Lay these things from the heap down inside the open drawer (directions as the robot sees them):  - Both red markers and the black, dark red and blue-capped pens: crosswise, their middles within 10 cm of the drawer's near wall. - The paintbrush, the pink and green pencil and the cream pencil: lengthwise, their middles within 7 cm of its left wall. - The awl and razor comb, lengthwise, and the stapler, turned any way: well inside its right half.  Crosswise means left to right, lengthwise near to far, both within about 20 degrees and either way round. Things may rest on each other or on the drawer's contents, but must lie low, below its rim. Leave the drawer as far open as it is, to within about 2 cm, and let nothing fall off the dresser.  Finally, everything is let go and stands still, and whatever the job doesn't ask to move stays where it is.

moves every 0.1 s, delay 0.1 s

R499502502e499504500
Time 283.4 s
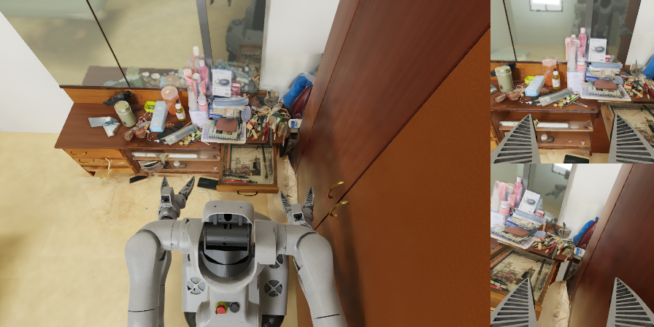C561 R554773373503534594595470508119e546704217 L424777388501537593600497500118e420723226

R496506507499499499500e495514502
R491513514499497497500e490529505
R489516522498497496500e485542510
R490519530498498496500e481553516
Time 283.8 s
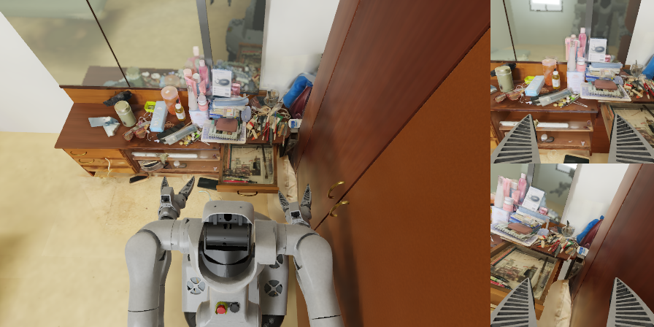C561 R551777376501536593594467511119e543711219 L424777388501537593600497500118e420723226

R491517537498499496500e478561523
R492515542498499497500e476564531
R494510546497500499500e475564539
R494504548498502501500e475561546
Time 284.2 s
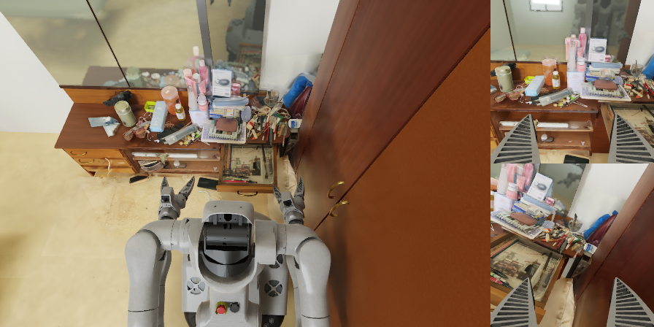C561 R547786389500541591591463516119e535732228 L424777388501537593600497500118e420723226

R494496548499503503500e476554549
R493491544499503504500e477546551
R493486540499503505500e480538549
R492484533500503506500e483529544
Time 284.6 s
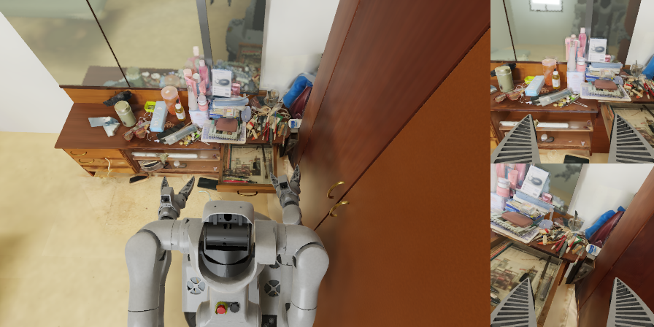C561 R545786406502545589593466515119e527752245 L424777388501537593600497500118e420723226

R493485526501502505500e487520534
R495490516501501503500e492511521
R498494507e496505510
R499498502
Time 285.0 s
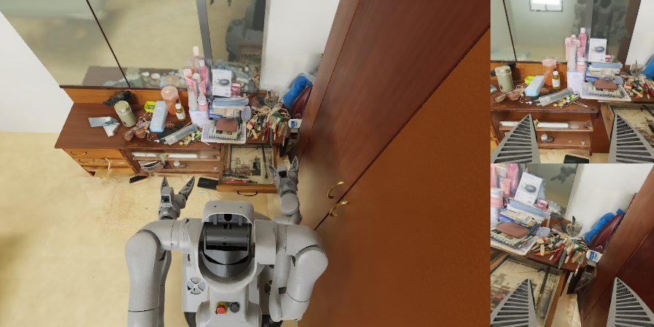C561 R543782414501544590595471513119e523759257 L424777388501537593600497500118e420723226

hold
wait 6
R500502503e500502504
R502509510499502501500e498506512
R505517520498504502500e496511523
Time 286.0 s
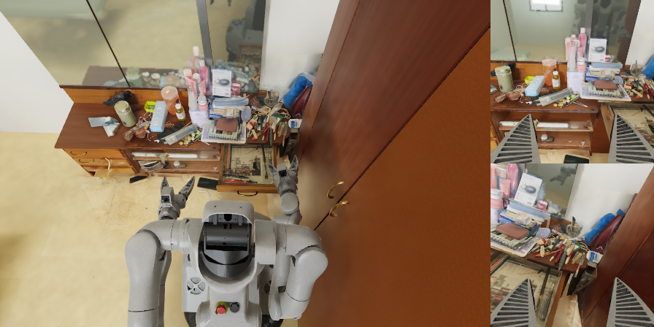C561 R543782415501544590595472512119e522760259 L424777388501537593600497500118e420723226

R508524530498506503500e494515535
R510528540498507504500e492517545
R508531548497508505500e491516555
R506531555496508505500e490514564
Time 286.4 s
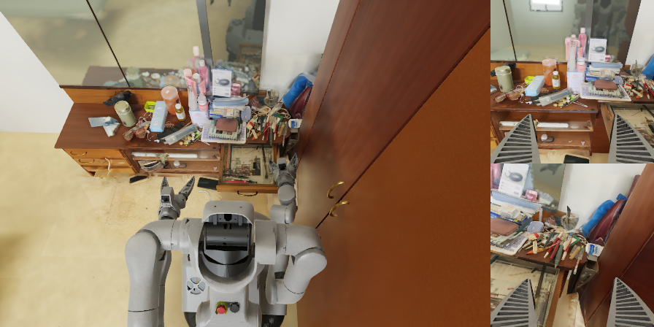C561 R545794427506548587597477506119e520765273 L424777388501537593600497500118e420723226

R502529559495508506500e489509571
R497524562494508507500e488502575
R490518563494507507500e488495576
R483512562494506507500e488487575
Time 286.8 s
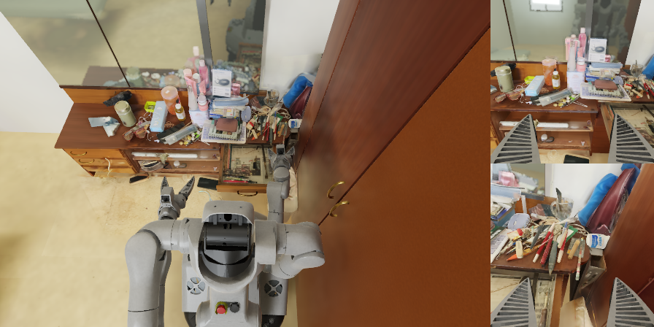C561 R545807449511557582599486497119e517768300 L424777388501537593600497500118e420723226

R476505558494504507500e488480572
R471498553493502507500e489475567
R467492547493501506500e490471561
R466487540494500505500e491469553
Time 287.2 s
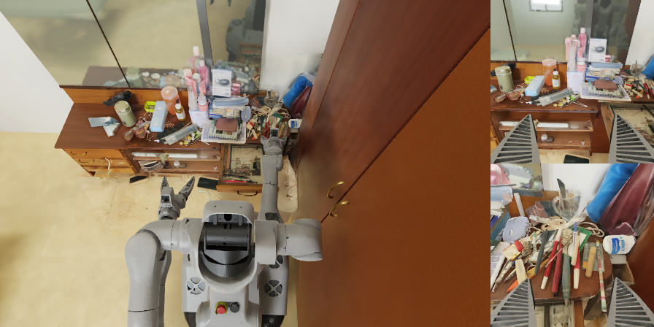C561 R536811470509566575600495493119e513760326 L424777388501537593600497500118e420723226

R467485532495499504500e492470543
R472486524496499503500e493473533
R479488517497499502500e495479524
R487492510e498487515
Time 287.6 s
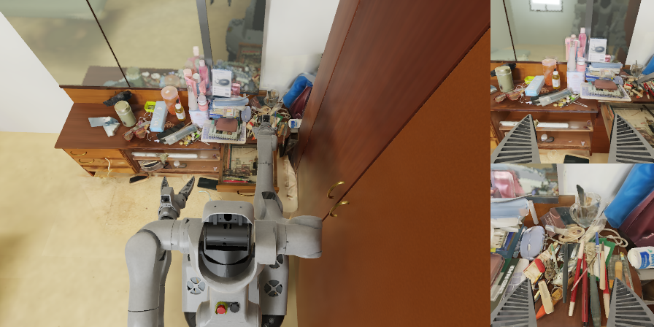C561 R524807482504571570600499495119e510750342 L424777388501537593600497500118e420723226

R496496504e499494507
hold
R502501500
hold
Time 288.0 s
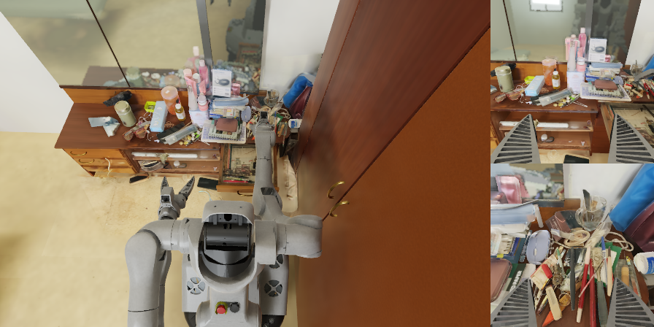C561 R521805484503572570600500495119e510748345 L424777388501537593600497500118e420723226

R502501500
hold
hold
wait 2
R500503503497500500460
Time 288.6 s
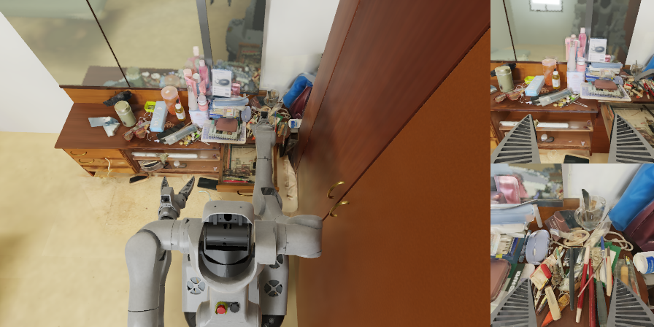C561 R522805484504572570600500495119e510747345 L424777388501537593600497500118e420723226

R500506506495500500460
R499507511494500500460
R499509514493500500460
R499509512494500500460e512481526
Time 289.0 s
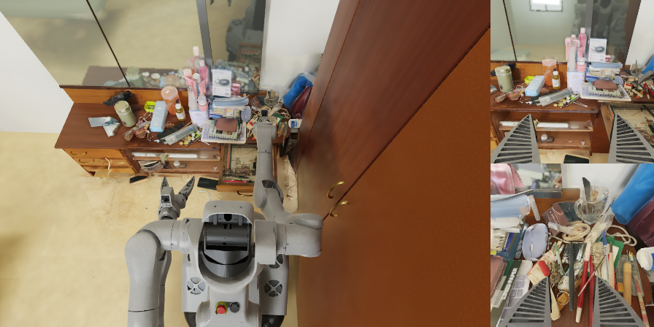C561 R522810485503577563600500495054e511742351 L424777388501537593600497500118e420723226

R500506510497500500475e513488518
R507508507498500498490
R503506505498500499500
R503504504
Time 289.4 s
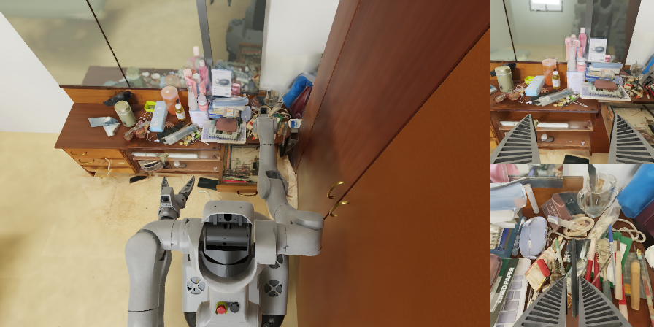C561 R521814488502581559600500496016e515737358 L424777388501537593600497500118e420723226

R502503503
R502504502e508507499
R502505501e509508499
R509508500
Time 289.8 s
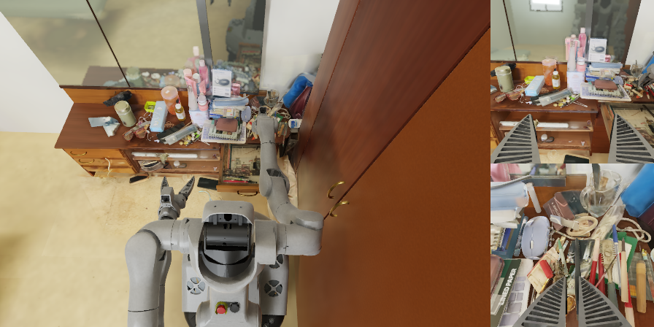C561 R520815489502581558600501496016e516736359 L424777388501537593600497500118e420723226

R504509499
R501506499
R501504499
R501503499
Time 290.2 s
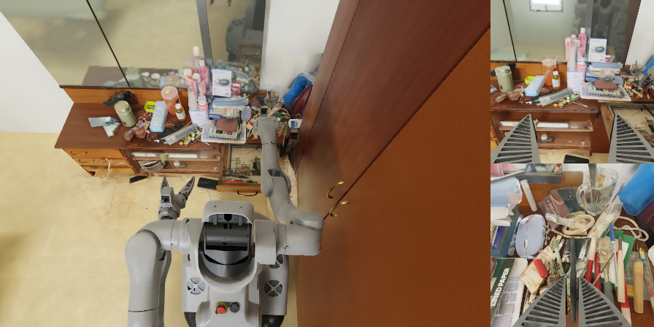C561 R522817489502581558600500495016e518737360 L424777388501537593600497500118e420723226

R501503499
R501503499
R501503499
R501502499
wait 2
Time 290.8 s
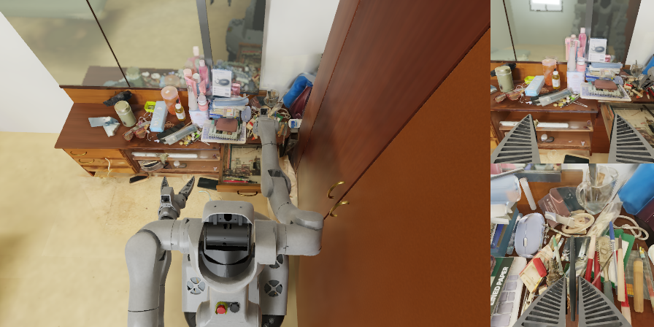C561 R522817489503581558600500495016e518737359 L424777388501537593600497500118e420723226

hold
hold
R500500500500500500484
R500500500500500500484
R500500500500500500493
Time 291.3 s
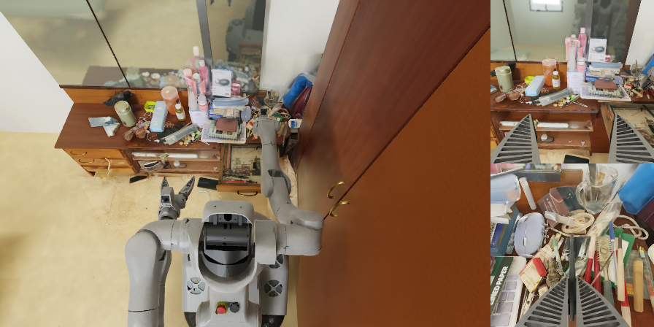C561 R522818488503581558600500495008e518737359 L424777388501537593600497500118e420723226

R500500500500500500493
R500494499500500500493e505505499
R500489498e506506499
R506482493
R503476488
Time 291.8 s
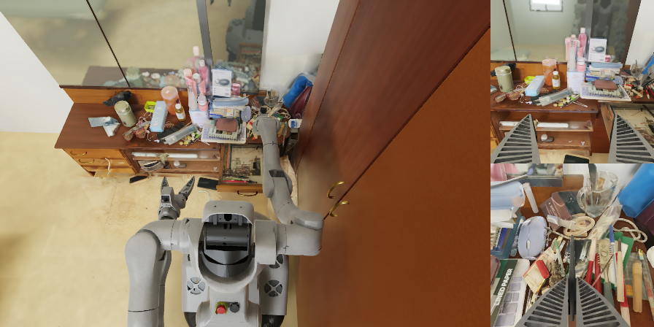C561 R522814488503581559600500495008e519738359 L424777388501537593600497500118e420723226

R499484491
R497496496
R498502498
R498501498
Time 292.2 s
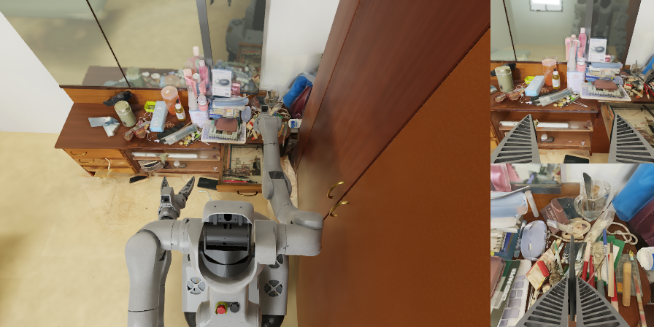C561 R522809486503581559600500495008e518739358 L424777388501537593600497500118e420723226

R498501498
R498501498
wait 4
R501501501501500500493e500503498
R503502505503500501493e501507495
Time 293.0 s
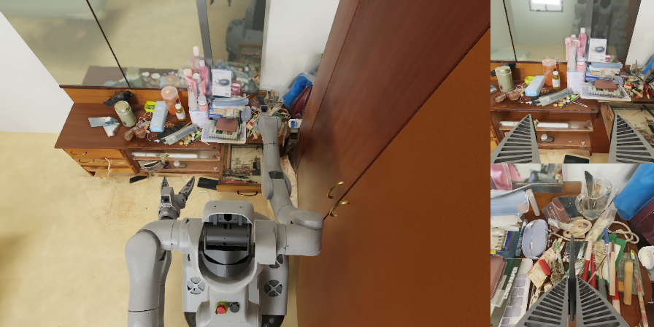C561 R522809486503581558600500495008e518740357 L424777388501537593600497500118e420723226

R505503511506500502493e503512492
R510503515509500502493e505517488
R513503517512499502493e506522483
R514502516514497501493e507526478
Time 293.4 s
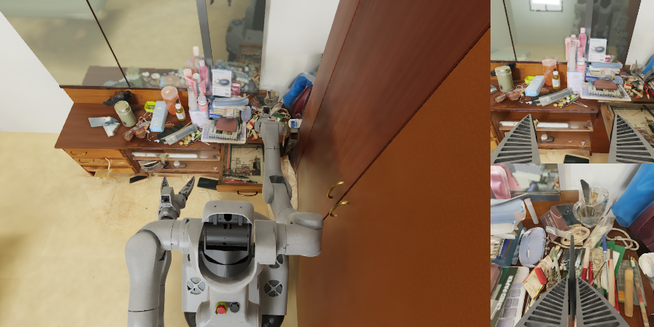C561 R524809490501575566600502496008e519745354 L424777388501537593600497500118e420723226

R513500513516495500493e508528474
R510498508517491498493e509529470
R505496500517487496493e510529466
R498496489516484493493e511528463
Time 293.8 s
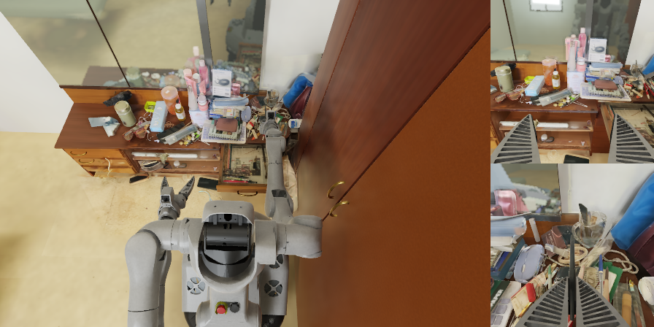C561 R528807495494558581600500507008e522755343 L424777388501537593600497500118e420723226

R490498478514481490493e511527459
R479503465512477488493e511525457
R470510452510474486493e511522455
R465520440507472484493e511519454
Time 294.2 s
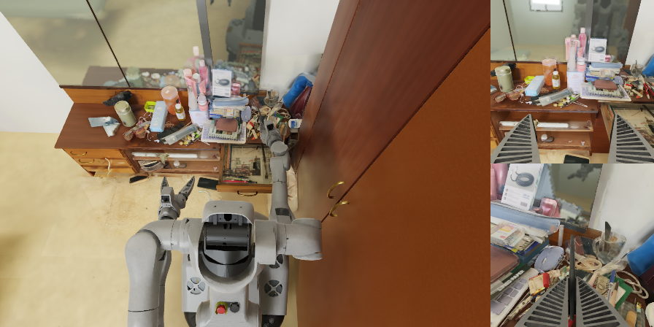C561 R521806486477544587593482533008e525765328 L424777388501537593600497500118e420723226

R463529429503471483493e511516455
R464536422500471483493e510512457
R468541419498472483493e509509460
R476542420497474484493e508506463
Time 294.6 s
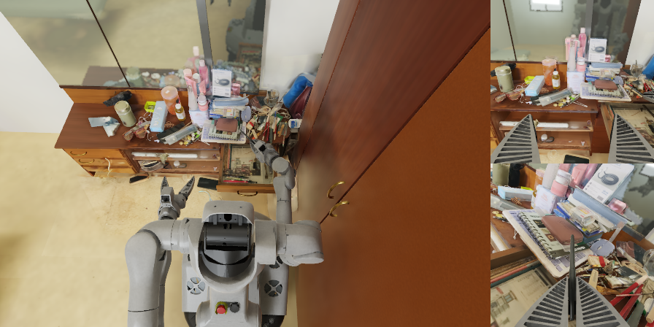C561 R506817459455549574566462565008e528771311 L424777388501537593600497500118e420723226

R484540425496478485493e507504468
R491535436496482487493e506503473
R494527450496486491493e505501481
R497516469497491495493e504501489
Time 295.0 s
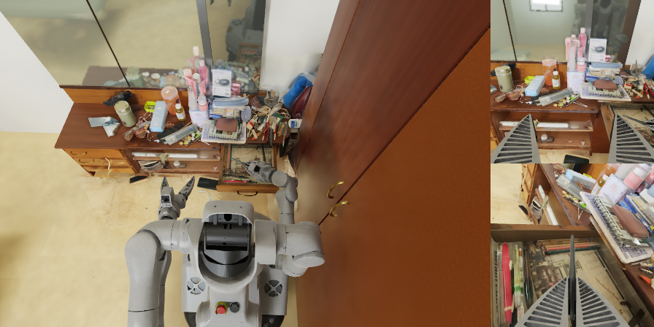C561 R499831432447563557536456582008e530772299 L424777388501537593600497500118e420723226

R500507487499497497493e502500495
R502502496
hold
hold
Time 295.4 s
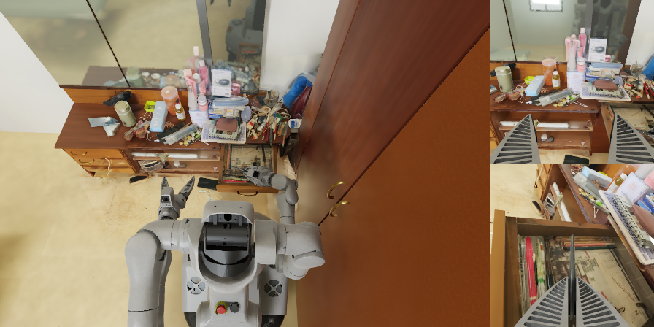C561 R498834426446565553531456585008e531772297 L424777388501537593600497500118e420723226

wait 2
R500507502501495495493e506501509
R501518504502485486493e513502523
R504519507502483483493e515502529
R504507508502491490493e509500518
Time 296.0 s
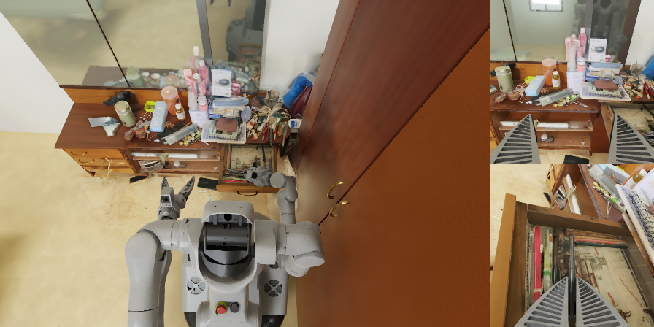C561 R498839426448571547515453587008e533773300 L424777388501537593600497500118e420723226

R502499505501497497493
R500498502
R499498502
R499498501
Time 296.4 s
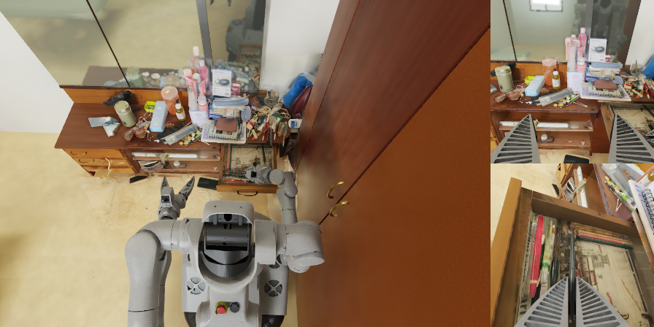C561 R499841427450574546508452587008e536773304 L424777388501537593600497500118e420723226

R499499501
hold
hold
hold
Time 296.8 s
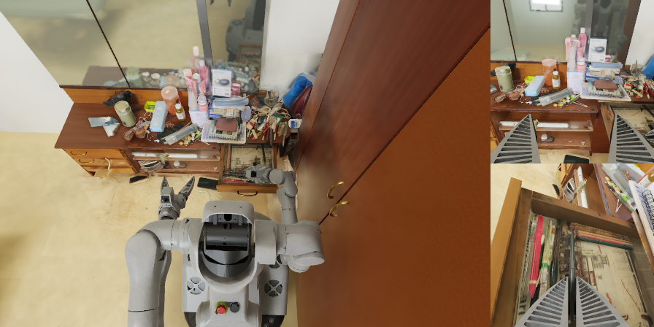C561 R499840427450574545508452587008e536773304 L424777388501537593600497500118e420723226

hold
hold
R500499500500500500514
R500499500500500500513
R500499500500500500511
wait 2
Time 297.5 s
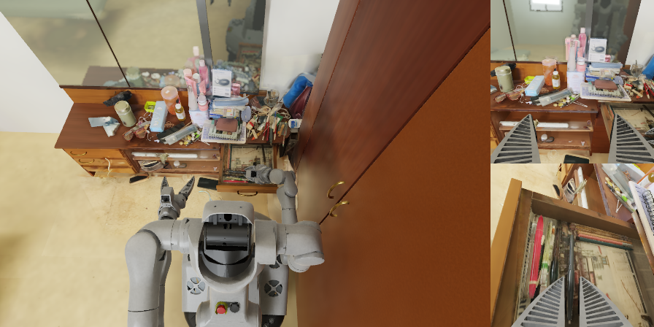C561 R499840427450574545508452587019e536773304 L424777388501537593600497500118e420723226

hold
R499498504501501501500e499500500
R498491515502504504500e498499503
R496481530504509507500e496499507
R498472545506513510500e493498511
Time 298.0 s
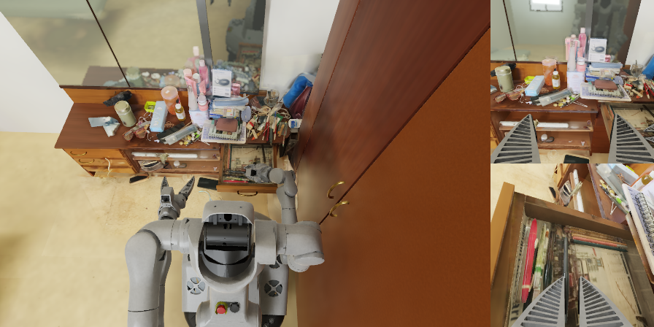C561 R498838431449571548512450586019e535773305 L424777388501537593600497500118e420723226

R498464556507516513500e491497515
R503457565508519515500e490496519
R512453572508523516500e489494522
R520452574508525517500e487493524
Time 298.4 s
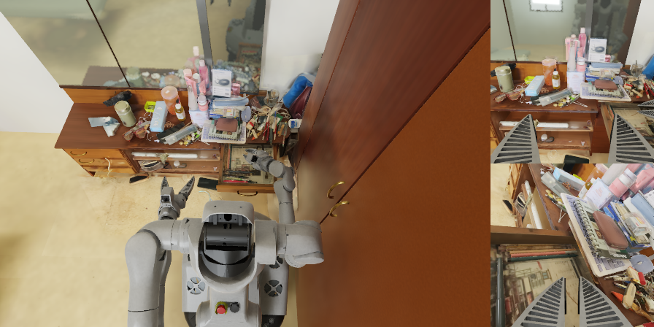C561 R499822454451555567541447574019e532771311 L424777388501537593600497500118e420723226

R528454572507527517500e486491526
R536459567505528517500e485490527
R542466560503529516500e485488528
R545475551500530515500e485486528
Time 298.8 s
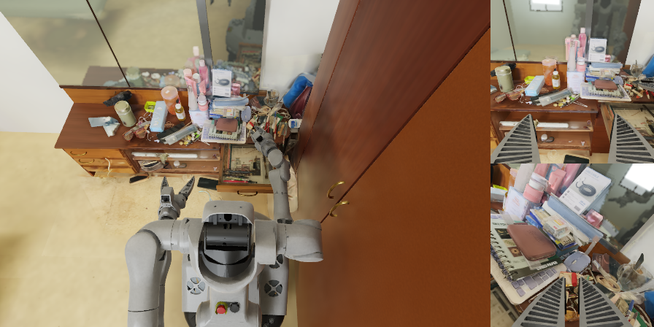C561 R512805482470538588577455546019e527768321 L424777388501537593600497500118e420723226

R545485541497529514500e485485528
R540494530495527512500e484483527
R535502519494526510500e484482526
R529508509492524508500e485481524
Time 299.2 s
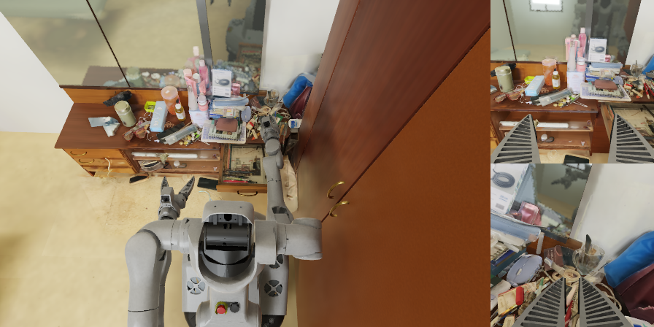C561 R531800496500538592595472511019e522762332 L424777388501537593600497500118e420723226

R521512500489520506500e486481523
R513512494488517504500e486480521
R507512489489515502500e487481519
R503511486489512501500e489483516
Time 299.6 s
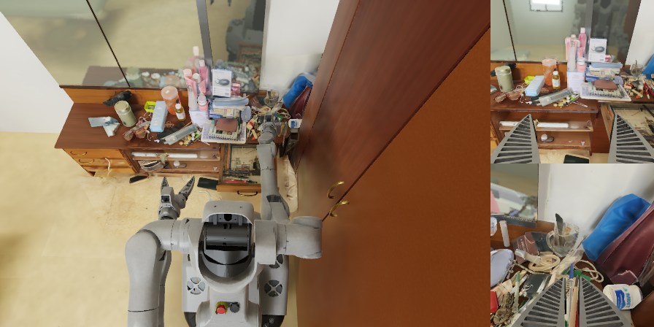C561 R539805495522552583597480487019e517755340 L424777388501537593600497500118e420723226

R499508484489509500500e490484514
R497504485491507499500e491486511
R497503486493505499500e493489508
R497502489494503499500e495491506
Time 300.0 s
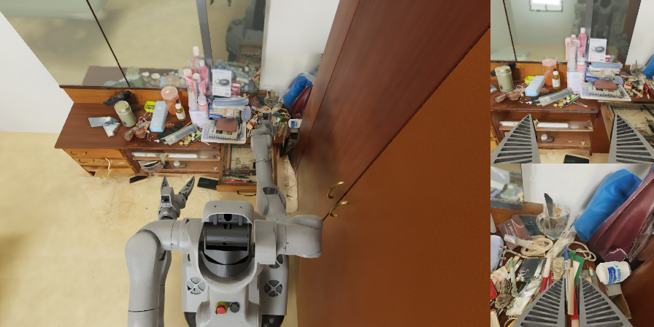C561 R539808489531562572595478478019e514749345 L424777388501537593600497500118e420723226

R498501493496502499500e497494504
R499500497e498497502
hold
hold
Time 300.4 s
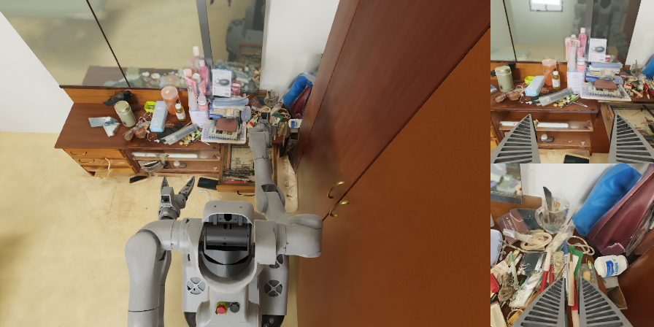C561 R539808487533565568594476477019e512747347 L424777388501537593600497500118e420723226

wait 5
R504509503e501499502
R509524508e503496506
R508528510e503495507
R503514506e502497504
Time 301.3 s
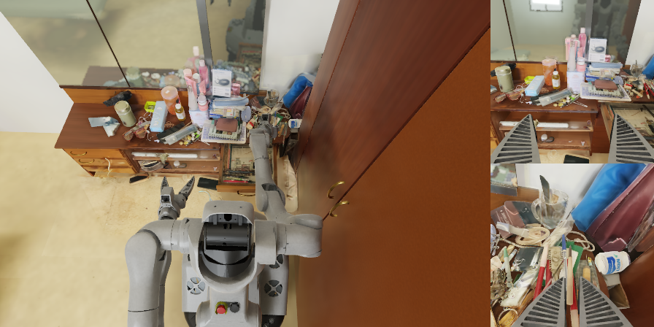C561 R541815488534565567594475477019e513746348 L424777388501537593600497500118e420723226

R500502503
R500499502
R500499502
R500499502
R500499502
hold
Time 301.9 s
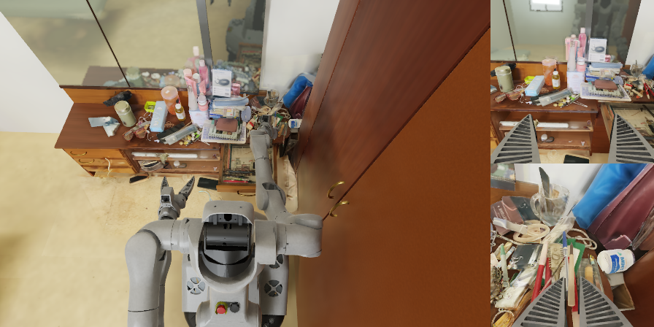C561 R541817489534565568594476477019e513746349 L424777388501537593600497500118e420723226

hold
hold
R500500500500500500481
R500499500500500500481
R500499500500500500493
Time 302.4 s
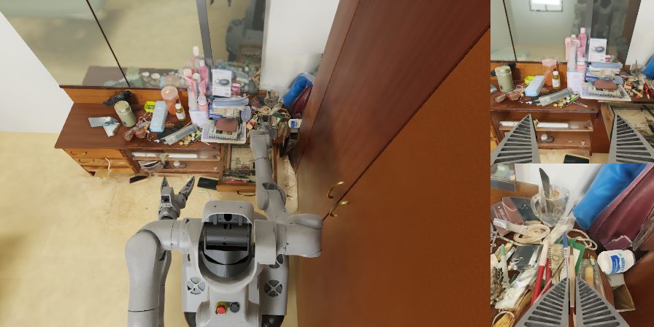C561 R541817489534565568594476477007e513746349 L424777388501537593600497500118e420723226

R500499500500500500493e504503500
R500500500500500500493e504503500
R503500499
hold
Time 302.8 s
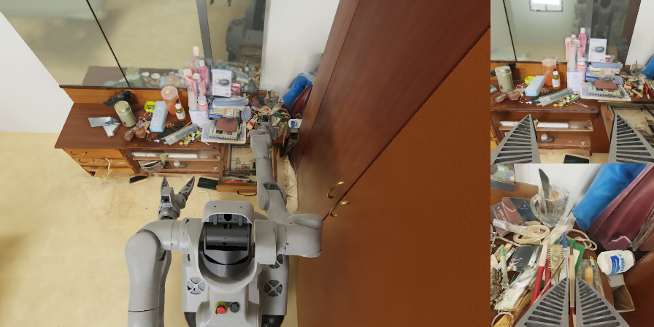C561 R541816489534565568594476477007e514746349 L424777388501537593600497500118e420723226

hold
R498501499
R498501499
hold
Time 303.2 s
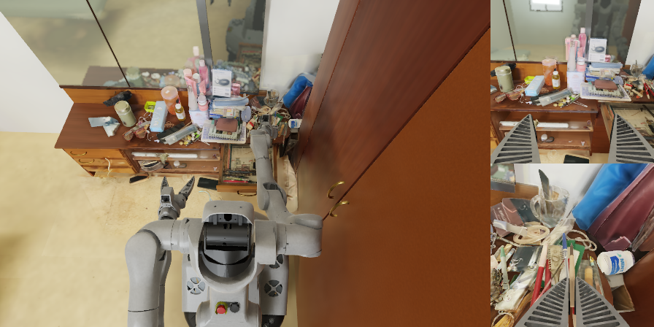C561 R541816489534565568594476477007e514746349 L424777388501537593600497500118e420723226

hold
R501500498501500499493e500503497
R500497494503500498493e501510489
R497493488505500497493e502519478
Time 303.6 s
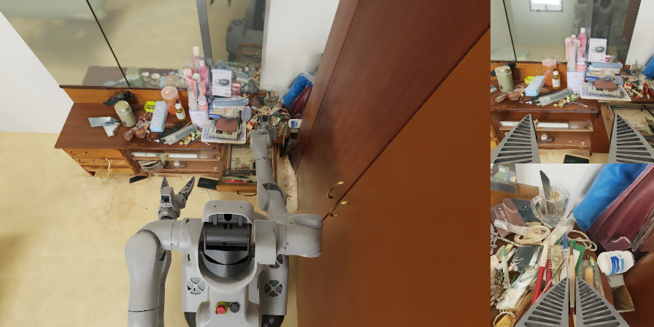C561 R541816489534564569594475477007e514748347 L424777388501537593600497500118e420723226

R489491480507500496493e503526468
R479490470508499496493e504531457
R465492459508497498493e505532447
R452493448507495501493e505530440
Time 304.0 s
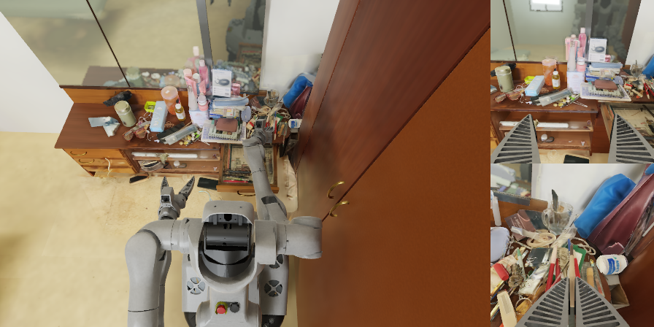C561 R533809481536554576593473476007e515757334 L424777388501537593600497500118e420723226

R442494438505493504493e506526435
R439495431504493506493e507520435
R441497429502493508493e508514438
R448497434501494508493e507509446
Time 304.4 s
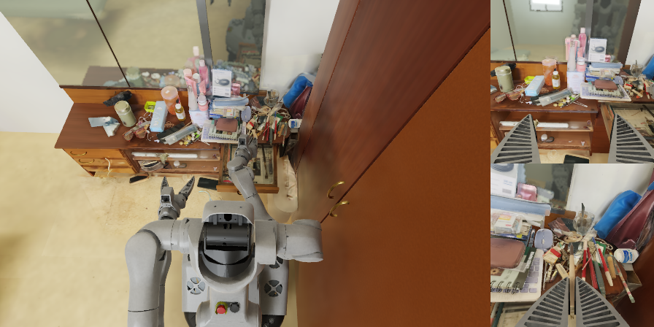C561 R507805458524550583597480484007e516767311 L424777388501537593600497500118e420723226

R462497447500496507493e506504458
R478499466499498505493e504501474
R493500486e501500489
R499500496
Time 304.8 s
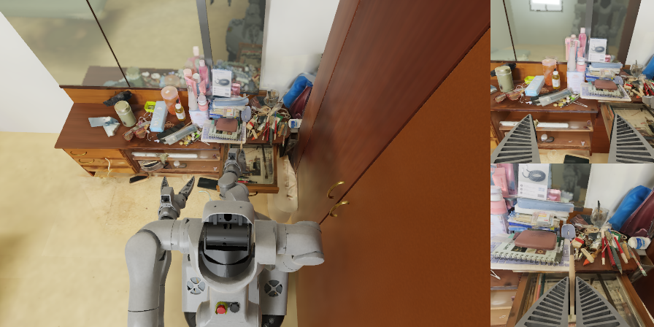C561 R492803441516551585599488489007e518769296 L424777388501537593600497500118e420723226

hold
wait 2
R497508502499500501493e499500501
R488529505496498502493e496498506
R478552509493496505493e492497512
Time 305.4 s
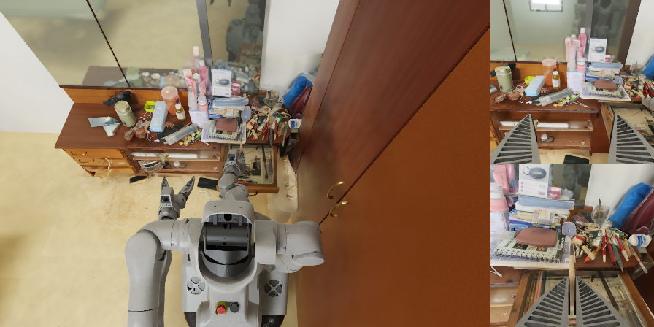C561 R491807440515553584599489490007e517768296 L424777388501537593600497500118e420723226

R472566509491496507493e489495517
R470567505490496508493e488494518
R473557502492497507493e489494516
R482535501495498505493e493496511
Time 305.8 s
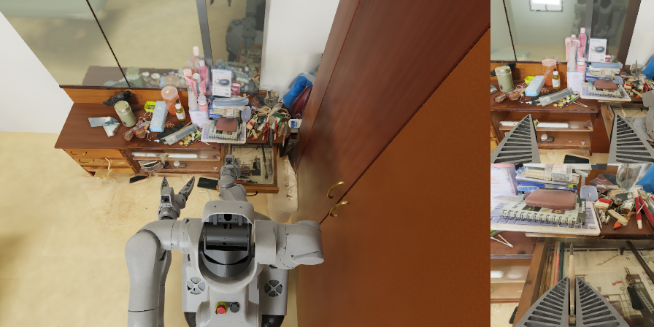C561 R481833441505564577600496496007e514767301 L424777388501537593600497500118e420723226

R492513502498499503493e497498506
R498500504
R499498504
R499498503
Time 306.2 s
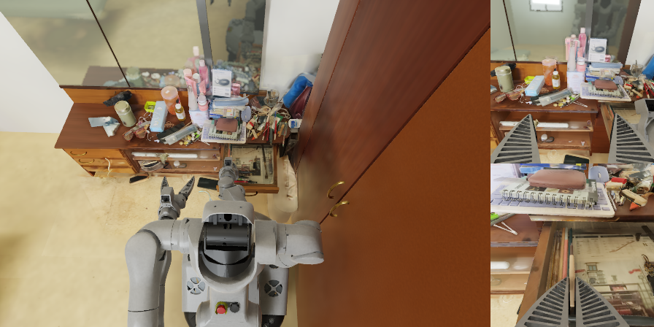C561 R478839441502567575600499498007e512766303 L424777388501537593600497500118e420723226

R500498503
R500498503
R500498502
hold
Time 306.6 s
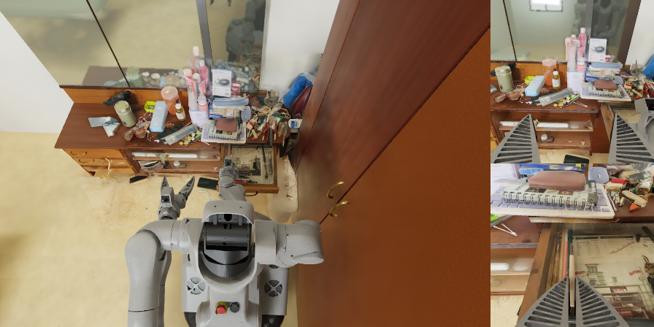C561 R478839442502566575600500498007e512766303 L424777388501537593600497500118e420723226

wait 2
R500500500500500500514
R500500500500500500506
hold
Re504502502
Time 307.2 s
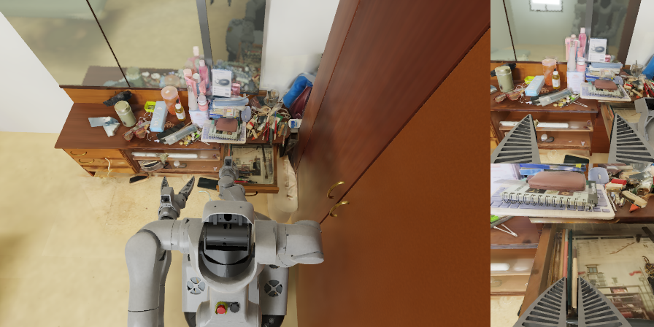C561 R478839442502566575600500498014e512766303 L424777388501537593600497500118e420723226

Re504502502
hold
hold
R509483519504503500500e504501510
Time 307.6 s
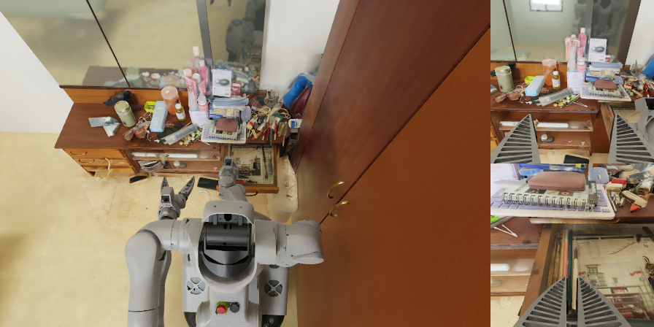C561 R478839442502566575600500498013e514766305 L424777388501537593600497500118e420723226

R530446559513510502500e512502531
R548414588520516504500e519501548
R546421575518514504500e518499544
R524458537509507502500e510499523
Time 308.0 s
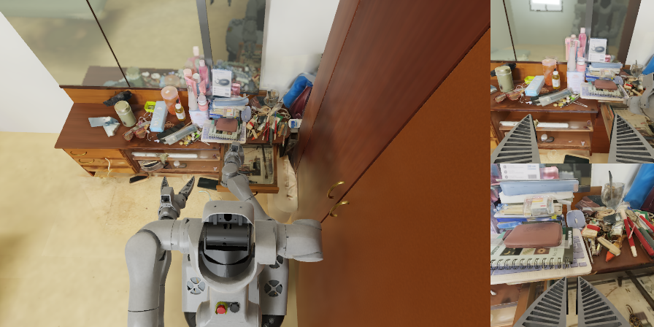C561 R490817463511553584598506483013e517767314 L424777388501537593600497500118e420723226

R507489510
hold
hold
hold
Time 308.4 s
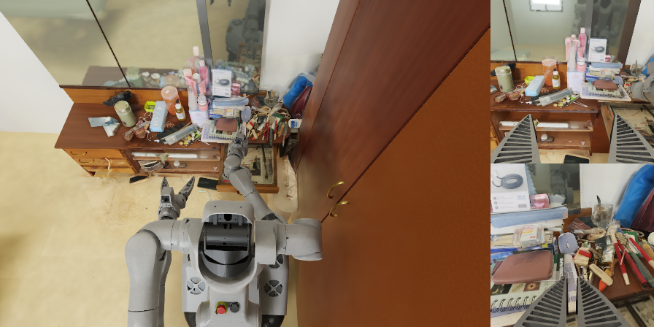C561 R494810469514549586598507480013e520766319 L424777388501537593600497500118e420723226

R500502499
hold
hold
hold
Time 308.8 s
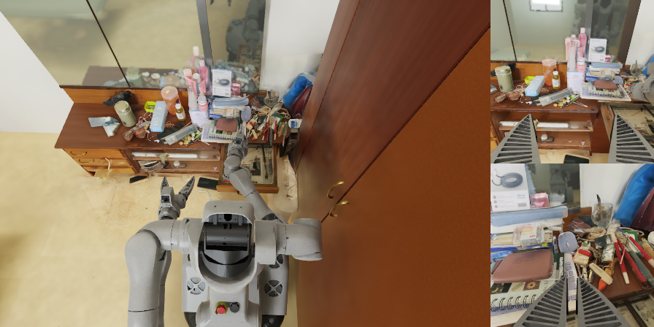C561 R494811469514549586598507480013e520766321 L424777388501537593600497500118e420723226

R514500511499503500500e501497509
R550499536497510502500e500489534
R589494561494519505500e500475561
R599487566492524511500e500460576
R582480557492523516500e501450576
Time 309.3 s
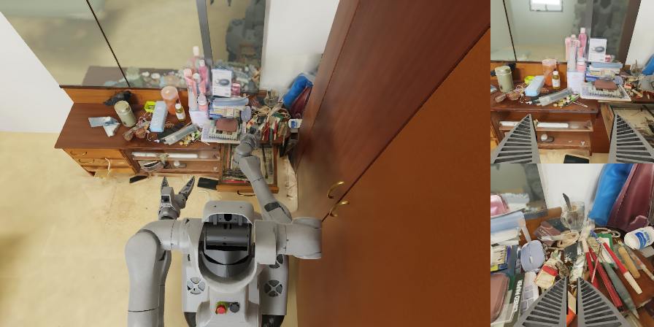C561 R520813483527556578591511461013e521760334 L424777388501537593600497500118e420723226

R553478542493518517500e501450562
R524481526496510512500e501462540
R505487513499503505500e500482518
R498496503
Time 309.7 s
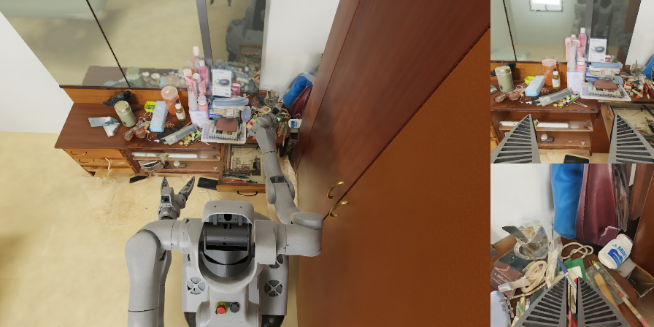C561 R541807497531568567577523441013e522745355 L424777388501537593600497500118e420723226

R498501500
R498501499
R498501499
R498501499
R499502499
hold
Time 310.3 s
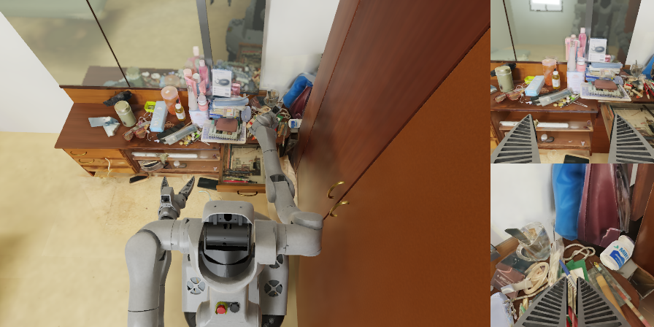C561 R540806498531568567577523441013e522743356 L424777388501537593600497500118e420723226

hold
R499507502e500496504
R499518508e500488510
R502523513e500482515
R504516511e500483514
R503504506e500490508
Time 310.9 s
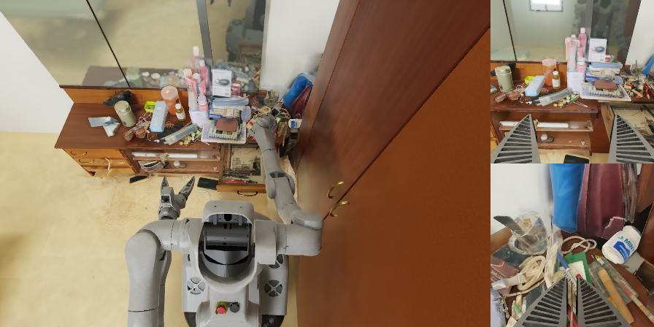C561 R540815499530569566577523441013e522740359 L424777388501537593600497500118e420723226

R500497504
R500496503
R501496503
R501496503
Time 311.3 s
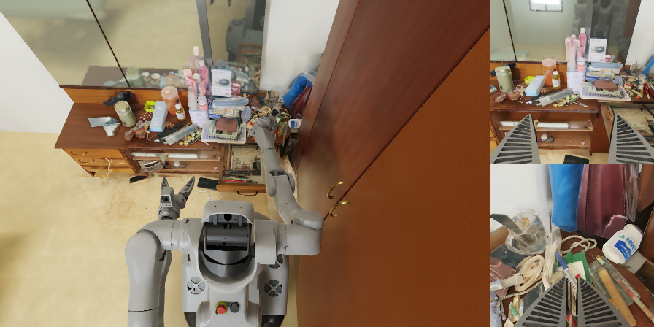C561 R540816500530569566577523441013e521738360 L424777388501537593600497500118e420723226

R501496503
R501497502
hold
hold
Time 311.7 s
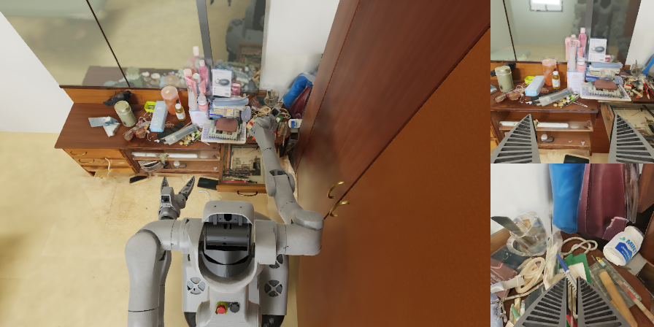C561 R541815501530568567577523441013e521738360 L424777388501537593600497500118e420723226

hold
R500500500500500500487
R500500500500500500487
hold
hold
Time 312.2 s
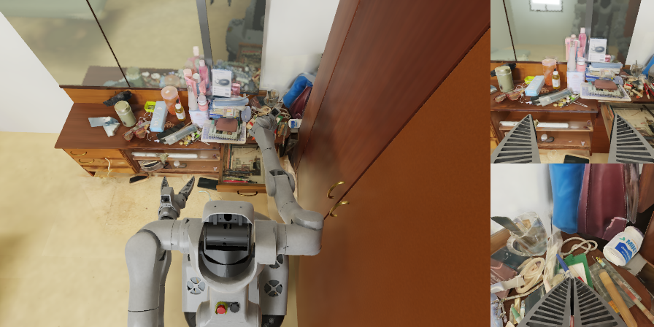C561 R541815501530568567577523441001e521739360 L424777388501537593600497500118e420723226

R500494498
R501489497
R498486491
R495482487
R495490490
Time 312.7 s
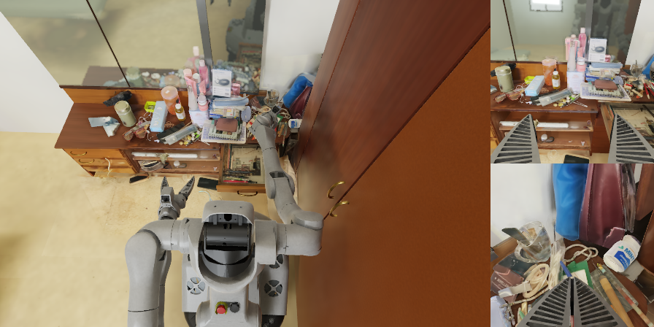C561 R541807500531567567577524441001e521741358 L424777388501537593600497500118e420723226

R496502493
R498507495
R498506496
R498506496
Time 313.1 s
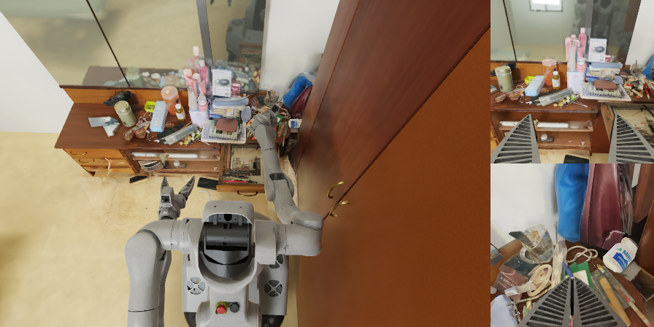C561 R540805499531567567577524441001e521742357 L424777388501537593600497500118e420723226

R499506496
R499505496
R500503498
hold
hold
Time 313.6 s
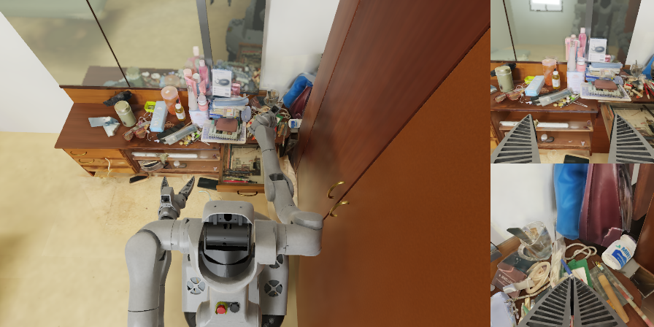C561 R540806498530568567577523441001e520743355 L424777388501537593600497500118e420723226

hold
R484508490498497497500e494504493
R448524463493487491500e482517473
R409535430489478484500e468528449
R393536407488475483500e462529433
R406524408490478486500e465521433
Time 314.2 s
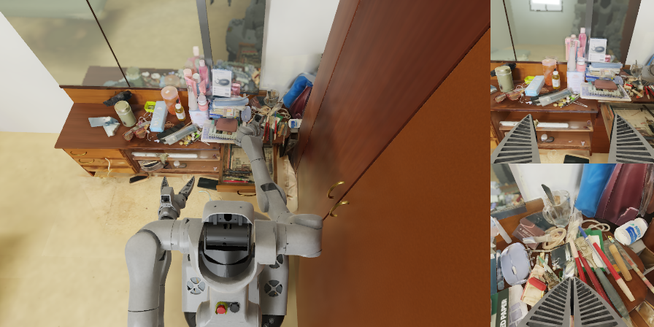C561 R515814481528570566590504457001e513749345 L424777388501537593600497500118e420723226

R440512434493486492500e477511452
R475506468497495497500e490504478
R495501492
hold
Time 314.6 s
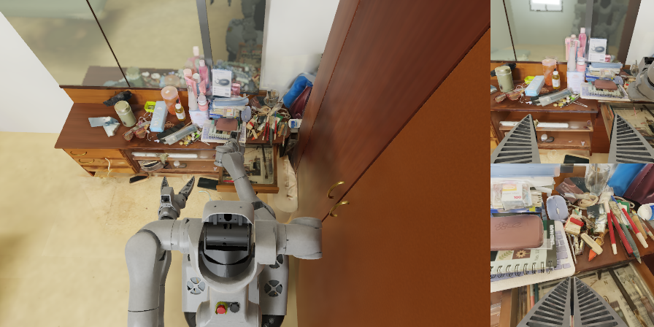C561 R494819460524573564596492473001e504754329 L424777388501537593600497500118e420723226

R500498501
R500498501
R500498501
hold
hold
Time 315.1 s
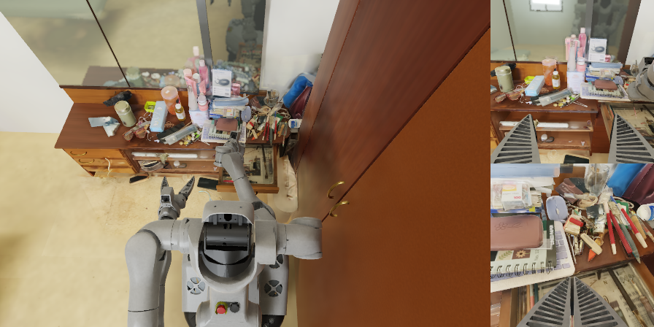C561 R494818460525572565596492472001e504754329 L424777388501537593600497500118e420723226

R491505502499497501500e502500504
R471520504496490503500e507499512
R456534505493484505500e512497523
R459542502491484506500e516495529
R474539500491487505500e516494528
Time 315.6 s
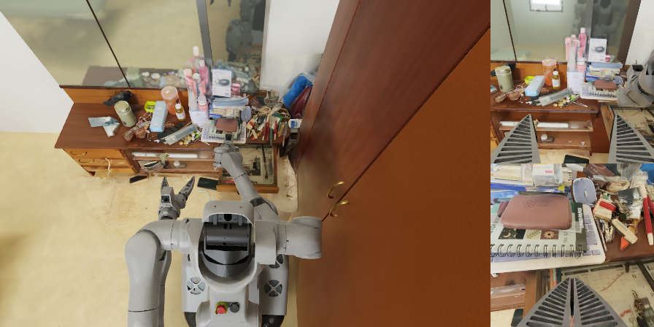C561 R480829460510578561599497488001e507753333 L424777388501537593600497500118e420723226

R491525503494493503500e511494521
R500508505498497501500e505496512
R501499504
R500498503
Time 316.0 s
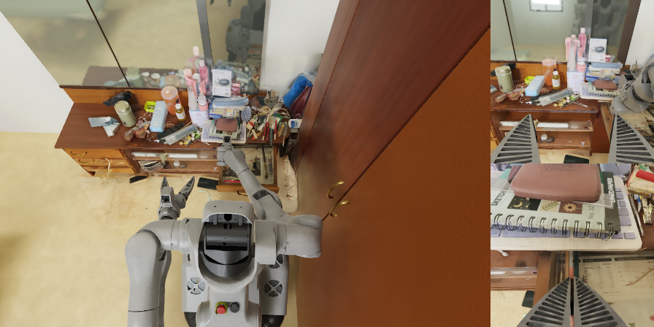C561 R475839459502583556600500497001e510752340 L424777388501537593600497500118e420723226

R500499502
hold
R500498502
R500498502
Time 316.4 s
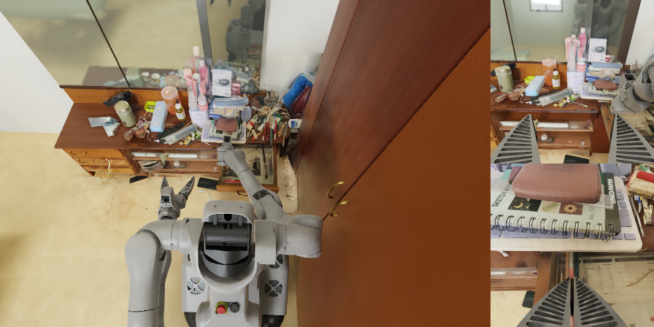C561 R475839460501583556600500497001e510752340 L424777388501537593600497500118e420723226

hold
hold
hold
hold
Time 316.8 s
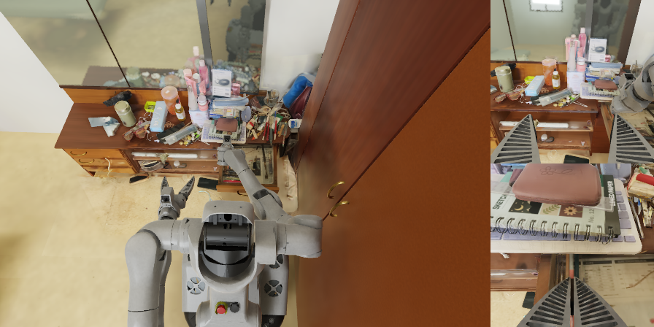C561 R475838460501583556600500498001e511752340 L424777388501537593600497500118e420723226

R501500500500500500517
R501500500500500500517
R500500500500500500513
hold
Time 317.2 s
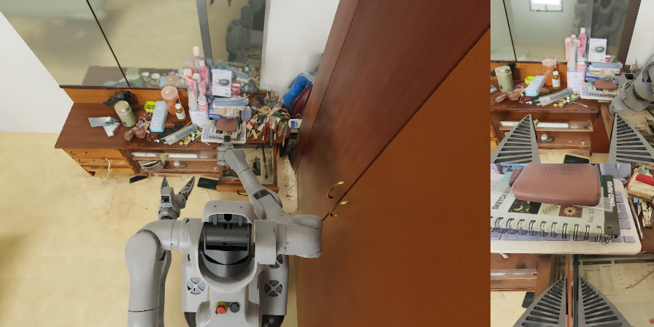C561 R476838460501583556600500498015e511752340 L424777388501537593600497500118e420723226

hold
hold
R500497500e500500500
R501490501501497500500e502503498
R505482501502494499500e506507495
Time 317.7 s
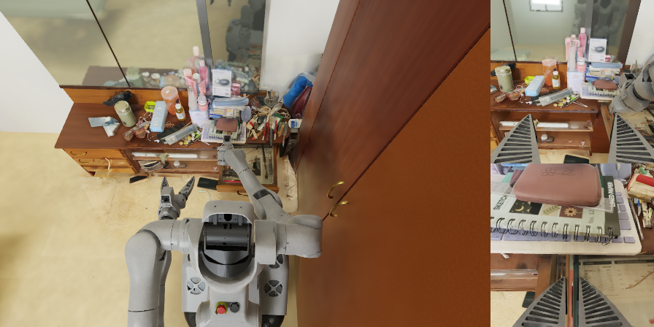C561 R475837461501582557600500499016e511752340 L424777388501537593600497500118e420723226

R512479498502492498500e509511492
R519476495501491497500e511512491
R524476492501492496500e512513490
R527479489501493496500e511513489
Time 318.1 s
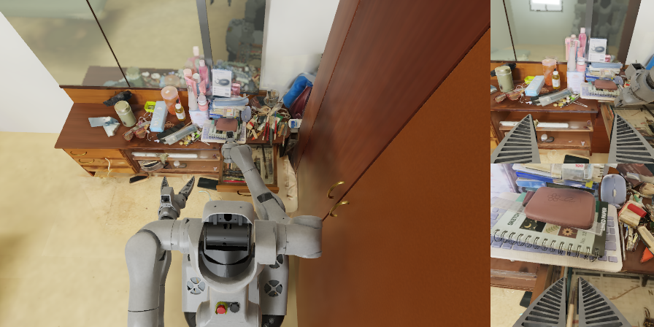C561 R480826461497580559599497510016e514756337 L424777388501537593600497500118e420723226

R526485489501495496500e509511489
R518492490500498497500e506507492
R508499494e503504496
R503502497
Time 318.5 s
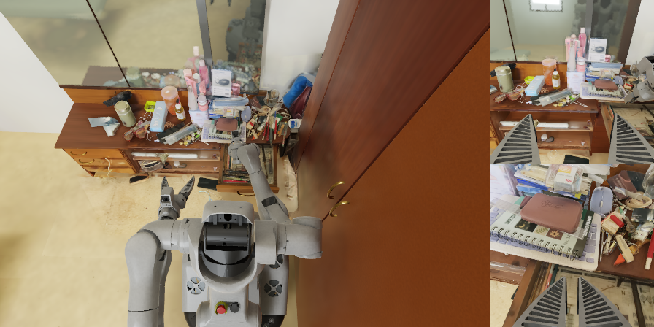C561 R488820458497580560598492516016e517759335 L424777388501537593600497500118e420723226

R502503498
R502503498
R501503498
R501503498
R501502498
hold
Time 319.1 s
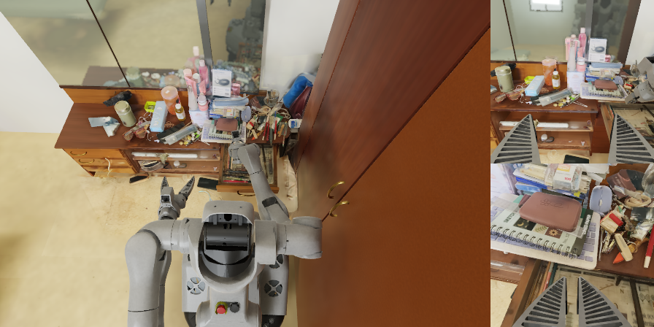C561 R488820457497580560598492516016e517759334 L424777388501537593600497500118e420723226

hold
hold
R505498504501501501500e502501501
R518495515502503502500e504500503
R536491529504506504500e504499506
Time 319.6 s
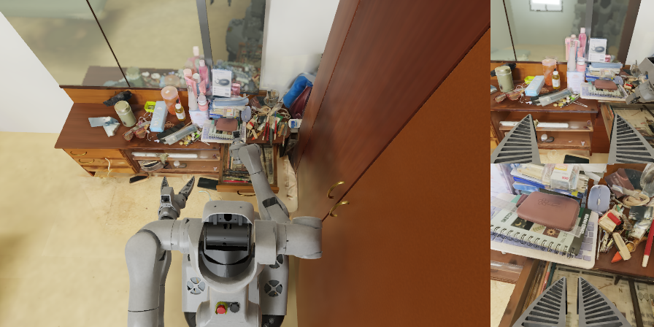C561 R491820458497580560599492514016e518759335 L424777388501537593600497500118e420723226

R552486538506509505500e505498508
R562483541507510505500e507498509
R570483539508510504500e508498510
R573482534508509503500e508498509
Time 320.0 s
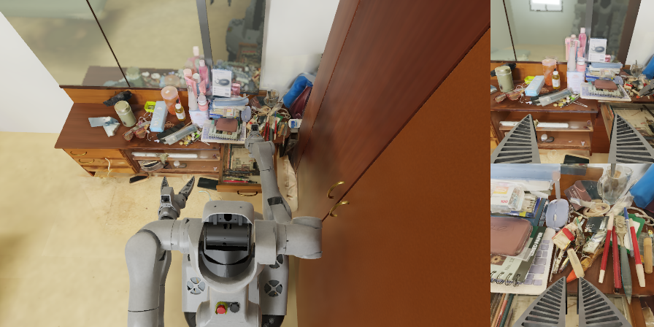C561 R515817471501575566600498501016e520759337 L424777388501537593600497500118e420723226

R566484525506508502500e507498508
R551488516504506501500e505498507
R531489511503503500500e503498505
R511492507e501499502
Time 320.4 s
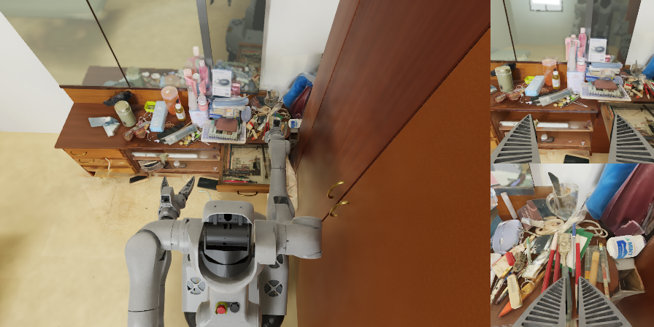C561 R540813478507571570599500490016e523758340 L424777388501537593600497500118e420723226

R501494505
R500495504
R500496503
R500496503
R500497502
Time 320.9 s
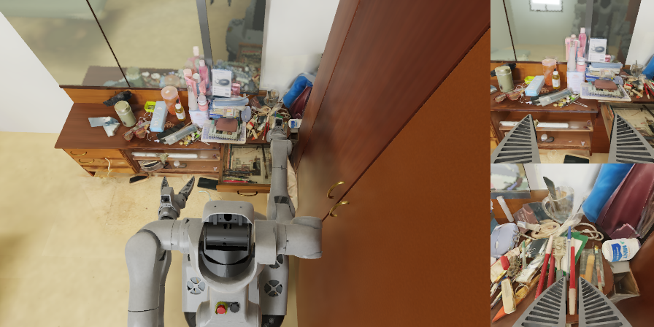C561 R541812479508570571599500490016e523758340 L424777388501537593600497500118e420723226

R500498501
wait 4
R500505503e500498504
R501517508496501500500e501491513
R501526510493501501500e502485522
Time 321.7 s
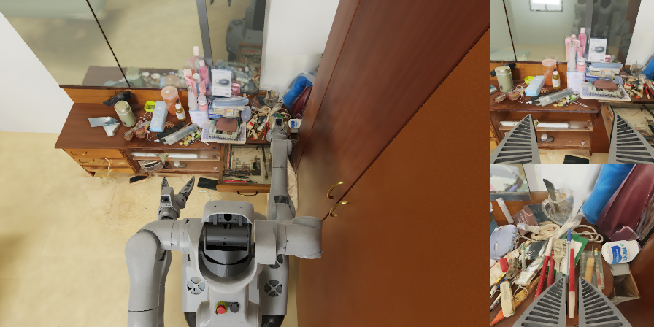C561 R542813480508571570599499489016e523757341 L424777388501537593600497500118e420723226

R500519509495500501500e501487519
R500508505e500494508
R499502501
R498501500
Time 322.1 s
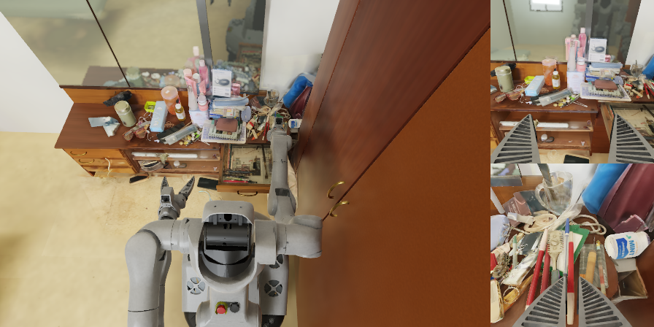C561 R542819483508574567599500489016e524753347 L424777388501537593600497500118e420723226

R498501500
hold
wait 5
R500500499500501500484
R500500499500501500484
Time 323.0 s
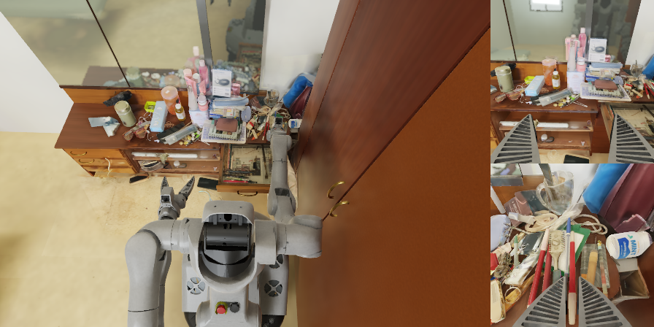C561 R542820483507574566599500489012e524753347 L424777388501537593600497500118e420723226

R500500499500500500492
R501500499500500500492
R501495498500500500492
R500491497
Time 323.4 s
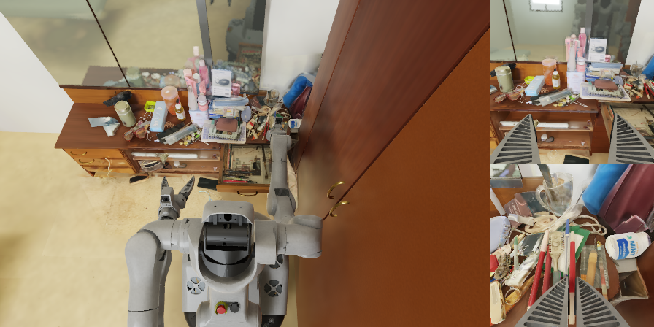C561 R542818483508574567599500489008e523753347 L424777388501537593600497500118e420723226

R498483492
R497476488e503504497
R497485491e504504498
R503498495
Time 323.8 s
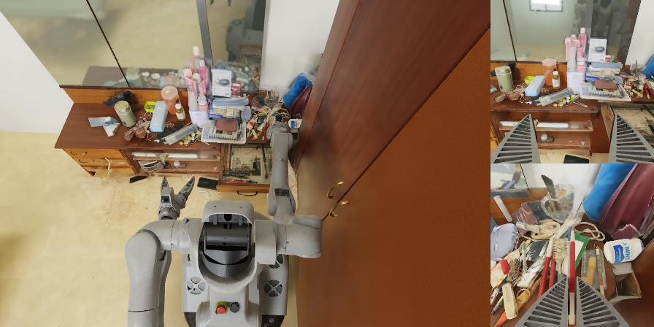C561 R541811481507574567599501489008e523754346 L424777388501537593600497500118e420723226

R500503497
R499503497
R499503497
R499502498
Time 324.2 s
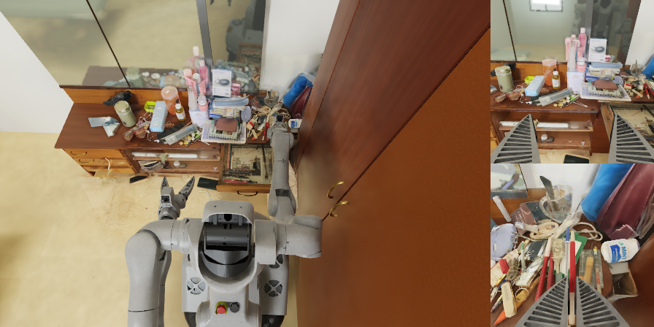C561 R542811480508574567599500489008e524754346 L424777388501537593600497500118e420723226

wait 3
R500500501e500500500
R500498505502499500492e501502498
R499496511506497500492e502505495
R499493516509496500492e504508490
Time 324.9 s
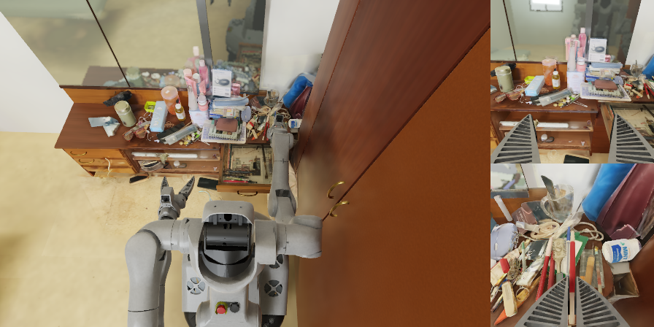C561 R542810481507573568599500490008e524755345 L424777388501537593600497500118e420723226

R497491516511494500492e505510488
R495488517512491499492e506512485
R489486514513487497492e507513483
R482485510514484496492e507514480
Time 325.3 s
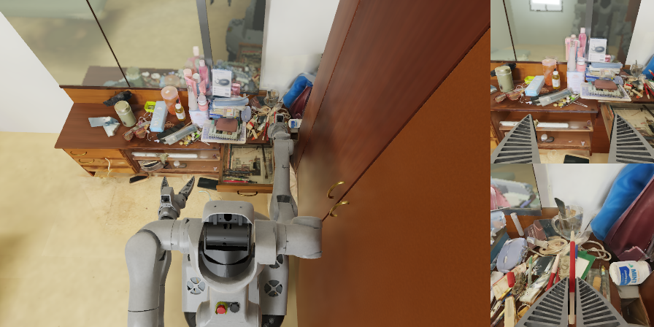C561 R540806488500562579600500501008e526759340 L424777388501537593600497500118e420723226

R474487502514481494492e508515477
R466492491512477492492e508515476
R458500479510473489492e509514475
R452509467507471488492e509513474
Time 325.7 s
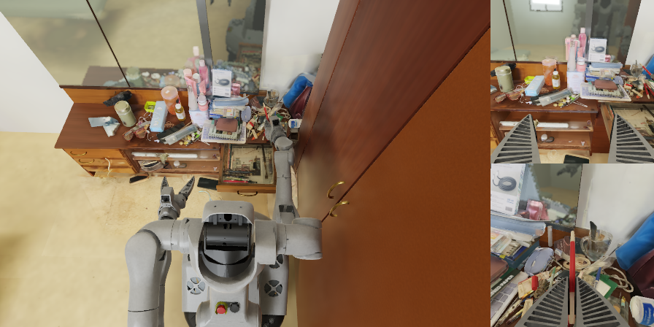C561 R528801488480548586595488529008e529764332 L424777388501537593600497500118e420723226

R449520454504469486492e509512474
R451530442502468485492e508511473
R455540431499468484492e508510473
R463548423496469483492e508509474
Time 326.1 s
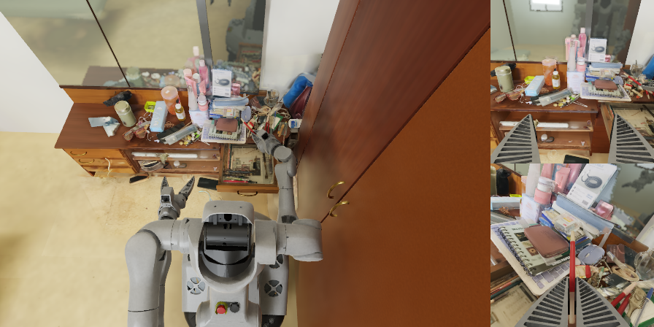C561 R507810469455551573570469565008e532769322 L424777388501537593600497500118e420723226

R473551421495471483492e507507476
R483550423494474485492e507506479
R491546429493477486492e506504482
R498539439494481488492e505503486
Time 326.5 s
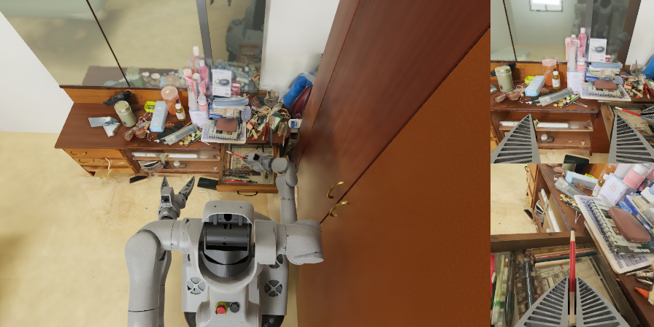C561 R496829439444567548532464588008e534772313 L424777388501537593600497500118e420723226

R502528454495486491492e503502489
R503517472497492494492e502501493
R502507489499497497492e501501497
R500502496
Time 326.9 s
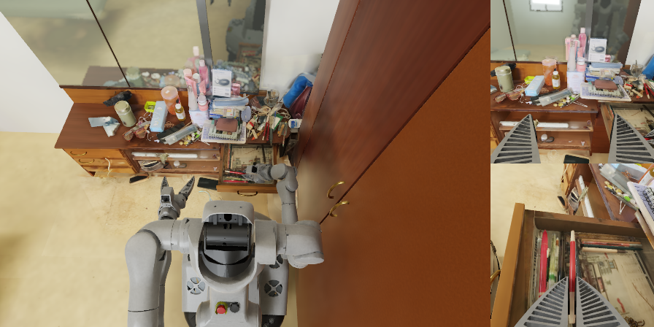C561 R496838424444576535514467593008e536772309 L424777388501537593600497500118e420723226

R501501498
R501501498
R501502498
R501502498
R500501499
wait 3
R500500500500500500514
R500499500500500500507
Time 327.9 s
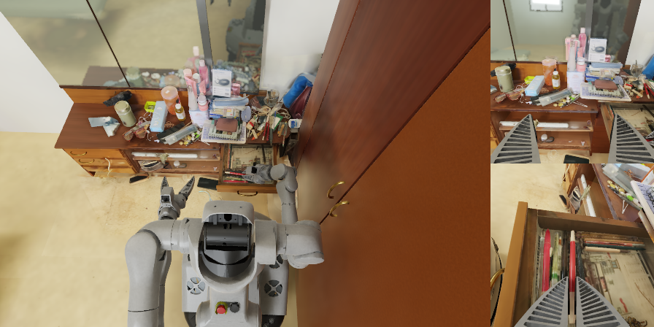C561 R496839423445576534513467594008e536772309 L424777388501537593600497500118e420723226

R500499500500500500506e510501500
Re510501500
R504500503
R501500502
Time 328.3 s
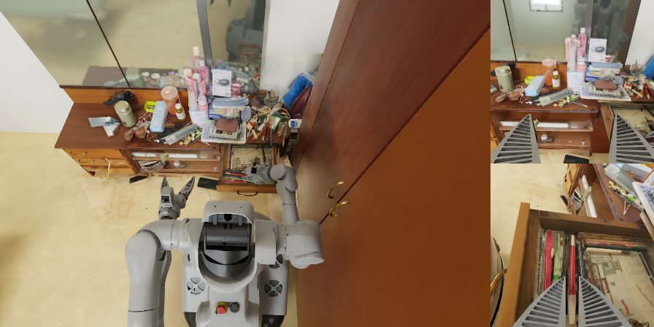C561 R496839422445576534512467594015e538773308 L424777388501537593600497500118e420723226

hold
hold
hold
hold
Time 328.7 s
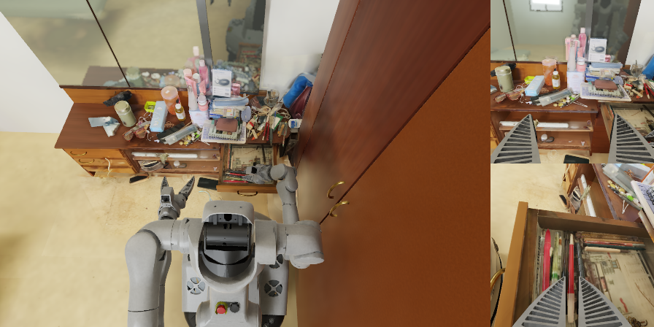C561 R496839423445576534513467594015e538773308 L424777388501537593600497500118e420723226

hold
R499498503500500501500e501500502
R496493510501502503500e499499503
R493487522503506505500e497499505
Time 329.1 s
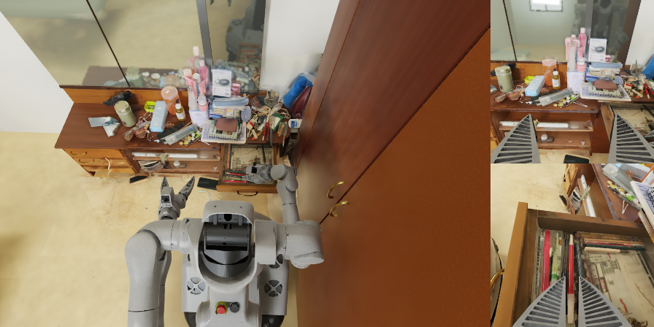C561 R496839423444576534513467594015e538773309 L424777388501537593600497500118e420723226

R490479534505509508500e494498506
R489472542506511510500e492498509
R490466550507514512500e491497510
R495462557508517513500e490496512
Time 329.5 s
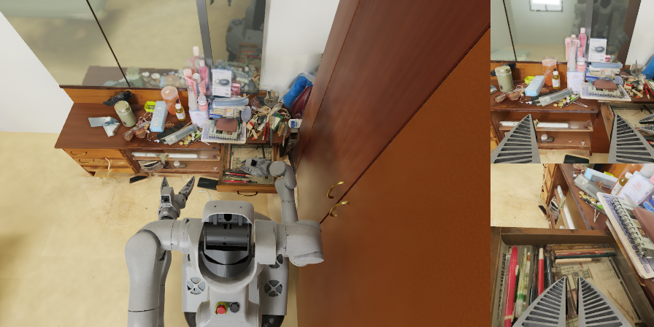C561 R493830437442567547529463588015e536772312 L424777388501537593600497500118e420723226

R499460561507519514500e488495513
R505458563507521514500e487494516
R512458564506523514500e486493516
R517461561505524515500e485492517
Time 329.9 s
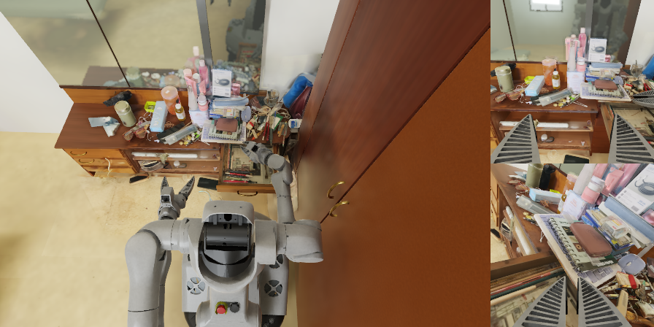C561 R495815462448550570559463571015e532770317 L424777388501537593600497500118e420723226

R522465556503525515500e484491518
R527472551502525514500e484490518
R530479544500525513500e484489518
R532487537498525512500e484488518
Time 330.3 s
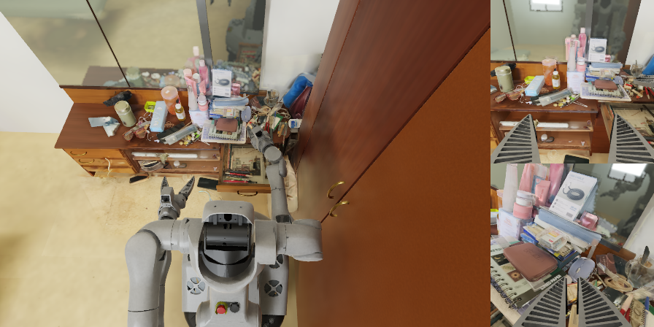C561 R506803484468538587587474543015e526767324 L424777388501537593600497500118e420723226

R531494528495525511500e484487518
R528501520494523509500e484487517
R522506511492521508500e484486516
R516510504491519507500e484486516
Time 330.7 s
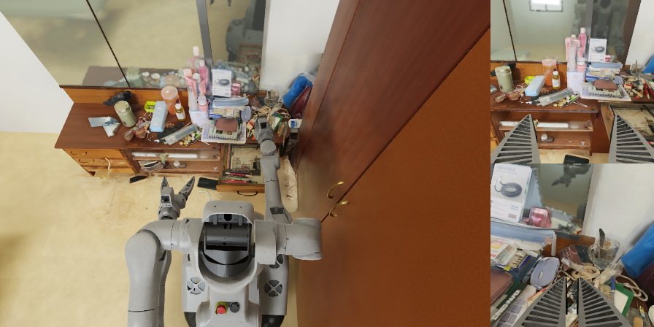C561 R520803493494542591599489511015e520762330 L424777388501537593600497500118e420723226

R512512497490518505500e485485515
R508513492490516503500e486486513
R503512488489513502500e487486512
R498510485490510501500e487486511
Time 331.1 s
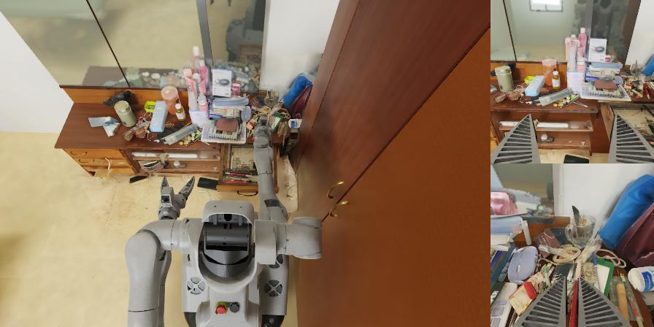C561 R527809491514555583599494487015e515757336 L424777388501537593600497500118e420723226

R496508484490509500500e488487509
R494508483491507500500e490488509
R494504485492505499500e491489507
R494502486493504499500e492490506
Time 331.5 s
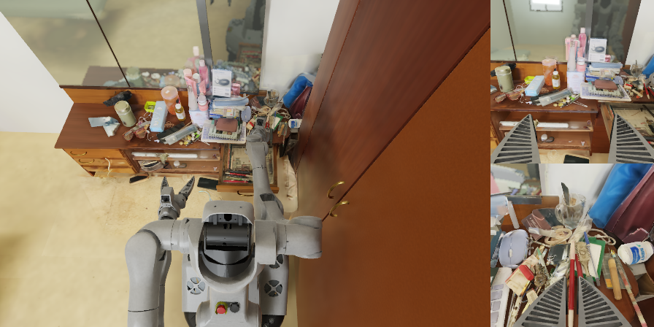C561 R526814484524565572597491476015e511752340 L424777388501537593600497500118e420723226

R494500489494503499500e494492505
R495500492496502500500e496494503
R496499496e497497501
R497499498e498499500
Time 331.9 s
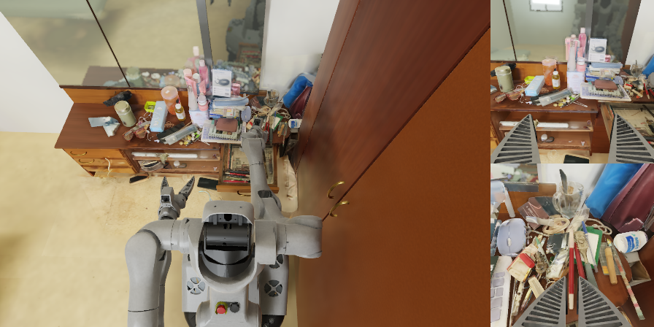C561 R525815479527570566596488474015e509749341 L424777388501537593600497500118e420723226

hold
hold
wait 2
R503510502e500498503
R506526508e502496507
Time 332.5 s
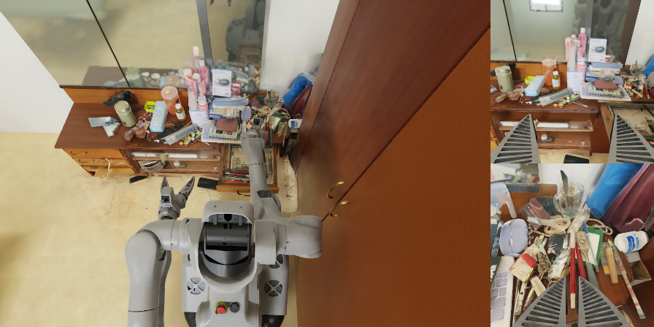C561 R525815479527570566596488473015e509749342 L424777388501537593600497500118e420723226

R503529510e503495509
R500513508e502496507
R500500505
R500496504
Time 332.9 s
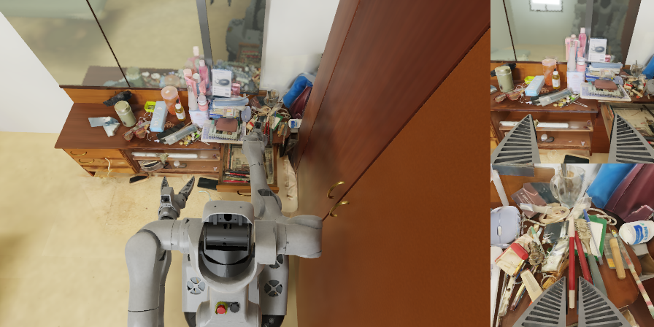C561 R526824481527571565596488473015e509748343 L424777388501537593600497500118e420723226

R500496504
R500496503
R500497503
R500498502
R500498502
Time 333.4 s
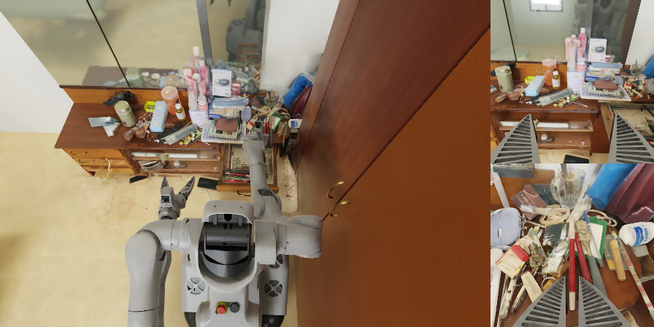C561 R526823481527570566596488473015e509748343 L424777388501537593600497500118e420723226

hold
hold
hold
hold
R500500500500500500484
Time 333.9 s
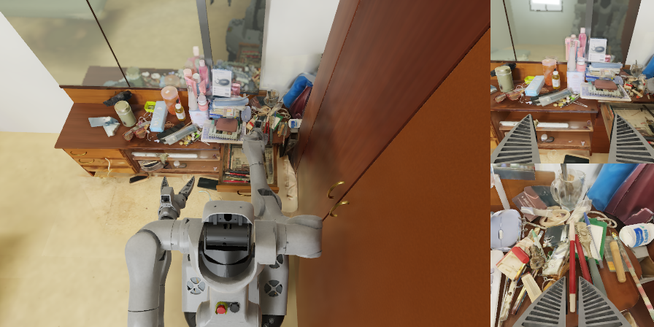C561 R526823482527570566596488473015e509748344 L424777388501537593600497500118e420723226

R500500500500500500484
R500500500500500500492
R500500500500500500492e504502501
R500500500500500500492e504502501
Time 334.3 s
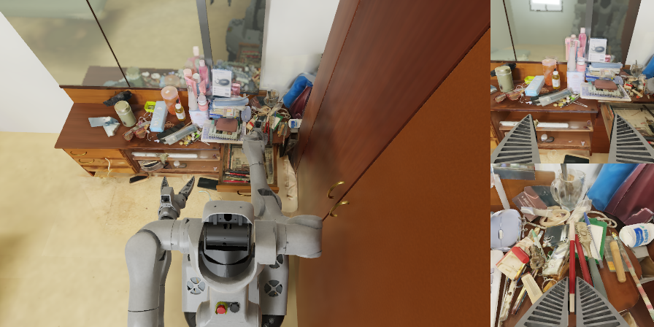C561 R526823482527570566596489473008e509748344 L424777388501537593600497500118e420723226

hold
hold
hold
R499499500e500502498
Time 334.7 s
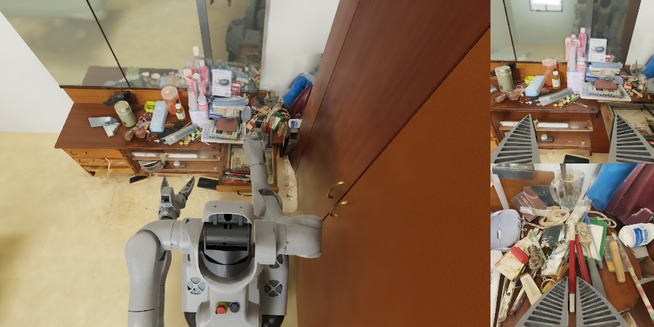C561 R526823482527570566596488473008e510749343 L424777388501537593600497500118e420723226

R498498500503497500492e500508489
R498495498507493499492e500517477
R496497491508490499492e501524464
R494497482508488498492e502526457
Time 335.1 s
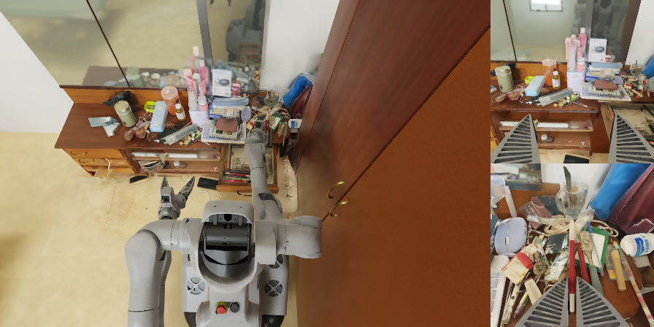C561 R525819483523565573597489479008e510752338 L424777388501537593600497500118e420723226

R493495475507487497492e502525452
R491496469506487497492e502521451
R492496467504488498492e501516455
R493498469502490498492e501511462
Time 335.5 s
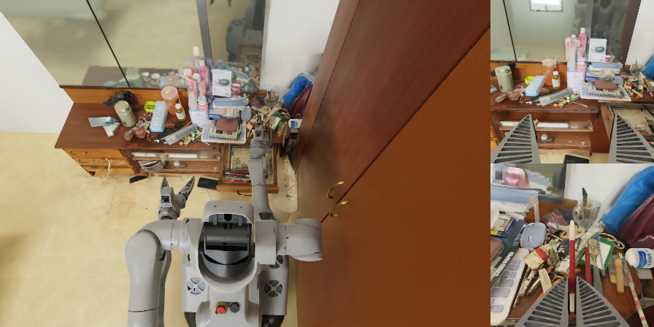C561 R522814475512556582599486496008e510761322 L424777388501537593600497500118e420723226

R495500478501494499492e501507475
R497503488e501503488
R499503495
R499502498
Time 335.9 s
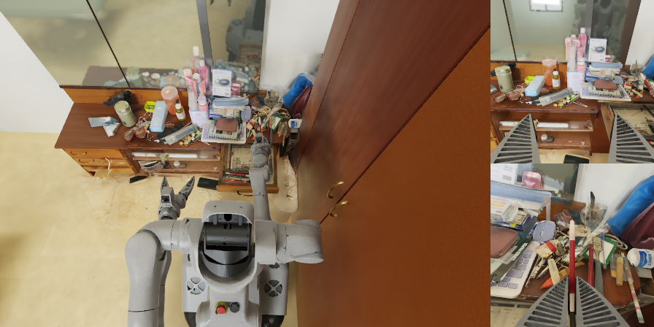C561 R521813468507554584599484502008e510763313 L424777388501537593600497500118e420723226

R499502498
R499502498
R499501499
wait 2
R499499500e501500500
R499497502502497499492e503502498
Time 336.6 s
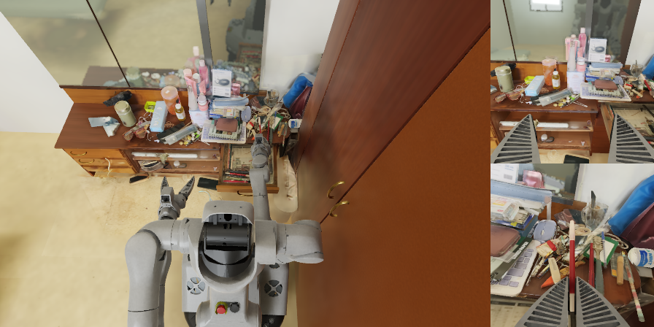C561 R520814468506554584599484503008e510763312 L424777388501537593600497500118e420723226

R498494504504493497492e507504496
R498491505506490495492e510507493
R496489503507487494492e514508491
R491490498507483492492e516509489
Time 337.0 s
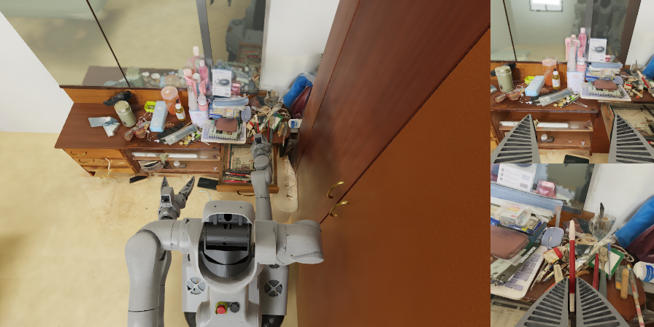C561 R518810470499549587597479513008e513765310 L424777388501537593600497500118e420723226

R486494491506479489492e518510487
R481500482505476487492e520510486
R479509473503474485492e522510484
R478520462500473483492e522509484
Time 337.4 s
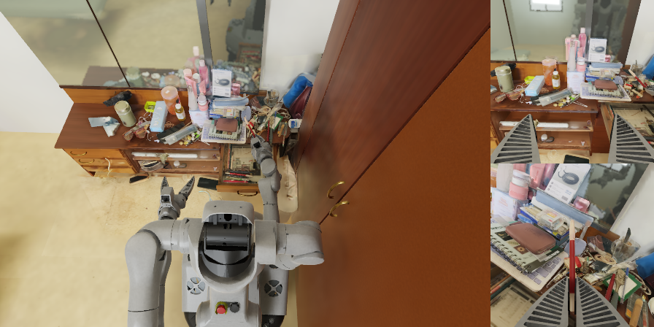C561 R510808465478544587584463540008e520769305 L424777388501537593600497500118e420723226

R480529453497472482492e522508484
R486537445495473481492e522506484
R495543441493474480492e521505484
R502545440492476481492e519504486
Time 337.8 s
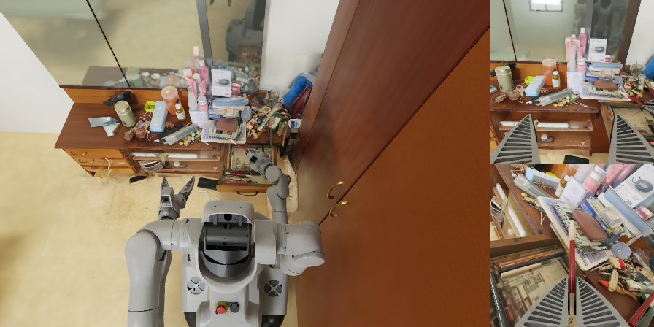C561 R501821445459557571550449570008e528772299 L424777388501537593600497500118e420723226

R509541444492480483492e516503487
R513536451493484485492e513502489
R514527462494488488492e510501492
R510516477496493493492e507501495
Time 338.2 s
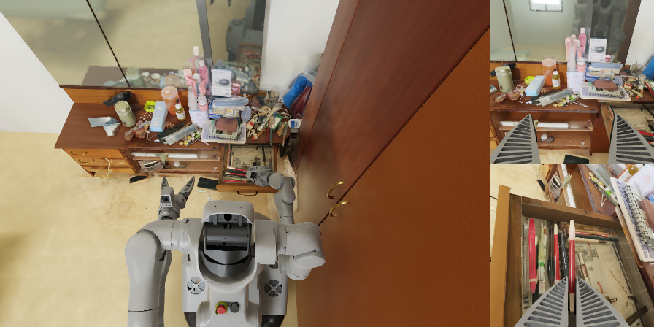C561 R503836424457574552517450585008e533773294 L424777388501537593600497500118e420723226

R506506492499498497492e503500498
R503502499
hold
hold
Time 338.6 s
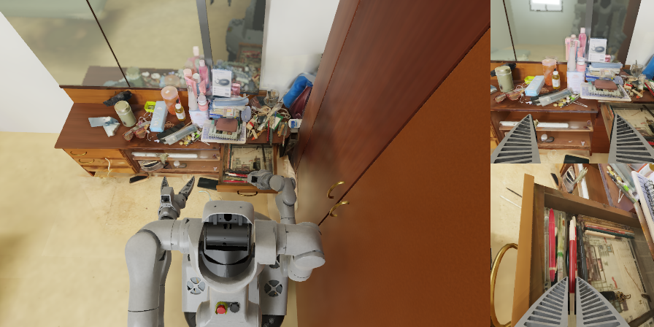C561 R505839420458577548511452587008e535773293 L424777388501537593600497500118e420723226

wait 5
R501499500500500500514
R501499500500500500510
R501500500500500500509
hold
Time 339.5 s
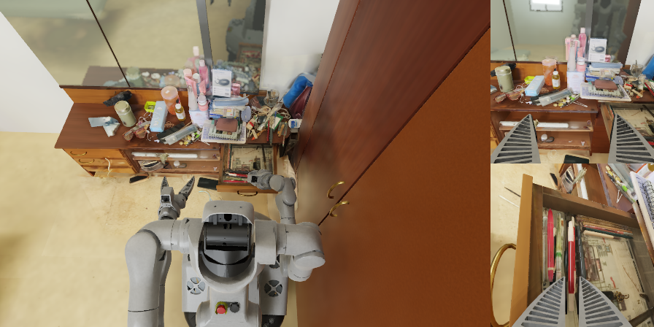C561 R505839420458577549512451586017e535773293 L424777388501537593600497500118e420723226

hold
hold
R499497505500501502500e499500503
R498487520502506505500e497500507
R498471543506513510500e492499512
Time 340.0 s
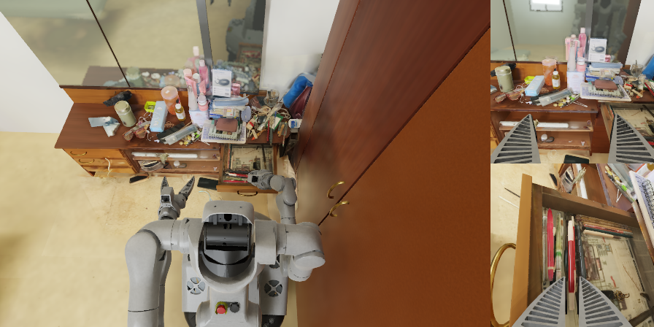C561 R505838421458576550514451586017e534773294 L424777388501537593600497500118e420723226

R501457562508520515500e488498518
R509449574509525519500e484497524
R521445580509530521500e482495528
R530446578507533522500e479493531
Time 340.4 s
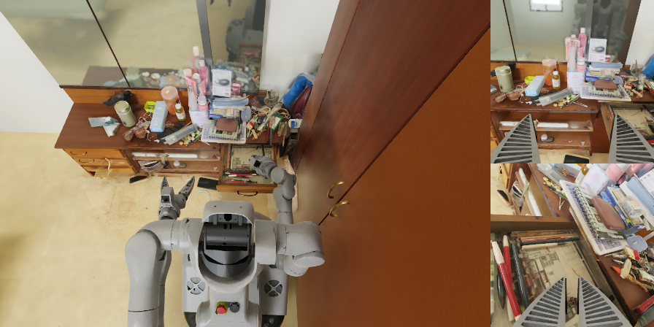C561 R508822445461560570548449571017e530772301 L424777388501537593600497500118e420723226

R538452571504534522500e478491534
R542463561501534522500e477488535
R541476547498533521500e477486534
R534490532494531519500e477484532
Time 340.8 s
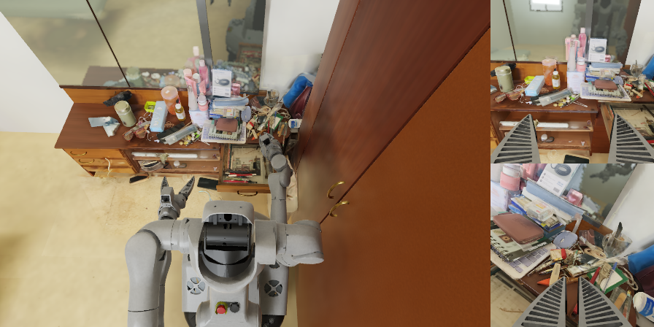C561 R525806471483547587588467535017e522768313 L424777388501537593600497500118e420723226

R523501518491527517500e478483531
R512508507489522515500e480482528
R501511499488518512500e482482525
R493511494488514509500e484483522
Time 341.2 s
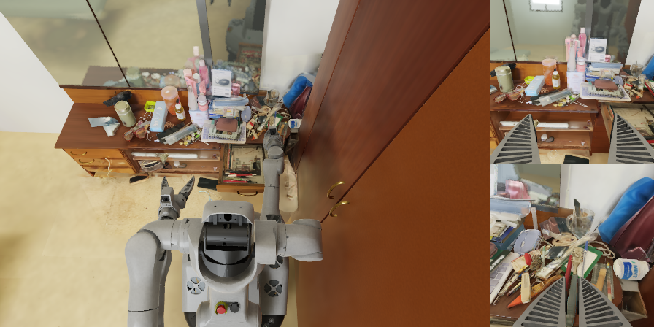C561 R534809476503556582600491503017e514762324 L424777388501537593600497500118e420723226

R488508491489509507500e487485518
R489505492491506505500e490488514
R492501495495503503500e494492509
R495498499e497496504
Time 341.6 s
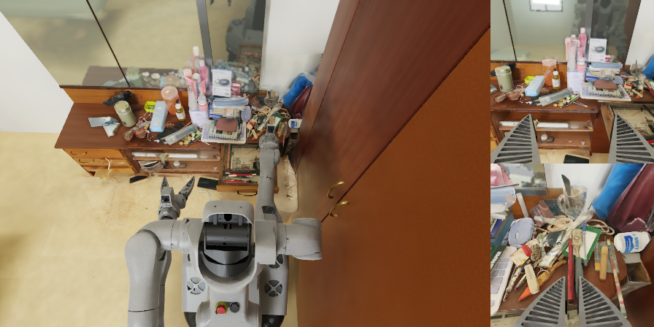C561 R531813472507568573600499491017e510757330 L424777388501537593600497500118e420723226

R498498501
R500497502
R500497502
R500498501
R500498501
R500498501
hold
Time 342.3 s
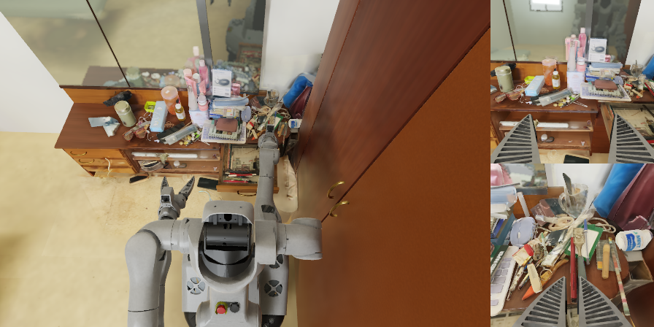C561 R530813472507568573600500490017e509757331 L424777388501537593600497500118e420723226

hold
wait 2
R501507502497500500500e500496508
R502520506492500500500e502488524
R499526508488499501500e504481535
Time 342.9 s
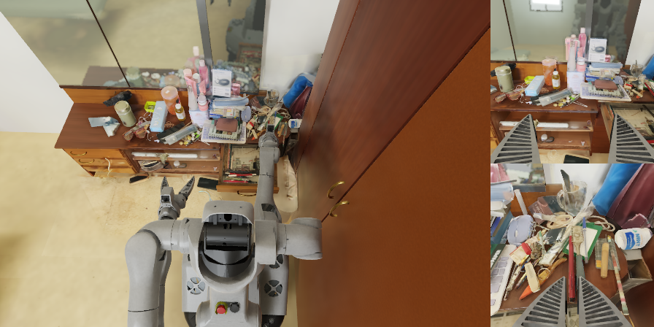C561 R531816472507571570599500490017e510755333 L424777388501537593600497500118e420723226

R496518508490499501500e504482531
R496504506496499501500e502491515
R499499503
hold
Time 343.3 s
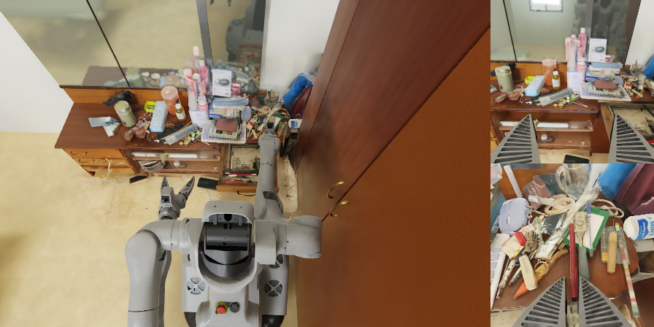C561 R530822474506578562600500491017e511750342 L424777388501537593600497500118e420723226

hold
hold
R501500500500500500483
R501500500500500500483
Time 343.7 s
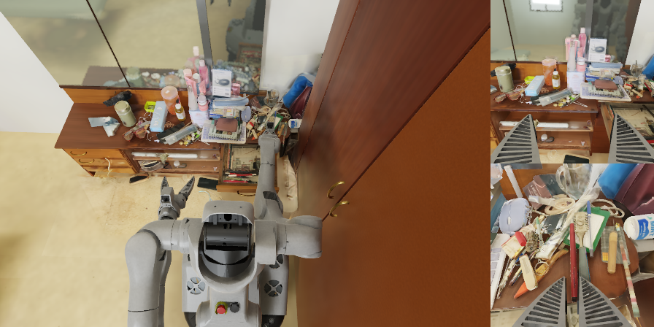C561 R530822474505578562600500491012e511750342 L424777388501537593600497500118e420723226

R501500500500500500492
R501500500500500500492
R500500500500500500492
hold
R498492500499496494492e501500501
R498479497497491484492e504500504
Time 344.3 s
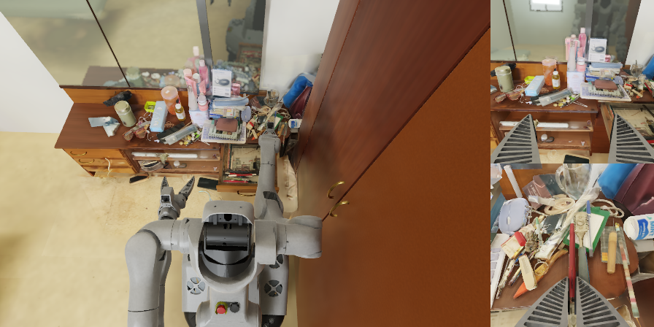C561 R531821474506578562600499492008e511750343 L424777388501537593600497500118e420723226

R499475496496490482492e505500505
R504487498498495490492e504499504
R503497500499499497492
hold
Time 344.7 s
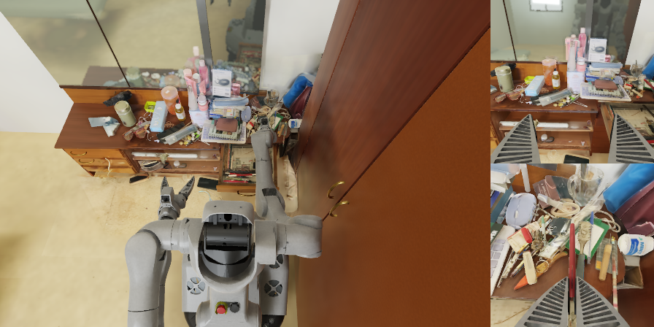C561 R531815473514579560598481502008e513750344 L424777388501537593600497500118e420723226

R498499500
R498499500
R498500500
R498499501
hold
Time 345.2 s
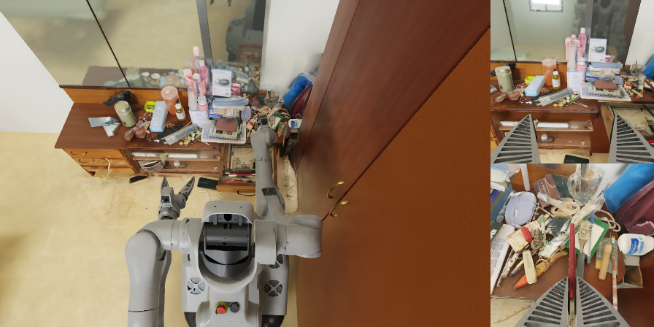C561 R531815473514579559598481502008e512750344 L424777388501537593600497500118e420723226

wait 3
R500500501501499500492e500502497
R500499505503498501492e502505495
R499500509506496502492e505510491
R502500513508494501492e508514488
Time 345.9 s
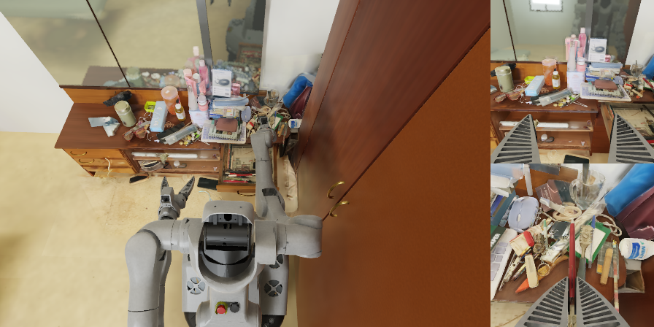C561 R530814475512577562598482503008e513751343 L424777388501537593600497500118e420723226

R502499513509492500492e510517485
R500497512511489500492e512519481
R496496508511485499492e514521476
R492498499511482497492e516522473
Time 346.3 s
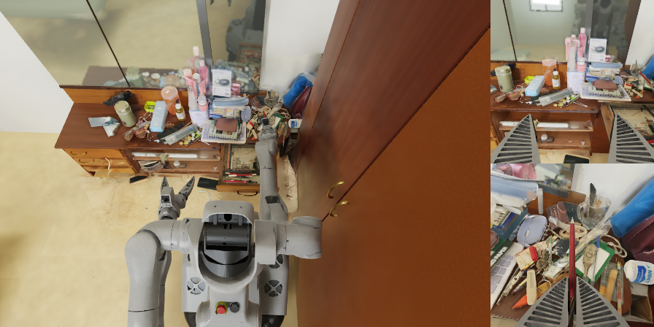C561 R528811481502567574597481514008e516757337 L424777388501537593600497500118e420723226

R488499490510479494492e517522470
R482504478508476492492e518521468
R477510466505473490492e519520467
R474518454503471488492e519518465
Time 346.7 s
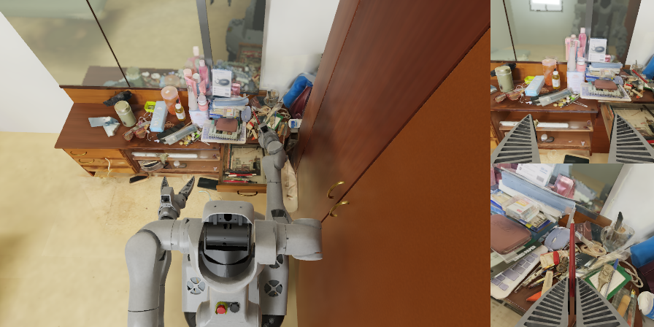C561 R520809478482557580586470541008e522765326 L424777388501537593600497500118e420723226

R475526442500470487492e519516464
R477534432497470485492e518513464
R483539425495471484492e517511465
R489542422494473484492e516509466
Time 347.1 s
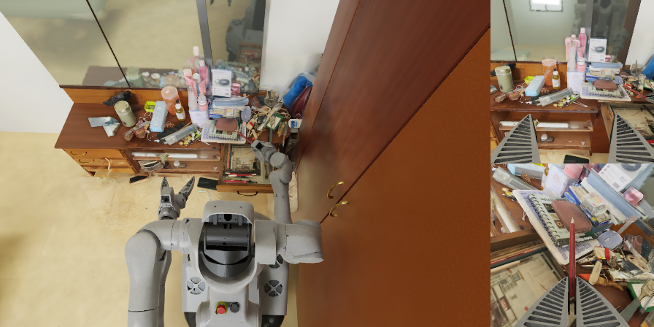C561 R508817455462563568555457571008e529770313 L424777388501537593600497500118e420723226

R497542424493476484492e515507468
R503539430493479485492e513505472
R506532439493483487492e510503477
R508525452494487490492e508502483
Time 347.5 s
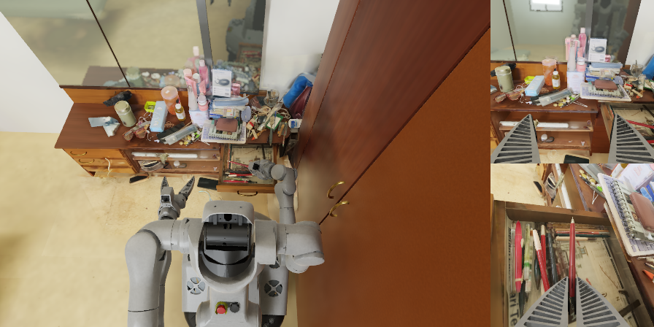C561 R505832428457577548521457588008e533773302 L424777388501537593600497500118e420723226

R506516470497492494492e505501489
R505509486498497497492e503500494
R505505494
R504503497
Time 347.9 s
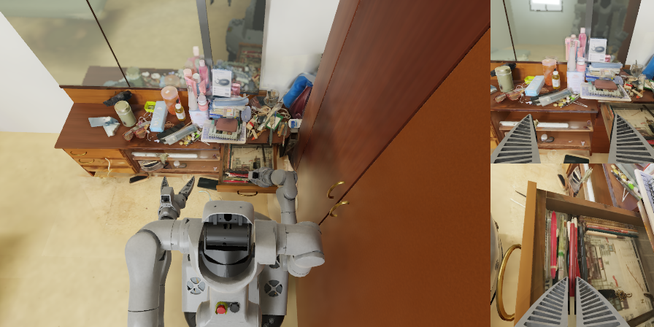C561 R506836418458581541509459591008e535773299 L424777388501537593600497500118e420723226

R503502497
R503502497
R502502498
R502502498
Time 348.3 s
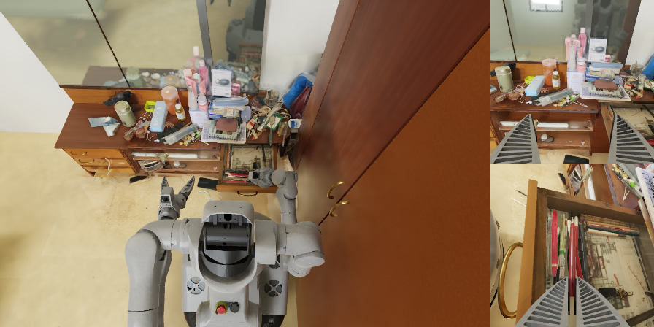C561 R507837418458581541509459591008e535773299 L424777388501537593600497500118e420723226

R501501499
hold
hold
hold
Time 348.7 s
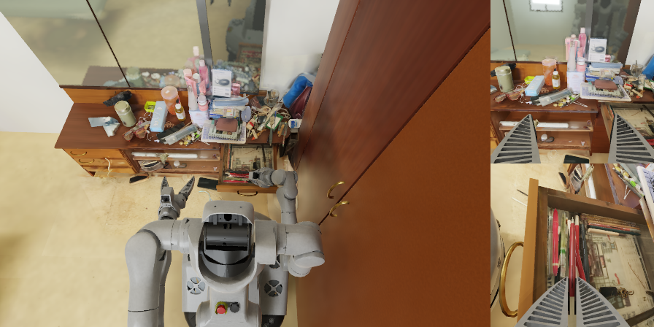C561 R507837418459582540509460591008e535773299 L424777388501537593600497500118e420723226

hold
R500500500500500500521
R500500500500500500521
R500500500500500500517e509501498
Re509501498
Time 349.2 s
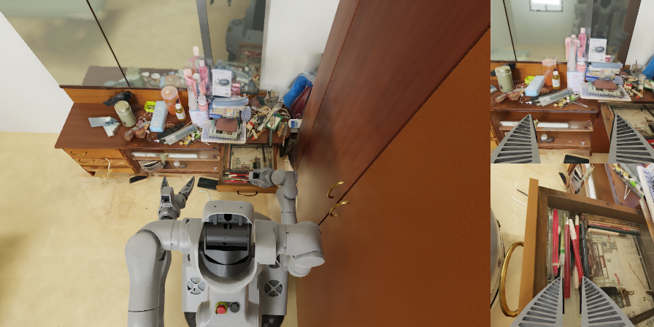C561 R507837417459582540509460591026e535773298 L424777388501537593600497500118e420723226

R501499501
R499498501
R499498501
hold
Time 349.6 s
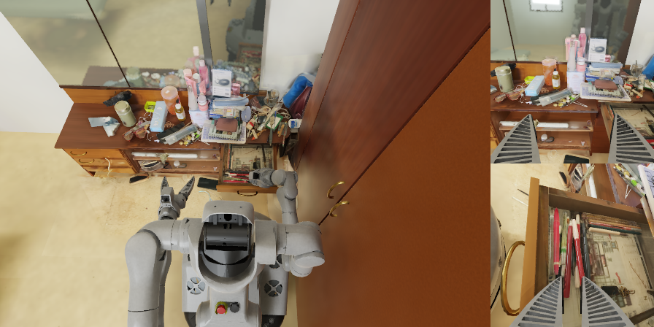C561 R507837417459582540509460591027e537773298 L424777388501537593600497500118e420723226

R499496507501502502500e501500501
R499486525503507506500e497500507
R501473549506515512500e492499515
R507459571508523517500e487497523
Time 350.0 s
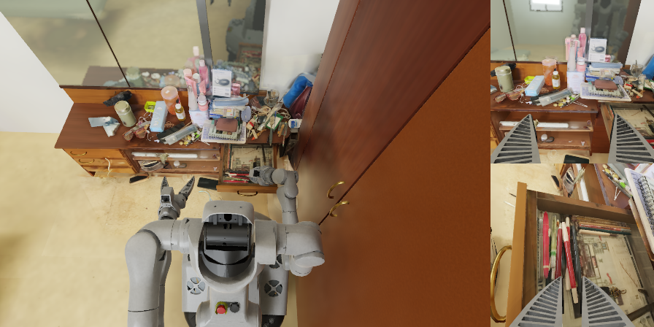C561 R507833424457578546518458589027e536773300 L424777388501537593600497500118e420723226

R516451584508529520500e484495529
R528447589508534522500e481493534
R539450586506537524500e479490537
R546460575502538525500e477486539
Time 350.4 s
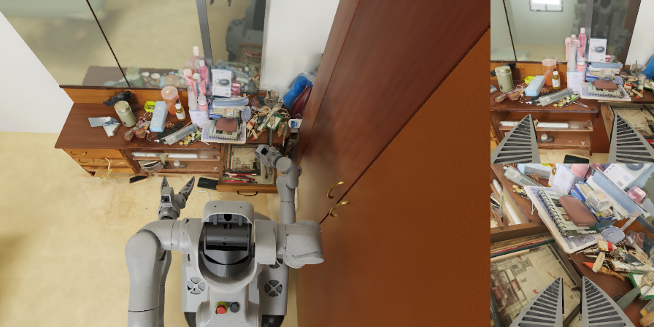C561 R517815456463559572564460566027e530771311 L424777388501537593600497500118e420723226

R546474561498537524500e477483540
R540488545494534522500e478481539
R529501530491529520500e479479536
R516509516489524518500e481479532
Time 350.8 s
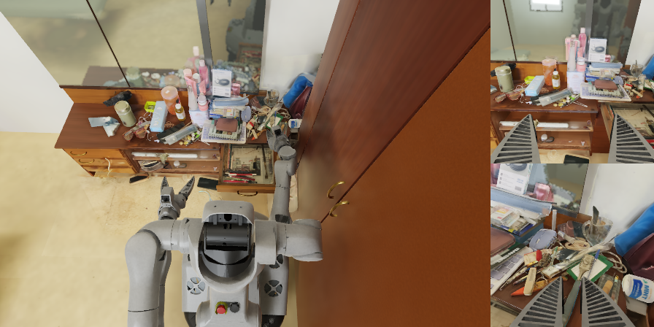C561 R536807478486553584596487524027e522765326 L424777388501537593600497500118e420723226

R503514506488519516500e483479527
R495514499488514512500e486482522
R490510497490509509500e489485517
R491505497494505505500e493491510
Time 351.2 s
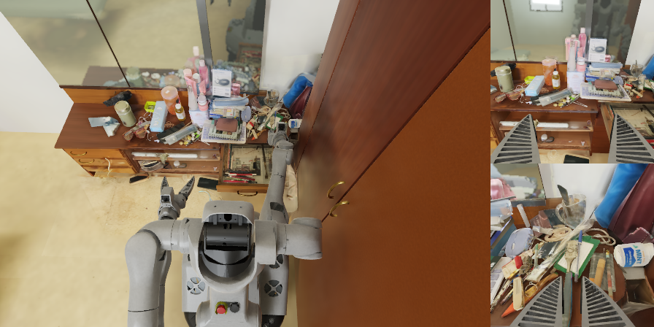C561 R538813479495564577600509499027e517758335 L424777388501537593600497500118e420723226

R495501499498502502500e497496504
R498500500
R498499501
hold
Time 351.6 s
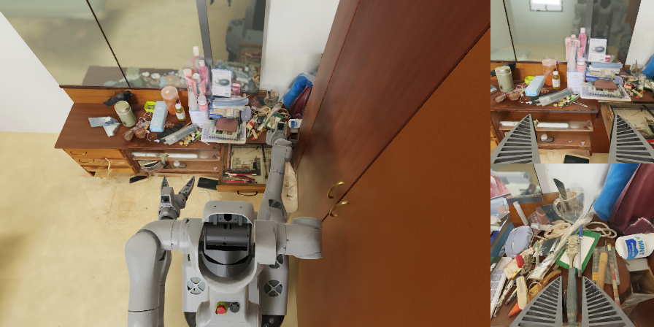C561 R537814479496566575599511496027e515756338 L424777388501537593600497500118e420723226

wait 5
R500509503e501499502
R498525509e503498506
R498528511e503497507
R499514506e502498504
R501502503
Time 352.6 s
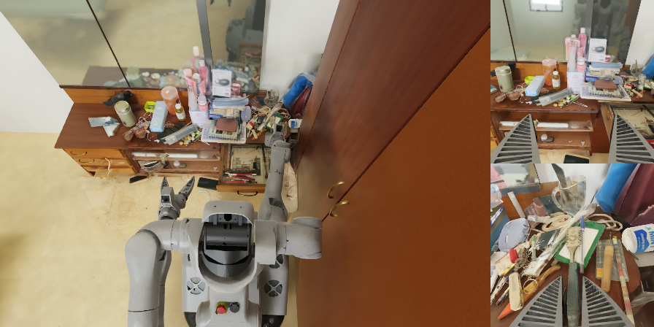C561 R535822481495567574599512496027e516755339 L424777388501537593600497500118e420723226

R501498502
R501498502
R501499501
hold
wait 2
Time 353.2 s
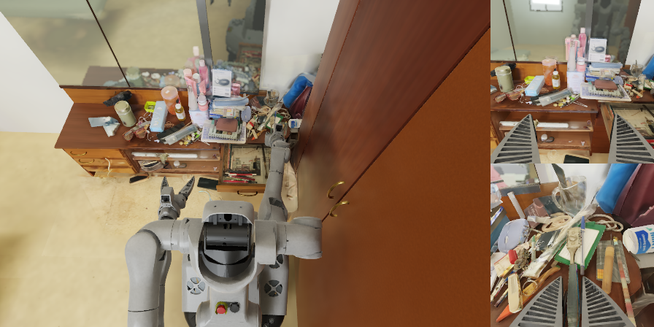C561 R535822482495566575599512496027e516755339 L424777388501537593600497500118e420723226

hold
R501500500500500500473
R501500500500500500473
R501500500500500500486
R501500500500500500486e506504499
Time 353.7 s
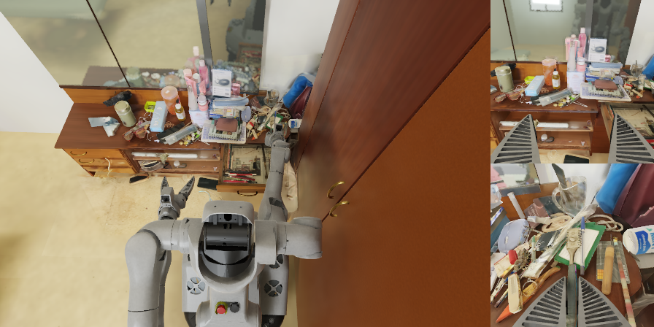C561 R536822482495566575599512496015e516755339 L424777388501537593600497500118e420723226

R500500500500500500486e506504499
R502502498
R499501498
R498501499
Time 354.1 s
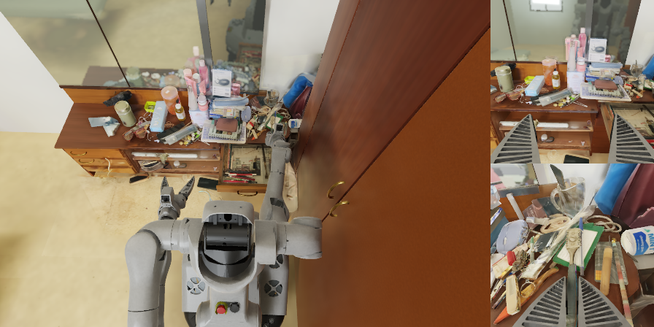C561 R536822482496566575599511495015e517756339 L424777388501537593600497500118e420723226

R497501499
R498500500
hold
R500499497500499499490e501501498
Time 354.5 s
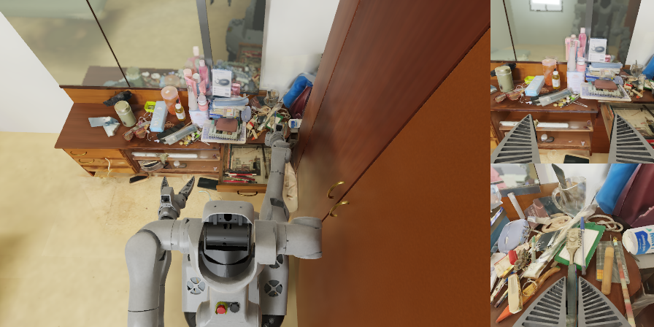C561 R536822482495566575599512496015e517756339 L424777388501537593600497500118e420723226

R498496490500497498490e499505492
R497493479499495497490e498509483
R495489468499494496490e497512474
R494486458499493496490e495514467
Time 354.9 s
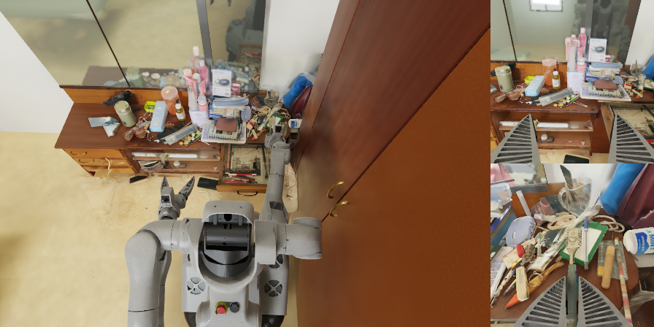C561 R534819477494567574600508501015e516758334 L424777388501537593600497500118e420723226

R492484450499493497490e495514461
R490481445499495499490e495513458
R489479443499496500490e495510458
R490479445499498502490e495508461
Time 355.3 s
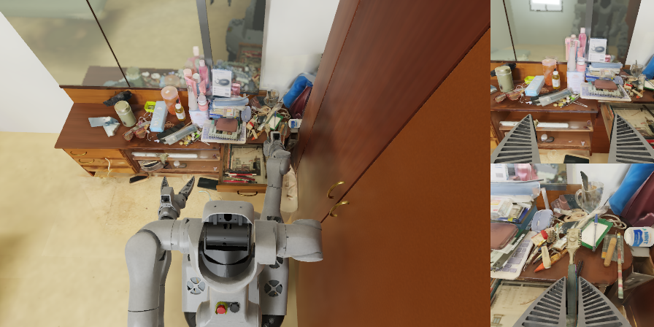C561 R530811458490567573599504510015e514763320 L424777388501537593600497500118e420723226

R491480452499499504490e496505466
R493483462500500504490e497503474
R495489477e498502483
R499497489e499501493
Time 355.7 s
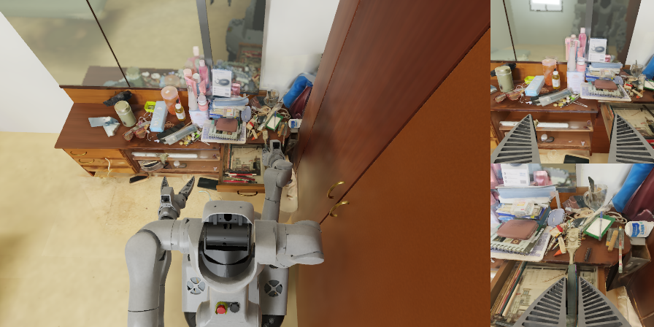C561 R526803441486567573599508512015e512765308 L424777388501537593600497500118e420723226

R500500497
hold
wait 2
R502510501498500500490e501500503
R505537502494501499490e498498506
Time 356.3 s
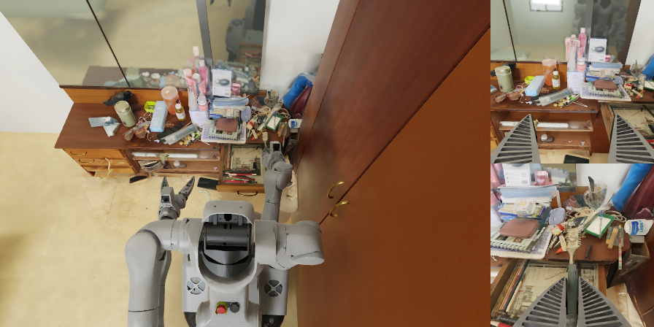C561 R526803439486568572599508511015e512765307 L424777388501537593600497500118e420723226

R508565502490502499490e495496509
R504580498489503500490e492494511
R499575494490503501490e492494509
R495550494493502501490e495496507
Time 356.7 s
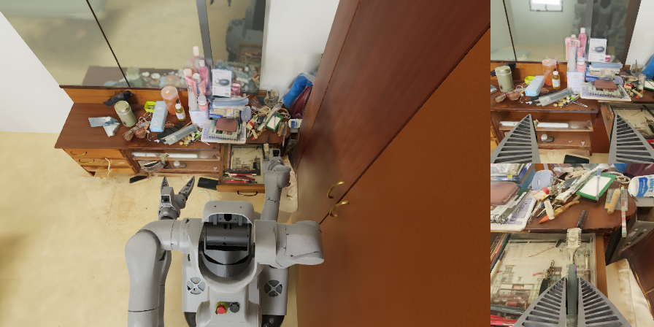C561 R529830438489577563599509507015e511764309 L424777388501537593600497500118e420723226

R496519499497501501490e498498505
R499502503
R501498504
R501498504
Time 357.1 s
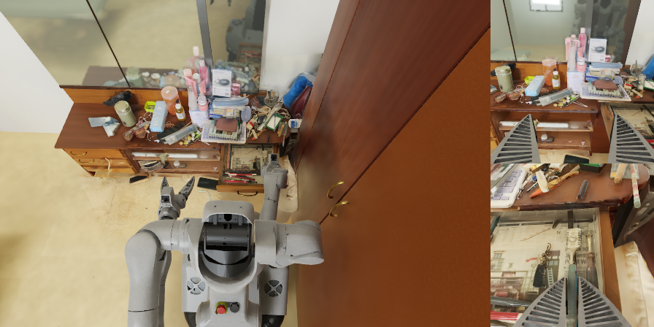C561 R527839436489580559599510505015e510764310 L424777388501537593600497500118e420723226

R501497504
R501497504
R500498503
R500499502
hold
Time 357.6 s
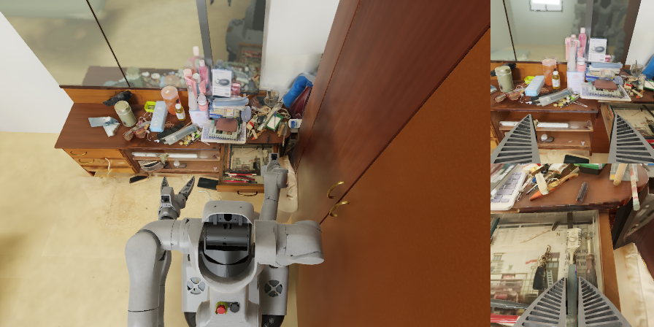C561 R528839437489580559599510505015e510763311 L424777388501537593600497500118e420723226

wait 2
R500500500500500500514
R500499500500500500507
R500499500500500500505
Re505503498
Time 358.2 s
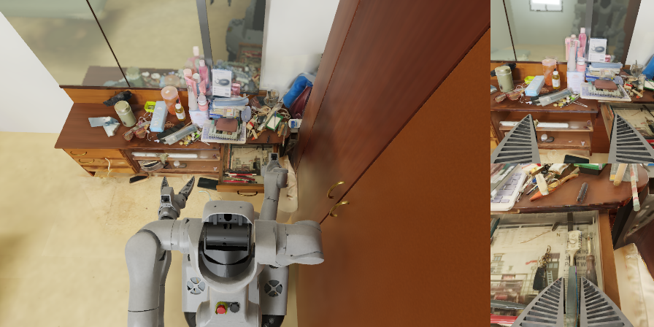C561 R528839437489580559599511505022e510763311 L424777388501537593600497500118e420723226

Re505503498
R502500499
hold
hold
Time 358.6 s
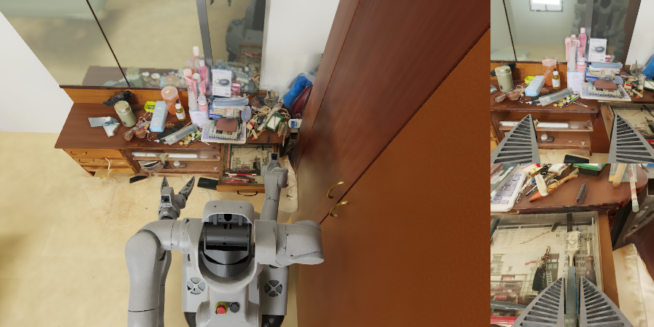C561 R528838437489580559599510505021e511764311 L424777388501537593600497500118e420723226

hold
hold
hold
R495484520503499498500e497496511
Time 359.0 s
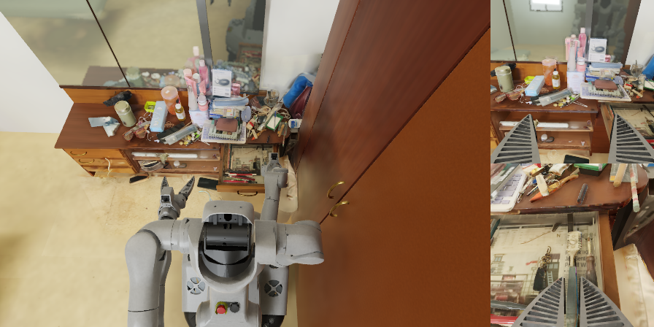C561 R528838437489580559599511505021e510764312 L424777388501537593600497500118e420723226

R484450558508498493500e492487533
R480436570510497492500e490483541
R488458543507498496500e494489525
R497486513
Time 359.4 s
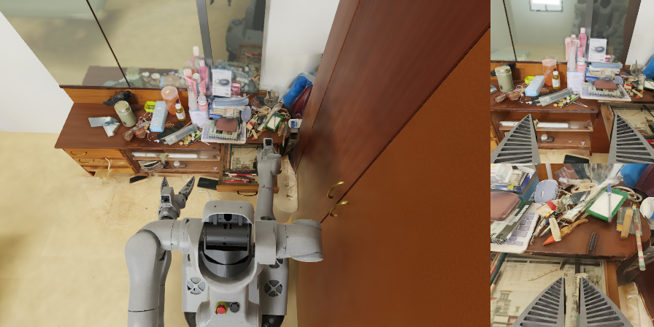C561 R523823455493575566600502508021e509760320 L424777388501537593600497500118e420723226

R500498502
R500499502
R500499502
R500499502
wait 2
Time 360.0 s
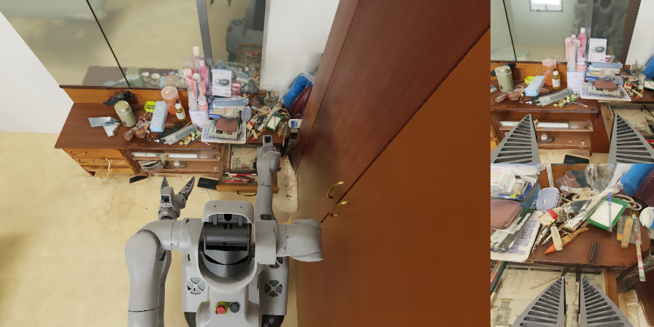C561 R523821457493574567600501508021e509759323 L424777388501537593600497500118e420723226

hold
R506499510500502500500e501498509
R520494533501505499500e506491530
R532484558501508498500e512482553
R539473571502510498500e516472565
R536466566502510499500e515468561
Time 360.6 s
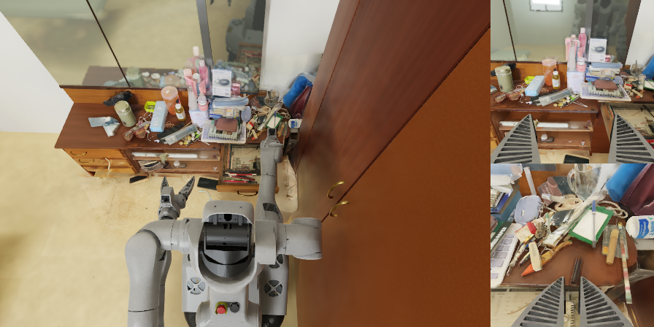C561 R532819471500575567600500499021e511755335 L424777388501537593600497500118e420723226

R523471546502506500500e511474541
R510483522e505487519
R503494506
hold
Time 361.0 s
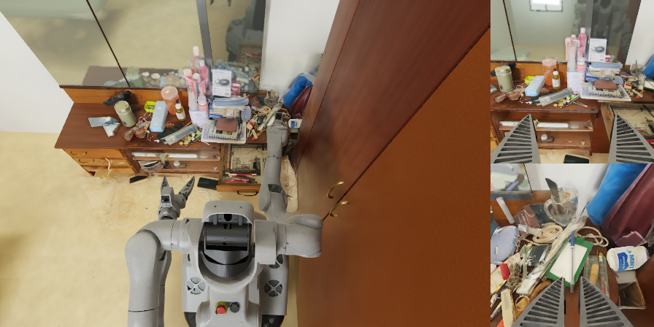C561 R541811485506573568600500492021e515747349 L424777388501537593600497500118e420723226

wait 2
R502506503499501500500e501496505
R503518508496501500500e504487516
R500525511494500501500e506479524
R497517510495500501500e505481521
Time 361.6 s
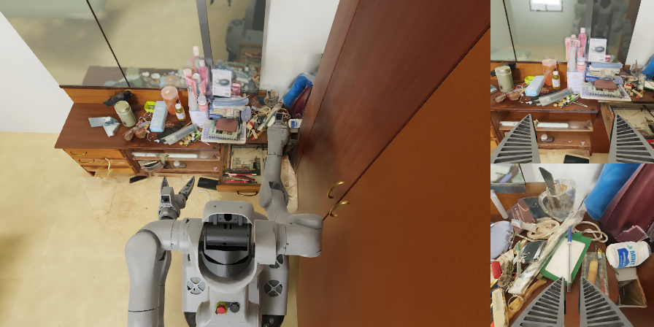C561 R542817486506576565600500491021e516744352 L424777388501537593600497500118e420723226

R498504507e502490510
R499499503
hold
hold
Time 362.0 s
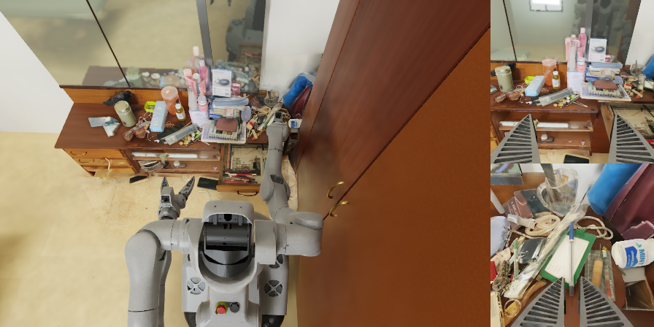C561 R541819488506578562600500491021e517740357 L424777388501537593600497500118e420723226

hold
R501500500500500500479
R501500500500500500479
R500500500500500500494
R499500500500500500494
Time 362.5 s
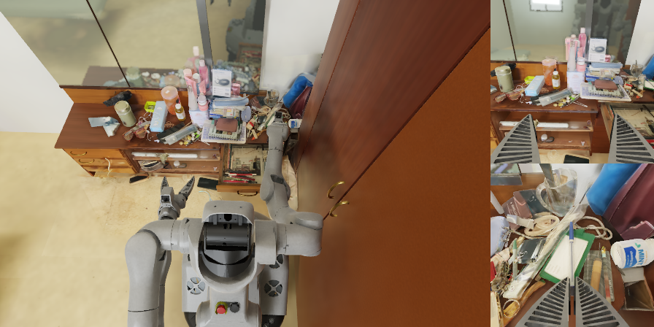C561 R542819488506578562600500491006e518740357 L424777388501537593600497500118e420723226

R499500500500500500494
hold
R499499500502499499494e498505495
R499495498506497497494e493515483
R496492492509494494494e488525468
R493489486510493493494e485528460
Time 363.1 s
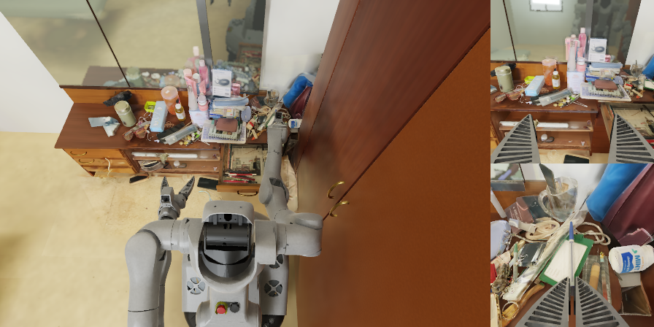C561 R542816489507574567600497493006e516743353 L424777388501537593600497500118e420723226

R492489482509493494494e486525460
R493494484506495497494e490516470
R496500490502498499494e495508485
R497501496
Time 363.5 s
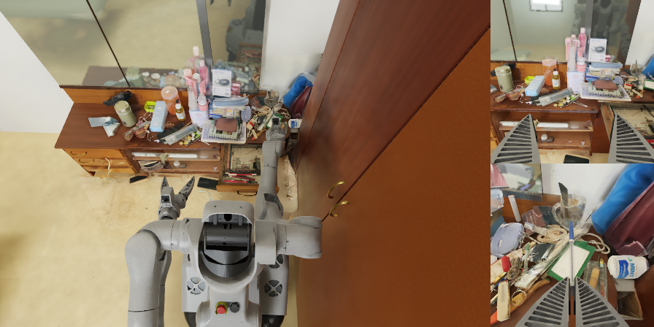C561 R540812484507566575599490500006e511751341 L424777388501537593600497500118e420723226

R498500499
hold
hold
hold
hold
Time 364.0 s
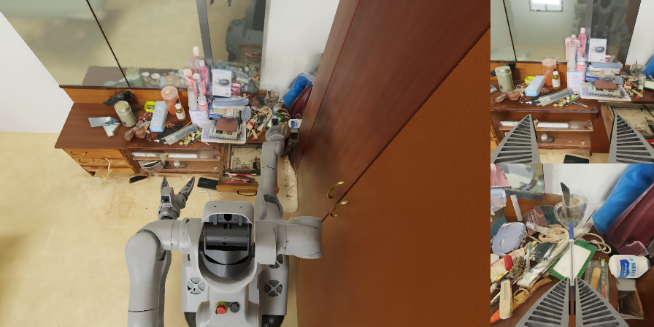C561 R539812484506566575599490501006e511752340 L424777388501537593600497500118e420723226

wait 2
R501499500501498499494e502503497
R500496502504495498494e505508493
R498492504507490496494e510514488
R494491502509484493494e515519482
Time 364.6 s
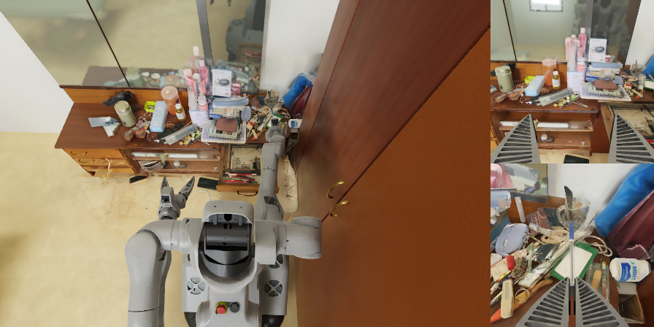C561 R538811484504563577599488505006e512754338 L424777388501537593600497500118e420723226

R486492494509478490494e519523477
R475497482508473488494e522526471
R465506466506468486494e525526466
R458519448503464483494e526525462
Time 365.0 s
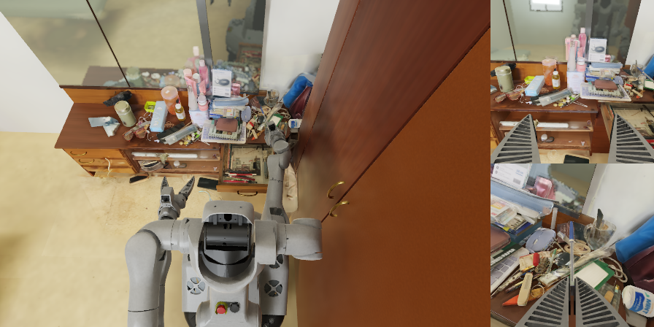C561 R529807481485554583590473534006e519762328 L424777388501537593600497500118e420723226

R454532430499462481494e527522460
R456542415495461480494e527518459
R465549406493463480494e526515460
R477550405492466481494e523511463
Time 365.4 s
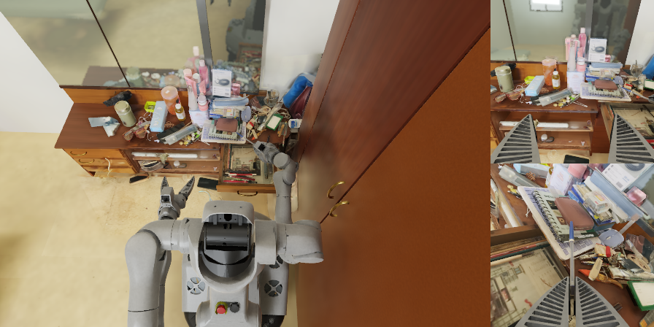C561 R510819453459564566551456574006e528770313 L424777388501537593600497500118e420723226

R488546412492472483494e520507468
R496535430493479487494e515504476
R500523455495487492494e510502486
R501510481498494496494e505501495
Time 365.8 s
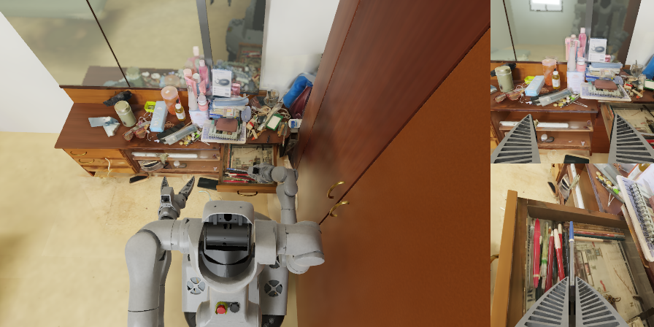C561 R504834423454578543514458590006e534773302 L424777388501537593600497500118e420723226

R501503494499498498494
R501501497
R501501498
hold
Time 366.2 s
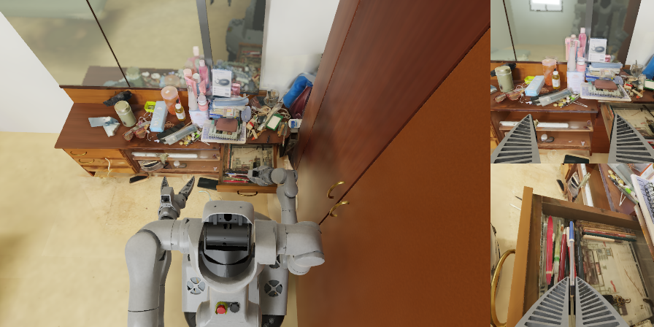C561 R504836420455579541510459591006e535773301 L424777388501537593600497500118e420723226

R501501498
hold
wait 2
R500500500500499500514
R500500500500500500509
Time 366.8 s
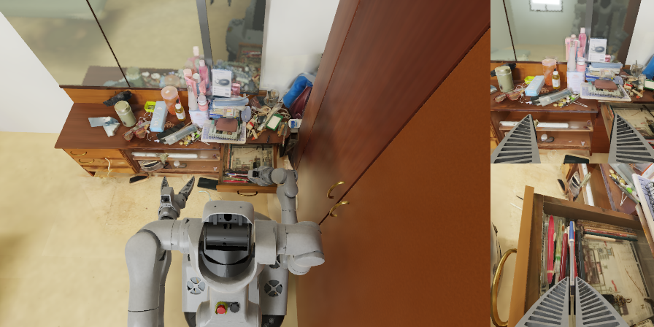C561 R504836420455580540509459591006e535773301 L424777388501537593600497500118e420723226

R499499501500500501508
Re509501500
Re509501500
R503500502
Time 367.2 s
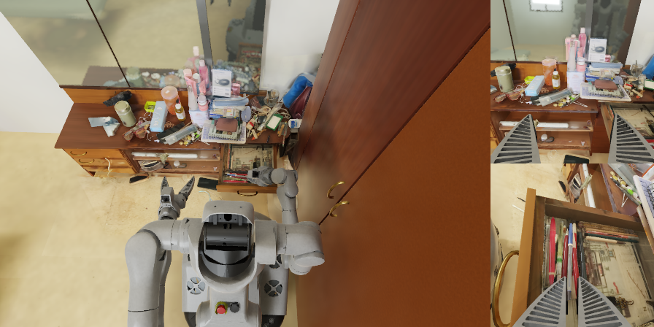C561 R504836419454580540509460591015e537773301 L424777388501537593600497500118e420723226

R500498502
R500498501
hold
hold
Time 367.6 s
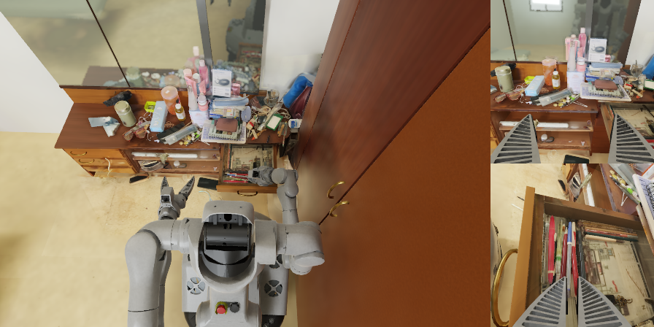C561 R504836420454580540509460591015e537773301 L424777388501537593600497500118e420723226

hold
R499497505501502501500e500500501
R499488520503506504500e497500505
R501476540505513509500e494499511
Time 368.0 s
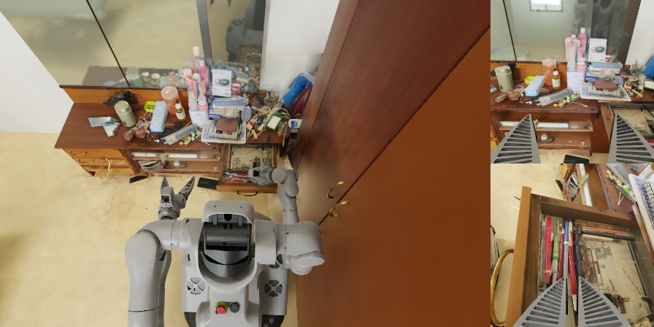C561 R504835422454578542512458590015e537773301 L424777388501537593600497500118e420723226

R507464560507520513500e491498516
R516455572508526516500e488497521
R528451577508531519500e485495524
R541452576506534520500e483493526
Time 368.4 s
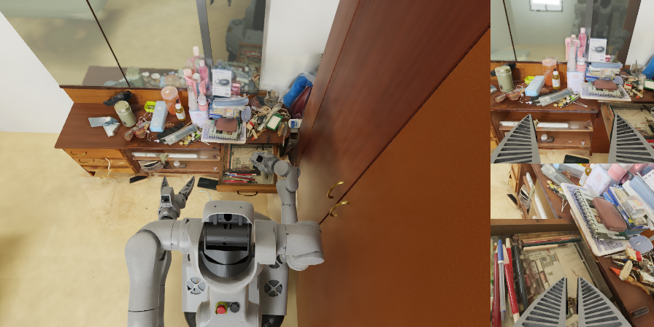C561 R510819446457564564546455576015e534772307 L424777388501537593600497500118e420723226

R552459569504536520500e483491529
R559468559502537519500e482490529
R560483543498536518500e482488529
R555496528494533517500e482486529
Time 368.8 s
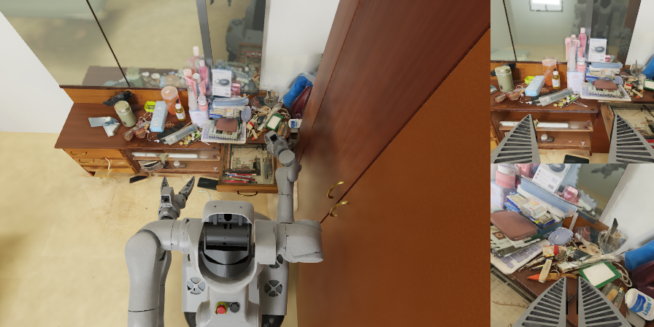C561 R533805472481551584587469538015e528769318 L424777388501537593600497500118e420723226

R547508513491530516500e483485527
R535516501490527514500e483485524
R523521492488522511500e485486521
R511522486488517509500e487487519
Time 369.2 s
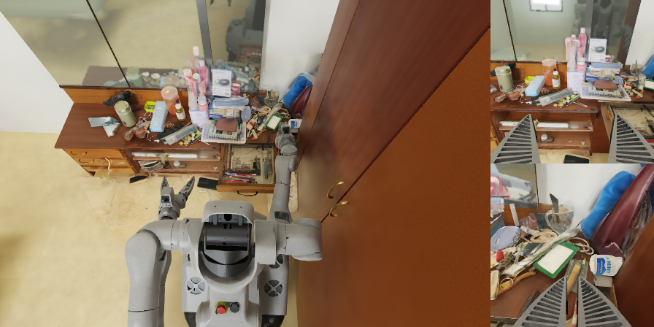C561 R551809475505559581600491501015e522764328 L424777388501537593600497500118e420723226

R504518485489513507500e489488515
R500514487491509506500e492491511
R498508492495504504500e495494507
R498503497e497498502
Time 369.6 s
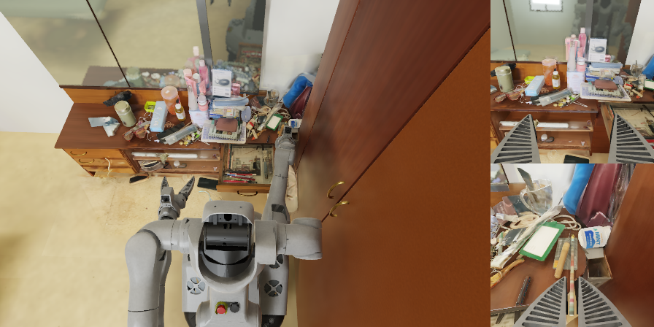C561 R554815470511570571599499485015e518760334 L424777388501537593600497500118e420723226

R498502499
hold
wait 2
R500510503e500499502
R501525509e502498505
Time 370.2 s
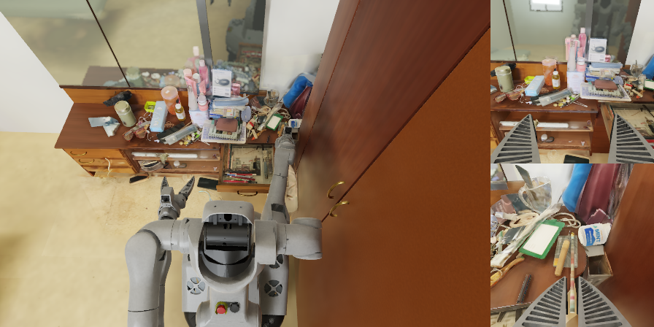C561 R554817470511571570599500484015e518759334 L424777388501537593600497500118e420723226

R501528511e503498505
R500515507e502499503
R500503503
hold
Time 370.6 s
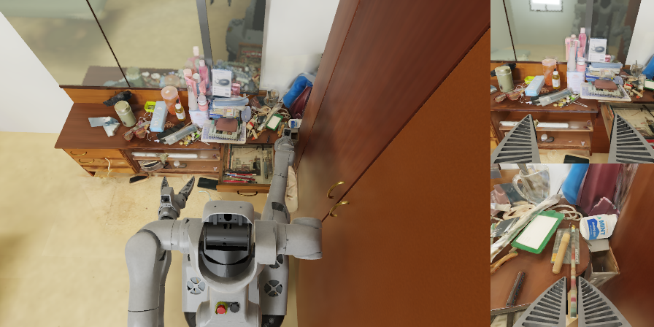C561 R554824472511571570599501484015e518759335 L424777388501537593600497500118e420723226

hold
hold
R501500500500501499485
R501500500500501499485
R500500500500500500495
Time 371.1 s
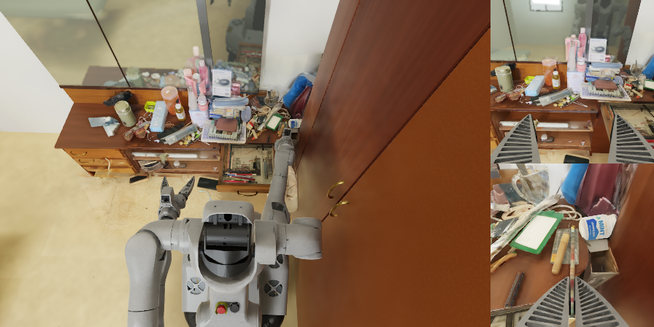C561 R554824472511571570599500484005e518759336 L424777388501537593600497500118e420723226

R500500500500500500495e505502500
R500500500500500500495
R502501499
hold
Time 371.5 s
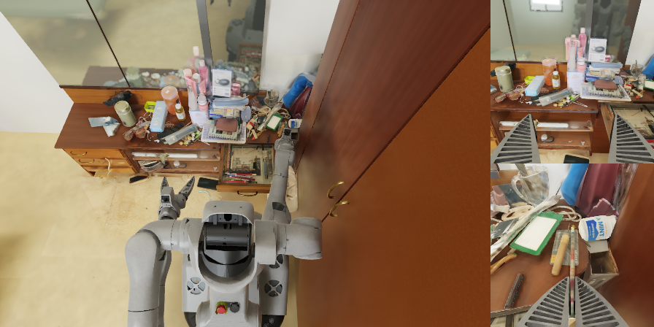C561 R554824473511571570599500484005e519759335 L424777388501537593600497500118e420723226

hold
R500500497500500499495e501502496
R499495491500499495495e502507487
R496490482501497490495e502514474
R490487472502495487495e503519460
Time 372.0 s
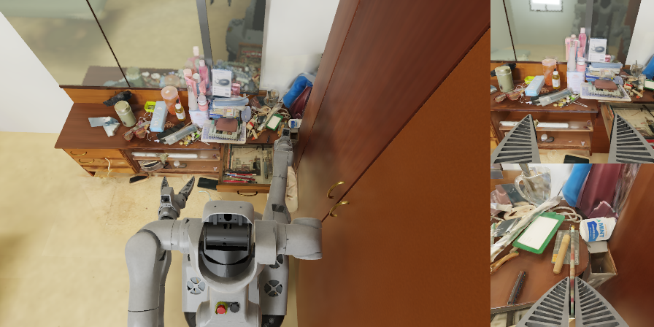C561 R553822471514569571599495485005e519761331 L424777388501537593600497500118e420723226

R480486460503493486495e505521448
R466485450503491486495e506520438
R452486440503490488495e508516431
R442486432503489492495e509511429
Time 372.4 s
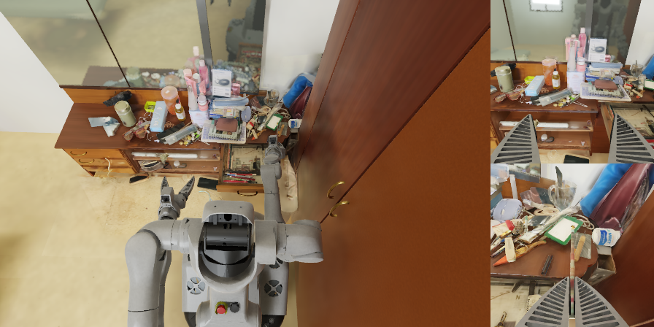C561 R540813456518562576597477496005e520768312 L424777388501537593600497500118e420723226

R439488426501489496495e510505429
R443489426500490499495e510499435
R452489433500492501495e510495444
R465492446499494502495e509494456
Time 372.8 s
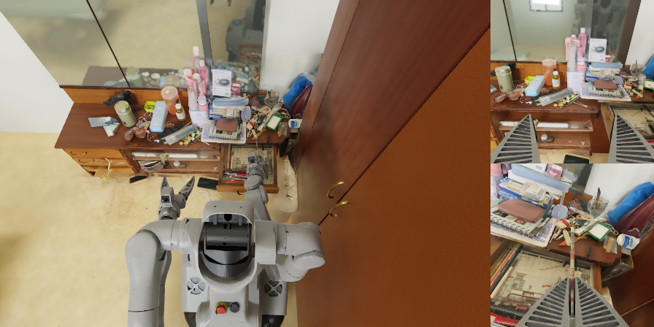C561 R514806430509559580596472510005e523770286 L424777388501537593600497500118e420723226

R479497465499497502495e506495474
R492500485e503498489
R497501495
R498500499
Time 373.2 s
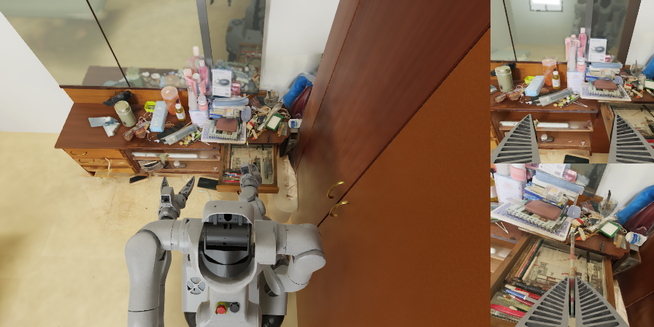C561 R506804419505560580596474513005e524768276 L424777388501537593600497500118e420723226

R498500499
R498500500
R498500500
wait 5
R497502502e499500502
R490509507499500502495e494499505
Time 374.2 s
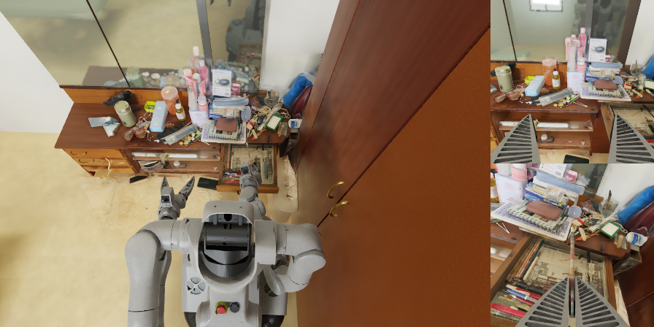C561 R506805419505560580596474514005e524768276 L424777388501537593600497500118e420723226

R481518514499501505495e486498508
R474525520499502507495e479496510
R467532521499503509495e475493511
R462536520498505511495e472492513
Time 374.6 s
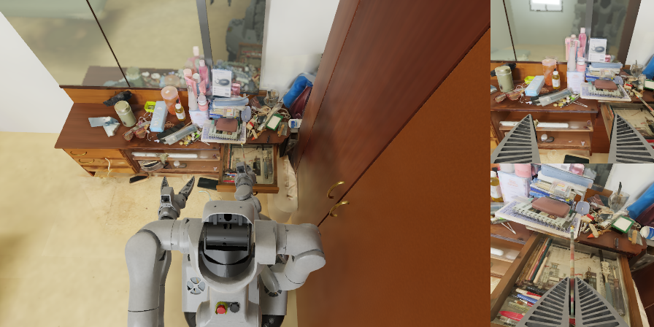C561 R497814423501561579597481513005e519767279 L424777388501537593600497500118e420723226

R460539516497506513495e472490514
R461537512497507514495e473489514
R464535507497508513495e475488513
R468529504496507511495e478489512
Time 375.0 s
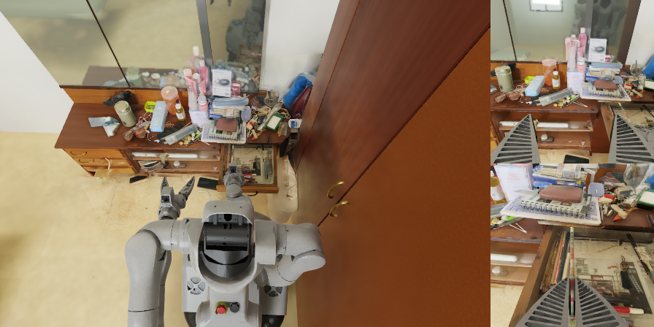C561 R482830428497564577600499505005e509763284 L424777388501537593600497500118e420723226

R475522502497506509495e483491511
R484512502498504506495e490494507
R494504502499502503495e495497504
R500499503
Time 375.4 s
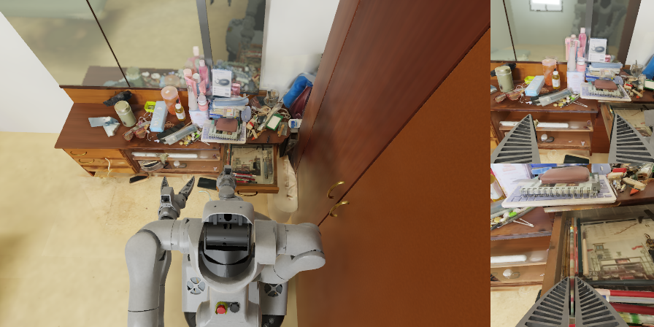C561 R473838428494567574599510498005e503760287 L424777388501537593600497500118e420723226

R501498503
R501499502
R501499502
R501499502
hold
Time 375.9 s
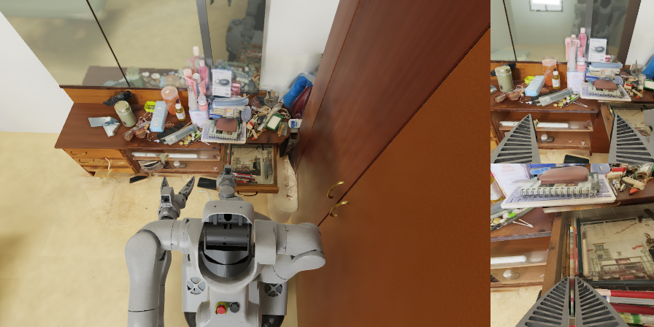C561 R473838429495567574599511498005e503760287 L424777388501537593600497500118e420723226

hold
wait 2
R500500500500500500518
R500500500500500500518
R500500500500500500515e508506502
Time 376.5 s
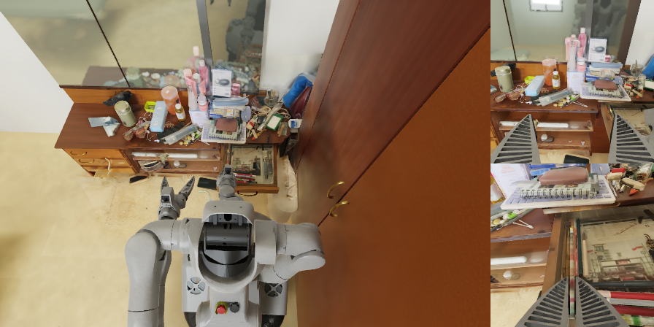C561 R473838429495567574599511498013e503760287 L424777388501537593600497500118e420723226

Re508506502
hold
hold
hold
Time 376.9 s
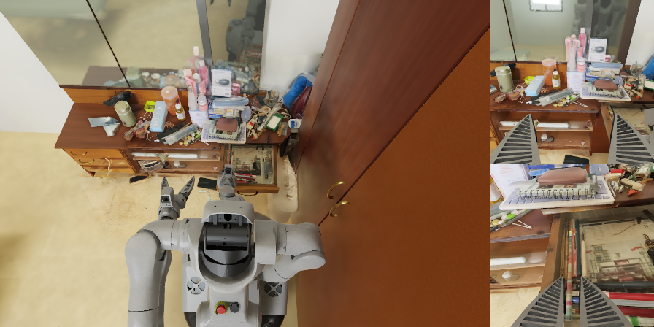C561 R473838429495567574599510497021e505761288 L424777388501537593600497500118e420723226

hold
hold
hold
hold
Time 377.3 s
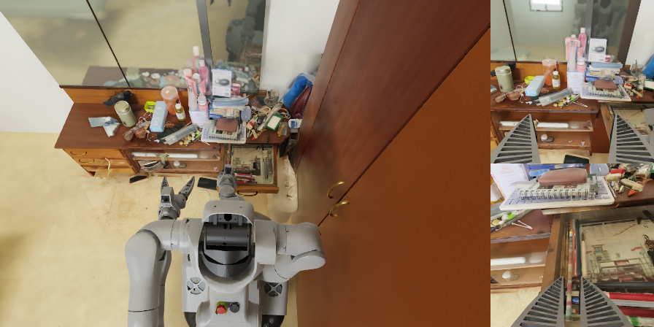C561 R473838429495566575599510497021e505761288 L424777388501537593600497500118e420723226

R506486517503497497500e505505509
R523454552509492491500e515512530
R542424580514491486500e523516549
R544429570512494488500e521512546
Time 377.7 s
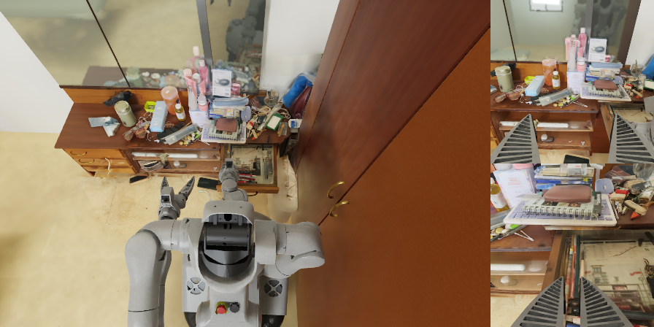C561 R478827440494562578600503506022e508764293 L424777388501537593600497500118e420723226

R526461537506498494500e511505525
R510488512
R505499503
R505500502
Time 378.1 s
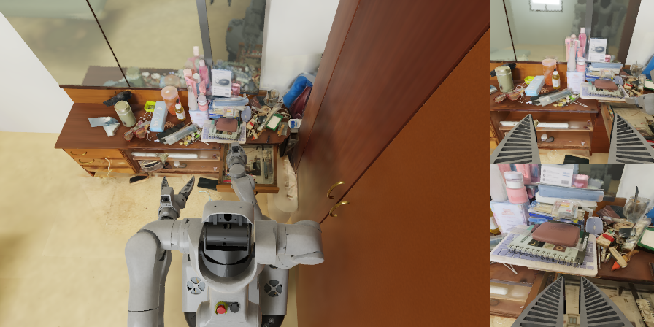C561 R486814453495557582599495509022e512766303 L424777388501537593600497500118e420723226

R505500502
R505500502
R503500501
R502500501
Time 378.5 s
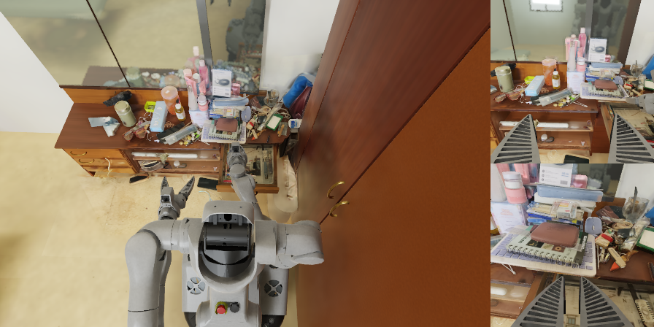C561 R486814454495556582599495509022e513766304 L424777388501537593600497500118e420723226

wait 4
R516504510499503499500e502500509
R555511536498509497500e507499534
R598512562495517497500e513494563
R624503575494523500500e517484583
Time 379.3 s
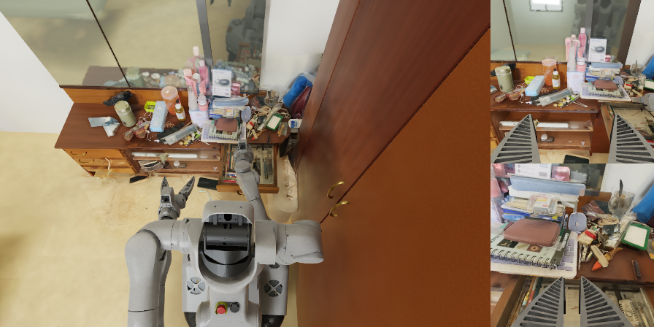C561 R503818462505560580600493499022e515765312 L424777388501537593600497500118e420723226

R621489571495524504500e519474585
R595481555496520507500e518470572
R556482534498512507500e512476547
R520487516500504503500e505489520
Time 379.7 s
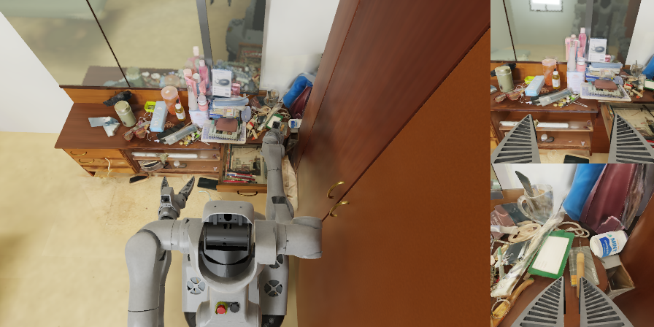C561 R548817483524567571595498469022e522758340 L424777388501537593600497500118e420723226

R500496505
R497500501
R497500501
R496499501
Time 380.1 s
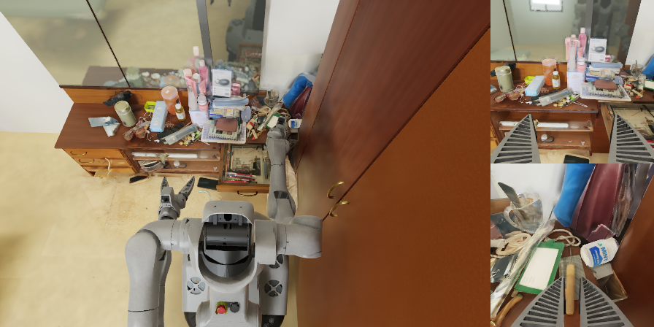C561 R551816486525567570594499467022e523755344 L424777388501537593600497500118e420723226

R496499501
R497500500
R498500500
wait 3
R501509503e500498502
R503525509e501495507
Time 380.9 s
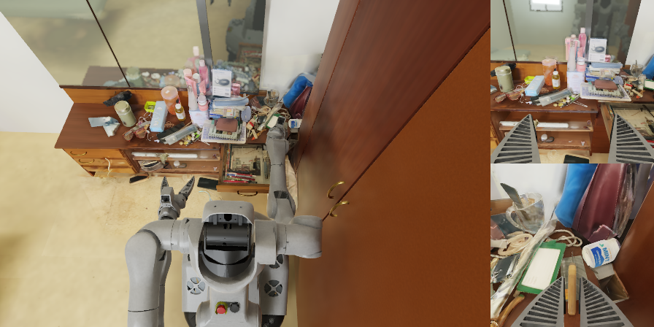C561 R550816486524567570595500468022e523755345 L424777388501537593600497500118e420723226

R505528510e501493509
R503515506e501496506
R502502503
hold
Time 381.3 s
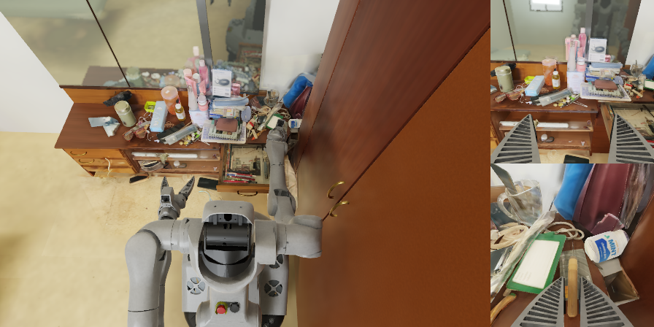C561 R551824489524567570595500468022e524754347 L424777388501537593600497500118e420723226

hold
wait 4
R501500500500501500478
R501499500500501500478
R500499500500501500488
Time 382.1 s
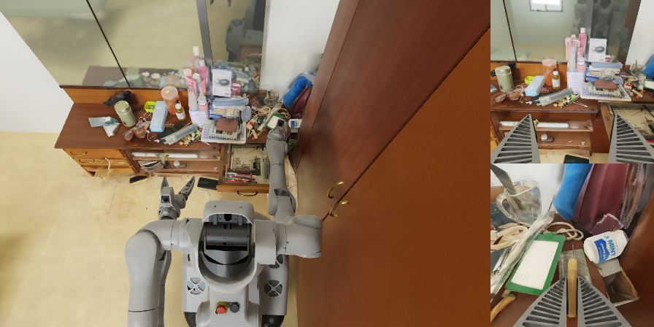C561 R552824489524567570595500468013e524753347 L424777388501537593600497500118e420723226

R500500500500500500488
R500500500500500500488
hold
R500498499502500499490e499504495
R500494494506502498490e497513481
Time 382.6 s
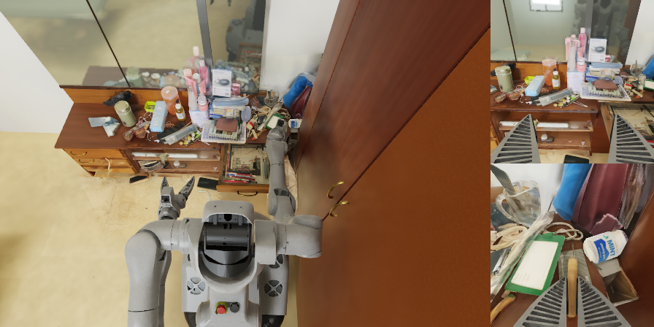C561 R552823489525567570594500467013e523754345 L424777388501537593600497500118e420723226

R497489485511503496490e495524462
R493484473514504496490e494530445
R487478461516505498490e493529434
R483474452517505501490e492525428
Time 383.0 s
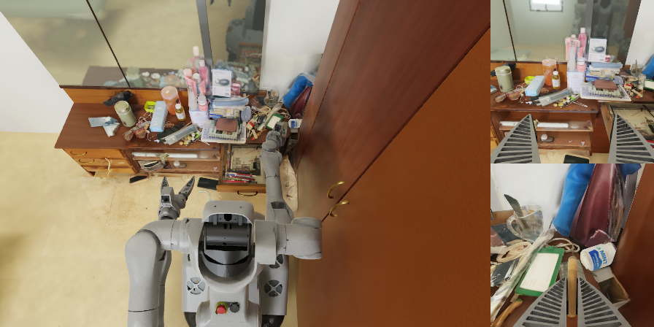C561 R550814484531552580593501463013e521762332 L424777388501537593600497500118e420723226

R483474449515505504490e493517431
R488478453511505504490e495510442
R493487467507503503490e497505462
R497498483502501502490e498502482
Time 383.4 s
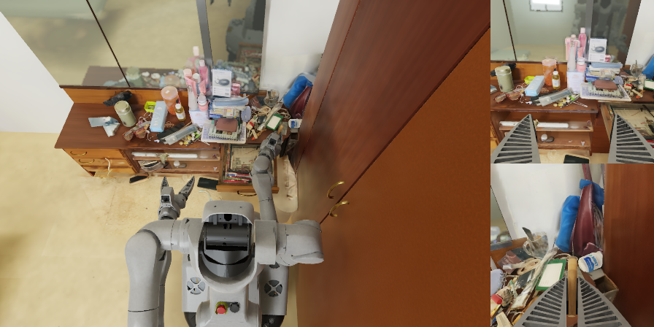C561 R544802468535536586590512458013e518768309 L424777388501537593600497500118e420723226

R499502493
R498502497
R498503498
R498504498
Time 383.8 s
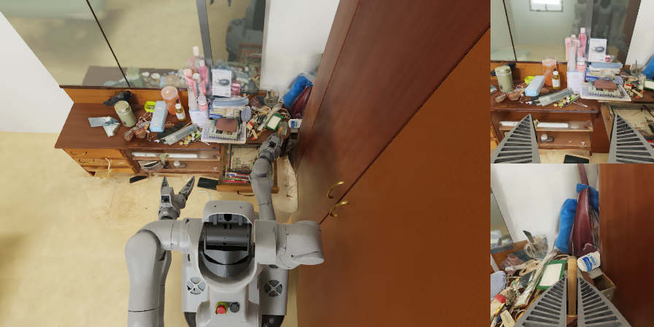C561 R543801466535535587590514458013e518768306 L424777388501537593600497500118e420723226

R498504498
R499503498
R499502499
hold
hold
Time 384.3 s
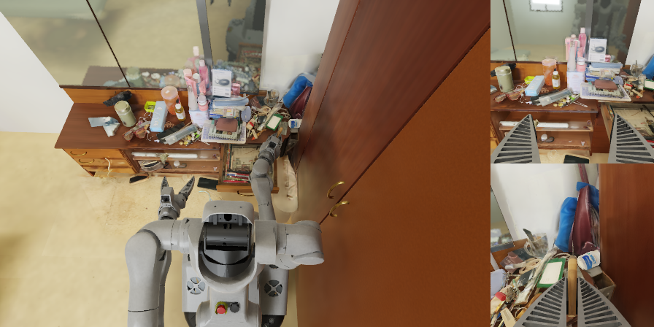C561 R543802465535536586590513458013e518768304 L424777388501537593600497500118e420723226

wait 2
R493511492498497499490e500501492
R475539470491489496490e500501473
R457573440482480495490e501501453
R451593413476477497490e503498441
R458589404476479498490e503494443
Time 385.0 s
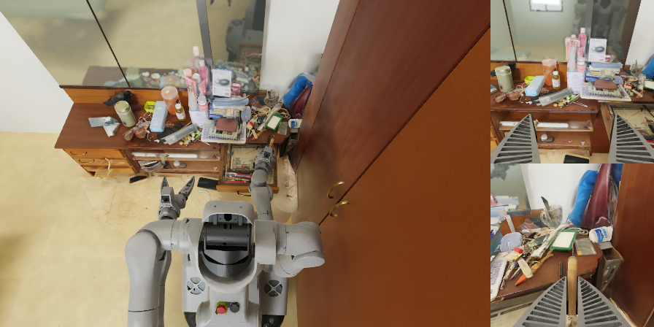C561 R530820450521548585597504474013e518768294 L424777388501537593600497500118e420723226

R474561426482486499490e502494460
R490528464491494500490e501497482
R498506491
hold
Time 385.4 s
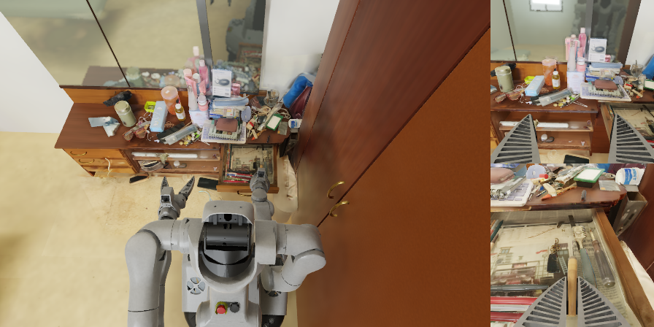C561 R520840428508565576600500490013e518767281 L424777388501537593600497500118e420723226

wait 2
R500499500501500500514
R501499500500500500512
R500499501500500500510
Re506502500
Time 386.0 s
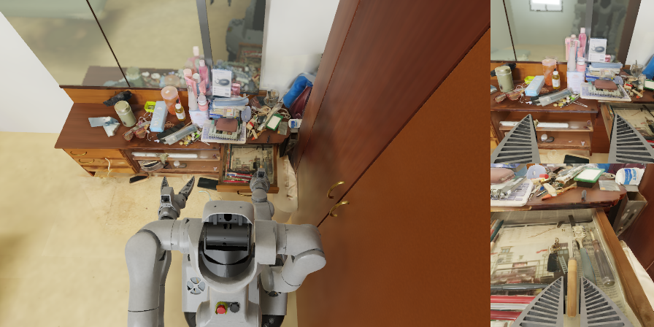C561 R520840427508565576600500490022e518767280 L424777388501537593600497500118e420723226

R500498502e506502500
R501498502
R500499501
hold
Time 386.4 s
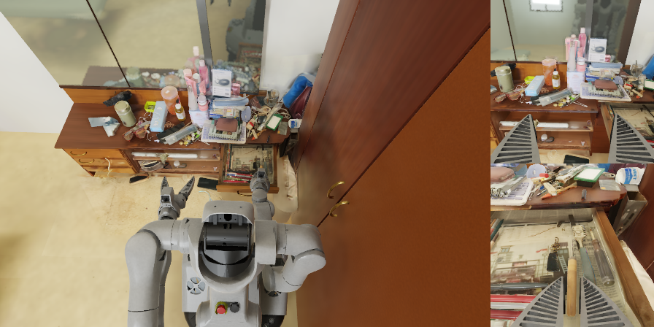C561 R521840427508565576600500491023e519767280 L424777388501537593600497500118e420723226

hold
hold
R498493510501497500500e503503506
R493478533503492499500e508508524
R491461556505486497500e513511544
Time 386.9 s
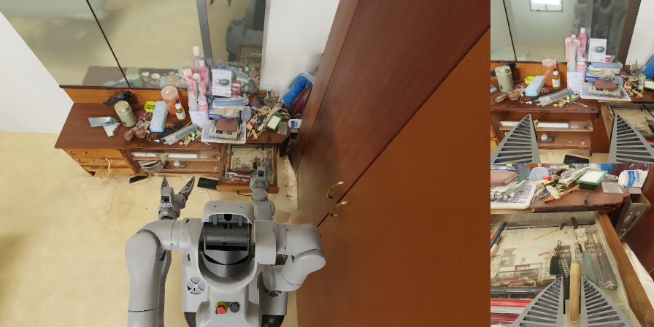C561 R519838430505564577600500494023e520768283 L424777388501537593600497500118e420723226

R495449566506484496500e516511556
R499449559504487497500e516507555
R503463539502492498500e511503540
R504482518501497498500e506501519
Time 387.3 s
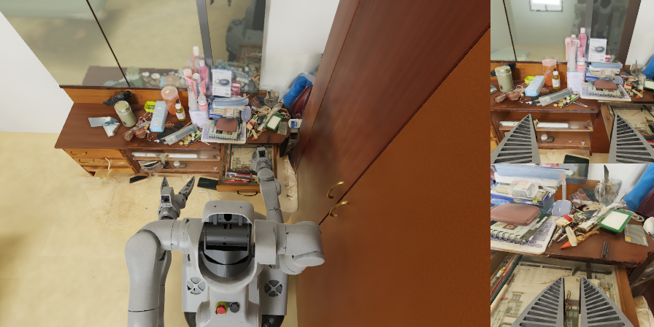C561 R516821452492559580599496513023e525771300 L424777388501537593600497500118e420723226

R503496505
hold
R501502499
R501502498
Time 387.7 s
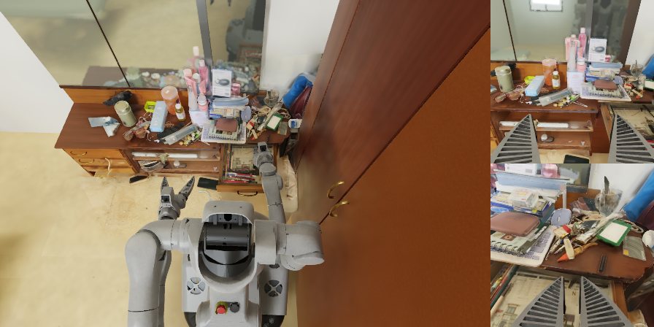C561 R517818455491559581599495514023e527771304 L424777388501537593600497500118e420723226

R500502498
hold
hold
R497502506499498500500e502500507
R492503521497493499500e503497529
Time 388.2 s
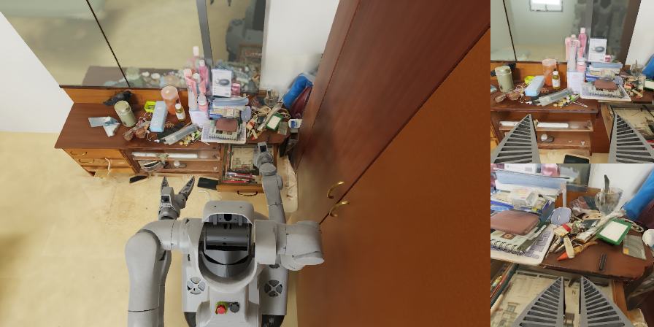C561 R517818455491559580599495515023e527771307 L424777388501537593600497500118e420723226

R488500538494488499500e505491555
R492492549492488499500e506483573
R496482550492489500500e506475577
R501476542493491501500e506472566
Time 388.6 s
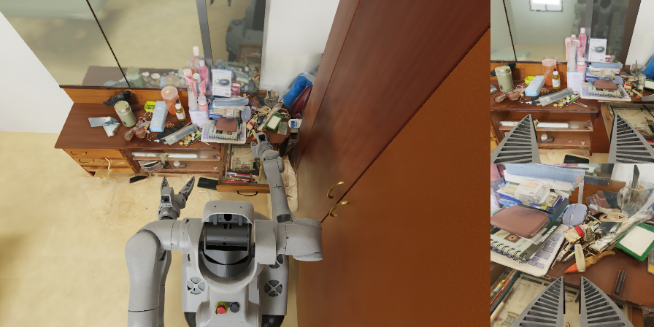C561 R512820468479567571595497530023e529767325 L424777388501537593600497500118e420723226

R503478528495495501500e504478544
R503486514e502489520
R503495505
R502500501
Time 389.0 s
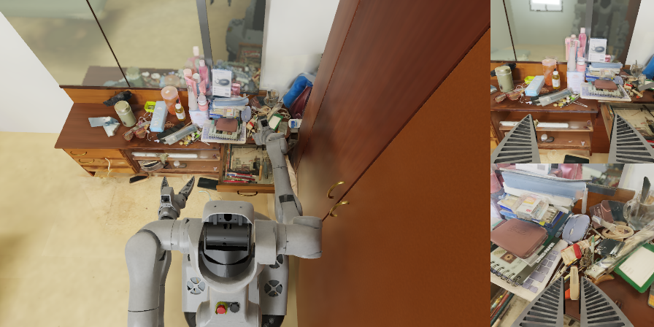C561 R513814477474571566593500537023e531760341 L424777388501537593600497500118e420723226

hold
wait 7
R499508504e500500500
R497525509e500498503
R497529510e500498503
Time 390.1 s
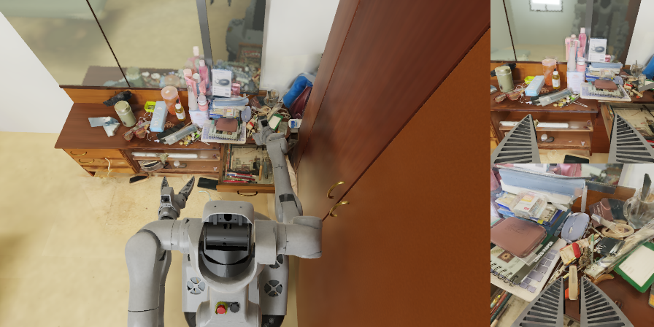C561 R513817478474571565593500537023e531760341 L424777388501537593600497500118e420723226

R499516506e500499502
R499503503
hold
hold
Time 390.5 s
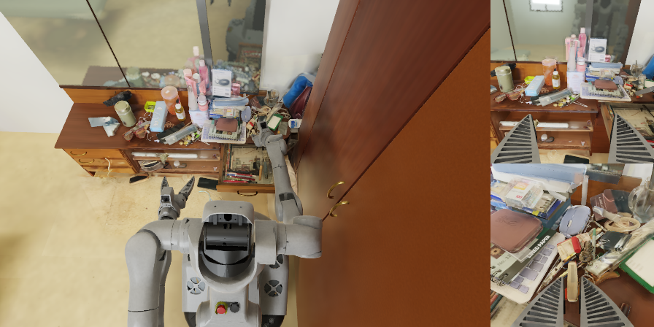C561 R512822480474571565593500537023e531759342 L424777388501537593600497500118e420723226

hold
R499499501501500500477
R499499501501500500477
R499500499500500500487
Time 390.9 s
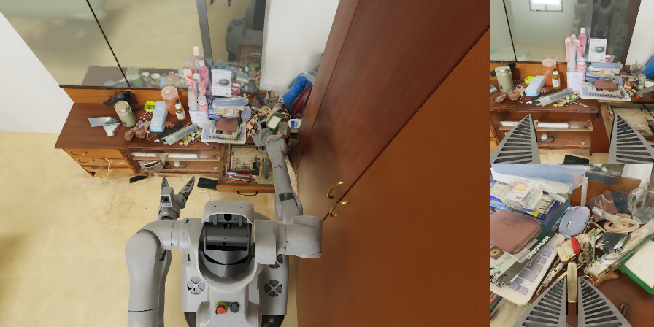C561 R512822480474571566593500537014e531759342 L424777388501537593600497500118e420723226

R499501498500500500487
R500501498500500500487
R500502498
hold
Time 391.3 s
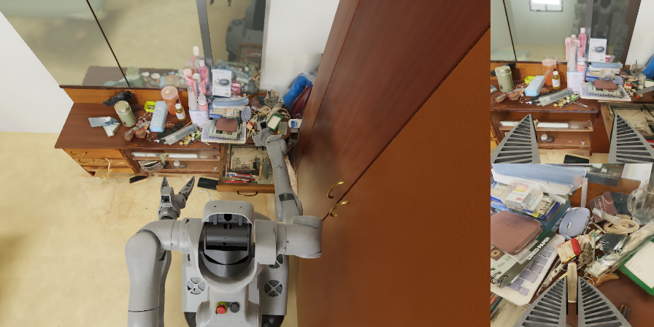C561 R512822480474571566593500536014e531759342 L424777388501537593600497500118e420723226

hold
hold
R501498498e500501499
R502494491500500502490e500505493
R505489481499501503490e501510485
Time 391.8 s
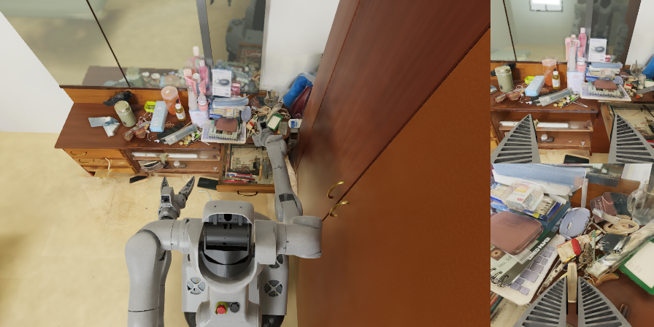C561 R512821479474570566593500537014e531760341 L424777388501537593600497500118e420723226

R509485471499501504490e503514477
R514482465500502505490e503516471
R519481460500503505490e504517467
R518480458500503505490e504515467
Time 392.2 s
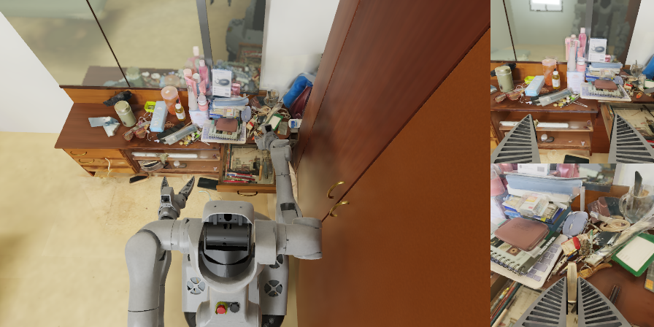C561 R516813469471568567594506535014e532765332 L424777388501537593600497500118e420723226

R518480461500503505490e504512469
R516485467500503504490e503509475
R511491478500502502490e502506483
R505498490e501503492
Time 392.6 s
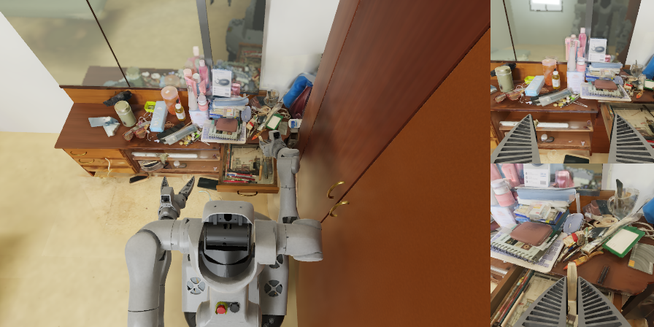C561 R521805455469566569594511531014e533769322 L424777388501537593600497500118e420723226

R503501497
R502501499
R502501499
R502501500
R502501500
hold
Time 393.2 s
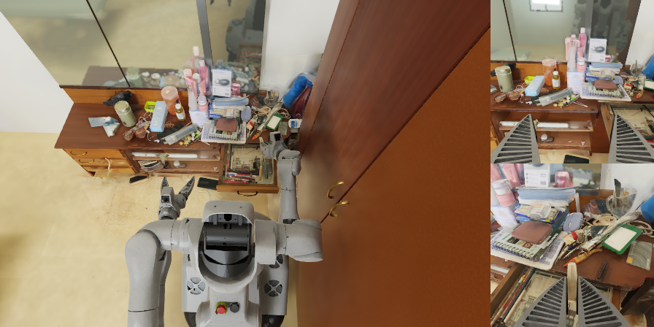C561 R522805454469566569594511531014e532769320 L424777388501537593600497500118e420723226

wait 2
R501511502499501499490e496500498
R500536505499503496490e488499494
R495561507499504493490e478498488
R485576502498504492490e472497485
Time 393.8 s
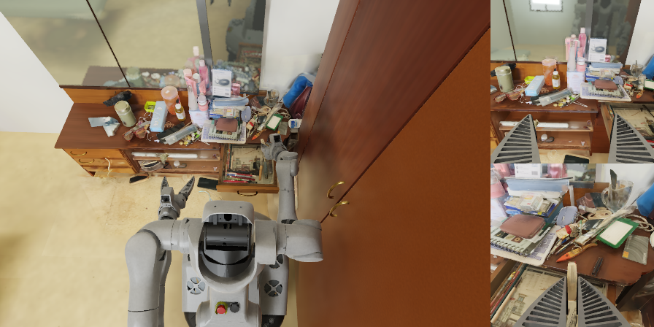C561 R524814455475568569596507527014e530769319 L424777388501537593600497500118e420723226

R478569497498503493490e473495487
R480546495499502496490e481496491
R487519497e491498495
R493503500
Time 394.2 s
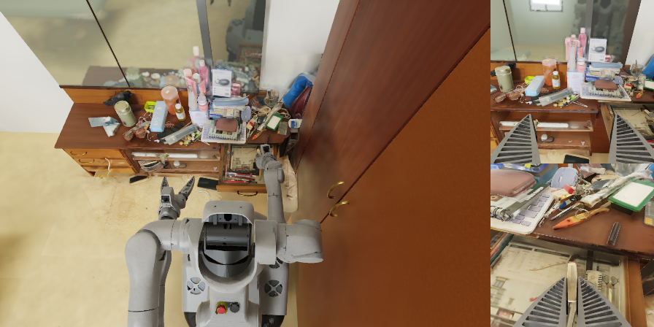C561 R519837455484571568597500523014e522768315 L424777388501537593600497500118e420723226

R495498501
R496498501
R496498501
R496499501
R497499501
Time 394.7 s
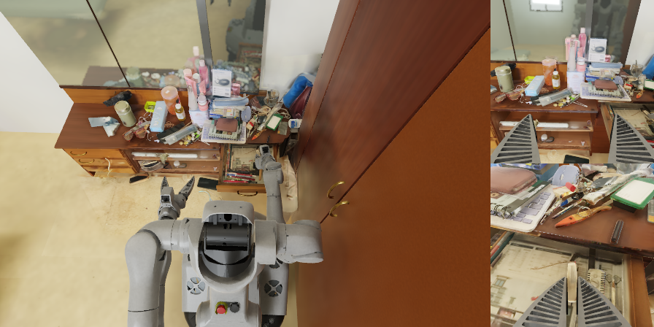C561 R518838455484571568597500523014e521768315 L424777388501537593600497500118e420723226

hold
hold
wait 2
R500500500500500500514
R500499500500500500510
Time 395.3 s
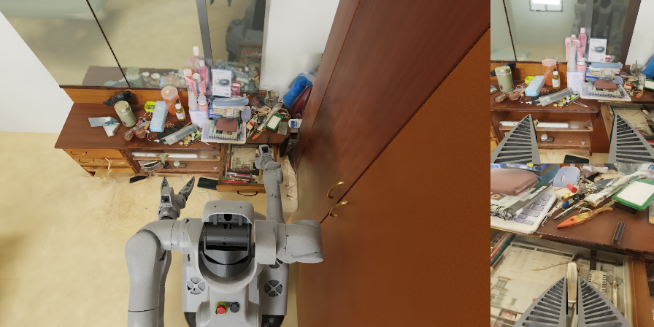C561 R518837455484571569597500523014e521768315 L424777388501537593600497500118e420723226

R500499500500500500509
hold
hold
hold
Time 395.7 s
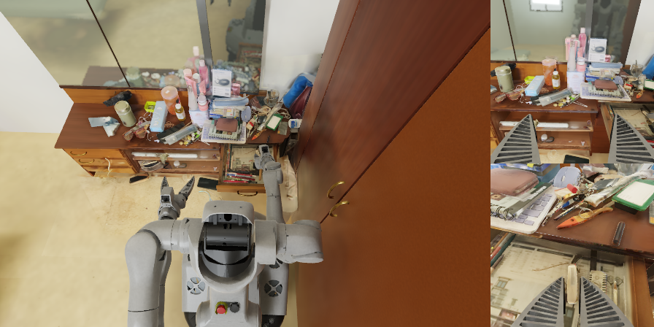C561 R518837455484571569597500523022e521768314 L424777388501537593600497500118e420723226

R501495499501500501500e501501497
R504480496504500501500e502503488
R508464492507500502500e504505478
R511456487508500502500e505506473
R510458485507500502500e505505474
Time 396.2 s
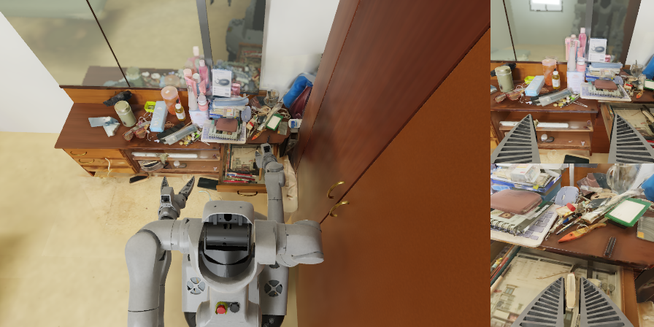C561 R519826454482565574597500523022e522769309 L424777388501537593600497500118e420723226

R507472488505500501500e504503481
R504489494e502501491
R501499497
hold
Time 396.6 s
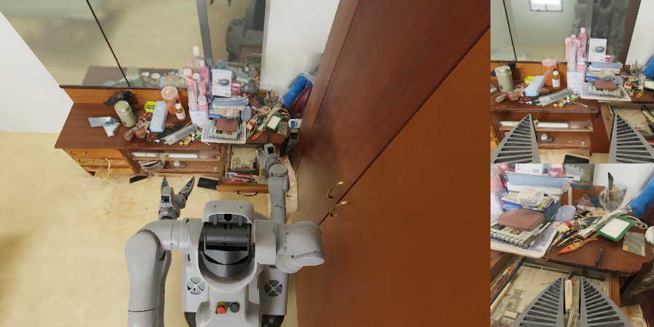C561 R521817450482560577597500523022e523770303 L424777388501537593600497500118e420723226

hold
hold
hold
hold
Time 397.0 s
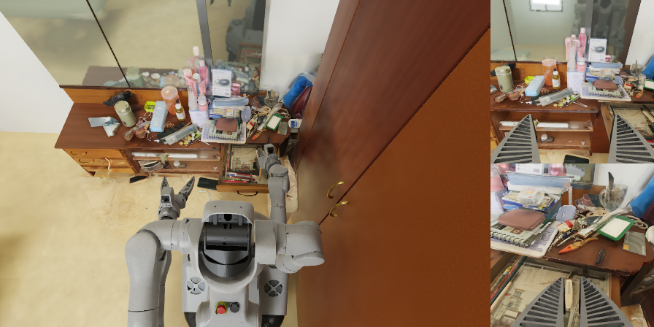C561 R521817450481561577597500523022e523770303 L424777388501537593600497500118e420723226

hold
hold
hold
hold
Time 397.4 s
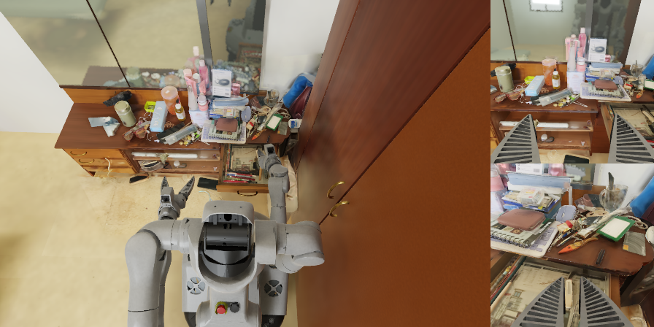C561 R521817450481560577597500523022e523770303 L424777388501537593600497500118e420723226

hold
hold
hold
hold
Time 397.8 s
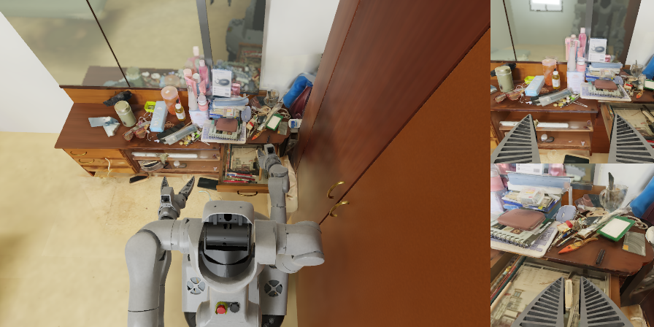C561 R521817450481560577597500523022e523770303 L424777388501537593600497500118e420723226

done
